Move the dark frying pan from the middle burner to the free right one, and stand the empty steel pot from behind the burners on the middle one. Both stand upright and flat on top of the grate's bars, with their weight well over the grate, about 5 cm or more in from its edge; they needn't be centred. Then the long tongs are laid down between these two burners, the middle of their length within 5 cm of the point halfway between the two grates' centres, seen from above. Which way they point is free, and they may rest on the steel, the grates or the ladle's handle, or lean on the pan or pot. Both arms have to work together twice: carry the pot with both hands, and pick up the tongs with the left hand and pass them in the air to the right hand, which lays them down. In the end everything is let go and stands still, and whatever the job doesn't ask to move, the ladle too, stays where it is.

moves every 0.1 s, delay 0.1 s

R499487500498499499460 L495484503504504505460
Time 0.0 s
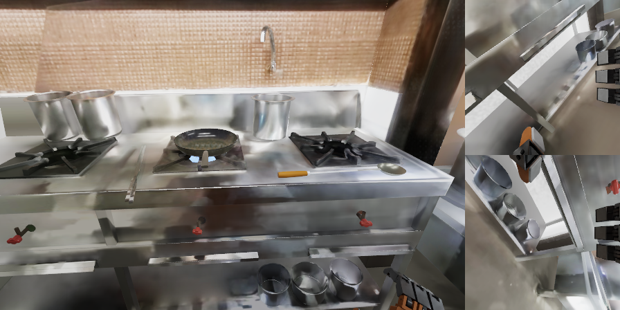C524 R611683360488579560401496485114e611645244 L402696345468527591594501533121e389643251 E500524

R495473501497497499460 L495470503508508510460
R494470501497495499464 L493465505511509511460
R496470501497496499460 L493466503510510511460
R494470501497496499508 L493467503509510511507
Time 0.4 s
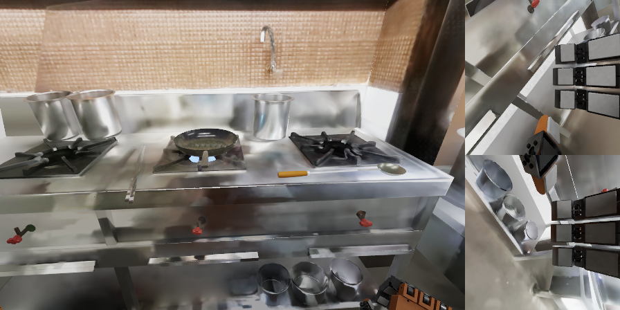C524 R609672360488584554402499480036e619643238 L397681348475508597596513524041e385643251 E500524

R496469501497496499500 L493466504509510512491
R495469501497496500500 L493466504510509512505
R494469501497496499500 L493466504510509511500
R494470501497496499500 L493466504509510511500
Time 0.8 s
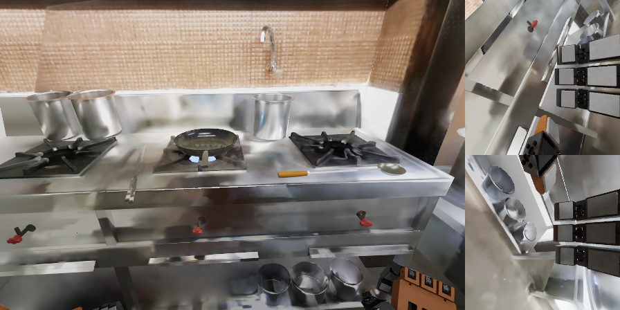C524 R608661360489586550403501476033e626641233 L394668350487493599595526515032e378641252 E500524

R495470501497496499500 L492466504509510511500
R495470501496496499500 L492467504510510511500
R495469501496496499500 L492466504510510512500
R494470501497496500500 L493467504509509512500
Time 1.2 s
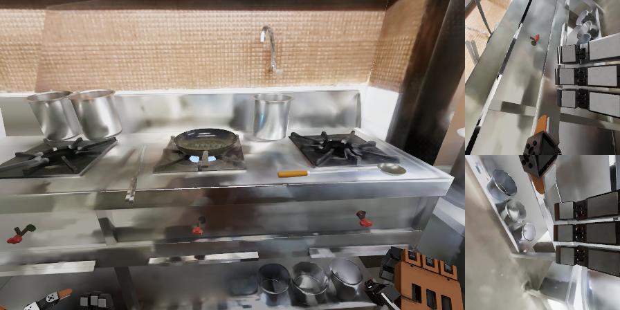C524 R607647361490590543404503471033e632637229 L388651353505475597590544506033e363632253 E500525

R494470501497496500500 L493467504509509511500
R494469501496496499500 L492465505509511510500e388386485
R496480501498497500500 L495481499505506508500e417397489
R496480501498497500500 L496482498505506508500
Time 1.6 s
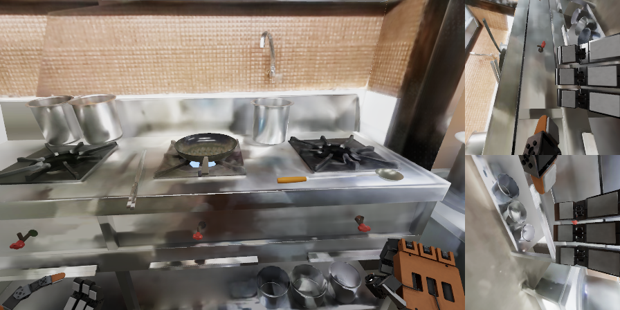C524 R605643361489592539405503468033e633636228 L382644360521464591582557503033e334609254 E500525

R495473501497497499500 L494471501508509511500
R494467501497496499500 L490465502510509513500e463370519
R494468501496496499500e505502499 L487462503511509513500e483411506
R494470501496496500500e503507500 L483458505512510514500e491440494
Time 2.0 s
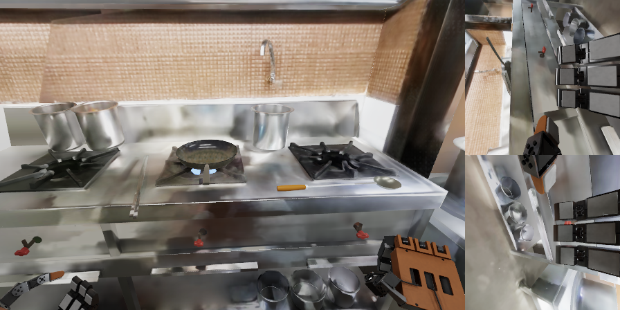C524 R604641360491594533407504464033e635636226 L382642357535460584575566500033e320580253 E500524

R494472501497496500500 L484455506513510514500e495459486
R493471501497496500500 L487459508512509512500
R493470501497496500500 L490462508511509512500
R493470501496495500500 L490466506510508512500
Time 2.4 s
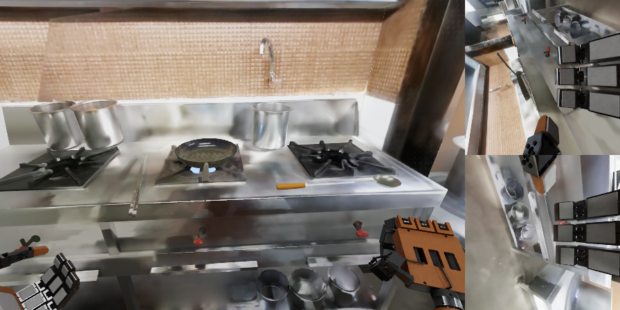C525 R606630362493596526409504458033e634641229 L379625362557455568558581504033e321565249 E500525

R493470501496495500500e359532470 L490468505509508511500
R497463499499496503500e378520491 L490467506509509511500
R499454499500497502500e395510514 L490468505509509512500
R503444500501497501500e381500535 L490468505509508512500
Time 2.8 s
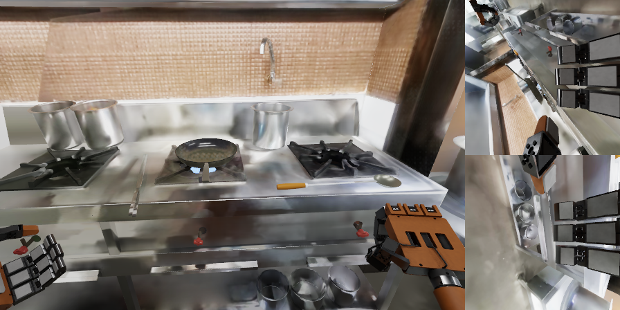C525 R602626362496599516412504452033e608645227 L374610365574458553543589510033e321559242 E500525

R501439500501496502500e382482542 L491468506509509511500
R497434500501494502500e375459549 L490469505509509511500
R495436500501493501500e371439554 L489466505510509511500
R490442503503491500500e393435550 L490467506509509512500
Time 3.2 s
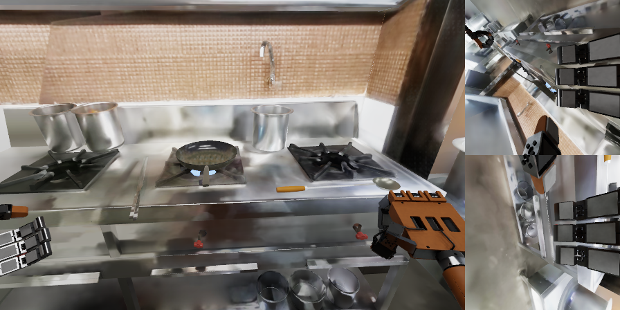C524 R601610360497599510412502452033e578637234 L366592366587465535529593521033e318550235 E500525

R489460501502493501500e435448529 L495483503504505507500
R488467501501494502500e470460518 L496482503505505506500
R493479500499497501500 L498489501503504505500
R495478501499497499500 L495483502504505506500
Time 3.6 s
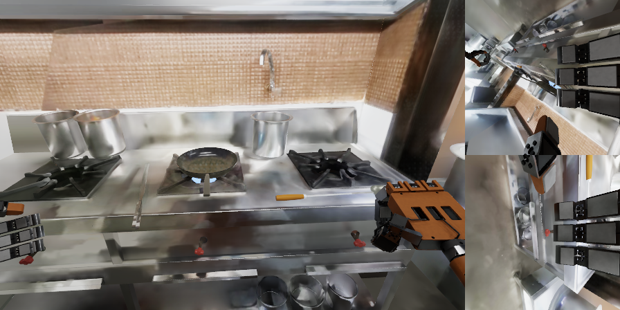C525 R600608360496599510416502445033e561632243 L366593368592472526521594528033e320551233 E500525

R497483500499498499500e509487501 L497488502504504505500
R498485501 L503496501
R498484503 L507500502500502501500
R498483503e518497502 L507500502500502501500e499489509
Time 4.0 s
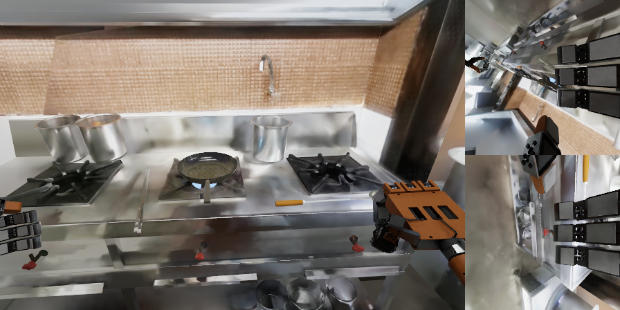C525 R599609362498600508418503443033e564633245 L363595367594476523516594531033e321551232 E500525

R498483503500499501500e525499501 L507500502
R498483503 L507502501499501502500
R497482503 L506500501
R497482503500499500500e517494505 L507500502500501501500
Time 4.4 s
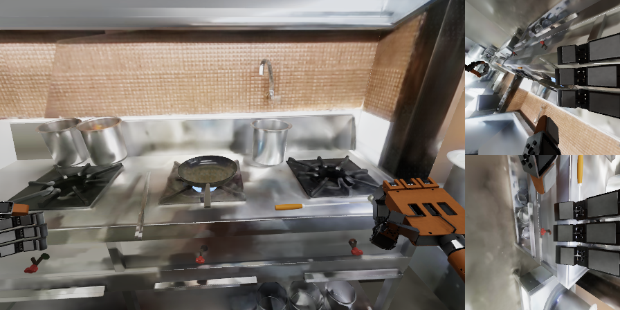C525 R596609363497600508418502443033e566637246 L362599369595478522514594532033e317553235 E500525

R498487503e513497504 L506501501
R499487502 L506501501500502501500
R497485503 L506501501
R497483503e516494506 L507500502500501501500
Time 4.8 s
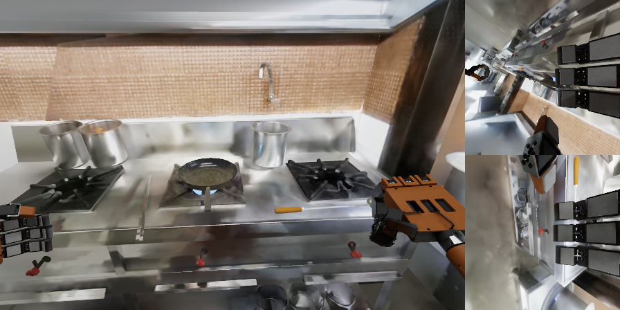C524 R596602363498600507418502443033e570633247 L365596369596479519514593534033e317550238 E500524

R498483503e521496506 L507500502
R499483503500499499500 L507500501500501501500
R498483503 L507501501
R497482503 L507501502500501501500
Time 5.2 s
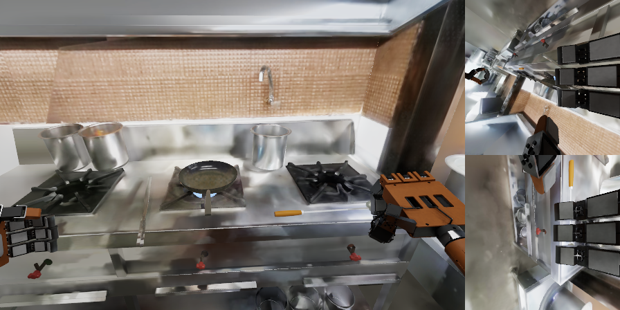C524 R598602360498600507417502444033e574635246 L369600370597480517513593535033e317553240 E500524

R498487502e508494508 L505501501
R498487502500499501500e513495507 L505501501499501501500
R498485503e514493509 L507501501499502501500
R498483503 L508500502500502501500
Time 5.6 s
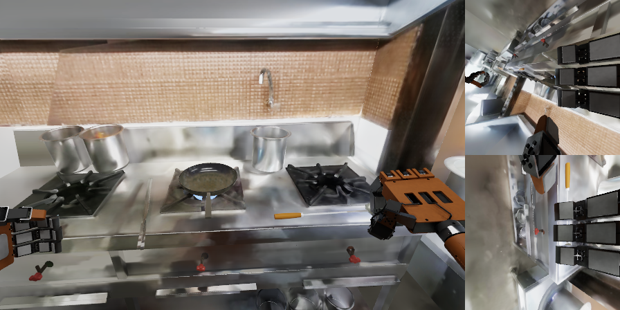C525 R600604368497600506420502440033e582639255 L373606369597482518510593536033e323559239 E500524

R497483503500499500500e513491508 L507500502
R497482503e518492510 L507500501500501501500
R498483503 L507500501
R498483503 L507501502500501501500
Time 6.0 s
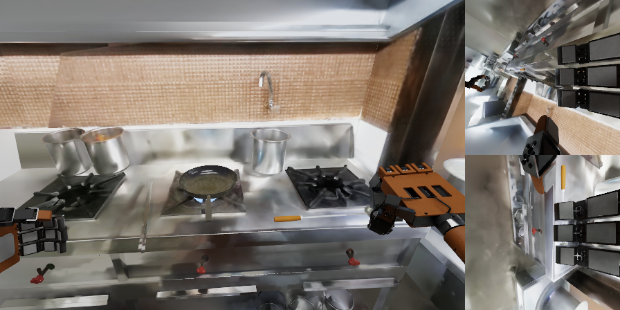C525 R597603366499600506418502443033e578640257 L373609376598483513511592537033e316562249 E500524

R497487502500499501500e496491512 L505502501
R497487502e504492510 L505501501500501501500
R497485503 L506501501
R498483503 L507500501500501501500
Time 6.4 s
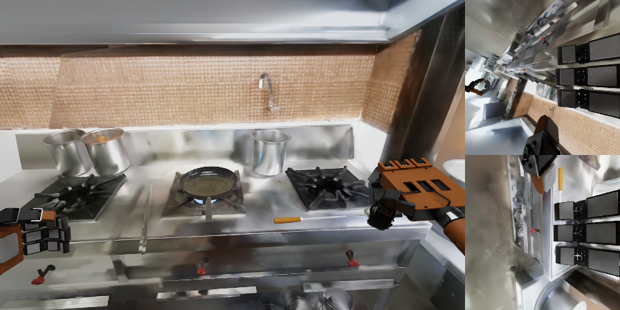C525 R597600367499600505418502443033e577639262 L375610377598485512510592538033e317564251 E500524

R497483503500499500500 L507501502
R497483503e509492520 L508500502500501501500
R497483503e512494520 L507501502500502501500
R498484502 L507500502
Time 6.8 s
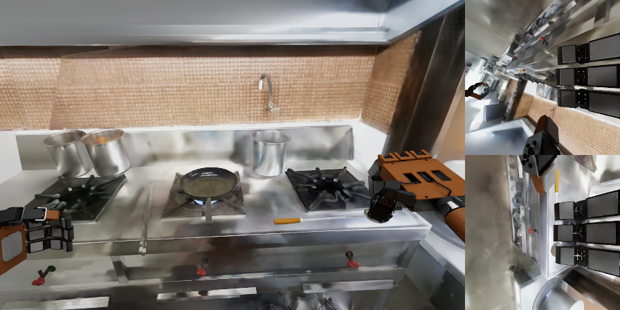C524 R597590367499600504418501443033e578632267 L377605378599487510509592539033e316560253 E500524

R498487501500499500500 L505501501499500501500
R498487502e512495520 L505501500500501501500
R498485503e515496524 L507501501
R498483503e509493525 L507501502500501501500
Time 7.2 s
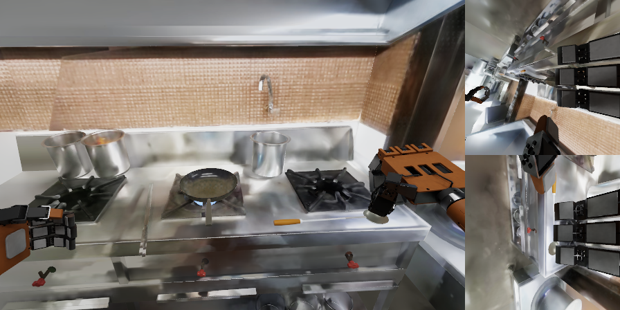C524 R597587368499600504418501443033e582630273 L379604379599488508508591540033e316561254 E500524

R497483503500499500500e506491526 L507501502
R498484503e505490526 L507501501500501501500
R498484503e504490524 L507500501
R497484502500499500500e504489524 L507500502500501501500
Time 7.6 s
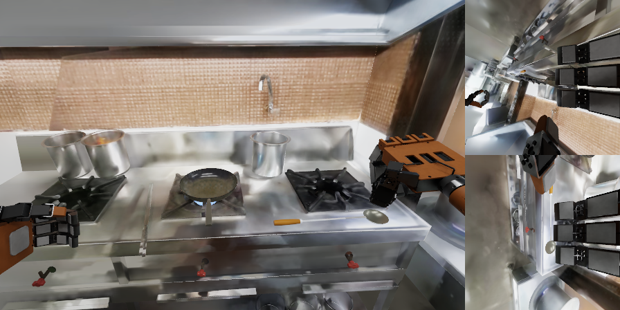C524 R597581369499600504418501442033e585627280 L380603381599490507506591541033e316562255 E500524

R497488501e503491519 L506502501
R497487502e502491518 L506502501499501501500
R497485503e503488521 L506501501500501501500
R497484503500499500500e503487522 L507500502
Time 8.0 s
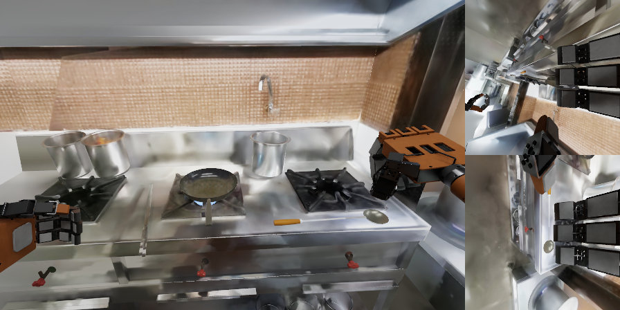C524 R596576370499600503419501442033e586623286 L382601382599491506505590542033e317562257 E500524

R498483502e503486523 L507501502500501501500
R498483502e503485522 L507500502500502501500
R497484503500499501500e503485521 L507500502
R497484503e503485520 L507500502500501501500
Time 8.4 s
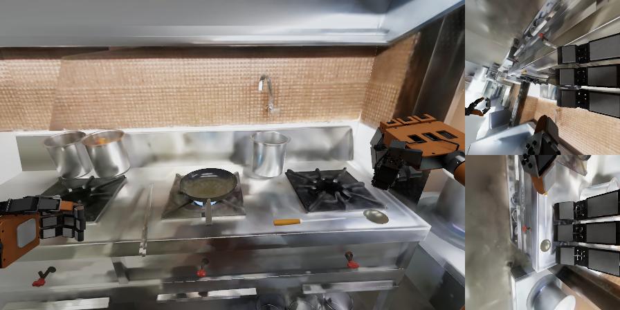C524 R596570371499600502419501441033e588618292 L385600382600493504505590544033e317563258 E500524

R498488502e503489515 L506502500
R498488501500500500500e503489515 L506502500
R497485502e503485517 L506501502500501501500
R497484503500499500500 L507500502
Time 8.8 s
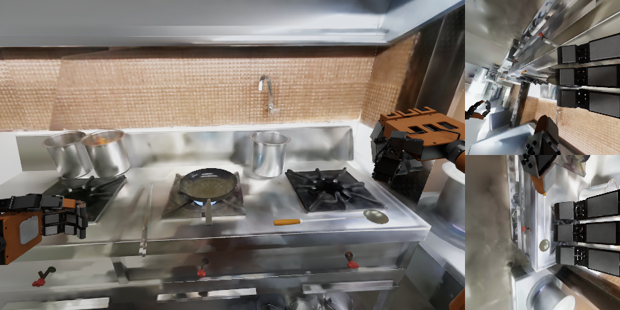C524 R596565372500600502419501441033e589613297 L387598384600494503504589545033e317564259 E500524

R498483502 L507501501500501501500
R497484502 L507501502500501501500
R497484502500499500500 L507500502500502501500
R497485502e506485515 L507500502
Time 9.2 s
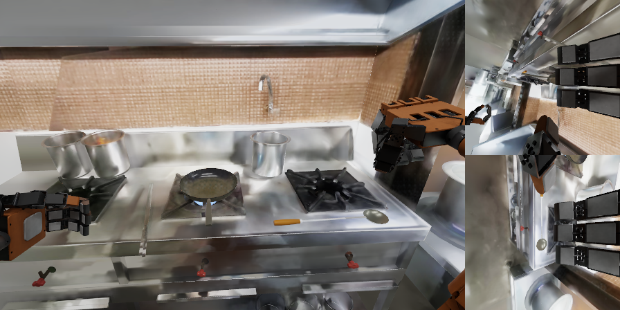C524 R596559374500600501419500441033e591607302 L389597385600496501503589546033e318565261 E500524

R497488502e507488512 L506502501
R498489502 L505502500500501501500
R498488501 L505502500
R497489501500499500500 L505502501
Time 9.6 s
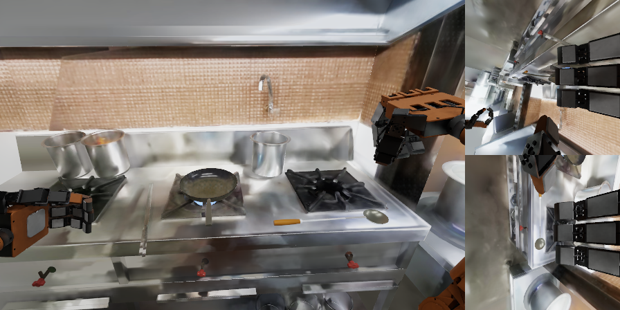C524 R596555375500600501420501441033e592603305 L391595385600498500502588547033e318565262 E500524

R497490501 L505503501
R498491501 L505503501499501501500
R498491501 L505503500
R497492500 L504502500
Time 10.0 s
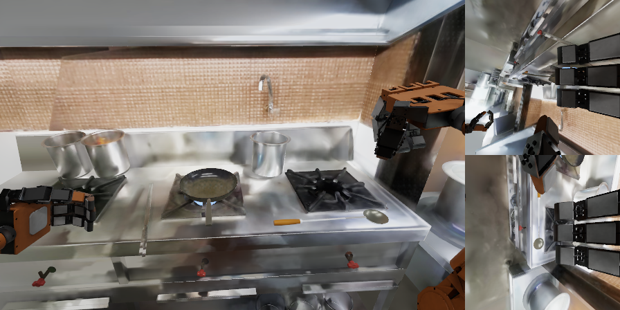C524 R596552375500600501420500440033e592599307 L392595386600499500501588548033e318565263 E500524

R497493500 L504503500
R498493501e504493507 L504503500500501500500
R498493501e505493507 L504503500
R498494500500499500500 L503504500
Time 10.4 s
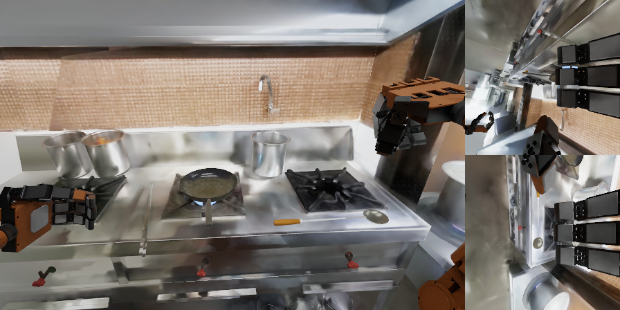C524 R596550376500600500420500441033e593598308 L393593386600499499501587548033e318565263 E500524

R497495500 L503504500
R497495500 L503504499
R497495500 L503504499
R498495500 L503504500
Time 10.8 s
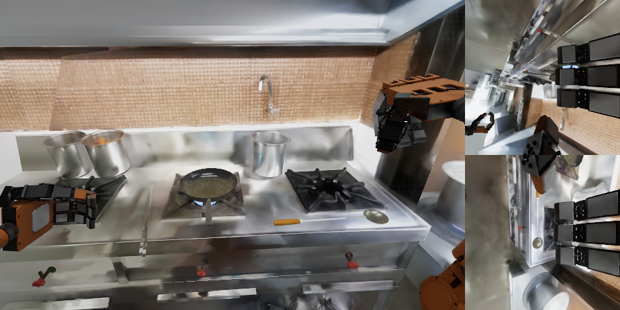C524 R596549376500600500420500440033e594596309 L393593387600499499501587549033e318566263 E500524

R498496500 L503504500499500501500
R497496499 L503504499
R497496499 L503504499
R498495500 L503504499
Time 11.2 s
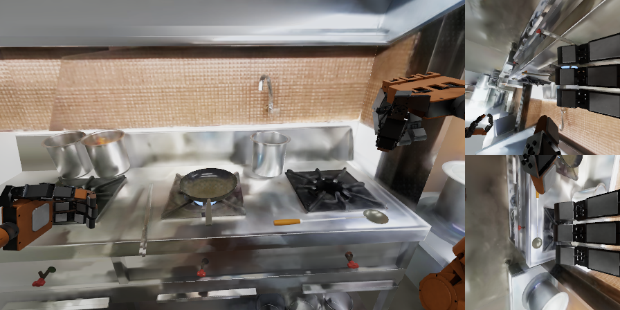C524 R596548376500600500420500440033e594595310 L393593387600500500500587549033e319566264 E500524

R498495500 L503504500
R497496500 L503504500500501500500
R497496500 L503504499
R498496500 L503504499
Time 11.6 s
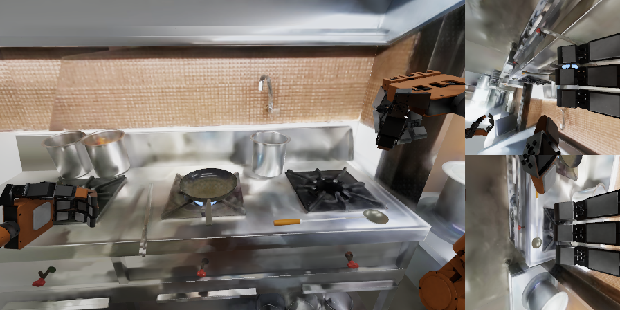C524 R596547376500600500420500440033e594594310 L394592387600500499500587550033e319566264 E500524

R498495500 L503504500
R497497500 L502505499
R497497499 L501503499
R498498499 L501502500
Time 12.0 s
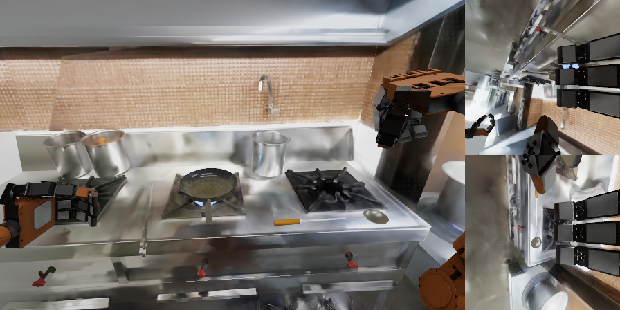C524 R596546376500600500420500440033e594593311 L394592387600500498501587550033e319566264 E500524

R498498499 L502503500
R497498499 L501502499
R497498500
hold
hold
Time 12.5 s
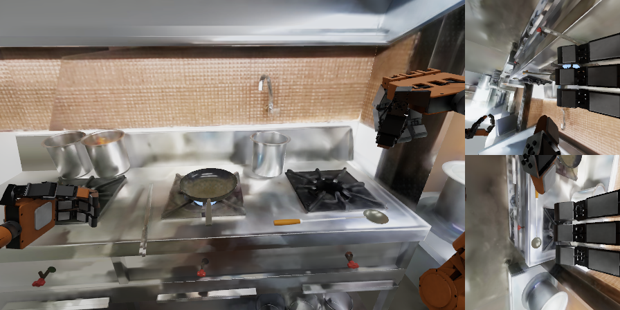C524 R595546376500600500420500440033e594593311 L395593387600500498501587549033e319566265 E500526

E500558
E500558
E500521
hold
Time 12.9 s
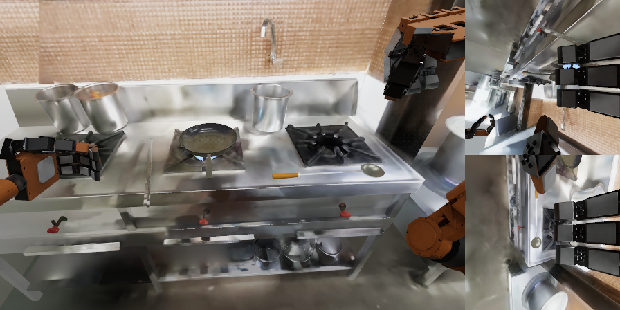C536 R595549376500600500421500439033e594596310 L395595385600500499500587549033e320569262 E500536

hold
B502496500
B504491500
B506486499
B507483498
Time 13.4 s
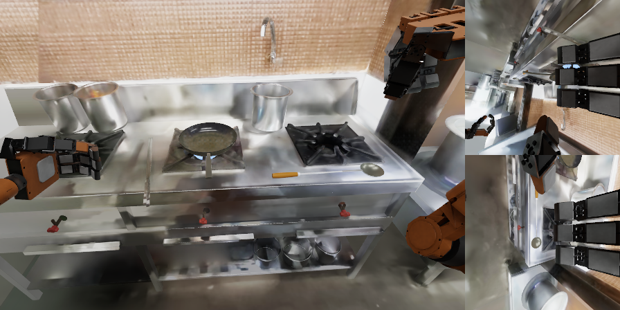C536 R595548377500600500422500438033e595595311 L395595383600500501500587549033e322568259 E500536

B508482498
B508482498
B508482498
B508482498
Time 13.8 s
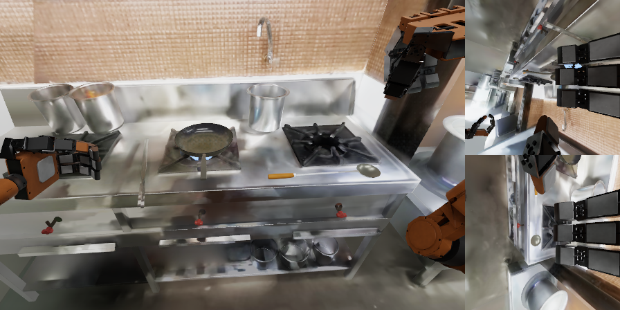C536 R597548376500600500420500439033e595595310 L396594386600500499501587549033e321568263 E500536

B508482498
B508482497
B508482497
B508482497
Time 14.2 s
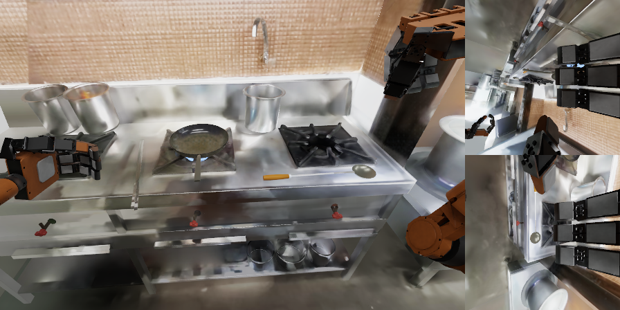C536 R597548375500600500422500438033e597595309 L396595381600500501500587549033e323568257 E500536

B508482497
B508482498
B508482498
B508482498
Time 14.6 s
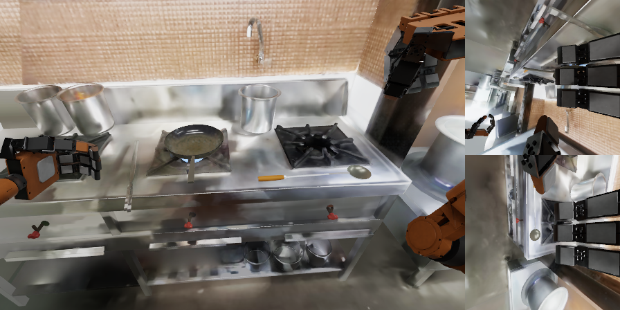C536 R597545381500600500422500438033e597592315 L396592386600500501499587549033e323566261 E500536

B508482498
B508482497
B508482497
B508482497
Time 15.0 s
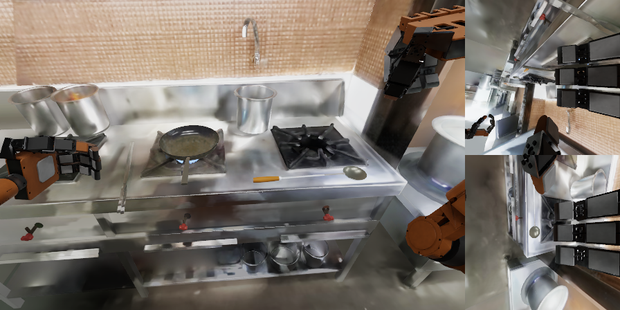C536 R594546380500600500422500438033e594593314 L393592385600500501499587549033e321566260 E500536

B508482497
B508482497
B508482498
B508482498
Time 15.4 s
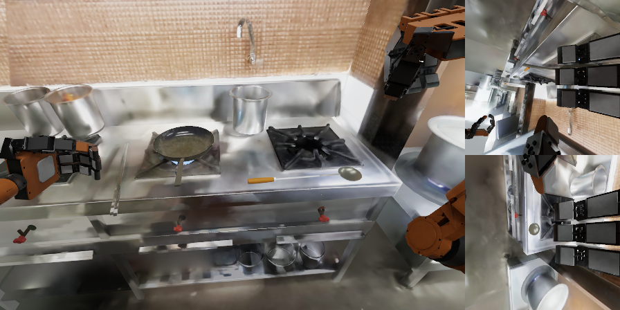C537 R593549373500600500421500439033e593596308 L392595381600500500500587549033e318569257 E500536

B508482497
B508482497
B508482497
B508482498
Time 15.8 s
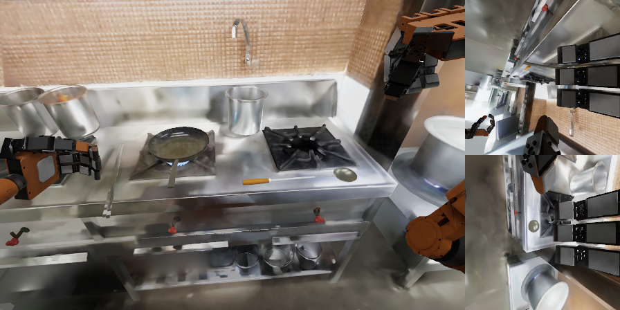C536 R601544380500600500421500438033e601591314 L400590387600500500500587549033e327564263 E500536

B508482498
B508482498
B508482498
B508482497
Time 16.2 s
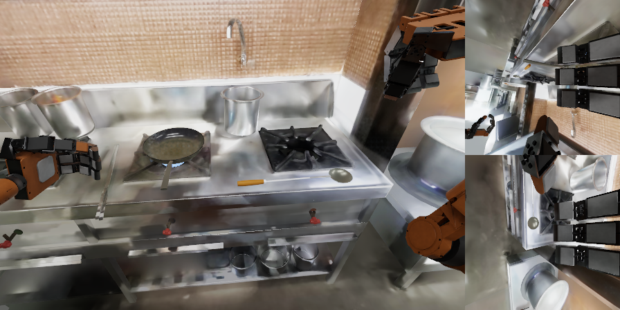C536 R597546375500600500421500438033e596593309 L396593382600500500500587549033e323566258 E500536

B508482497
B508482497
B508482497
B508482497
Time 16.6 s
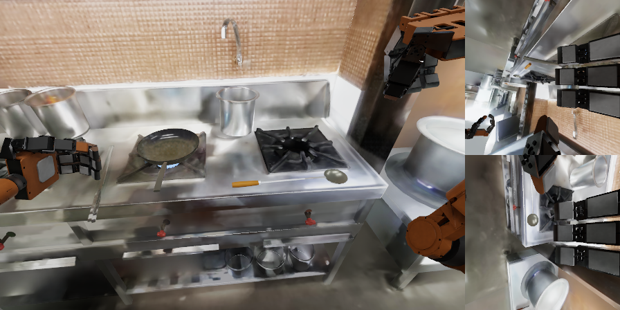C536 R597549379500600500421500438033e597596313 L397596385600500500500587549033e323570261 E500536

B508482498
B509482498
B509482498
B508482497
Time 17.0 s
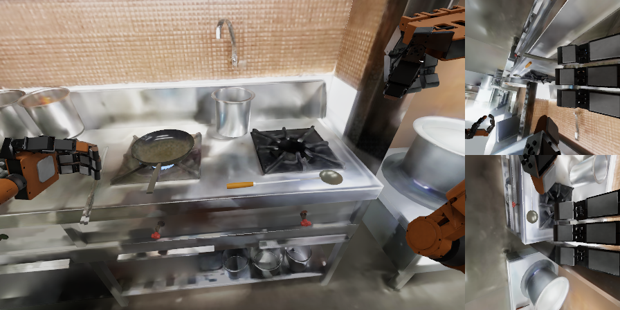C536 R597546378500600500421500438033e597593312 L397592385600500500500587549033e323566261 E500536

B508482497
B508482497
B508482498
B508482498
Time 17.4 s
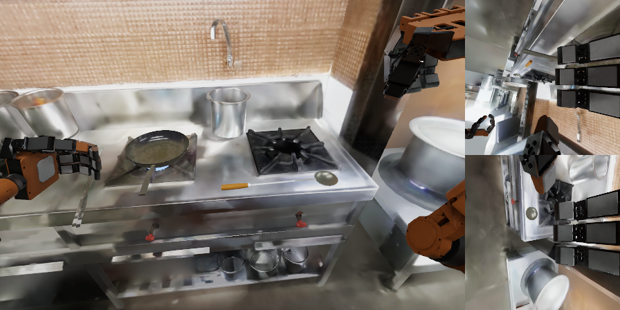C536 R595546378500600500422500437033e595593312 L394592383600500501499587549033e322566258 E500536

B508482498
B508482497
B508482497
B508482497
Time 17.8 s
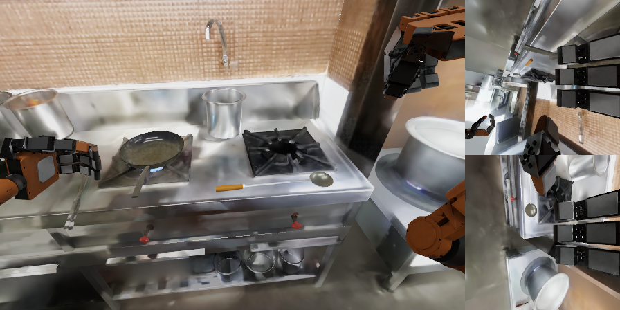C536 R596547378500600500421500438033e596594312 L396593385600500500500587549033e322567260 E500536

B508482497
B508482498
B508482498
B508482497
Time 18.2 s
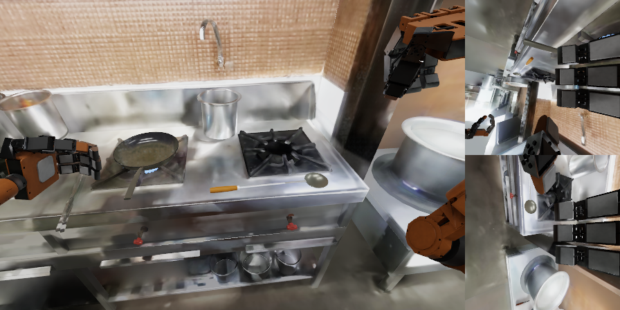C535 R593546383500600500422500437033e594593317 L392592386600500502499587549033e321566261 E500536

B508482497
B508482497
B508482497
B508482498
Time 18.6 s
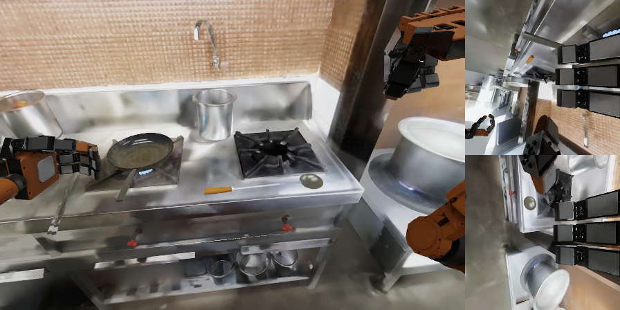C536 R597546378500600500421500438033e596593312 L396593385600500500500587549033e322566261 E500536

B508482498
B508482498
B509482498
B509482497
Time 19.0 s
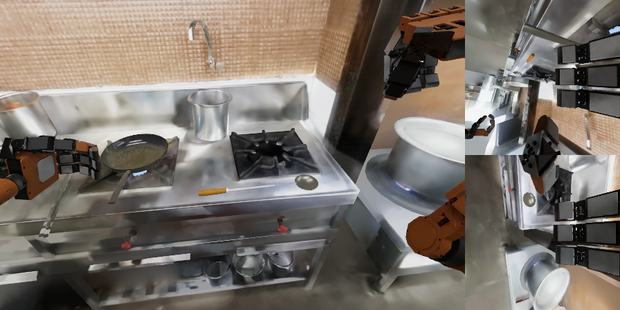C536 R596544377500600500422500438033e596591312 L396591383600500501500587549033e323565258 E500536

B509482497
B508482497
B508482497
B508482498
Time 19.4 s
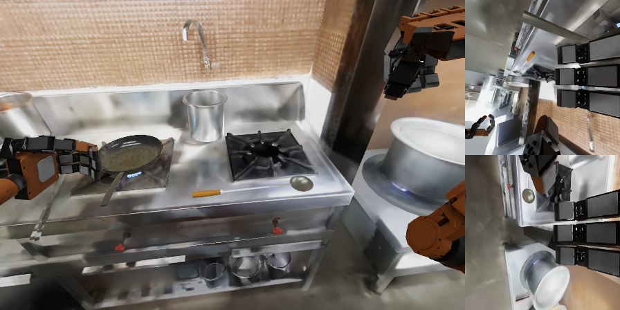C537 R599550376500600500421500438033e598597310 L398596383600500500500587549033e324570259 E500536

B508482498
B508482498
B508482497
B506486498
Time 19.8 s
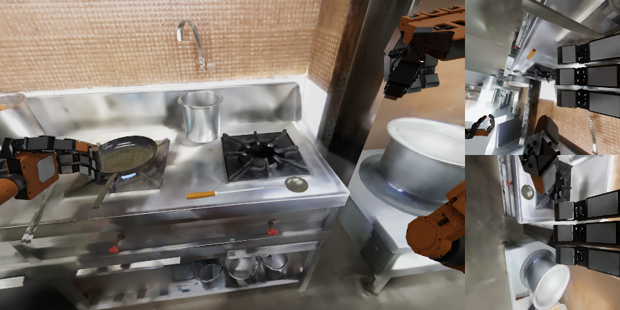C536 R596547377500600500422500438033e596594311 L395594382600500501500587549033e322567258 E500536

B504491499
B503495499
hold
hold
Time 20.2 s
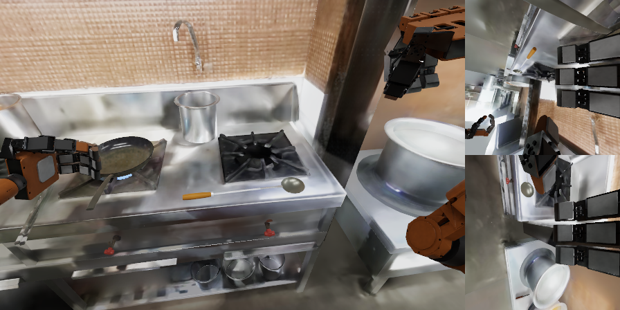C536 R596548374500600500422500438033e596595308 L395595379600500501499587549033e322568254 E500536

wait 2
L501501501500500501500e501501501
L504503504501501504500e502504505
L507507507502501509500e504507510
L510510511503501513500e506511514
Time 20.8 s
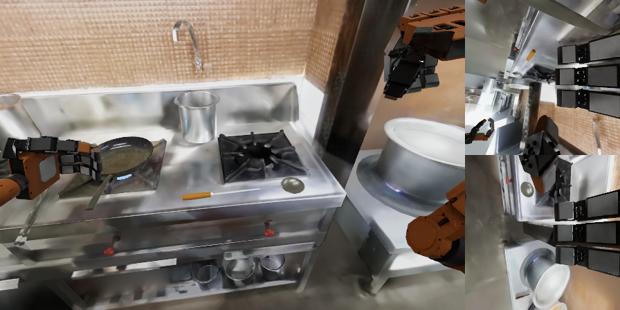C536 R596548374500600500422500438033e596595308 L396596380600505500495587550033e323570256 E500536

L511513515504501516500e509516518
L512515518504501519500e511520520
L513517520505500521500e515523523
L512517522505498522500e518526524
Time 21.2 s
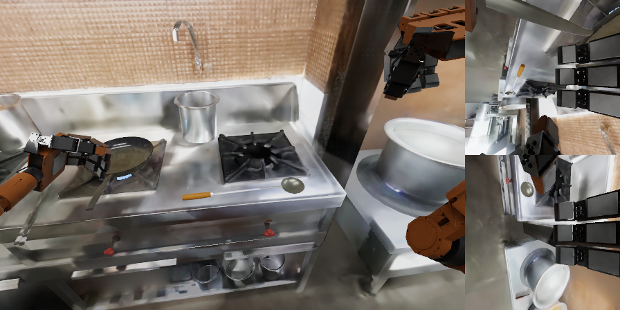C536 R596548374500600500422500438033e596595308 L401602386595531500474579555033e327577263 E500536

L510516524505497524500e522529524
L508516524505495524500e525531523
L503516525504493524500e528533522
L500515523503491524500e531534520
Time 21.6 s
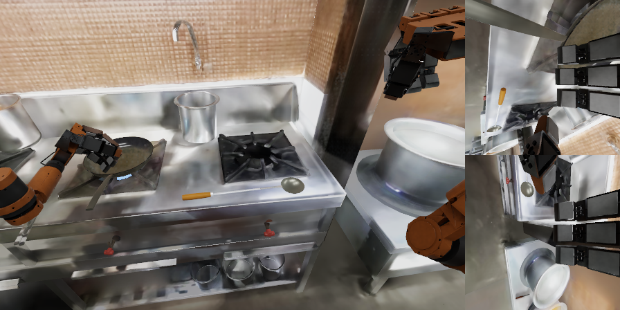C536 R596548374500600500422500438033e596595308 L403611398573567510440557556033e338591274 E500536

L496513519502489523500e534534517
L492512514501487522500e536533514
L490512509499486520500e538531512
L487513504497485519500e539530509
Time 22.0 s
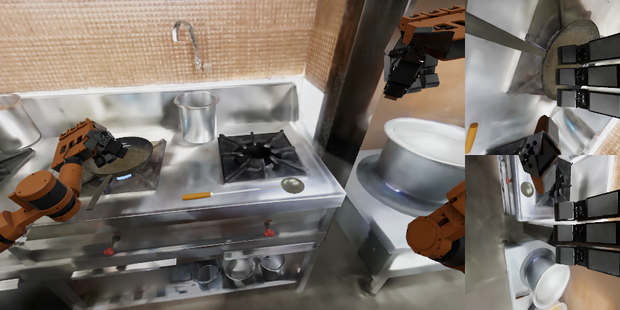C536 R596548374500600500422500438033e596595308 L399617405543588522415531542033e353605281 E500536

L485513498496484517500e539528506
L485512493495484515500e538525503
L486512488494485513500e536522501
L486512484493485511500e534519499
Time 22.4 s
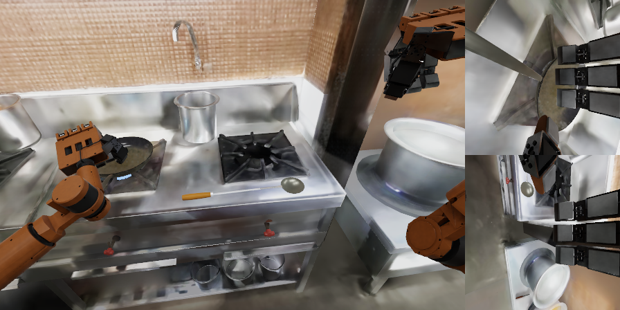C536 R596548374500600500422500438033e596595308 L392622402515596521402511518033e368615283 E500536

L488512482492487509500e531516499
L490510483493489508500e526513498
L492508485494491506500e521509498
L495506487496493504500e516506498
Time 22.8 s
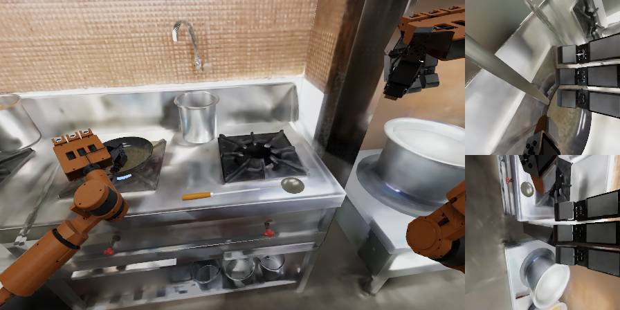C536 R596548374500600500422500438033e596595308 L387627395500599512400500501033e379621283 E500536

L498503493498496502500e509503499
L499501498e503501500
hold
hold
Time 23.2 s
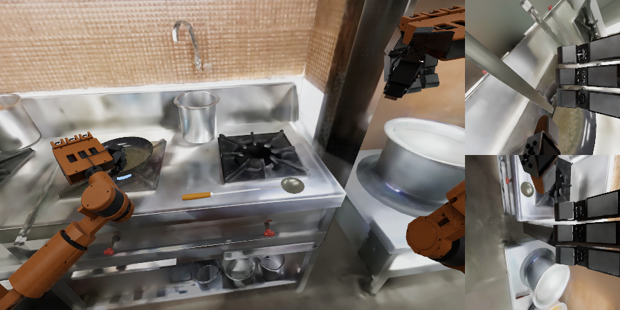C536 R596548374500600500422500438033e596595308 L386628393498599510400498497033e382623282 E500536

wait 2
L499504497500500500520
L498509494500499500520
L499512495
L500514498
L500514500
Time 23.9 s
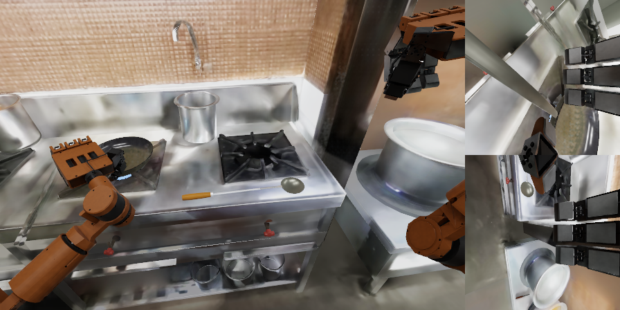C536 R596548374500600500422500438033e596595308 L385632391498599510400499495052e382624281 E500536

L500514500
L500514500
L500514500
L500513500
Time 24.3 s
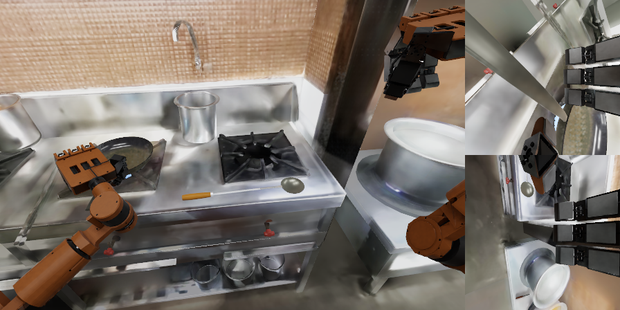C536 R596548374500600500422500438033e596595308 L385637392498599510400499495052e383625279 E500536

L500512499
L500506499500500500460
L500501500500500500460
L500500500500500500494
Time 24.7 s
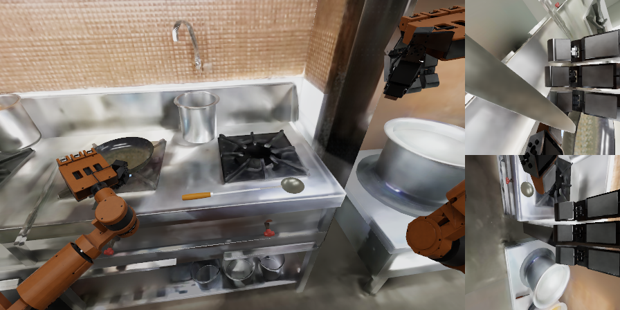C536 R596548374500600500422500438033e596595308 L386643391498600509400498496013e384626278 E500536

L500499500500500500488
hold
hold
hold
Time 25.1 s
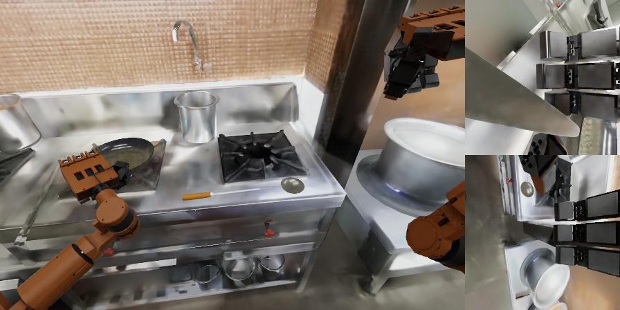C536 R596548374500600500422500438033e596595308 L386643391498600509400498496000e384626278 E500536

L500497500507500501500
L500495500513500502500
L499496499514500503500
L499496499514500503500
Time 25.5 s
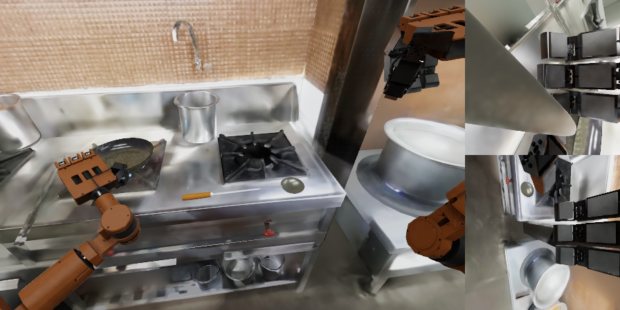C536 R596548374500600500422500438033e596595308 L385641391496597524400497495000e384628276 E500536

L500496499514500504500
L500495500515500503500
L500485500509500502500
L501475500
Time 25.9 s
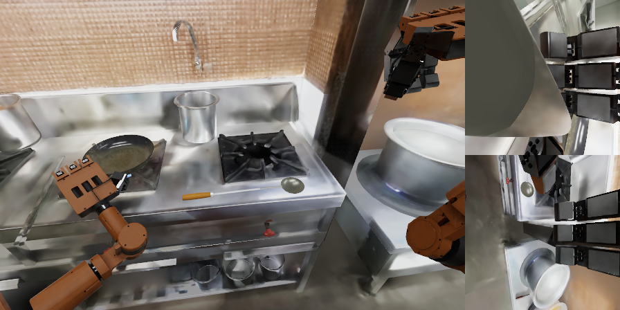C536 R596548374500600500422500438033e596595308 L386639390491591539400493494000e386629274 E500536

L501470501
L500469501
L500468501
L501468501
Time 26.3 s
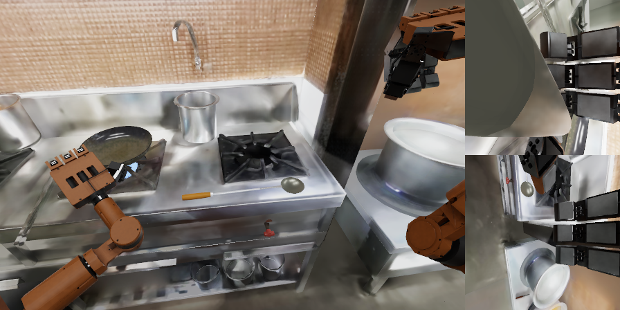C536 R596548374500600500422500438033e596595308 L386627390491591540400493494000e384628276 E500536

L501481501
L501493501
hold
L500498501
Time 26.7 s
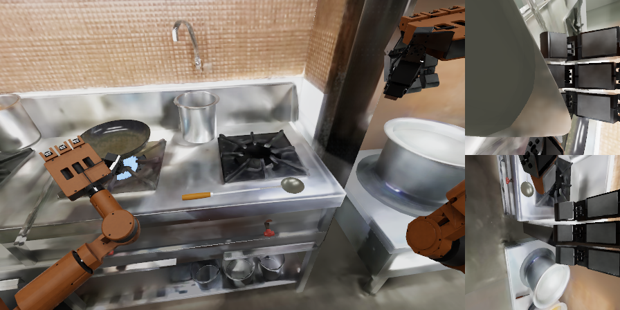C536 R596548374500600500422500438033e596595308 L386622391492591540400493495000e383627277 E500536

hold
hold
L506499501501502499500e500499502
L521497505501505498500e499495506
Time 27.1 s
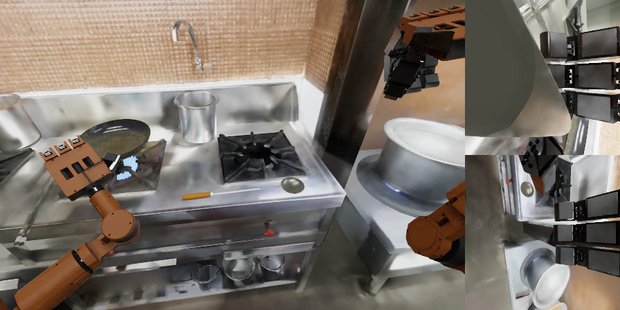C536 R596548374500600500422500438033e596595308 L387622391492591541400494495000e382626277 E500536

L539496508502510497500e499490513
L553495508503514497500e496485517
L562495506502517498500e495481521
L564497502501518498500e495477523
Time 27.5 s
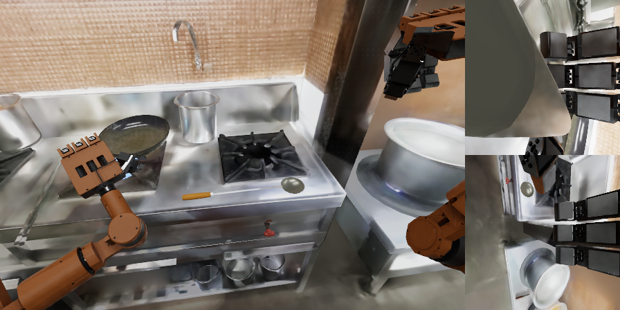C536 R596548374500600500422500438033e596595308 L408621394504590544401497515000e380620284 E500536

L561499498501518499500e494473524
L553502494500517501500e494471524
L542505492499515503500e494471522
L530508491499512504500e495473519
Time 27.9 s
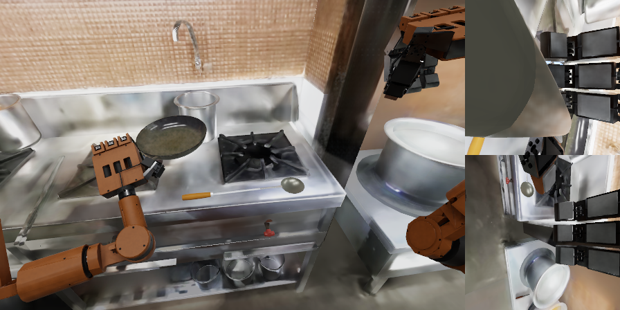C536 R596548374500600500422500438033e596595308 L431622392514590542408497539000e378610293 E500536

L519507493499509504500e496476516
L510506495499506503500e497482511
L503503497500503502500e498489506
Le500495503
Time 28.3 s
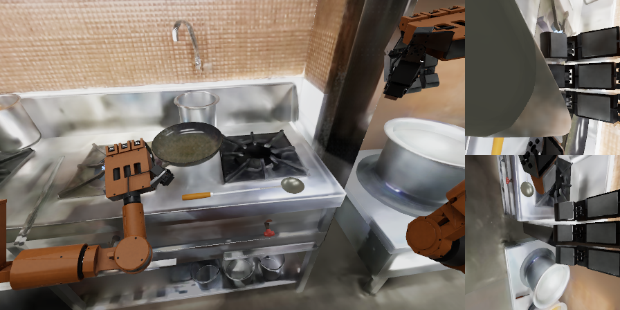C536 R596548374500600500422500438033e596595308 L436625390515591539412494548000e376602298 E500536

hold
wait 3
B504496495
B508493489
B511490484
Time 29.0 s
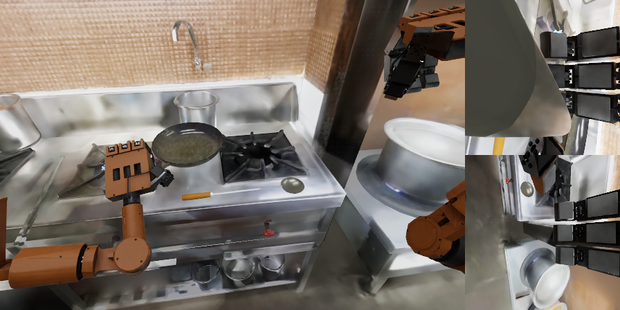C536 R596548374500600500422500438033e597595308 L437625390514591539413493548000e377601300 E500536

B514488481
B515488479
B515487478
B515487478
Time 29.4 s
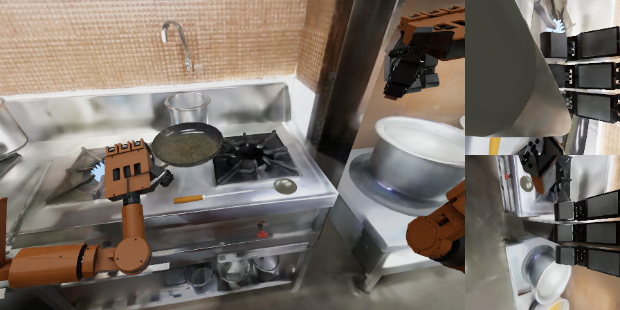C536 R596547377500600500421500439033e595594311 L436624395515591539413493549000e375600305 E500536

B515487478
B515487478
B515488477
B515488477
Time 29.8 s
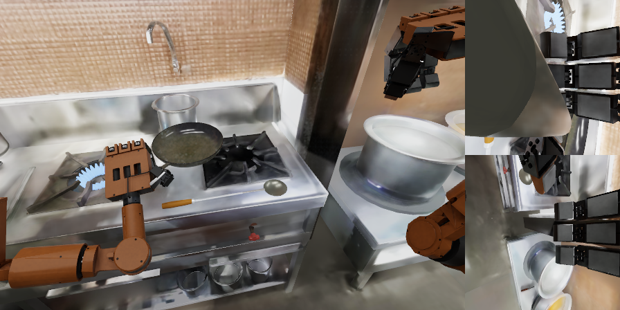C536 R597546377500600500421500439033e596593311 L437623395515591539413493549000e376599305 E500536

B514488477
B514487477
B514487477
B515487478
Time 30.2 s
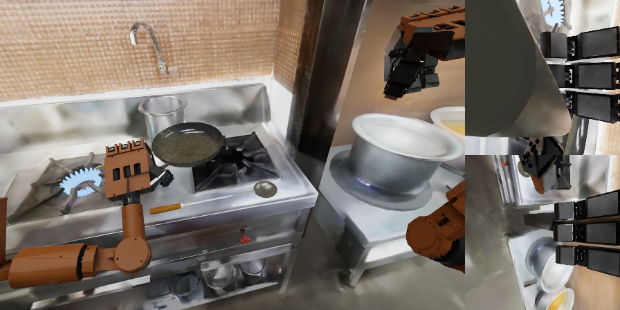C536 R598549377500600500421500439033e597596312 L438626396515591539413493550000e377602306 E500536

B515487478
B515487478
B515487478
B515488477
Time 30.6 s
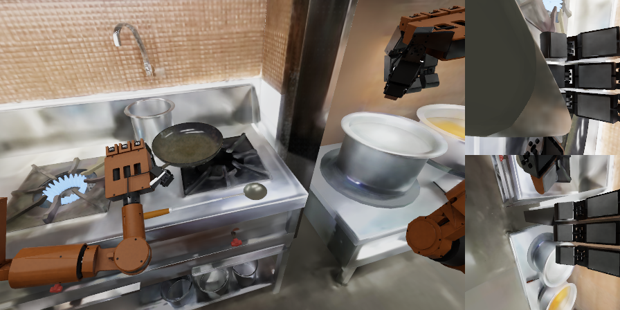C537 R597548376500600500421500439033e596595310 L438625394515591539413493549000e377601303 E500536

B515488477
B511491483
B507494488
B504497493
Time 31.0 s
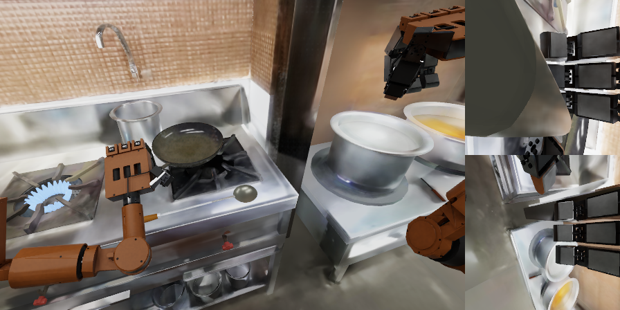C536 R598548374500600500421500439033e596595308 L438625392515591539413493550000e376601301 E500536

hold
hold
hold
hold
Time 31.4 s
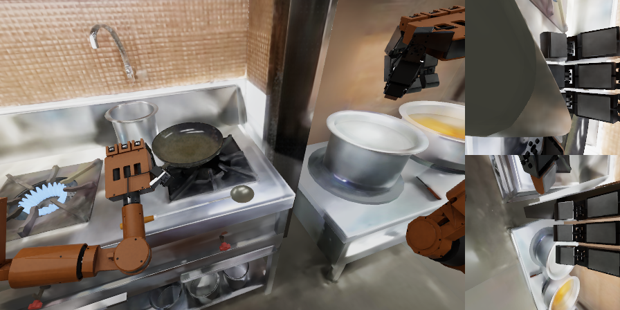C536 R596547375500600500421500438033e595594310 L436623393515591539413493549000e378601302 E500536

hold
L507499503e508504500
L524496509502498499500e527515499
L540495513503496498500e550526495
L546499513502494499500e563530489
L544507508499493500500e567527483
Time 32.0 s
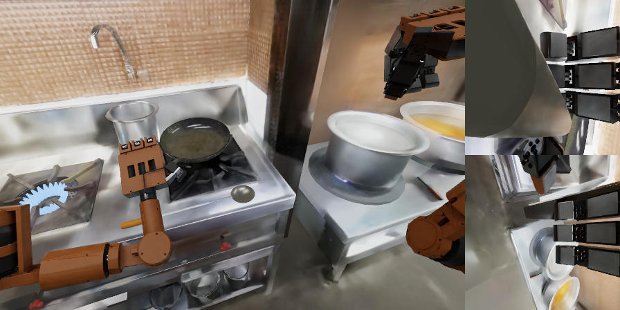C536 R596547375500600500421500438033e595594309 L450622398513589543410493544000e392608300 E500536

L533513502497493501500e556519482
L522512499497496500500e538511486
L509505499e513504494
L503500499
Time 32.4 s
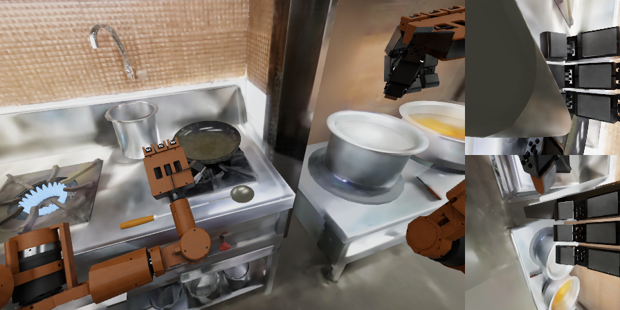C536 R596547375500600500421500439033e595594309 L460626399511591540408494538000e409614295 E500536

hold
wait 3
L500506500499500501500
L500512500
L500514500498500500500
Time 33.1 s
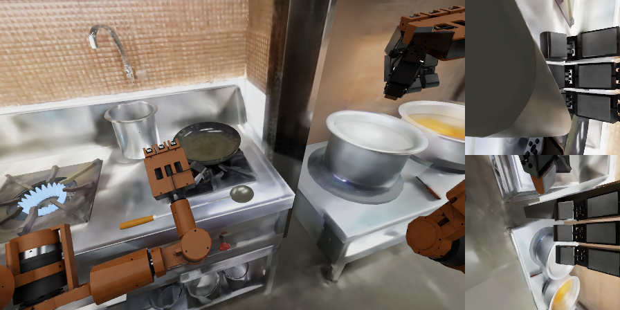C536 R596547375500600500421500438033e595594309 L459629399510591540408493538000e410615294 E500536

L500513500
L500514500498500501500
L501514500
L501514500498500500500
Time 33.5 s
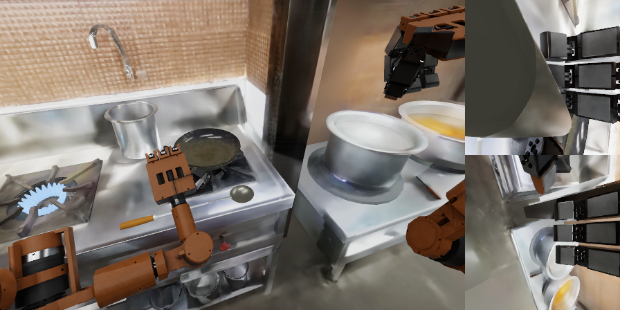C536 R596547375500600500421500438033e595594309 L459635399509592537408493538000e411616293 E500536

L500514500
L500508500
L500504499
L500504500
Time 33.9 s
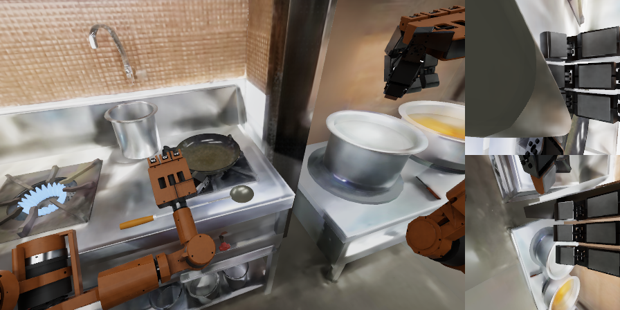C536 R596547375500600500421500438033e595594309 L459638399509593536408494538000e413616292 E500536

L500505500
L500505500
L501505500
L500506500
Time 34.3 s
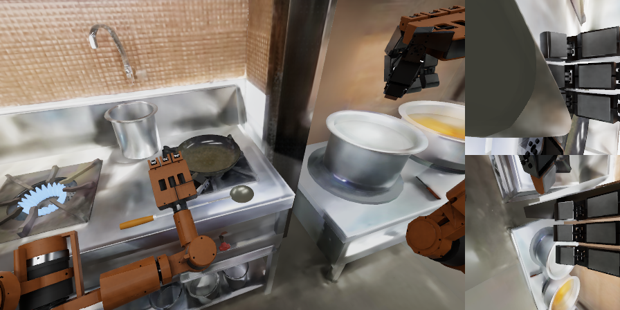C536 R596547375500600500421500438033e595594309 L459641399509593536408494538000e413616292 E500536

L500505500493500502500
L500503500486500504500
L499503500484500504500
L500505500484500504500
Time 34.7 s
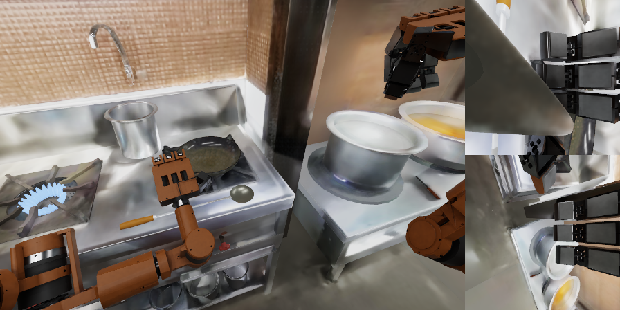C536 R596547375500600500421500438033e595594309 L461642398506598521408497539000e412615293 E500536

L500503500491500503540
L500501500498500501540
L499501499499500501537
L499502499499500501521
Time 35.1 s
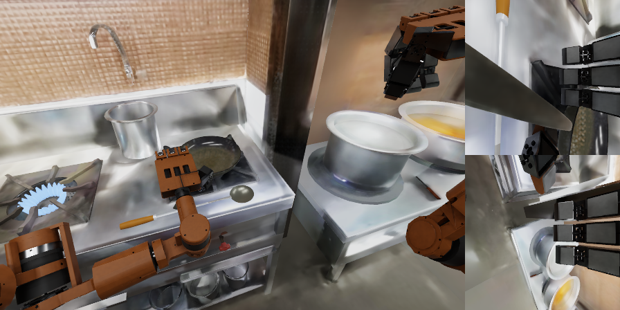C536 R596547375500600500421500438033e595594309 L461641398504599515408498540058e411614295 E500536

L499502499499500501505
L499502499
hold
hold
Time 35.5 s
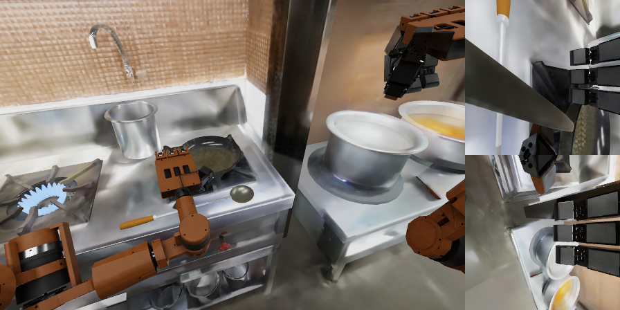C536 R596547375500600500421500438033e595594309 L461642398504599514408498539063e411614295 E500536

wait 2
L506498499
L511496497
L508497498
L503486499
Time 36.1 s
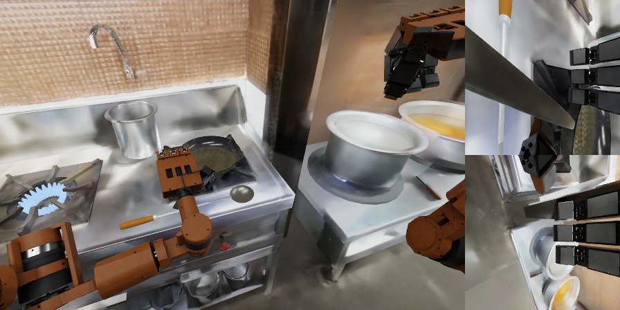C536 R596547375500600500421500438033e595594309 L463641398504599514408498540063e412613295 E500536

L500475500
L500470501
L501470500
L492466498500500499470
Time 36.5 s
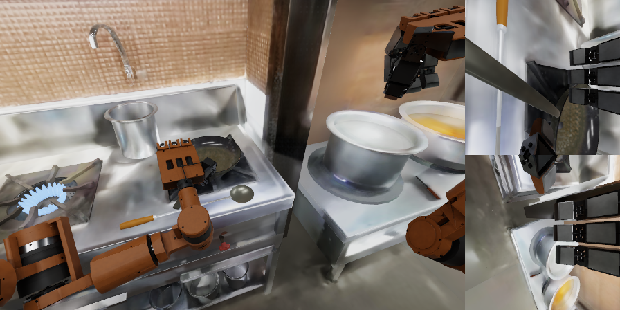C536 R596547375500600500421500438033e595594309 L464630397503599514408497540063e410611298 E500536

L484462495500500499470
L480461494501500500506
L480462495
L481461495
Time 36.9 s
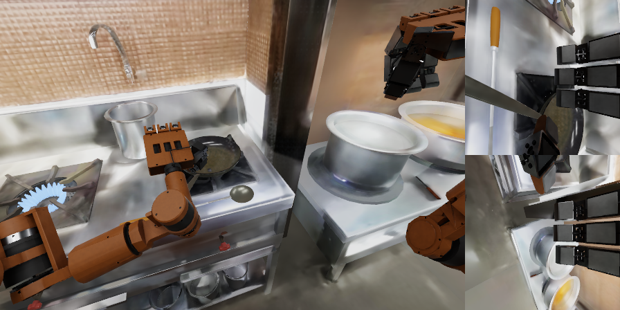C536 R596547375500600500421500438033e595594309 L456613395503599514408497540033e403608301 E500536

L482460494
L490477496
L498495500
hold
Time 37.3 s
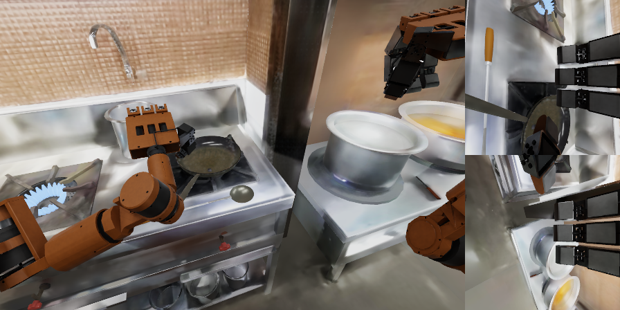C536 R595547375500600500421500438033e595594309 L452602394504599515408498540033e398604304 E500536

hold
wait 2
R498502501499499501500e500500500
R492509504499499505500e498507496
R484517507498498511500e494517491
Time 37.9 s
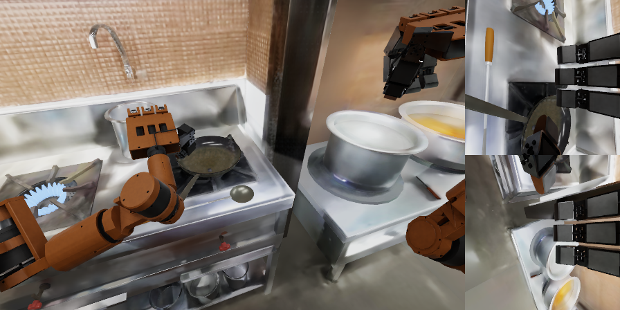C536 R594547376497600500422498438033e594596308 L452602394504599515408498540033e398604304 E500536

R477526510497497517500e491525486
R472531511497497522500e488532480
R468537511497497525500e486537473
R468538509496497528500e485538468
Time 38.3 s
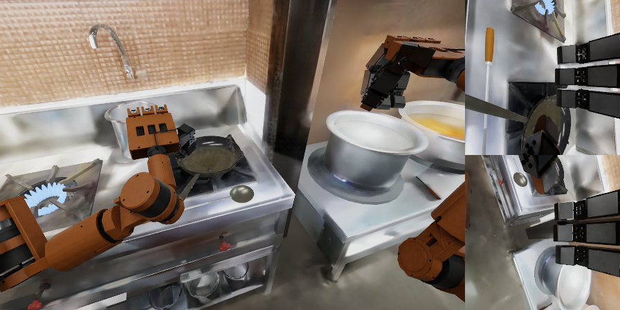C536 R582560381466594495429471435033e590607300 L452602394504599515408498540033e398604304 E500536

R470540507495498531500e484538464
R473539505494500534500e483537459
R479538503494502534500e483534456
R486537501494503534500e483531453
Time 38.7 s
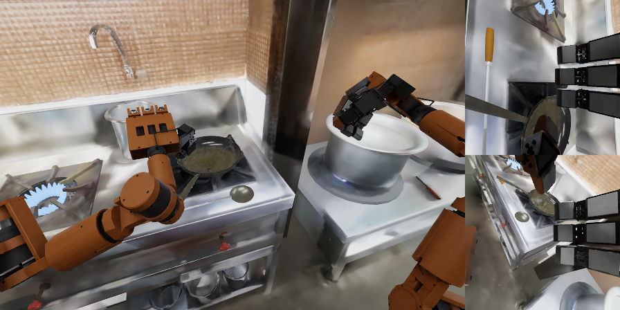C536 R571576383425565490453437438033e583622284 L452602394504599515408498540033e398604304 E500536

R493535499494504533500e483526452
R499533497495506531500e484521453
R505530495495507528500e486517455
R508526495496507524500e488511462
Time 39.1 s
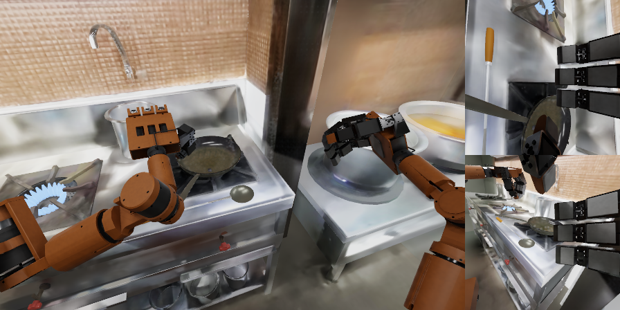C536 R569587382404528493480419445033e577631268 L452602394504599515408498540033e398604304 E500536

R509523495497506519500e490508468
R508518495498505514500e493505477
R506510497498503508500e496502487
R502504499e498500496
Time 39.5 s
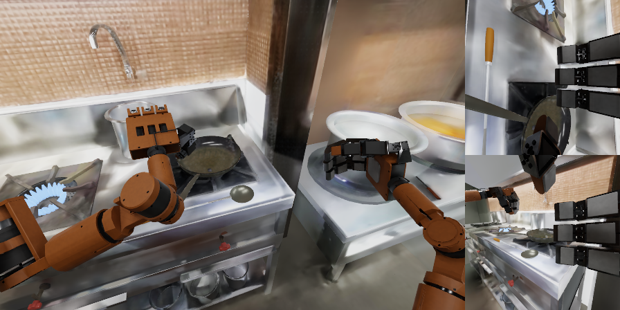C536 R573596380400501501499414450033e573634255 L452602394504599515408498540033e398604304 E500536

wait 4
B505502503
B509505506
B513508509
B515511511
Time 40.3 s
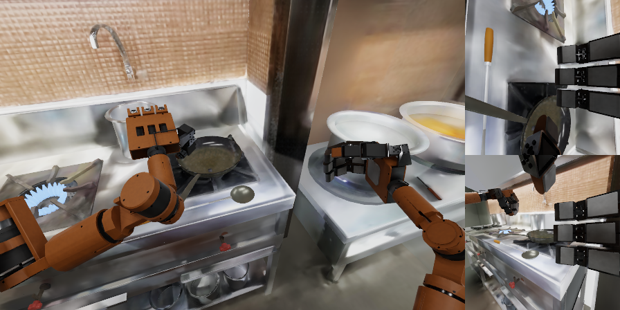C536 R572597381400501500499413450033e572634256 L451602394504599515408498539033e397604304 E500536

B516512512
B516512513
B516512513
B516512513
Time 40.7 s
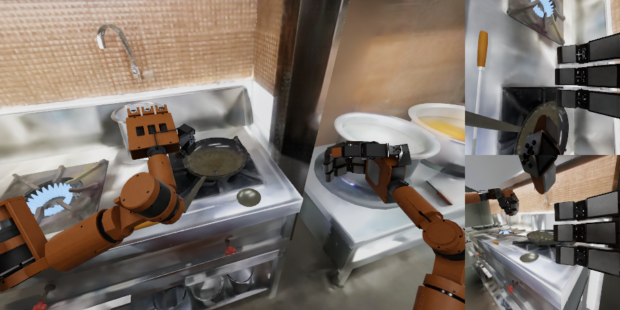C536 R574596383400501499500413450033e576634258 L453602395504599515408498538033e400604304 E500536

B515512513
B515512513
B515512513
B516512514
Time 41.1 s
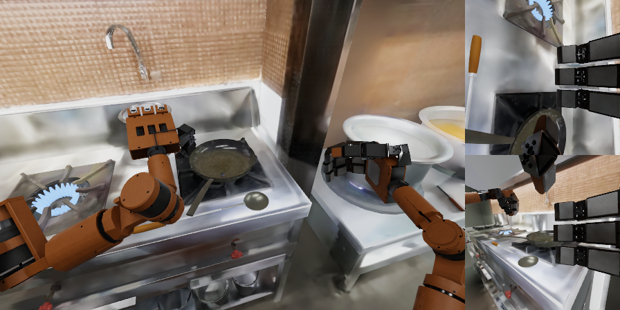C536 R572595384400501500500413450033e573633259 L450600396504599515408498539033e398602306 E500536

B516512514
B516512514
B516512513
B515512513
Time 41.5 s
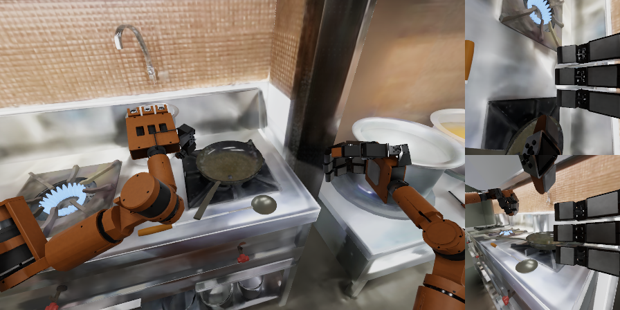C536 R572596382400501500499413450033e572634257 L451601395504599515408498539033e397603305 E500536

B515512513
B515512513
B516512514
B516512514
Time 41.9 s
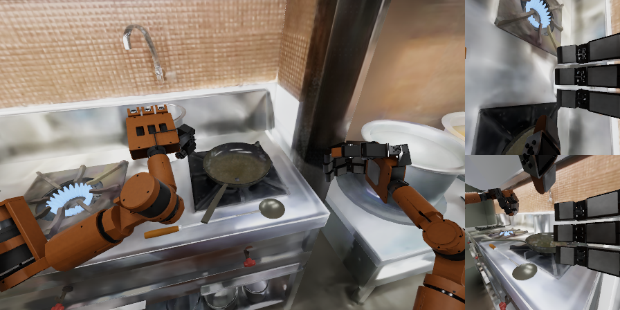C536 R566598384400501501499413450033e565636258 L445604398504599515408498540033e391606308 E500536

B516512513
B516512513
B516512513
B516512513
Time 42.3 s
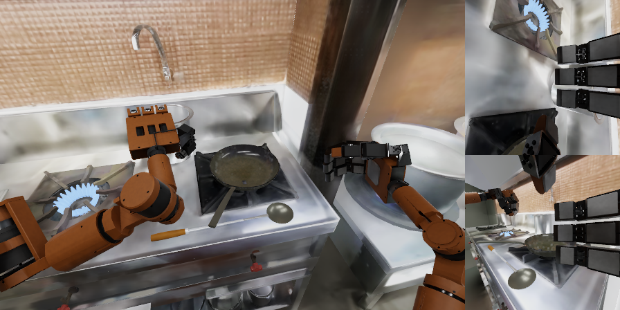C536 R570598380400501500499413450033e570636255 L448603393504599515408498539033e395605303 E500536

B516512514
B515512514
B515512513
B515512513
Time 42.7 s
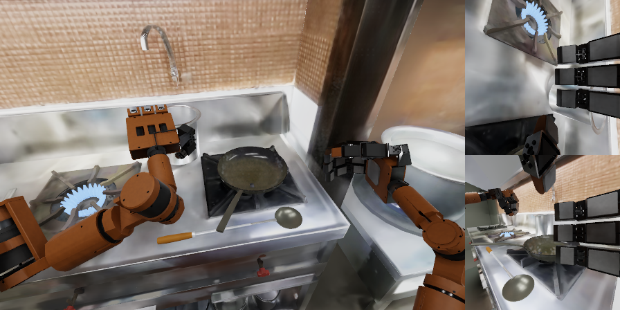C536 R570598384400501501499413450033e569636258 L448604397504599515408498540033e395606308 E500536

B516512513
B516512513
B516512513
B516512514
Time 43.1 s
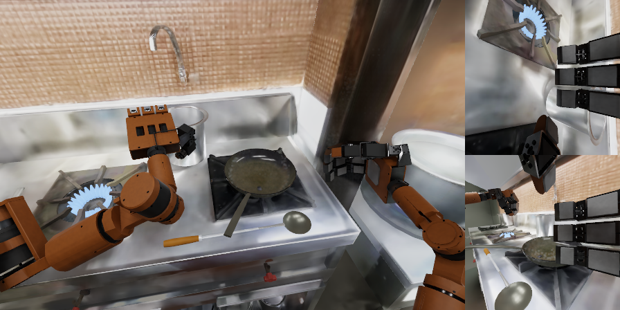C535 R572596384400501500500413450033e573633258 L451601397504599515408498539033e398603306 E500536

B516512514
B516512514
B516512513
B516512513
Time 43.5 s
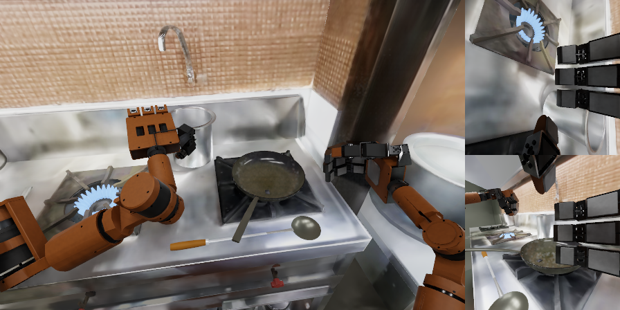C536 R573595382400501501499413450033e573633257 L452601396504599515408498540033e398603306 E500536

B516512513
B515512513
B515512514
B515511513
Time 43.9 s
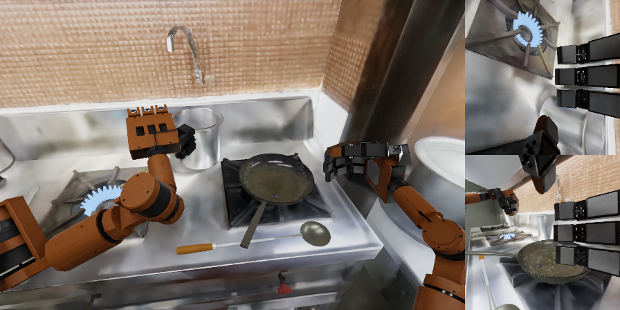C536 R571598385400501500500413450033e572636259 L449603397504599515408498539033e397605307 E500536

B516511513
B516511514
B516512513
B516512513
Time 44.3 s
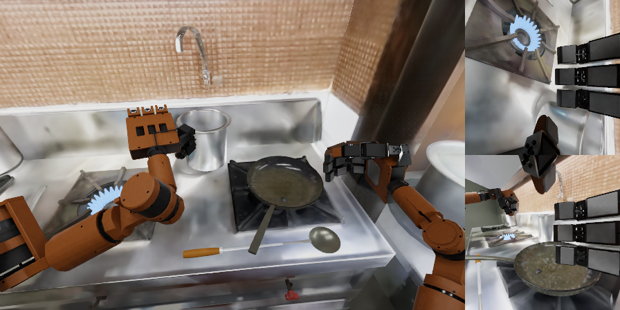C536 R569596380400501500500413450033e570633254 L447601392504599515408498539033e395603301 E500536

B516512514
B516512513
B516512513
B516512513
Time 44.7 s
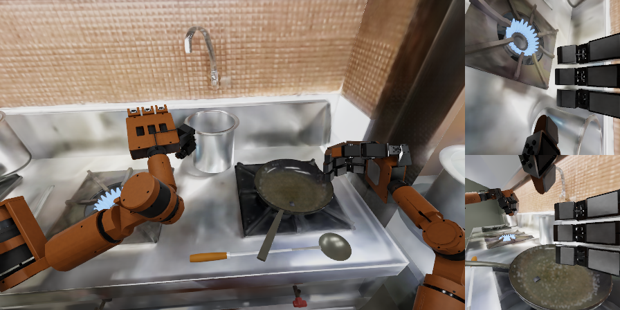C536 R568597384400501500500413450033e569635258 L447602396504599515408498539033e394604305 E500536

B516512513
B516512514
B516512514
B516512514
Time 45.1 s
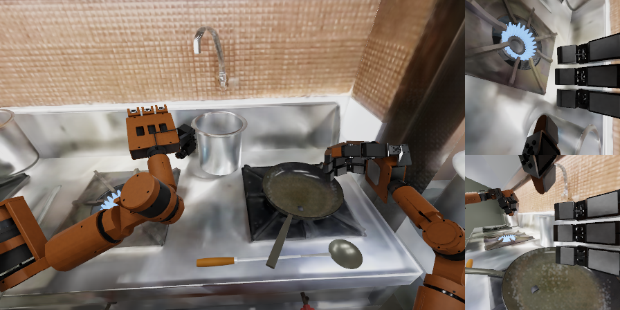C536 R571598381400501501499413450033e571636255 L450603394504599515408498539033e396605304 E500536

B516512513
B515512513
B515512513
B515512513
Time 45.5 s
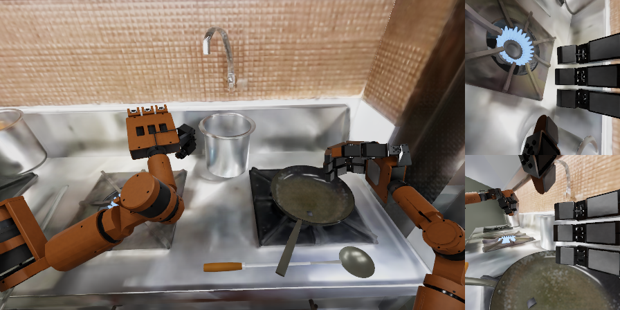C536 R571596383400501501499413450033e571634258 L450602397504599515408498540033e396604307 E500536

B516511513
B516511513
B512508510
B508506507
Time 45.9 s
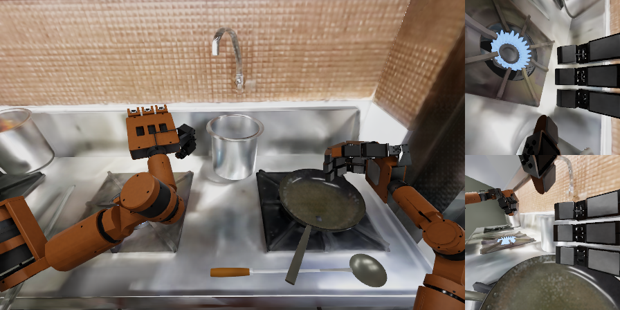C536 R570597382400501499500413450033e573635256 L449602394504599515408498538033e398604303 E500536

B504503505
hold
hold
hold
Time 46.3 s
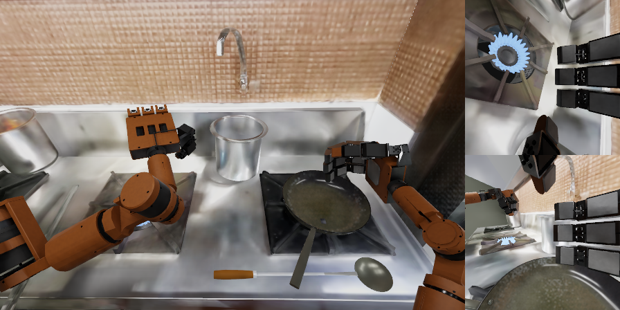C536 R574594382400501500499413450033e574632257 L452600396504599515408498539033e399602305 E500536

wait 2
L500500503499500499500e501500500
L503500511499501496500e504500500
L508501522499502492500e507499501
L511504533498502488500e511499501
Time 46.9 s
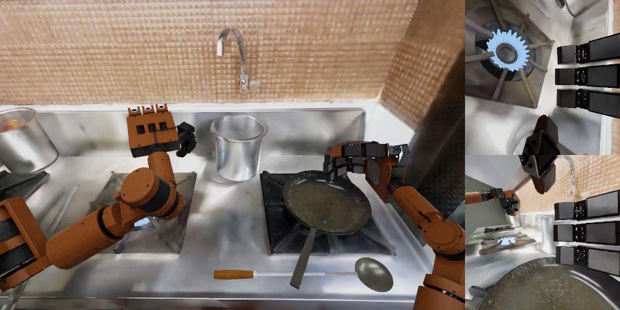C536 R574594382400501500499413450033e574632257 L453600401510599514409503540033e401601306 E500536

L513506540497503484500e514499501
L516508544496505481500e516499501
L516512546495505476500e517498501
L517515545494505472500e518497501
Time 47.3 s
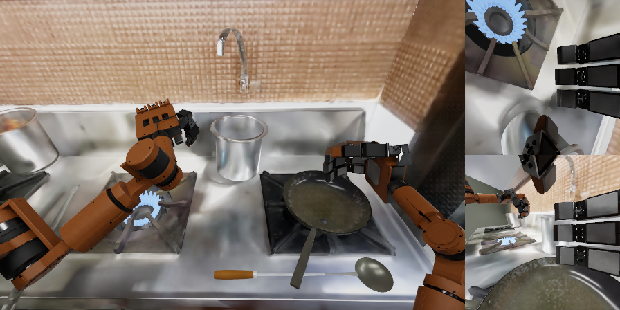C536 R574594382400501500499413450033e574632257 L459603417534594508415527544033e406601306 E500536

L518516542494505469500e519497501
L518516537495504466500e518496501
L518514532495503463500e517496501
L517511526495502463500e516495501
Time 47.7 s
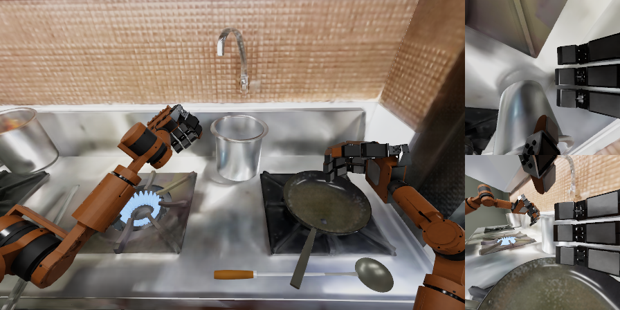C536 R574594382400501500499413450033e574632257 L467610436579561497446571545033e414599307 E500536

L514507521496501464500e514495501
L511504516497499466500e512496501
L509502512498498469500e511496500
L505501508499499475500e509497500
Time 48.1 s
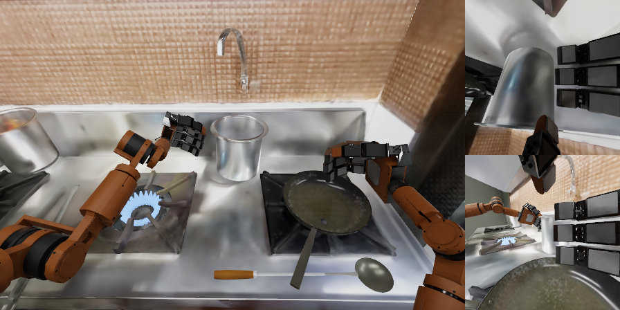C536 R574594382400501500499413450033e574632257 L472612444599514496489590542033e419598307 E500536

L503501505499499481500e506498500
L502499503499499489500e503498501
L500500501500499496500e501498501
L500499501
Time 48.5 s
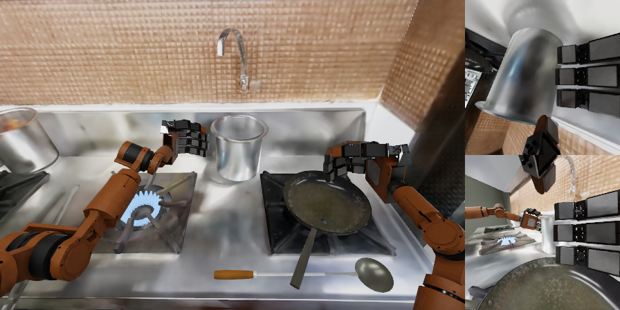C536 R574594382400501500499413450033e574632257 L472613445600494497506591540033e421597307 E500536

hold
hold
hold
hold
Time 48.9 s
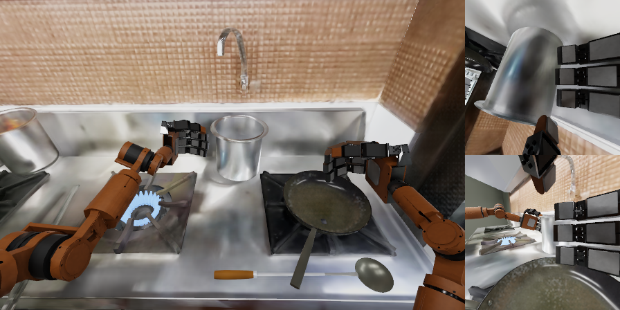C536 R574594382400501500499413450033e574632257 L473613445600495497506591541033e421597307 E500536

R500500502e502500501
R497501509500499501500e503499505
R493504518499499503500e502498511
R488506526498499504500e502496516
R484507532497499504500e504494521
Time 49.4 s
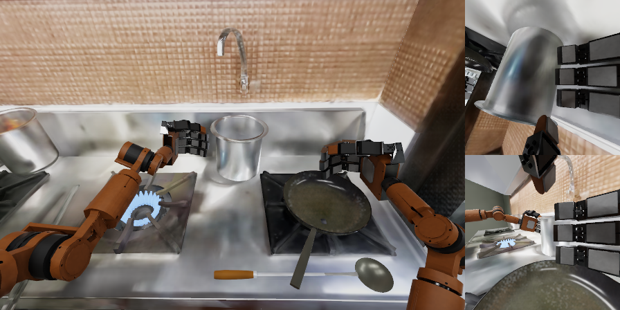C536 R571595389400496499504413451033e575630262 L473613445600495497506591541033e421597307 E500536

R480509538496498504500e505492525
R476510543496498503500e505490529
R474510545496498503500e505487531
R473512544496498502500e506485532
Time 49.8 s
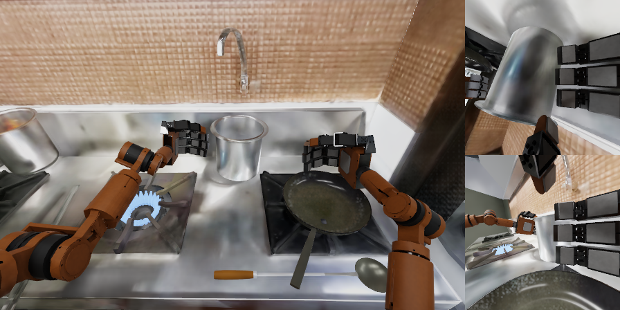C536 R561600407401489497511410457033e577626273 L473613445600495498506591541033e421597307 E500536

R472512544496499501500e507483532
R472512543496499500500e507480533
R474512541497499499500e507478533
R477512537497499498500e507477531
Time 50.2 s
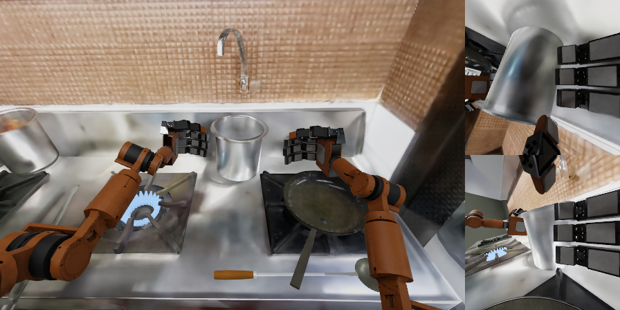C536 R551605423401487496513408462033e580620285 L473613445600495498506591541033e421597307 E500536

R481512533497499497500e507476529
R485511529497500496500e506476526
R489511525498500496500e506477523
R493509521498500496500e505479520
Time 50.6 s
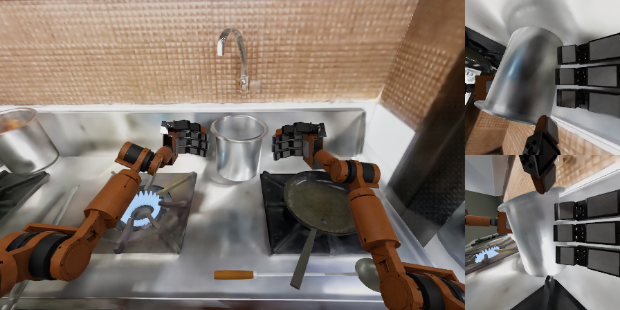C536 R542611438400491496509406467033e583609298 L473613445600495498506591541033e421597307 E500536

R496506517499500497500e505480517
R498507513499500497500e504484513
R499504509e503488509
R500502505e501493505
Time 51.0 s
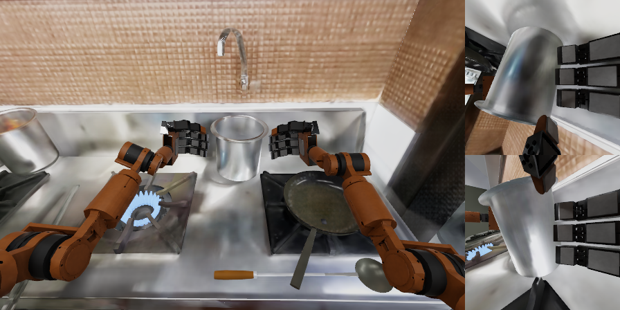C536 R541614444400495497506405468033e584603303 L473613445600495497506591541033e421597307 E500536

R500500502e500497502
hold
hold
hold
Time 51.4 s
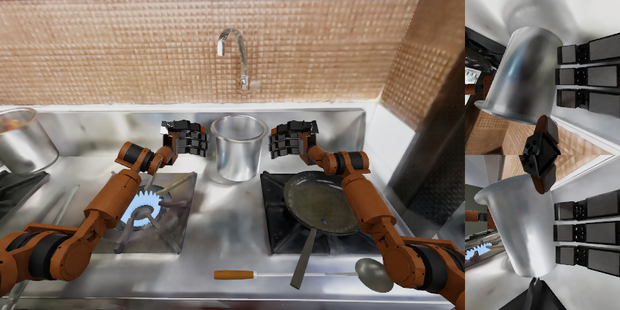C536 R541614444400495497506405468033e584602304 L473613445600495498506591541033e422597307 E500536

hold
R496500500 L504500500
R492500500 L508500500
R492500500 L508500500
R492500500 L507500500
R493500500 L507500500
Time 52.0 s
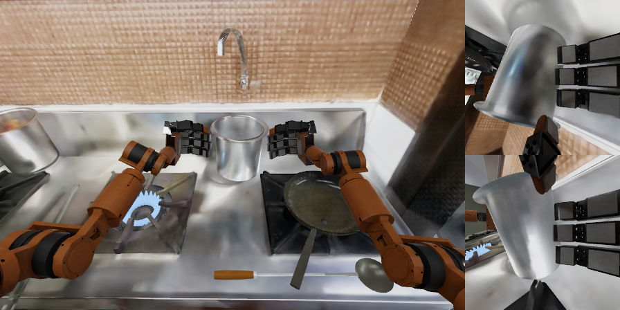C536 R539614444400495497506405468033e583601305 L476613445600495497506591541033e424595307 E500536

R494500500 L507499500
R494500501 L506499500e498493504
R495499501 L505500500e497494504
R496499500 L503500501
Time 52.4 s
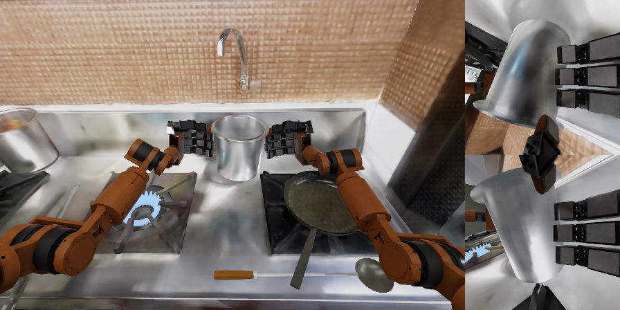C536 R536614445400495497505405468033e582600305 L479613445600494497506591541033e425593308 E500536

R496500500 L504499500
R496500500 L504500500
R497500500 L503500500
R497500500 L503500500
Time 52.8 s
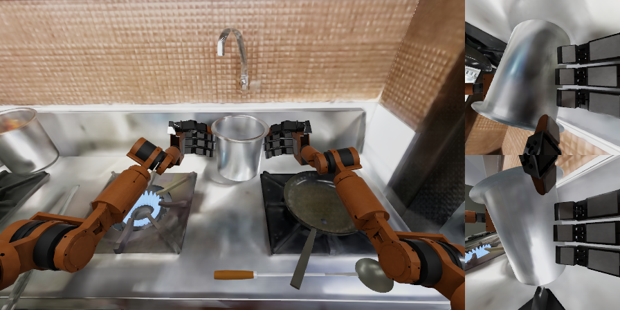C536 R535614445400495497506405469033e582599305 L479613446600494498506591540033e425592309 E500536

R496500500 L503500500
R497500500 L503499500
R497499499 L503499500
R497499499 L503499500
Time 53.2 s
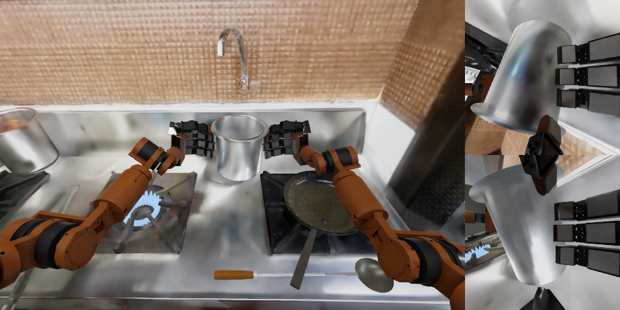C536 R535615445400495498506405469033e581598306 L480614446600494498506592540033e425591309 E500536

R497500500 L503500499e496496503
R497500500 L504499499e496496503
R496499500 L504499500
R496499499 L503499500
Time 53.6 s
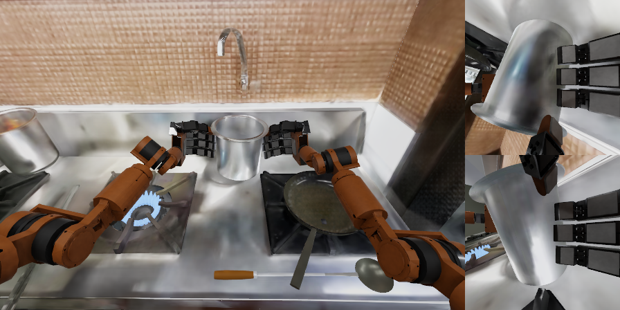C536 R534614445400495498506405469033e581598306 L480614446600494499506592540033e425589310 E500536

R496499499 L504499499
R496500499 L505499499
R496500499 L505499499
R496500500 L504499499
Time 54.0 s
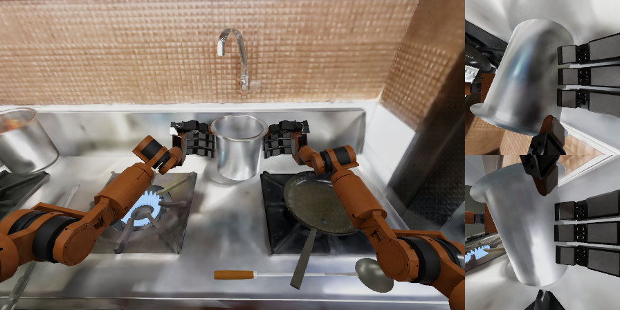C536 R534614445400494498506405469033e581598306 L481614446600494500506592540033e426588310 E500536

R497500500 L503499499
R498499499 L503499499
R497499499 L503500499
R497500499 L503500499
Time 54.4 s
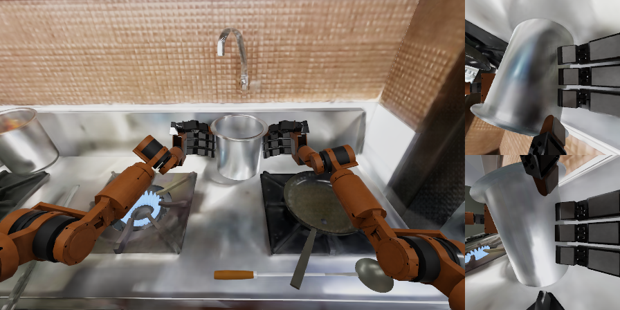C536 R533614445400494498506405469033e580598306 L481614446600494500506592540032e426588310 E500536

R498500499 L503499499
R498500499 L503499499
R498500499 L503500499
R498500499 L503499499
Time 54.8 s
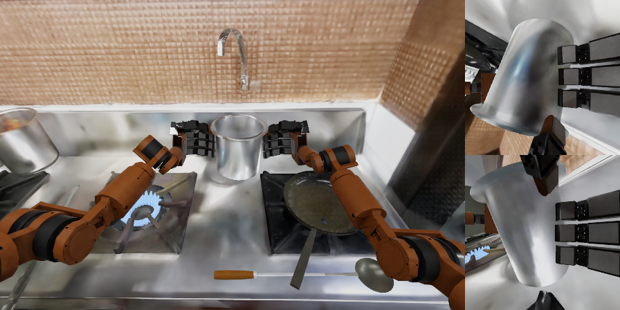C536 R533614445400494498506405469033e580598306 L481614446600494500506592540032e426588310 E500536

R496499499 L504499499
R496498499 L505497499
R497496499 L505495498
R497494499 L504493498
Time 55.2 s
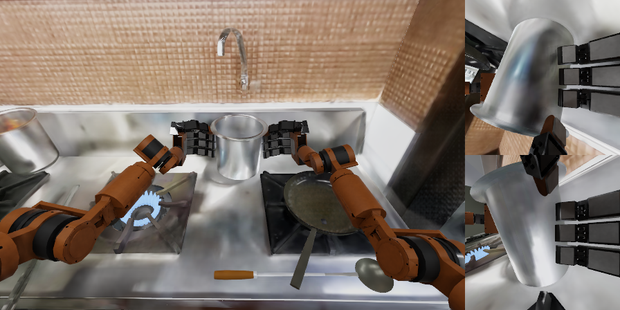C536 R533614445400494499506405469033e580598306 L481613446600494500506592539032e426588310 E500536

R497496499 L503495499
R497499499 L503498499
R497499499 L503499499
R497499499 L503499499
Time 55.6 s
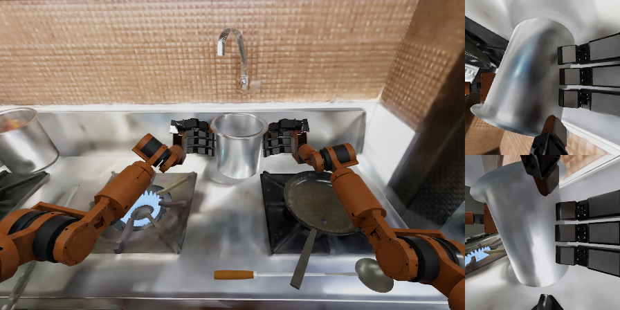C536 R533613445400494498506405469033e580597306 L481612446600494500506592539032e426588310 E500536

R498500499 L503500499
R497500499 L503499499
R497500499 L503499499
R498499499 L503499499
R497492499 L503492499
R497486500 L503485499
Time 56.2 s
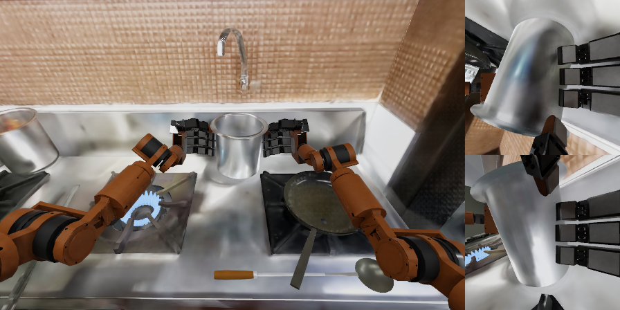C536 R533612445400494498506405469033e580597306 L481611446600494500506592539032e425588310 E500536

R498478500 L503477499
R498473499 L503472499
R497472499 L503471499
R497472499 L503471499
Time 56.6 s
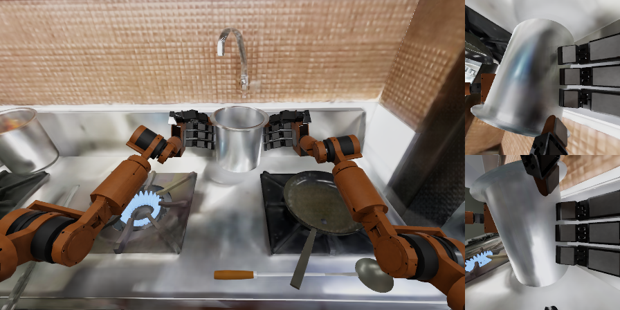C536 R533601445400495498506405469033e579596306 L481601446600494499506592539033e424589310 E500536

R497483499 L503483499
R497495499 L503495499
R498500499 L503499498
R498500499 L503500498
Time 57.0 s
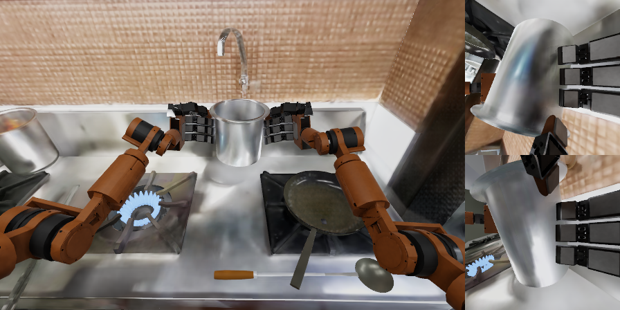C536 R533597445400494498506405469033e579594307 L481596446600494500506592540033e424588311 E500536

R497499499 L503500499
R498500499 L503500499
R498500499 L503499499
R497500499 L502499499
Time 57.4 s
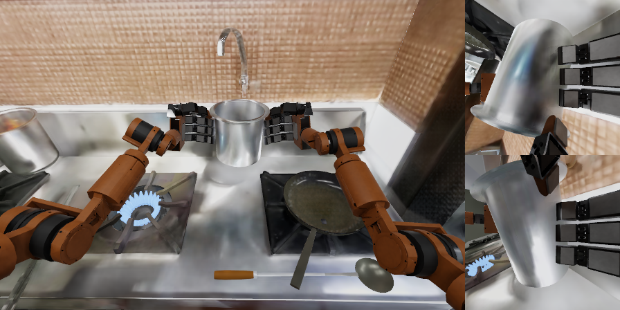C536 R533597445400494498506405469033e578595307 L481597446600494500506592540033e424588310 E500536

R497500499 L503499499 B498501505
R498500499 L503499499 B495502511
R498499499 L503499499 B492502516
R497499499 L503499499 B489502519
R497500499 L503499499 B488502521
R498500499 L503499499 B488502523
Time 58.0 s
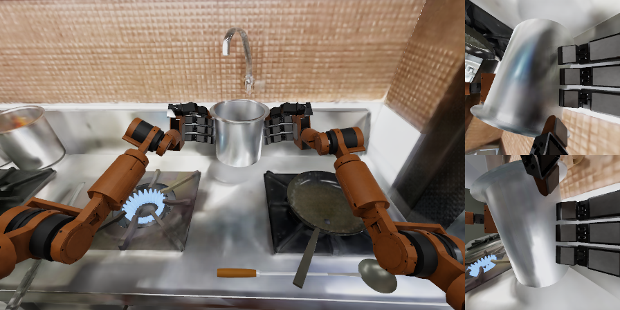C536 R531597445400495497506405469033e578595307 L479597445600494500506592540033e423588309 E500536

R498500499 L502499499 B488502523
R497500499 L503499499 B488502523
R498499499 L503499499 B488502523
R498500499 L503499499 B488502523
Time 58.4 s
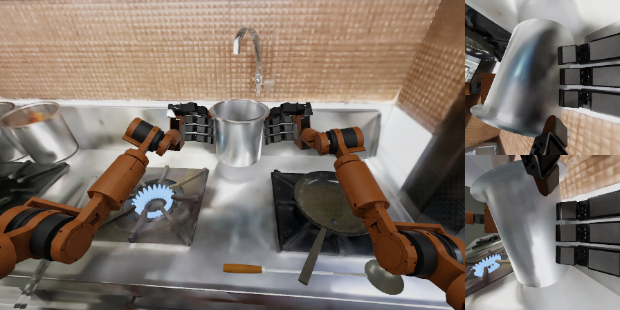C537 R529600446400495496506405469033e577598309 L477600446600494502505592540033e423591309 E500536

R497500499 L503499498 B488502523
R498500499 L503499498 B487502523
R498499499 L503499499 B487502524
R497500499 L503499499 B487501524
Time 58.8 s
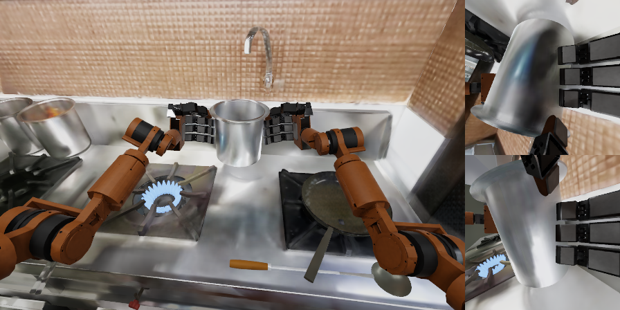C536 R528601446400494497506405469033e576598309 L476600446600494501505592540033e421592310 E500536

R497500499 L503499499 B488501523
R498499499 L503499499 B488501523
R498500499 L503499499 B488501523
R497500499 L503499499 B488501523
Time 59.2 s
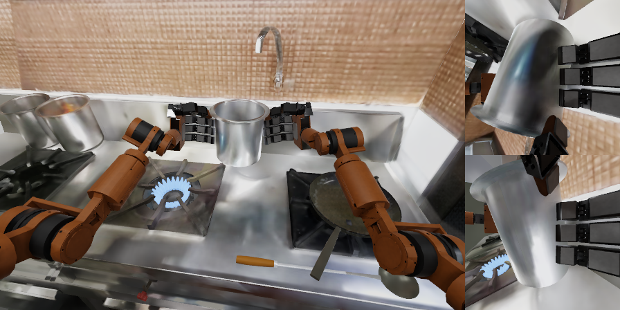C536 R528598446400494496507405469033e576596309 L476598446600494502505592540033e422589309 E500536

R497500499 L502499499 B487501523
R498499499 L503499499 B487500524
R498499499 L503499499 B487500524
R498500499 L502499499 B487500524
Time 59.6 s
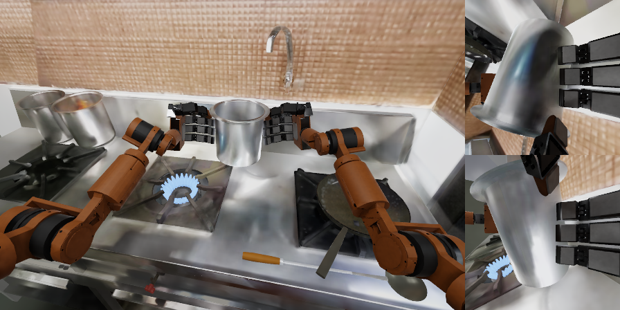C536 R536601445400494498506405469033e582598307 L484600445600494500506592539033e428592310 E500536

R497500499 L503499499 B488500523
R498500500 L503499499 B488501523
R498500500 L503499499 B488501523
R497499499 L503499499 B487501523
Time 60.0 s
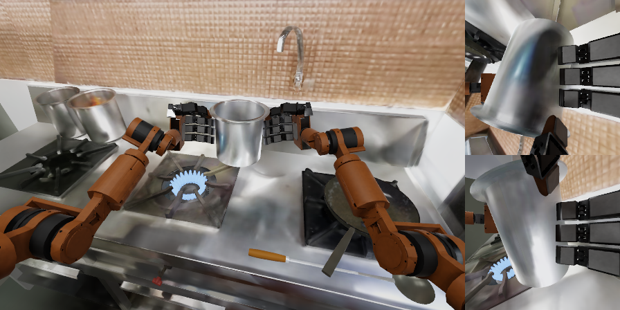C536 R528595446400494498506405469033e574593308 L476595447600494500506592540033e420586311 E500536

R498499499 L502499499 B487501523
R498500499 L503499498 B487500524
R497500499 L503499498 B487500524
R498500499 L503500499 B487500524
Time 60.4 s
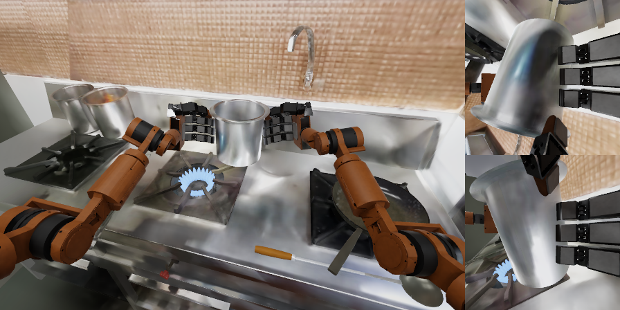C536 R528599444400494498506405469033e574597306 L476599445600494499506592540033e419590309 E500536

R498500499 L503499499 B488501523
R498500499 L503499499 B488501523
R498500499 L503499499 B488501523
R497500499 L502499499 B487500523
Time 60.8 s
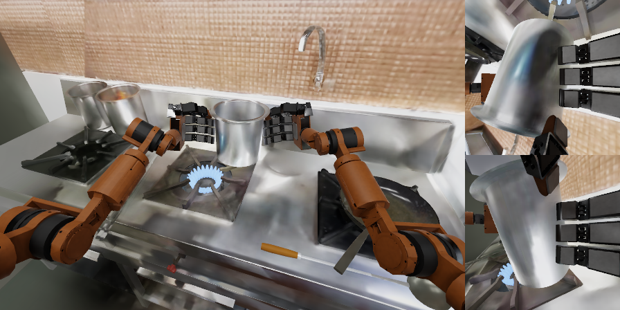C536 R530596444400494497506405469033e577594306 L478596444600494501505592539033e422587308 E500536

R498500499 L503499499 B487500523
R498499499 L503499499 B487500523
R497500499 L503499499 B487501523
R498500499 L503499499 B487501524
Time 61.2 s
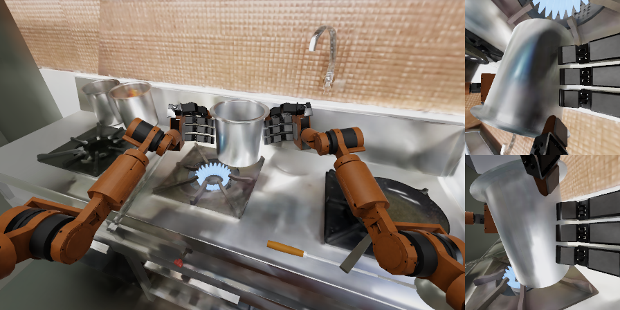C536 R529600448400494497506405469033e577598310 L477600448600494501505592540033e422591311 E500536

R498500499 L502499499 B487501524
R497500499 L503499499 B488501524
R498500499 L503499499 B488501523
R498499499 L503499499 B488501523
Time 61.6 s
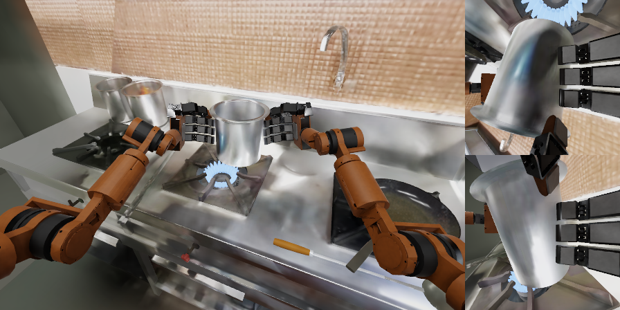C536 R528601444400494498506405469033e574599306 L476601444600494500506592540033e420593308 E500536

R498500499 L503499499 B487500523
R497500499 L503499499 B487500523
R497500499 L503499499 B487500524
R498500500 L502498499 B487501524
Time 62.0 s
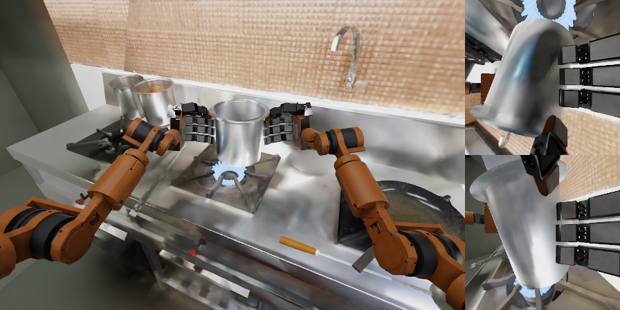C536 R529599444400494497506405469033e577597307 L477599444600494501505592540033e423590307 E500536

R498499500 L502499499 B490501518
R497500499 L503499498 B494501512
R498500499 L503499498 B497500507
R498500499 L503500499
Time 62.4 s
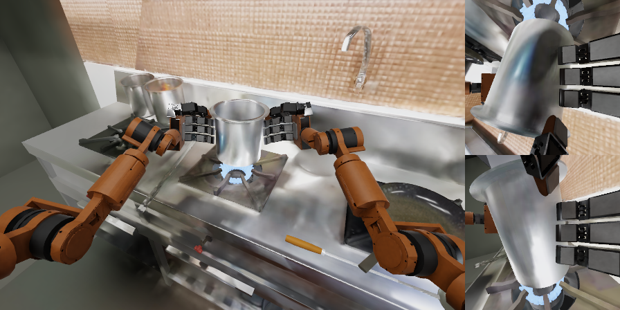C535 R532601444400494495507405469033e582598307 L480600443600494503505592540033e427592305 E500536

R498500499 L503500499
R498500499 L503499499
R498500499 L503499499
R498500499 L503499499
R497506499 L503504499
R497512499 L503510499500502502500
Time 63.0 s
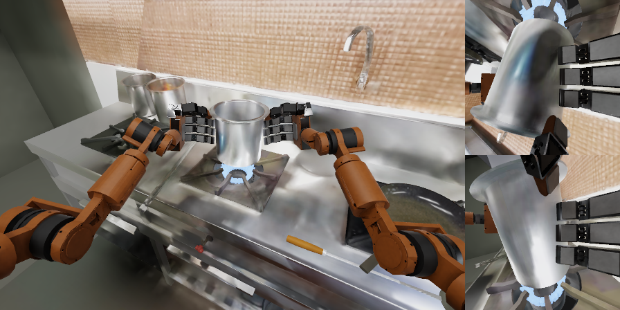C535 R532601444400494495507405469033e582599307 L480601443600494503505592540033e427592305 E500536

R497514499500499498500 L504513499
R496514499 L505513499
R497513499 L504513498
R497508499 L504507498
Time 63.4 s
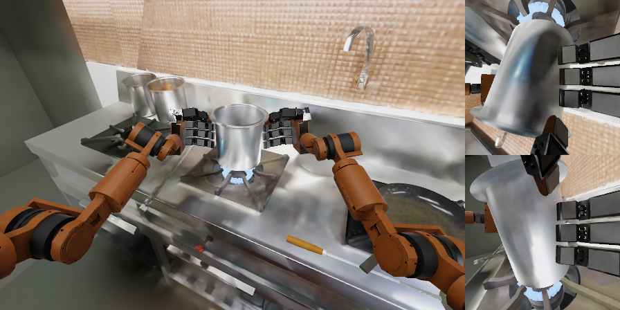C535 R532607444400495495506405469033e582600306 L480607443600495502504592539032e428592305 E500536

R497506499 L504504499
R498506499 L504504499
R497507499 L504505498
R497507499 L504505498
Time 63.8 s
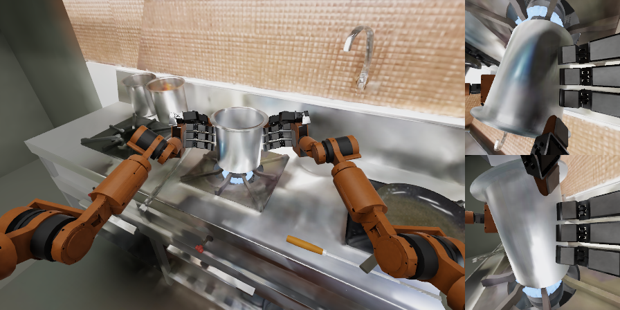C535 R532609444400495495506405469033e583600306 L480609443600495502504592539032e428592305 E500536

R503504499 L498503499
R510502499 L492501499
R512500499 L489500499
R507499500 L493499499
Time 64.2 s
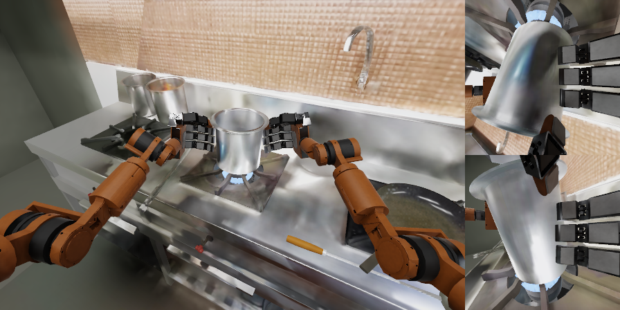C535 R533612443400497493505405469033e584601306 L479610442600496500503592540033e426594305 E500536

R508499500 L492500500
R512500500 L488500500e485505501
R514500500 L485500500e483505501
R509499500 L491501500
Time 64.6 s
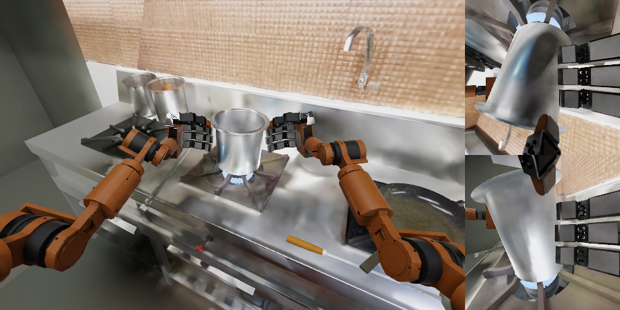C535 R537610443400497493505405468033e586603305 L476609442600496499504592540033e422597305 E500536

R512490499 L489490500
R518480497 L481480500
R522476497 L479477500
R522475497 L477476501
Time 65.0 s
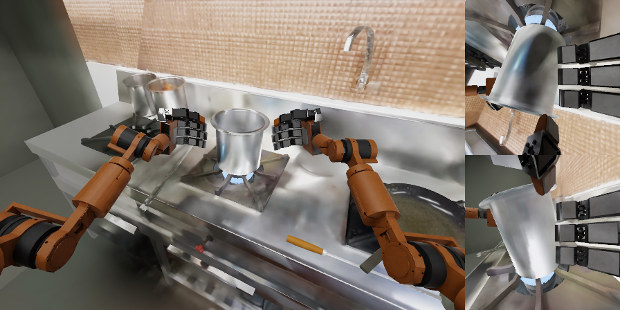C535 R543606442400497493505405468033e588604305 L471604441600496499504591540033e417598305 E500536

R515480497499500501523 L485484501500500500514
R506485498500500500523 L493491500500500500514
R503487498500500500505 L496494500
R504487498 L496494500
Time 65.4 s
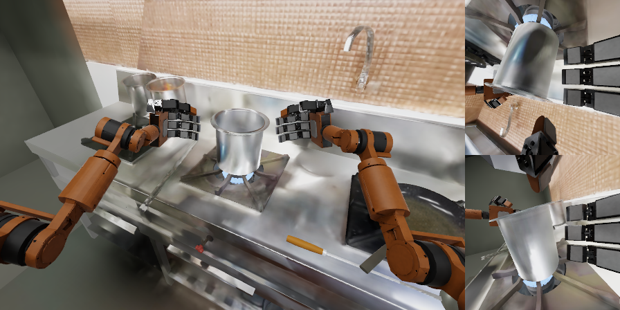C535 R548597441400497493505405469054e590604306 L464597442600496499504591540046e411597306 E500536

R504486498 L495494500
R503486498 L496494500
R503486498 L495494500
R504487498 L496494500
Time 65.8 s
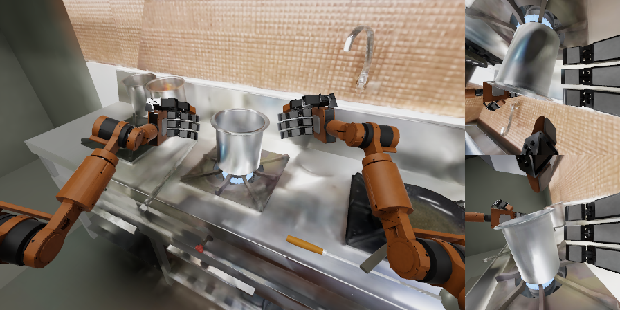C535 R550592441400497493505405469055e590603306 L463595441600496499504592540046e410597306 E500536

R502493499 L498497500
R502494499 L498497500
R503491499 L497496500
R503491499 L497496500e502502499
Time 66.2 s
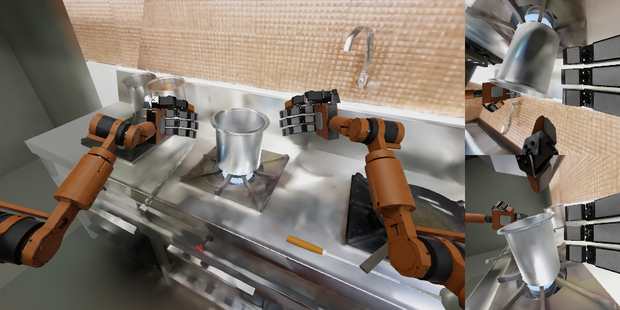C535 R551588440400497493505405469055e590602307 L462593441600496499504592540046e410597306 E500536

R502490498 L497496500e503502499
R502492498e495497500 L497496500
R502493499 L497497500
R501494499 L498498500
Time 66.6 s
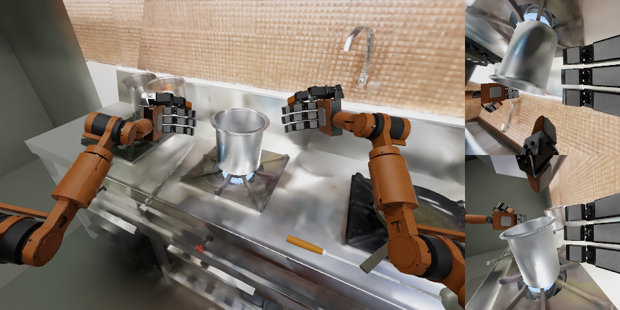C535 R552585440400496493506405469055e590601308 L460591442600496499504591541046e410597306 E500536

R501494499 L498497500
R501495500 L498498500
R501495500 L499498500
R501496499 L499498500
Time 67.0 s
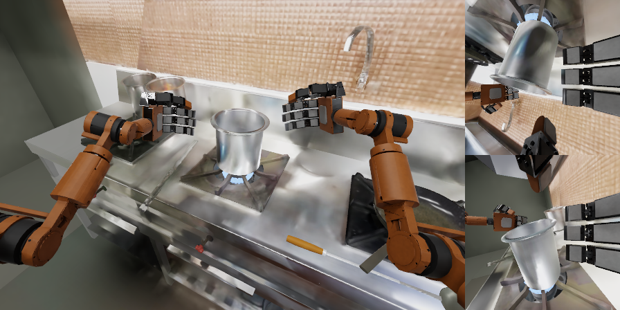C535 R553582439400496493506405469055e590600308 L460591441600496499504591540046e409597306 E500536

R501496499 L499498500
R501496499 L499499500
R501497499 L499498500
R501497500 L499498500
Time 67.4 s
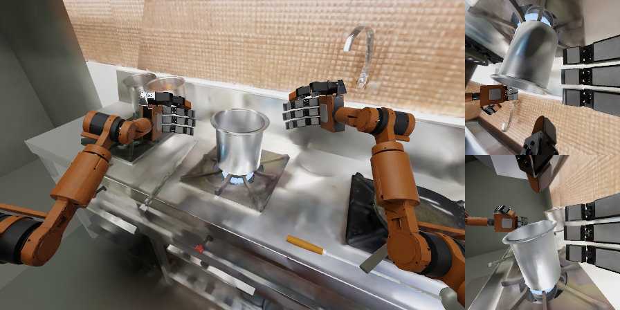C535 R553581439400496493506405469055e590600308 L460591441600496499504592540046e409597306 E500536

R501498500 L499499500
R501498500
R500498500 L499499500
R500497499
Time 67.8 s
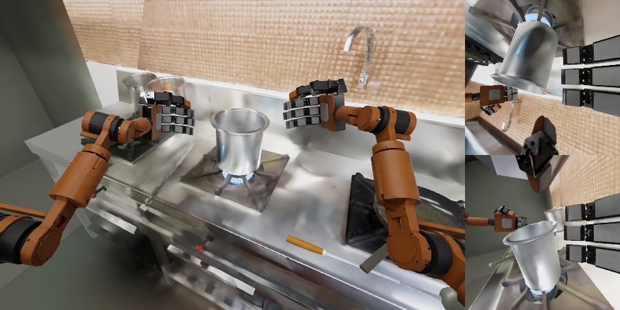C535 R553580439400496493506405469055e590599308 L459590441600496499504592540046e409597306 E500536

R501497499 L499499500e505502499
R501498500 L499499500e505502499
R501498500
R501497499 L500499500
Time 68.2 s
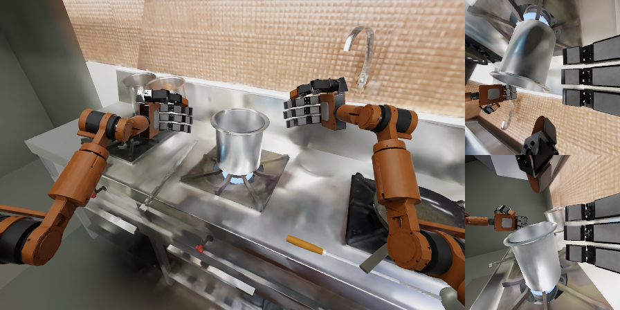C535 R553579439400496493506405469055e590599309 L457588442600496500504591541046e409597306 E500536

R500497499 L499499500
R500498500 L499499500
hold
hold
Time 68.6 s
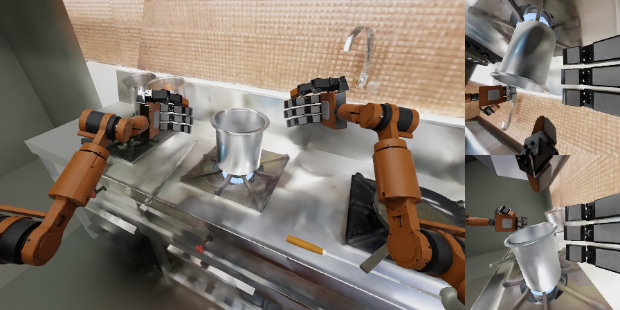C535 R554578439400496493506405469055e590599309 L458589442600496499504591541046e409597306 E500536

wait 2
L501506498500501503500e499500500
L505524493498502513500e498502499
L506546486495502525500e497503498
L501562479494502535500e496505497
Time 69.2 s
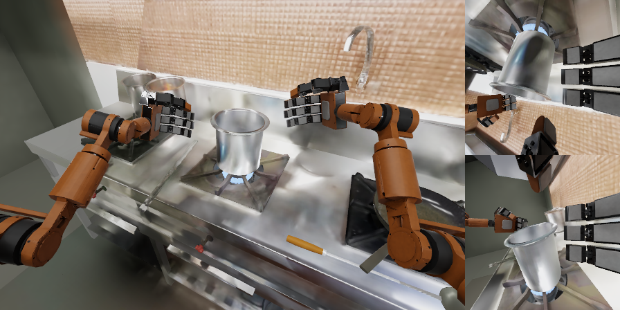C535 R554578439400496493506405469055e590599309 L460599438599515497487592537046e409598306 E500536

L490569474494501543500e494506495
L476567471495500548500e493507495
L463555471498499550500e492507495
L456540472500498549500e490507495
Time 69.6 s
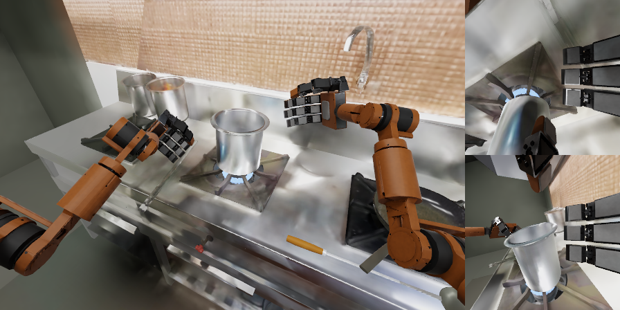C535 R554578439400496493506405469055e590599309 L452627426566575492430565529046e406600304 E500536

L454522474503496545500e491505496
L458506477505496539500e491505496
L467496480505496532500e492504497
L477493485506497524500e494502498
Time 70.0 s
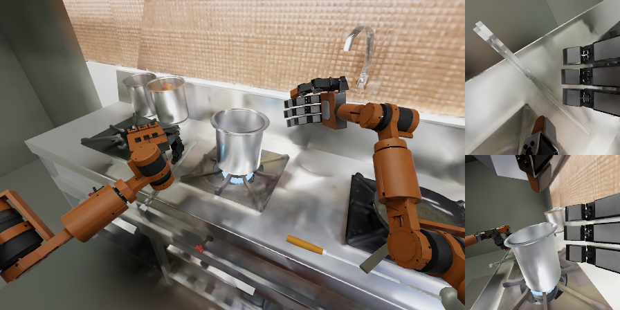C535 R554578439400496493506405469055e590599309 L435632416512599498404513525046e403602302 E500536

L488494491504499514500e495502498
L495497496501500505500e497501499
hold
hold
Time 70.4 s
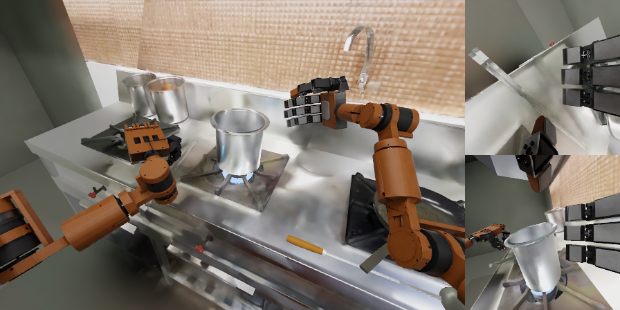C535 R554578439400496493506405469055e590599309 L432630413500600501403500525046e402603301 E500536

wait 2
L500511501e504503498
L500533501e509510494
L500537499e510511493
L499520498e505506496
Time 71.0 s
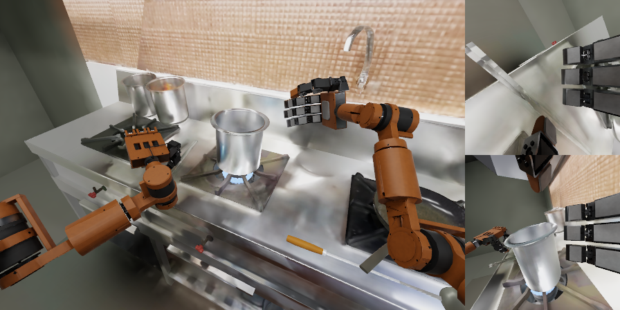C535 R554578439400496493506405469055e590599309 L430642413500600500403500524046e403605300 E500536

L500505499
hold
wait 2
L499505498
L498510495
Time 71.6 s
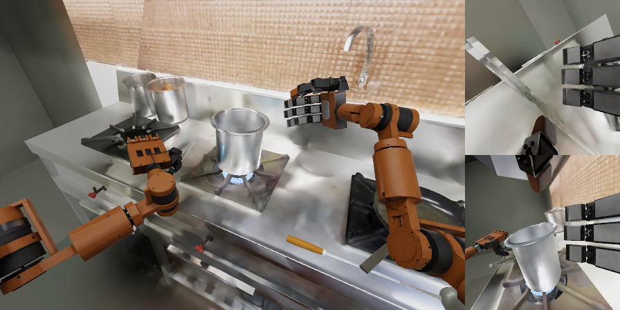C535 R554578439400496493506405469055e590599309 L430643413500600501403500524046e404607299 E500536

L497508496
L499510498
L500512500
L499513500
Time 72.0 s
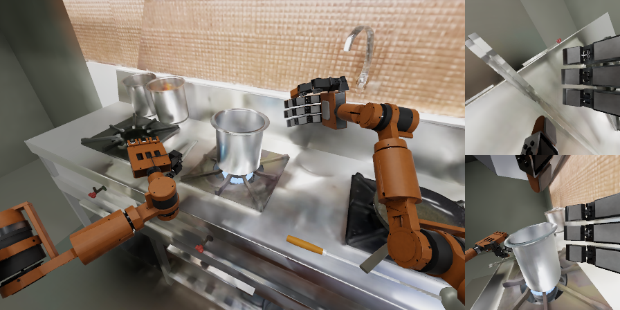C535 R554578439400496493506405469055e590599309 L430647412500600501403500524046e404608298 E500536

L499515499
L500515500
L500509500
L500509500500500500496
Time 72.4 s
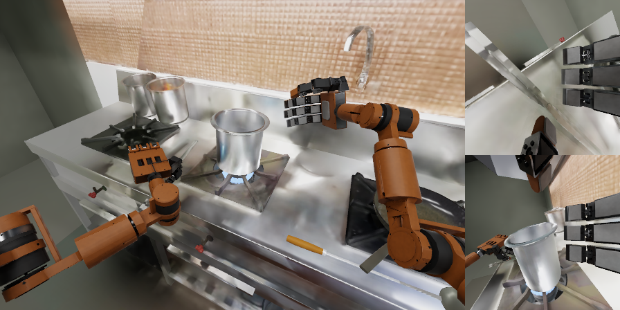C535 R554578439400496493506405469055e590599309 L429653412500600501403500524046e406610297 E500536

L500512500
L501508499
L500503500500500500491
L500502500500500500492
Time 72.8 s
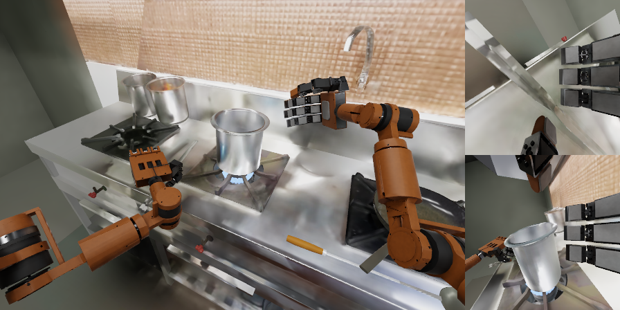C535 R554578439400496493506405469055e590599309 L429656412500600501403500524031e407610296 E500536

L500502500500500500495
L500502500500500500492
L500503500500500500495
L500503500500500500494
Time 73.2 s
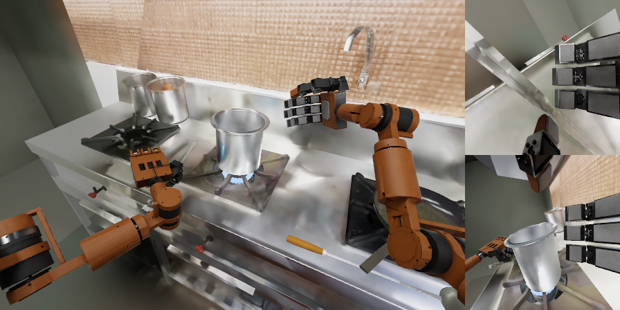C535 R554578439400496493506405469055e590599309 L430656412500600501403500524019e408610296 E500536

L501502500500500500494
L500502500500500500493
L500502500500500500491
L500501500500500500488
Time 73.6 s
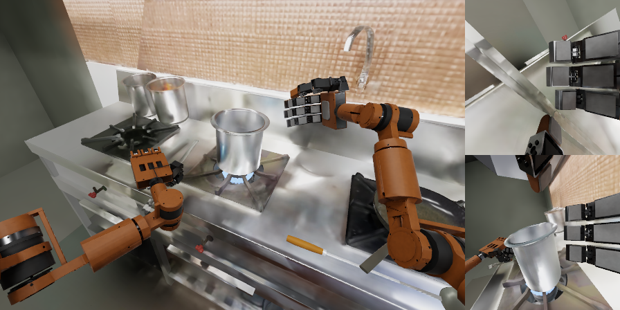C535 R554578439400496493506405469055e590599309 L430657412500600502403500524006e408610296 E500536

hold
hold
hold
hold
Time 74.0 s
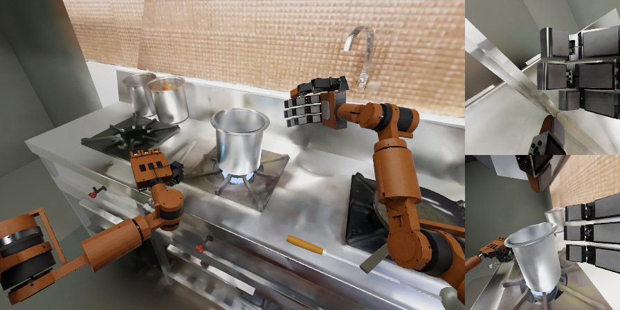C535 R554578439400496493506405469055e590599309 L430657412500600501403500524000e408611296 E500536

L500494500504500499500
L500489499508500498500
L499469499512500497500
L501449500516500495500
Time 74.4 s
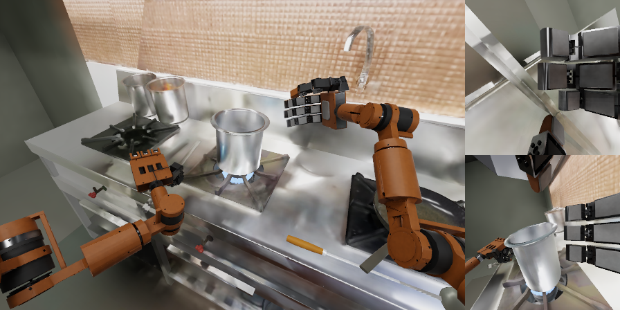C535 R554578439400496493506405469055e590599309 L431653411503599511403500525000e407611295 E500536

L500446506515500496500
L501454510511500498500
L503455512509500498500
L503454512509500497500
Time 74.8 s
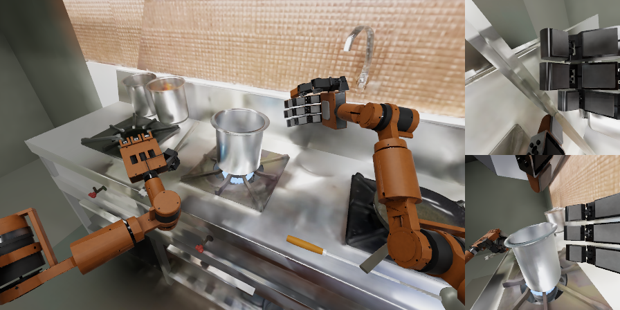C535 R554578439400496493506405469055e590599309 L431634414507596527403500525000e403610296 E500536

L503453512510500497500
L503454511509500497500
L502473506505500498500
L501492502
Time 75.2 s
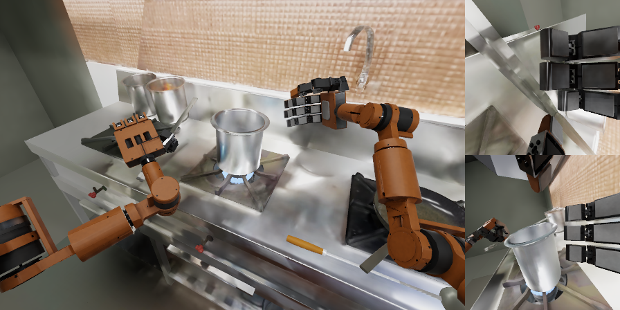C535 R554578439400496493506405469055e590599309 L432614419510591540403500525000e403606299 E500536

hold
hold
hold
hold
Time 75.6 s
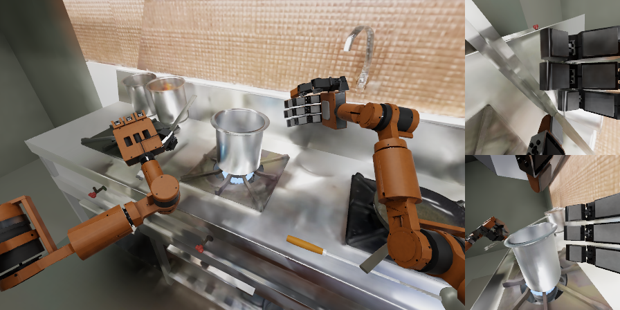C535 R554578439400496493506405469055e590599309 L432616418510591539403500524000e403605300 E500536

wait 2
L501498501e500500500
L503497503501502500500e499500500
L506495506501505499500e496501499
L509492509501507498500e494502498
L511489511502509498500e493503498
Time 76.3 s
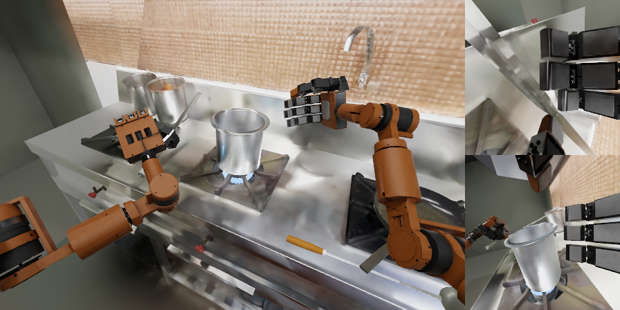C535 R554578439400496493506405469055e590599309 L435613421514591540405501531000e402606299 E500536

L512487512503511498500e491503497
L515485512503513498500e489503497
L516483511503514498500e488504497
L515479510504515498500e487504496
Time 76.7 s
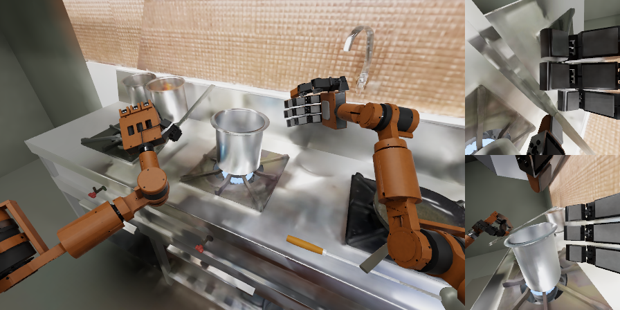C535 R554578439400496493506405469055e590599309 L441606426525588541412503548000e398607298 E500536

L515478508504516499500e486504496
L514476504504517499500e485504495
L513476501503518500500e484504495
L512476497503518501500e484504495
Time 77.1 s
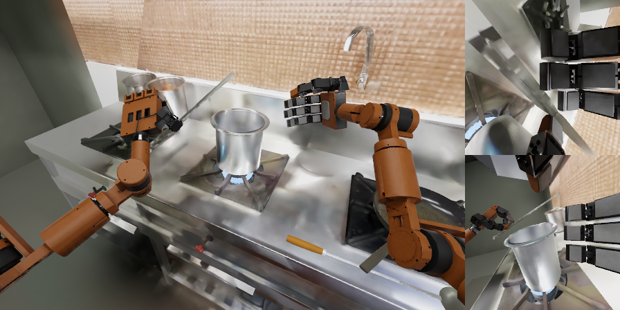C536 R551577442400496496505405469055e584597311 L445595434538585537429501571000e386608304 E500536

L509476493504517502500e483503494
L507479489503517503500e483503494
L504482485502517504500e483503494
L502485482501517506500e483502493
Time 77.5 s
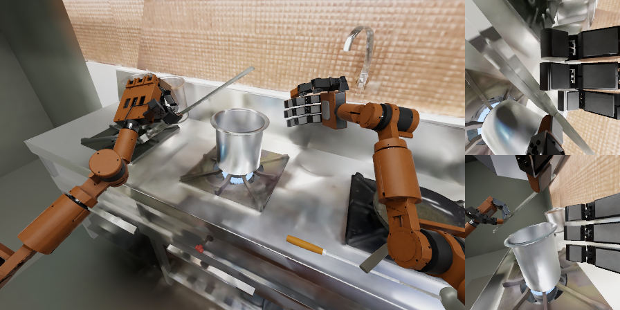C536 R551577442400496496505405469055e584597311 L449586431544585531448496585000e380609302 E500536

L499490480500516507500e483501494
L496494477499514507500e483501493
L493498476498512509500e484501493
L492501475497512509500e485500494
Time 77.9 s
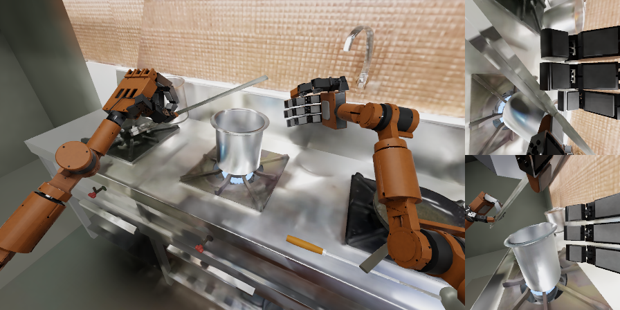C536 R551577442400496496505405469055e584597311 L447581420540590519471492595000e372609298 E500536

L489504476497511509500e484500495
L487506476497510509500e484501496
L487507477496509509500e486501496
L486509479495506509500e487501497
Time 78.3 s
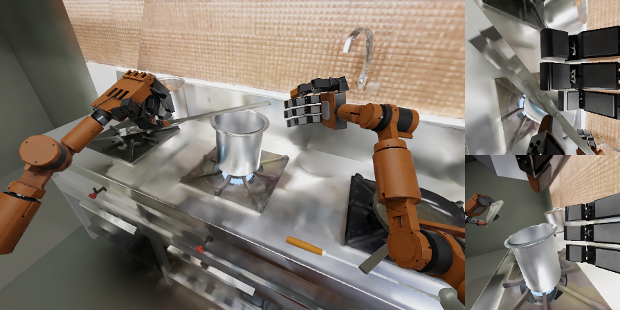C536 R552580441400496496505405469055e585600310 L443586409530595509487494599000e367612295 E500536

L486509482496504508500e488501497
L486509486497504507500e490501498
L489507488497503505500e492501499
L492505491497502504500e494501499
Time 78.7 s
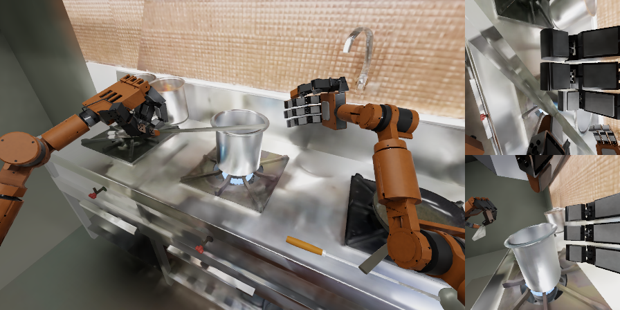C536 R552580441400496496505405469055e585600310 L438590403522598503492498600000e364612294 E500536

L495503495498501502500e496501500
L498501498e497502501
hold
hold
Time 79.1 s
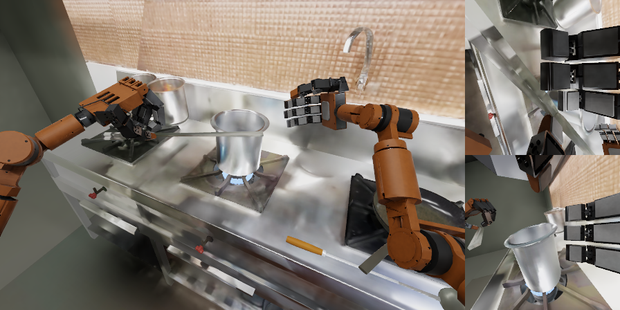C535 R551575439400496496505405469055e584595308 L435586400519598501494501600000e362606293 E500536

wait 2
L507501500500502500500e502498503
L523504500499507501500e508493511
L541505498498513500500e515485520
L554500495499517499500e520480525
L556496492500518499500e521477525
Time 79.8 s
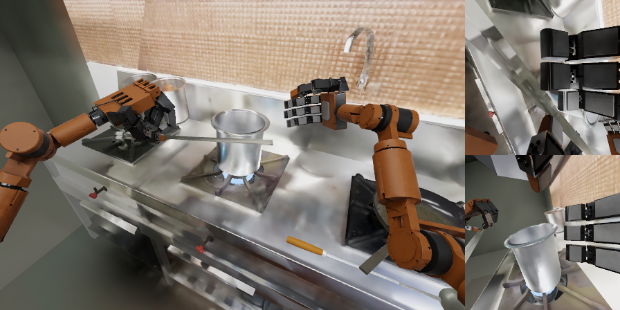C535 R551575439400496496505405469055e584595308 L446589400517599498506501600000e365603297 E500536

L549490490501516499500e519478522
L529492493501510499500e511485513
L511496497500504499500e504494505
L503498499
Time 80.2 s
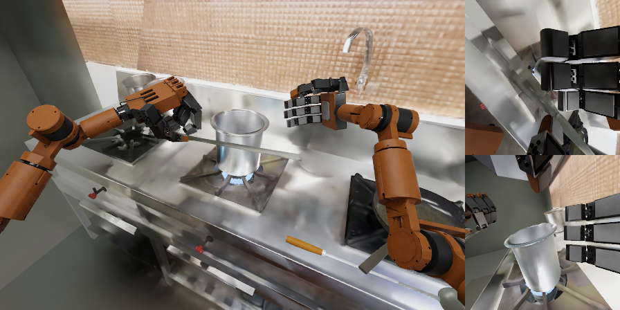C536 R553580441400496496505405469055e585600309 L464591398518598496525500597000e373600306 E500536

hold
hold
hold
hold
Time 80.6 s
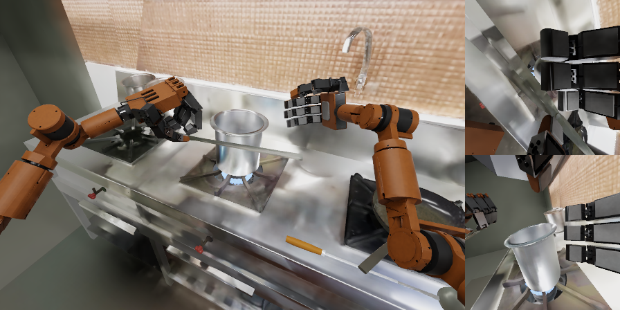C536 R552580441400496496505405469055e585600309 L464591399518598495525501597000e373600306 E500536

R498498499501500498500e500501499
R492494495505497492500e501504498
R484489489510494485500e502508497
R475486482515492480500e504511495
R466486476518489474500e505514494
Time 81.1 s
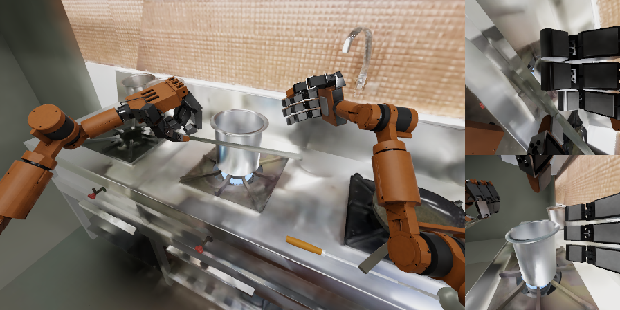C536 R546576436402518489488411456055e586603308 L464591399518598495525501597000e373600306 E500536

R457490469520487470500e507515493
R450493463522487469500e508516492
R445498457524486468500e508517491
R442506452524485468500e509517491
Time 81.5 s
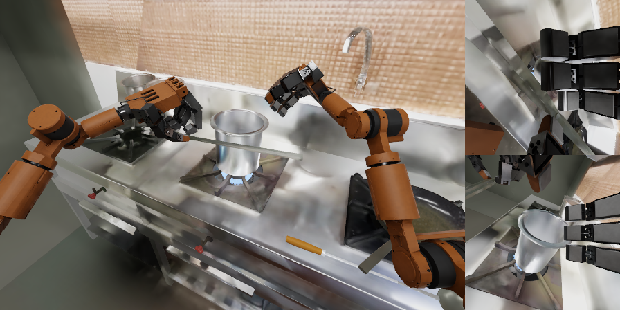C536 R525574421426566486464443426055e589609305 L464591399518598495525501597000e373600306 E500536

R442509449523485471500e509516491
R446513448522486475500e509514491
R451516450519487479500e509513492
R459516455516489483500e507510493
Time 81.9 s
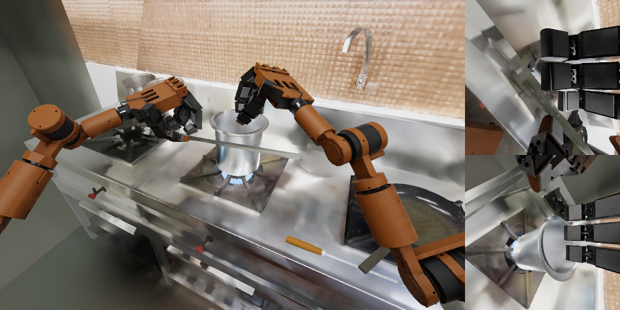C536 R502579399460592500467486407055e592615301 L464591399518598495525501597000e373600306 E500536

R471513465512491488500e506507495
R483509479506495493500e503504497
R493502492502498498500e501501499
hold
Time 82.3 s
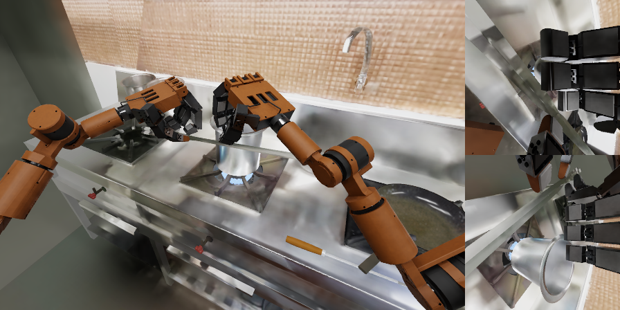C536 R494583389471595508474500403055e594618300 L464591399518598495525501597000e373600306 E500536

hold
hold
hold
L501494502500500498500
L501489503500500497500
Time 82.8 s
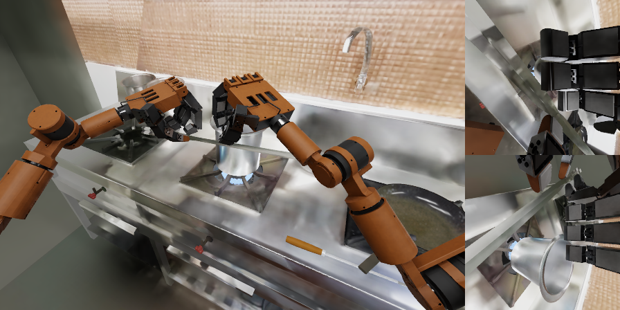C536 R494583389471595508474501403055e594618300 L464590399519598495525500597000e373600307 E500536

L501489503499501497500
L501490502
L501490500
L500490500
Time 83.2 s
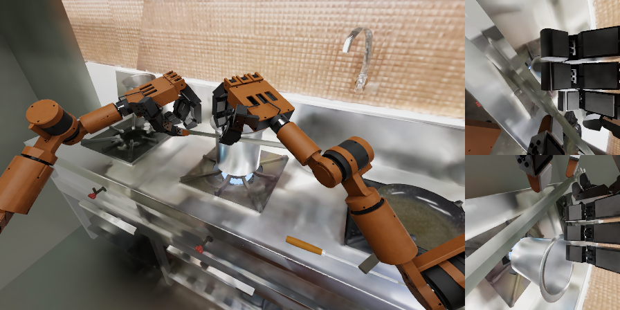C536 R494583389471595508474501403055e594618299 L464586400521597494526501597000e374598308 E500536

Re494503496 L500491500
Re493503496 L500494500
L500495500
L500494501
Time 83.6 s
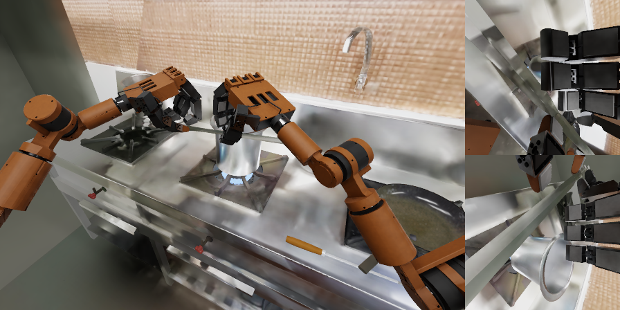C536 R494583390471595508474500403055e593619299 L465583399521597494526501597000e374596309 E500536

L500494500
L500496500
L500497500
L500496500
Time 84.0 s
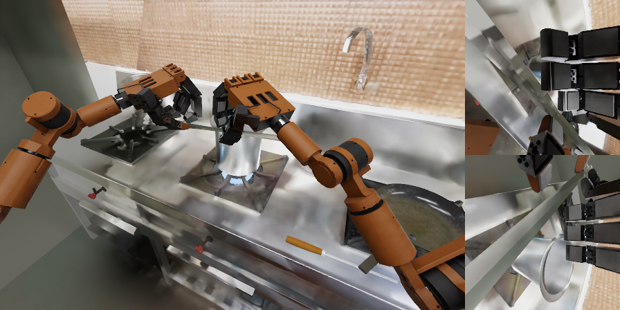C536 R494583390471595508474501403055e593619299 L465581399522597494526501596000e374596309 E500536

L500495500e504502501
Re494503496 L500495500e505502501
Re494503496 L498498501
R499500499499500501480
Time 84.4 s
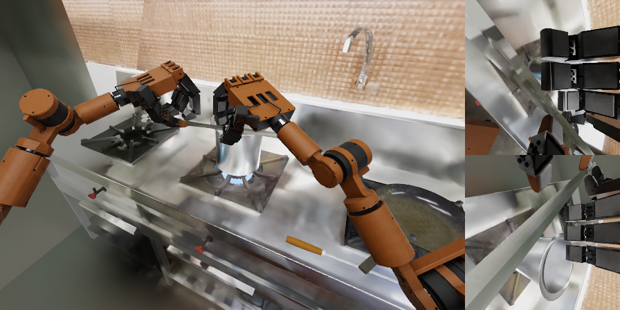C536 R494583390471595508474501403055e592619298 L464580400521598494526501597000e375596309 E500536

R501501501500500500480
R501501502500500500486
R500500502500500500482
R500501502
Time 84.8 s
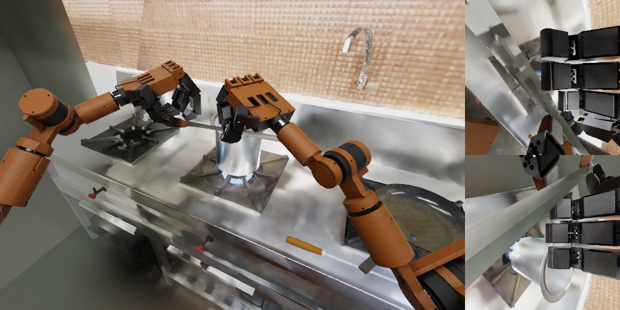C536 R494584390471595508474500403019e592620298 L464579399521598494526500597000e375595309 E500536

R501501502
R501501502
R501501502
Le505504500
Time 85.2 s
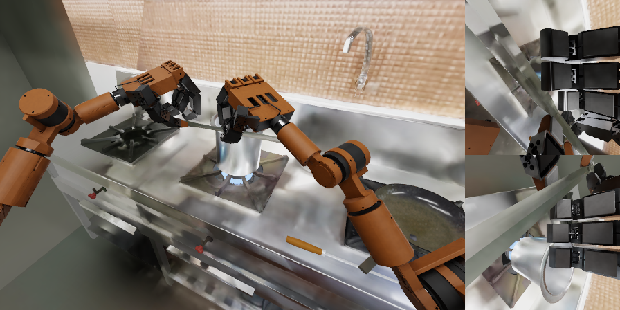C536 R494584391471595508474500403018e592619298 L464580400521598494526501597000e375596309 E500536

R500500502500500500492e493502496 Le505504500
R500500502500500500492e493502496
R500500501
R501501502
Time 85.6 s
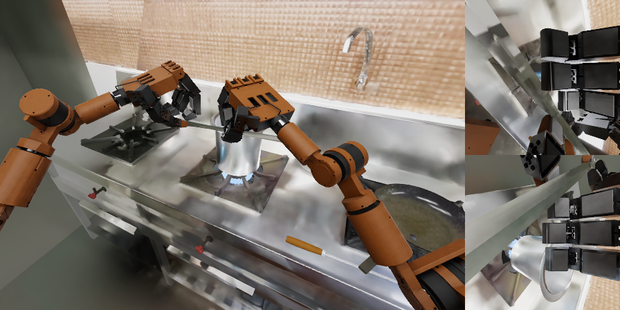C536 R495585392471595508474500403008e592620298 L464579400521597494526501597000e376596309 E500536

R501501502
hold
R500500501500500500493
R500499501500500500493
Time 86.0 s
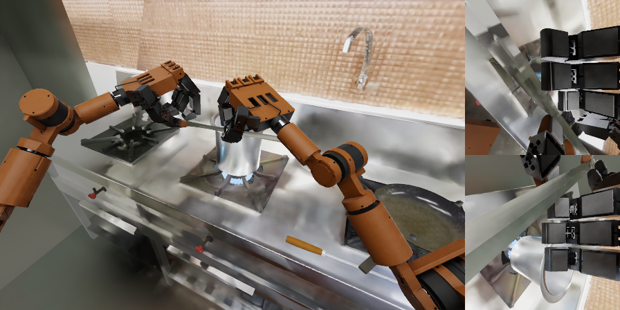C536 R495585392471595508474500403000e592620298 L464579400521598494526501597000e376596309 E500536

hold
hold
hold
hold
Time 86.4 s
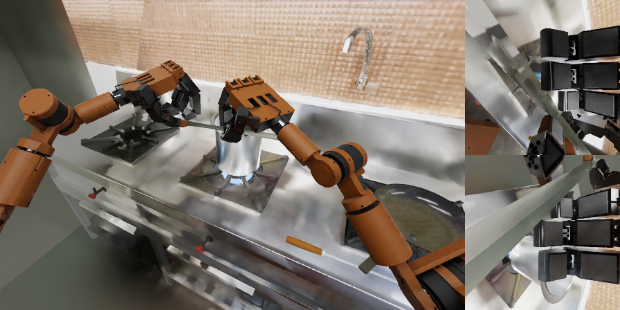C536 R495585392471595508474500403000e592620298 L464579400522597494526501597000e376596309 E500536

hold
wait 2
L500500501500499500540
L500500501500500500540
L500500500500500500525
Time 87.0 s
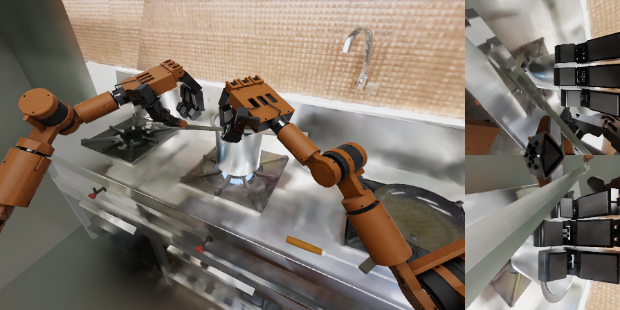C536 R495586393472596508474500403000e592620298 L465578400522597494526500597043e376596309 E500536

L500499500500500500509
hold
hold
hold
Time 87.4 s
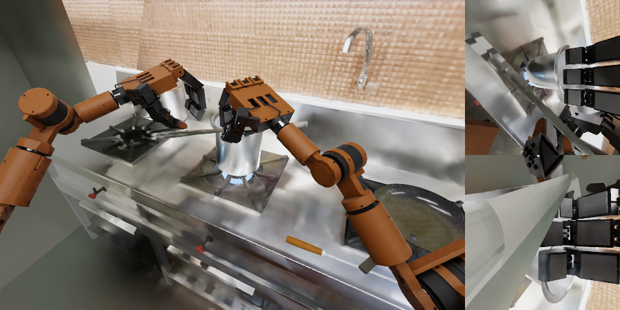C536 R495586393472596507474500403000e592620298 L464578400522597494526500597052e376595310 E500536

hold
L500480500
L500460500
L481459498
L462470497
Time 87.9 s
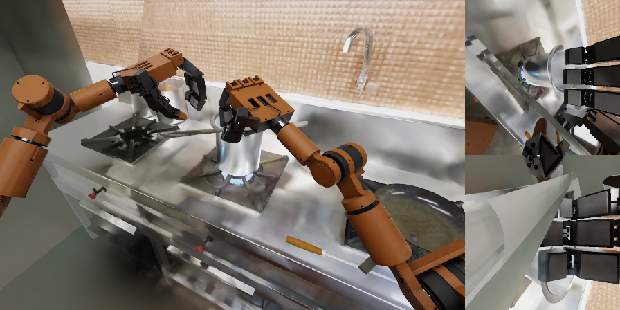C536 R495586393472596508474500403000e592620298 L464565398523597494527500596051e374590311 E500536

L456474497
L456473496e485489498
L457473495e488488499
L456473496
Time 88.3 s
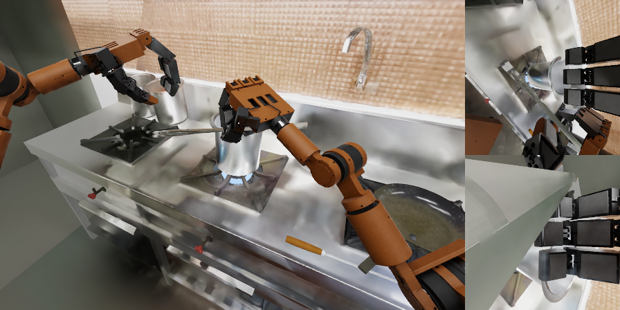C536 R495586393472596508474500403000e592620298 L444555397522597494526500596051e366584311 E500536

L456472496
L456474496
L476484497
L494495499e502499502
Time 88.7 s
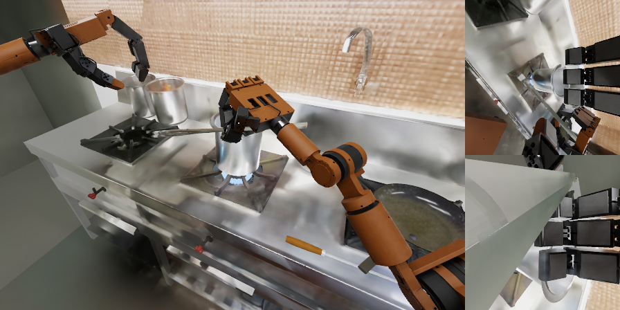C536 R495586393472596507474500403000e592620298 L428546396522597494526500597051e361577310 E500536

Le505503502
hold
hold
hold
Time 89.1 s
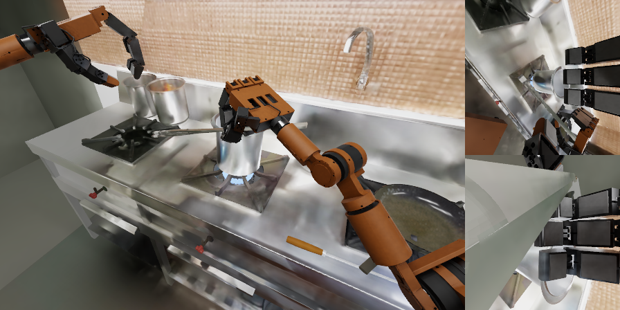C536 R495586393472596507474500403000e592620298 L427546396522597494526500597051e362577311 E500536

R501500499e499502498
R503500499501502500500e498504496
R507500499501504499500e497506493
R513500499502506498500e495508490
R518500500502508499500e494511487
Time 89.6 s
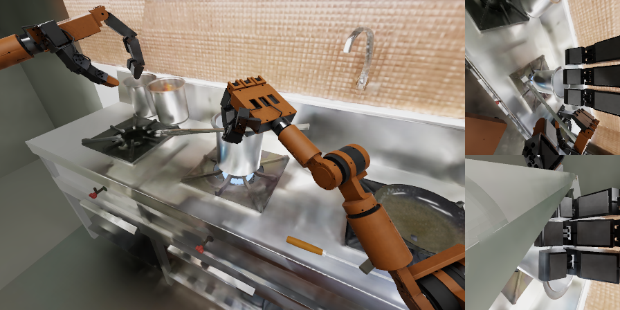C536 R498585392472596510470501405000e590622295 L427546396522597494526500597051e362577311 E500536

R524499501502510499500e493512484
R531498502502512499500e492513482
R539498503502515499500e491514480
R547498503502517500500e491514478
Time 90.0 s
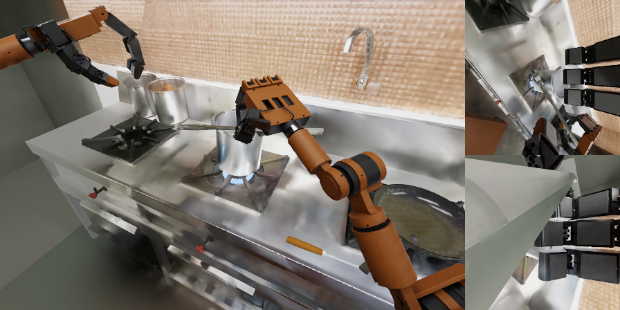C536 R510584392476595518453504412000e587627288 L427546396522597494526500597051e362577311 E500536

R555498503502518501500e491514477
R561498502501520501500e491512477
R566499500500521502500e491511478
R569500497500521502500e492510478
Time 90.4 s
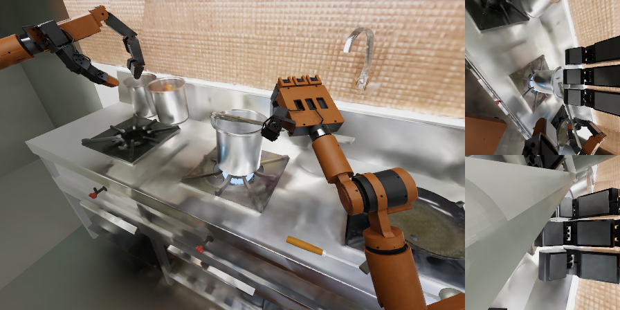C536 R535582393479594526430505428000e583632279 L427546396522597494526500597051e362577311 E500536

R569502494500520502500e493509479
R566502490500519503500e493507480
R559503489499517503500e494506483
R549503489499515502500e495504487
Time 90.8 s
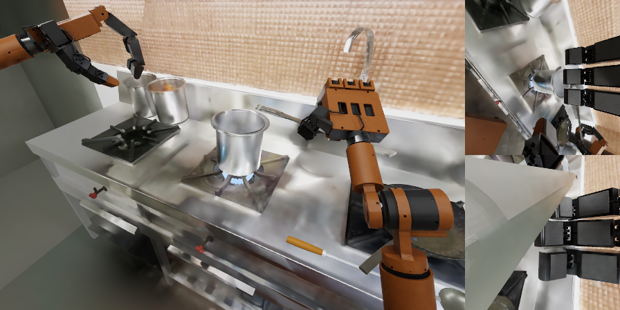C536 R563582389483593532413502450000e581635271 L427546396522597494526500597051e362577311 E500536

R536503490499511501500e496503490
R522502494500506500500e498502493
R509501497e499501497
R502501499
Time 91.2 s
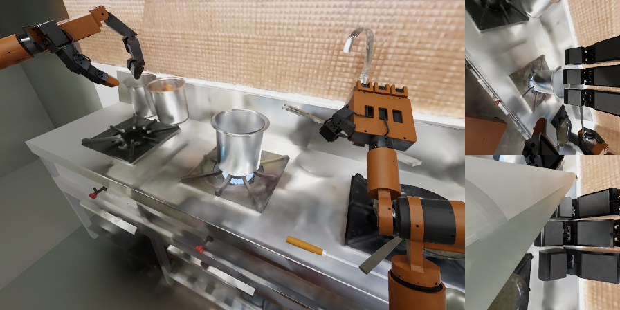C536 R573583386485593534408500460000e579636268 L427546396522597494526500597051e362577311 E500536

hold
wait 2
R499504501499500500500e500499501
R494514505497500500500e503500502
R488527510494500501500e506500504
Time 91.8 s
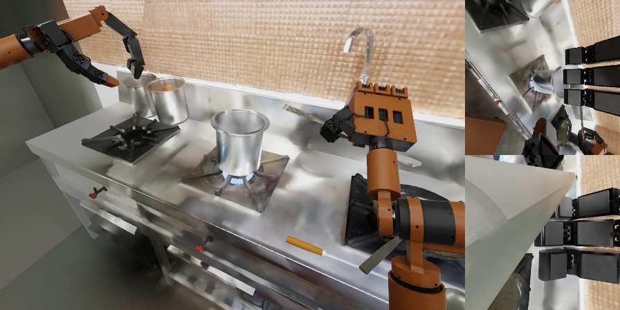C536 R572584387485593533409500460000e580637268 L427546396522597494526500597051e362577311 E500536

R485538513492500501500e509500505
R486547514491502501500e512501506
R490553514492504501500e514501506
R496556513493506499500e516501506
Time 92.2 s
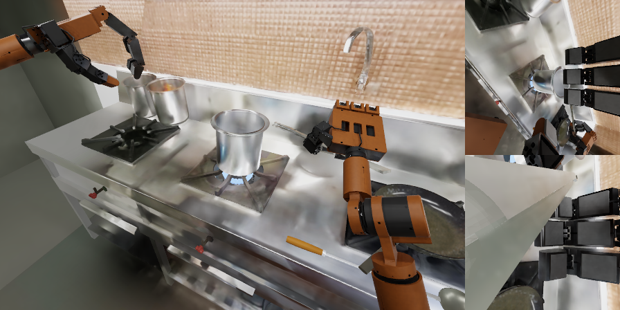C536 R565604393482596522408491462000e585637270 L427546396522597494526500597051e362577311 E500536

R504555512494508498500e517500507
R513549511497509497500e517500508
R520542510500510496500e517499507
R524535509502510495500e516499507
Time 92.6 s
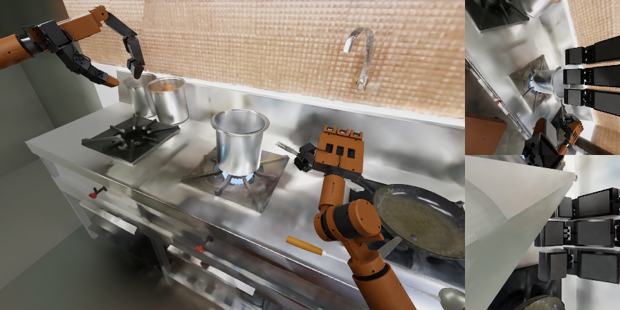C536 R569625398487597519404492474000e591637273 L427546396522597494526500597051e362577311 E500536

R526526508504509495500e515499506
R523517505505507495500e513499505
R519511504504506496500e510499504
R512506502503503497500e505499502
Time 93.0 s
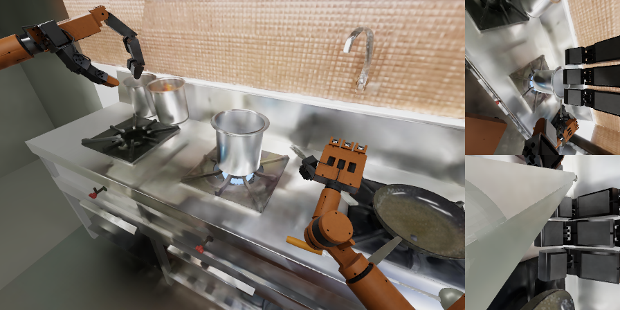C536 R578634401495596527401499484000e597637275 L427546396522597494526500597051e362577311 E500536

R505501500e502500500
hold
hold
hold
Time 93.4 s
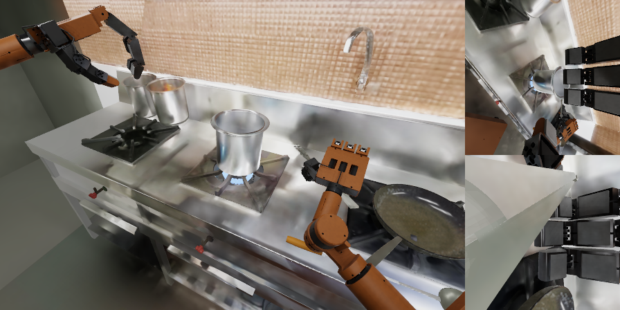C536 R579634401496596528401501485000e598637275 L427546396522597494526500597051e362577311 E500536

hold
R501506500499500500500
R501512500498500500500
R500514500497500500500
R499514500497500500500
R500514500498500500500
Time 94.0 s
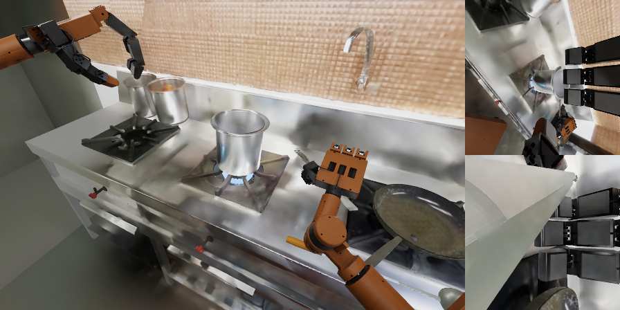C536 R580639401497597525401500485000e598637275 L427546396522597494526500597051e362577311 E500536

R500514500498500499500
R500514500497500499500
R500512500
R500513500496500500500
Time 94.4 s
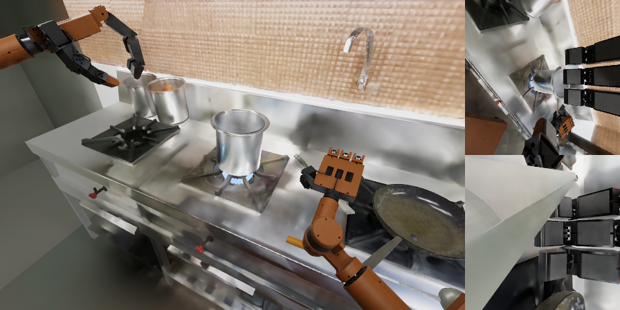C536 R580645401497598522401501485000e597637275 L427546396522597494526500597051e362577311 E500536

R500514500493501499500
R499513500493500499500
R499512500494500499500
R500513500493500499500
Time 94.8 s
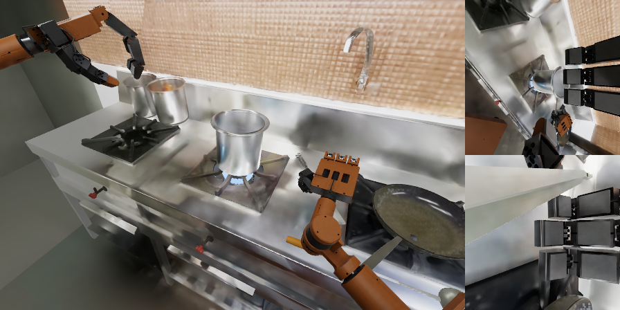C536 R580650401499599513401501485000e596637275 L427546396522597494526500597051e362577311 E500536

R500512500493500499500
R499513500494500500500
R499514500493500499500
R500512500493500499500
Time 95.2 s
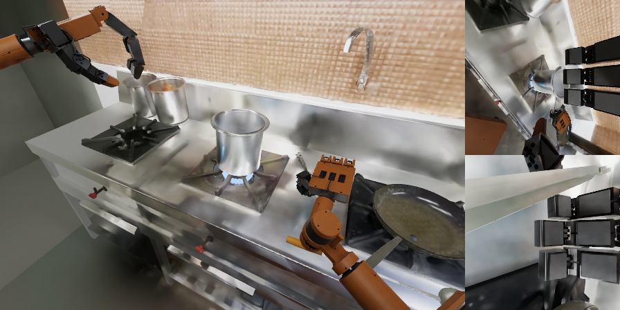C536 R580657400501600502401501485000e594636276 L427546396522597494526500597051e362577311 E500536

R500506501497500500514
R499502500500500500514
R500500500500500500505
hold
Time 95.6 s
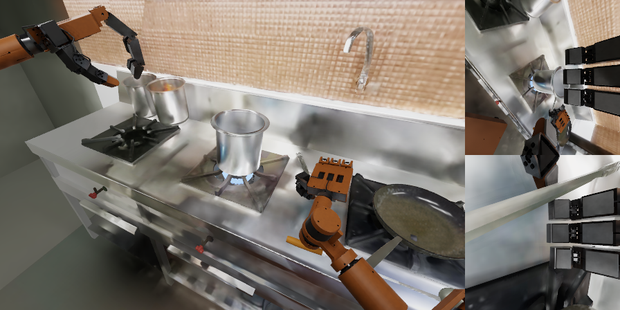C536 R580658401501600499401501485013e594636277 L427546396522597494526500597051e362577311 E500536

hold
hold
hold
hold
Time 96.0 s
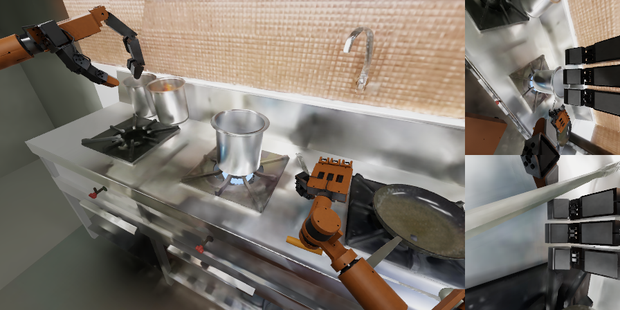C536 R580658401501600499401501485015e594636277 L427546396522597494526500597051e362577311 E500536

R500500500500500500516
R500500500500500500516
hold
hold
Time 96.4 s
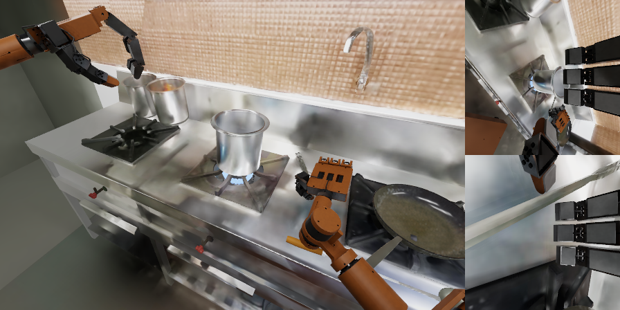C536 R579658401501600499401500485030e594636277 L427546396522597494526500597051e362577311 E500536

hold
hold
hold
R500500500500500500522
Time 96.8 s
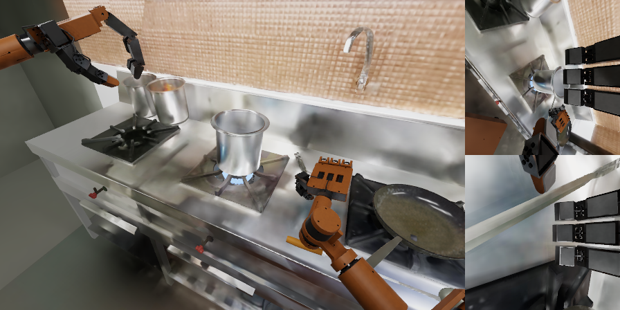C536 R579658401501600499401500485030e594636277 L427546396522597494526500597051e362577311 E500536

R500500500500500500522
R500500500500500500506
hold
hold
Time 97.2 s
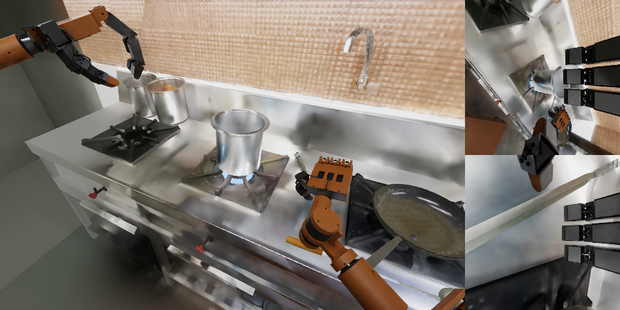C536 R579658401500600500401500485052e593635277 L427546396522597494526500597051e362577311 E500536

hold
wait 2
R496496499
R492493498
R494473499
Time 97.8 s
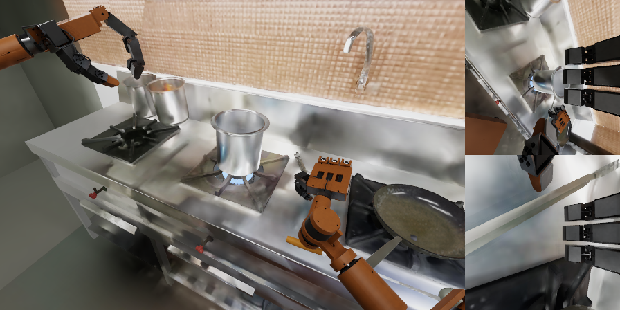C536 R578657400501600499401501485052e593635278 L427546396522597494526500597051e362577311 E500536

R498454500
R495447500
R491447499
R490448498
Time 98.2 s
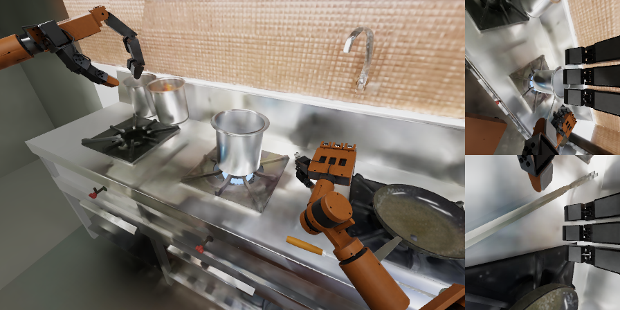C536 R576636400502600499401502485052e590632282 L427546396522597494526500597051e362577311 E500536

R489447498
R489447499
R490447498
R493469499
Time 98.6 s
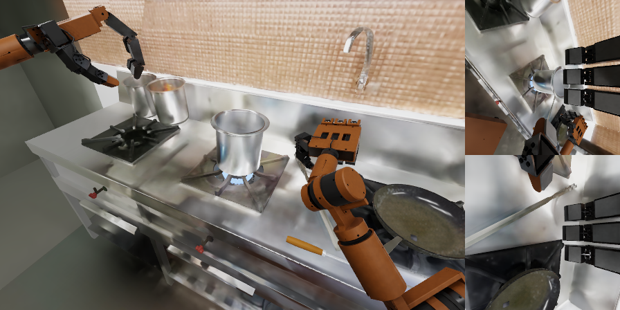C536 R573616399502600499401501485052e585628287 L427546396522597494526500597051e362577311 E500536

R497492500
hold
hold
hold
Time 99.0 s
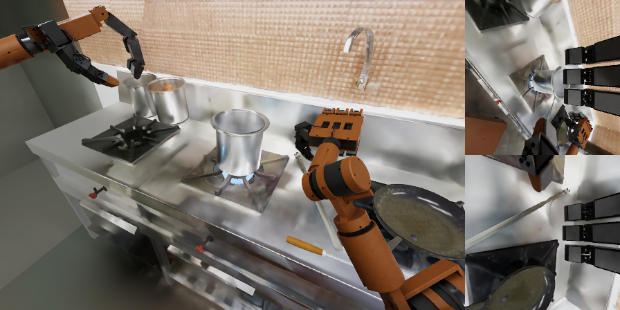C536 R571610399501600500401501485052e583625290 L427546396522597494526500597051e362577311 E500536

hold
hold
hold
hold
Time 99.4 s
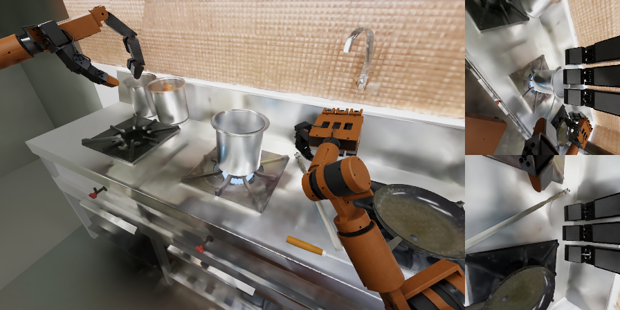C536 R571610399501600500401501485052e583625290 L427546396522597494526500597051e362577311 E500536

hold
hold
hold
hold
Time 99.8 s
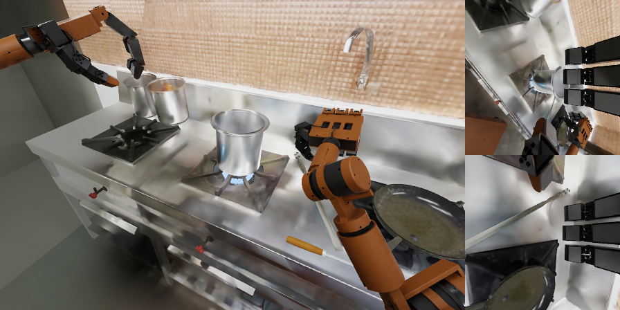C536 R571610399501600500401501485052e583625290 L427546396522597494526500597051e362577311 E500536

hold
hold
hold
hold
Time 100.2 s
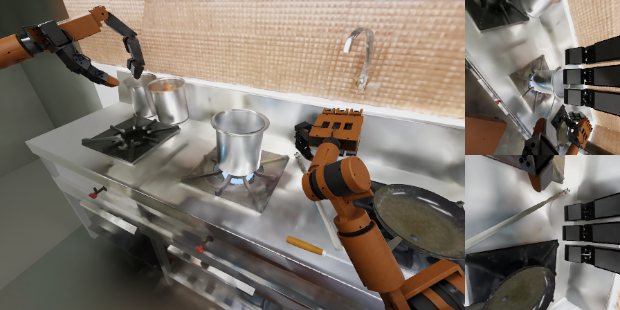C536 R571610399501600500401501485052e583625290 L427546396522597494526500597051e362577311 E500536

done
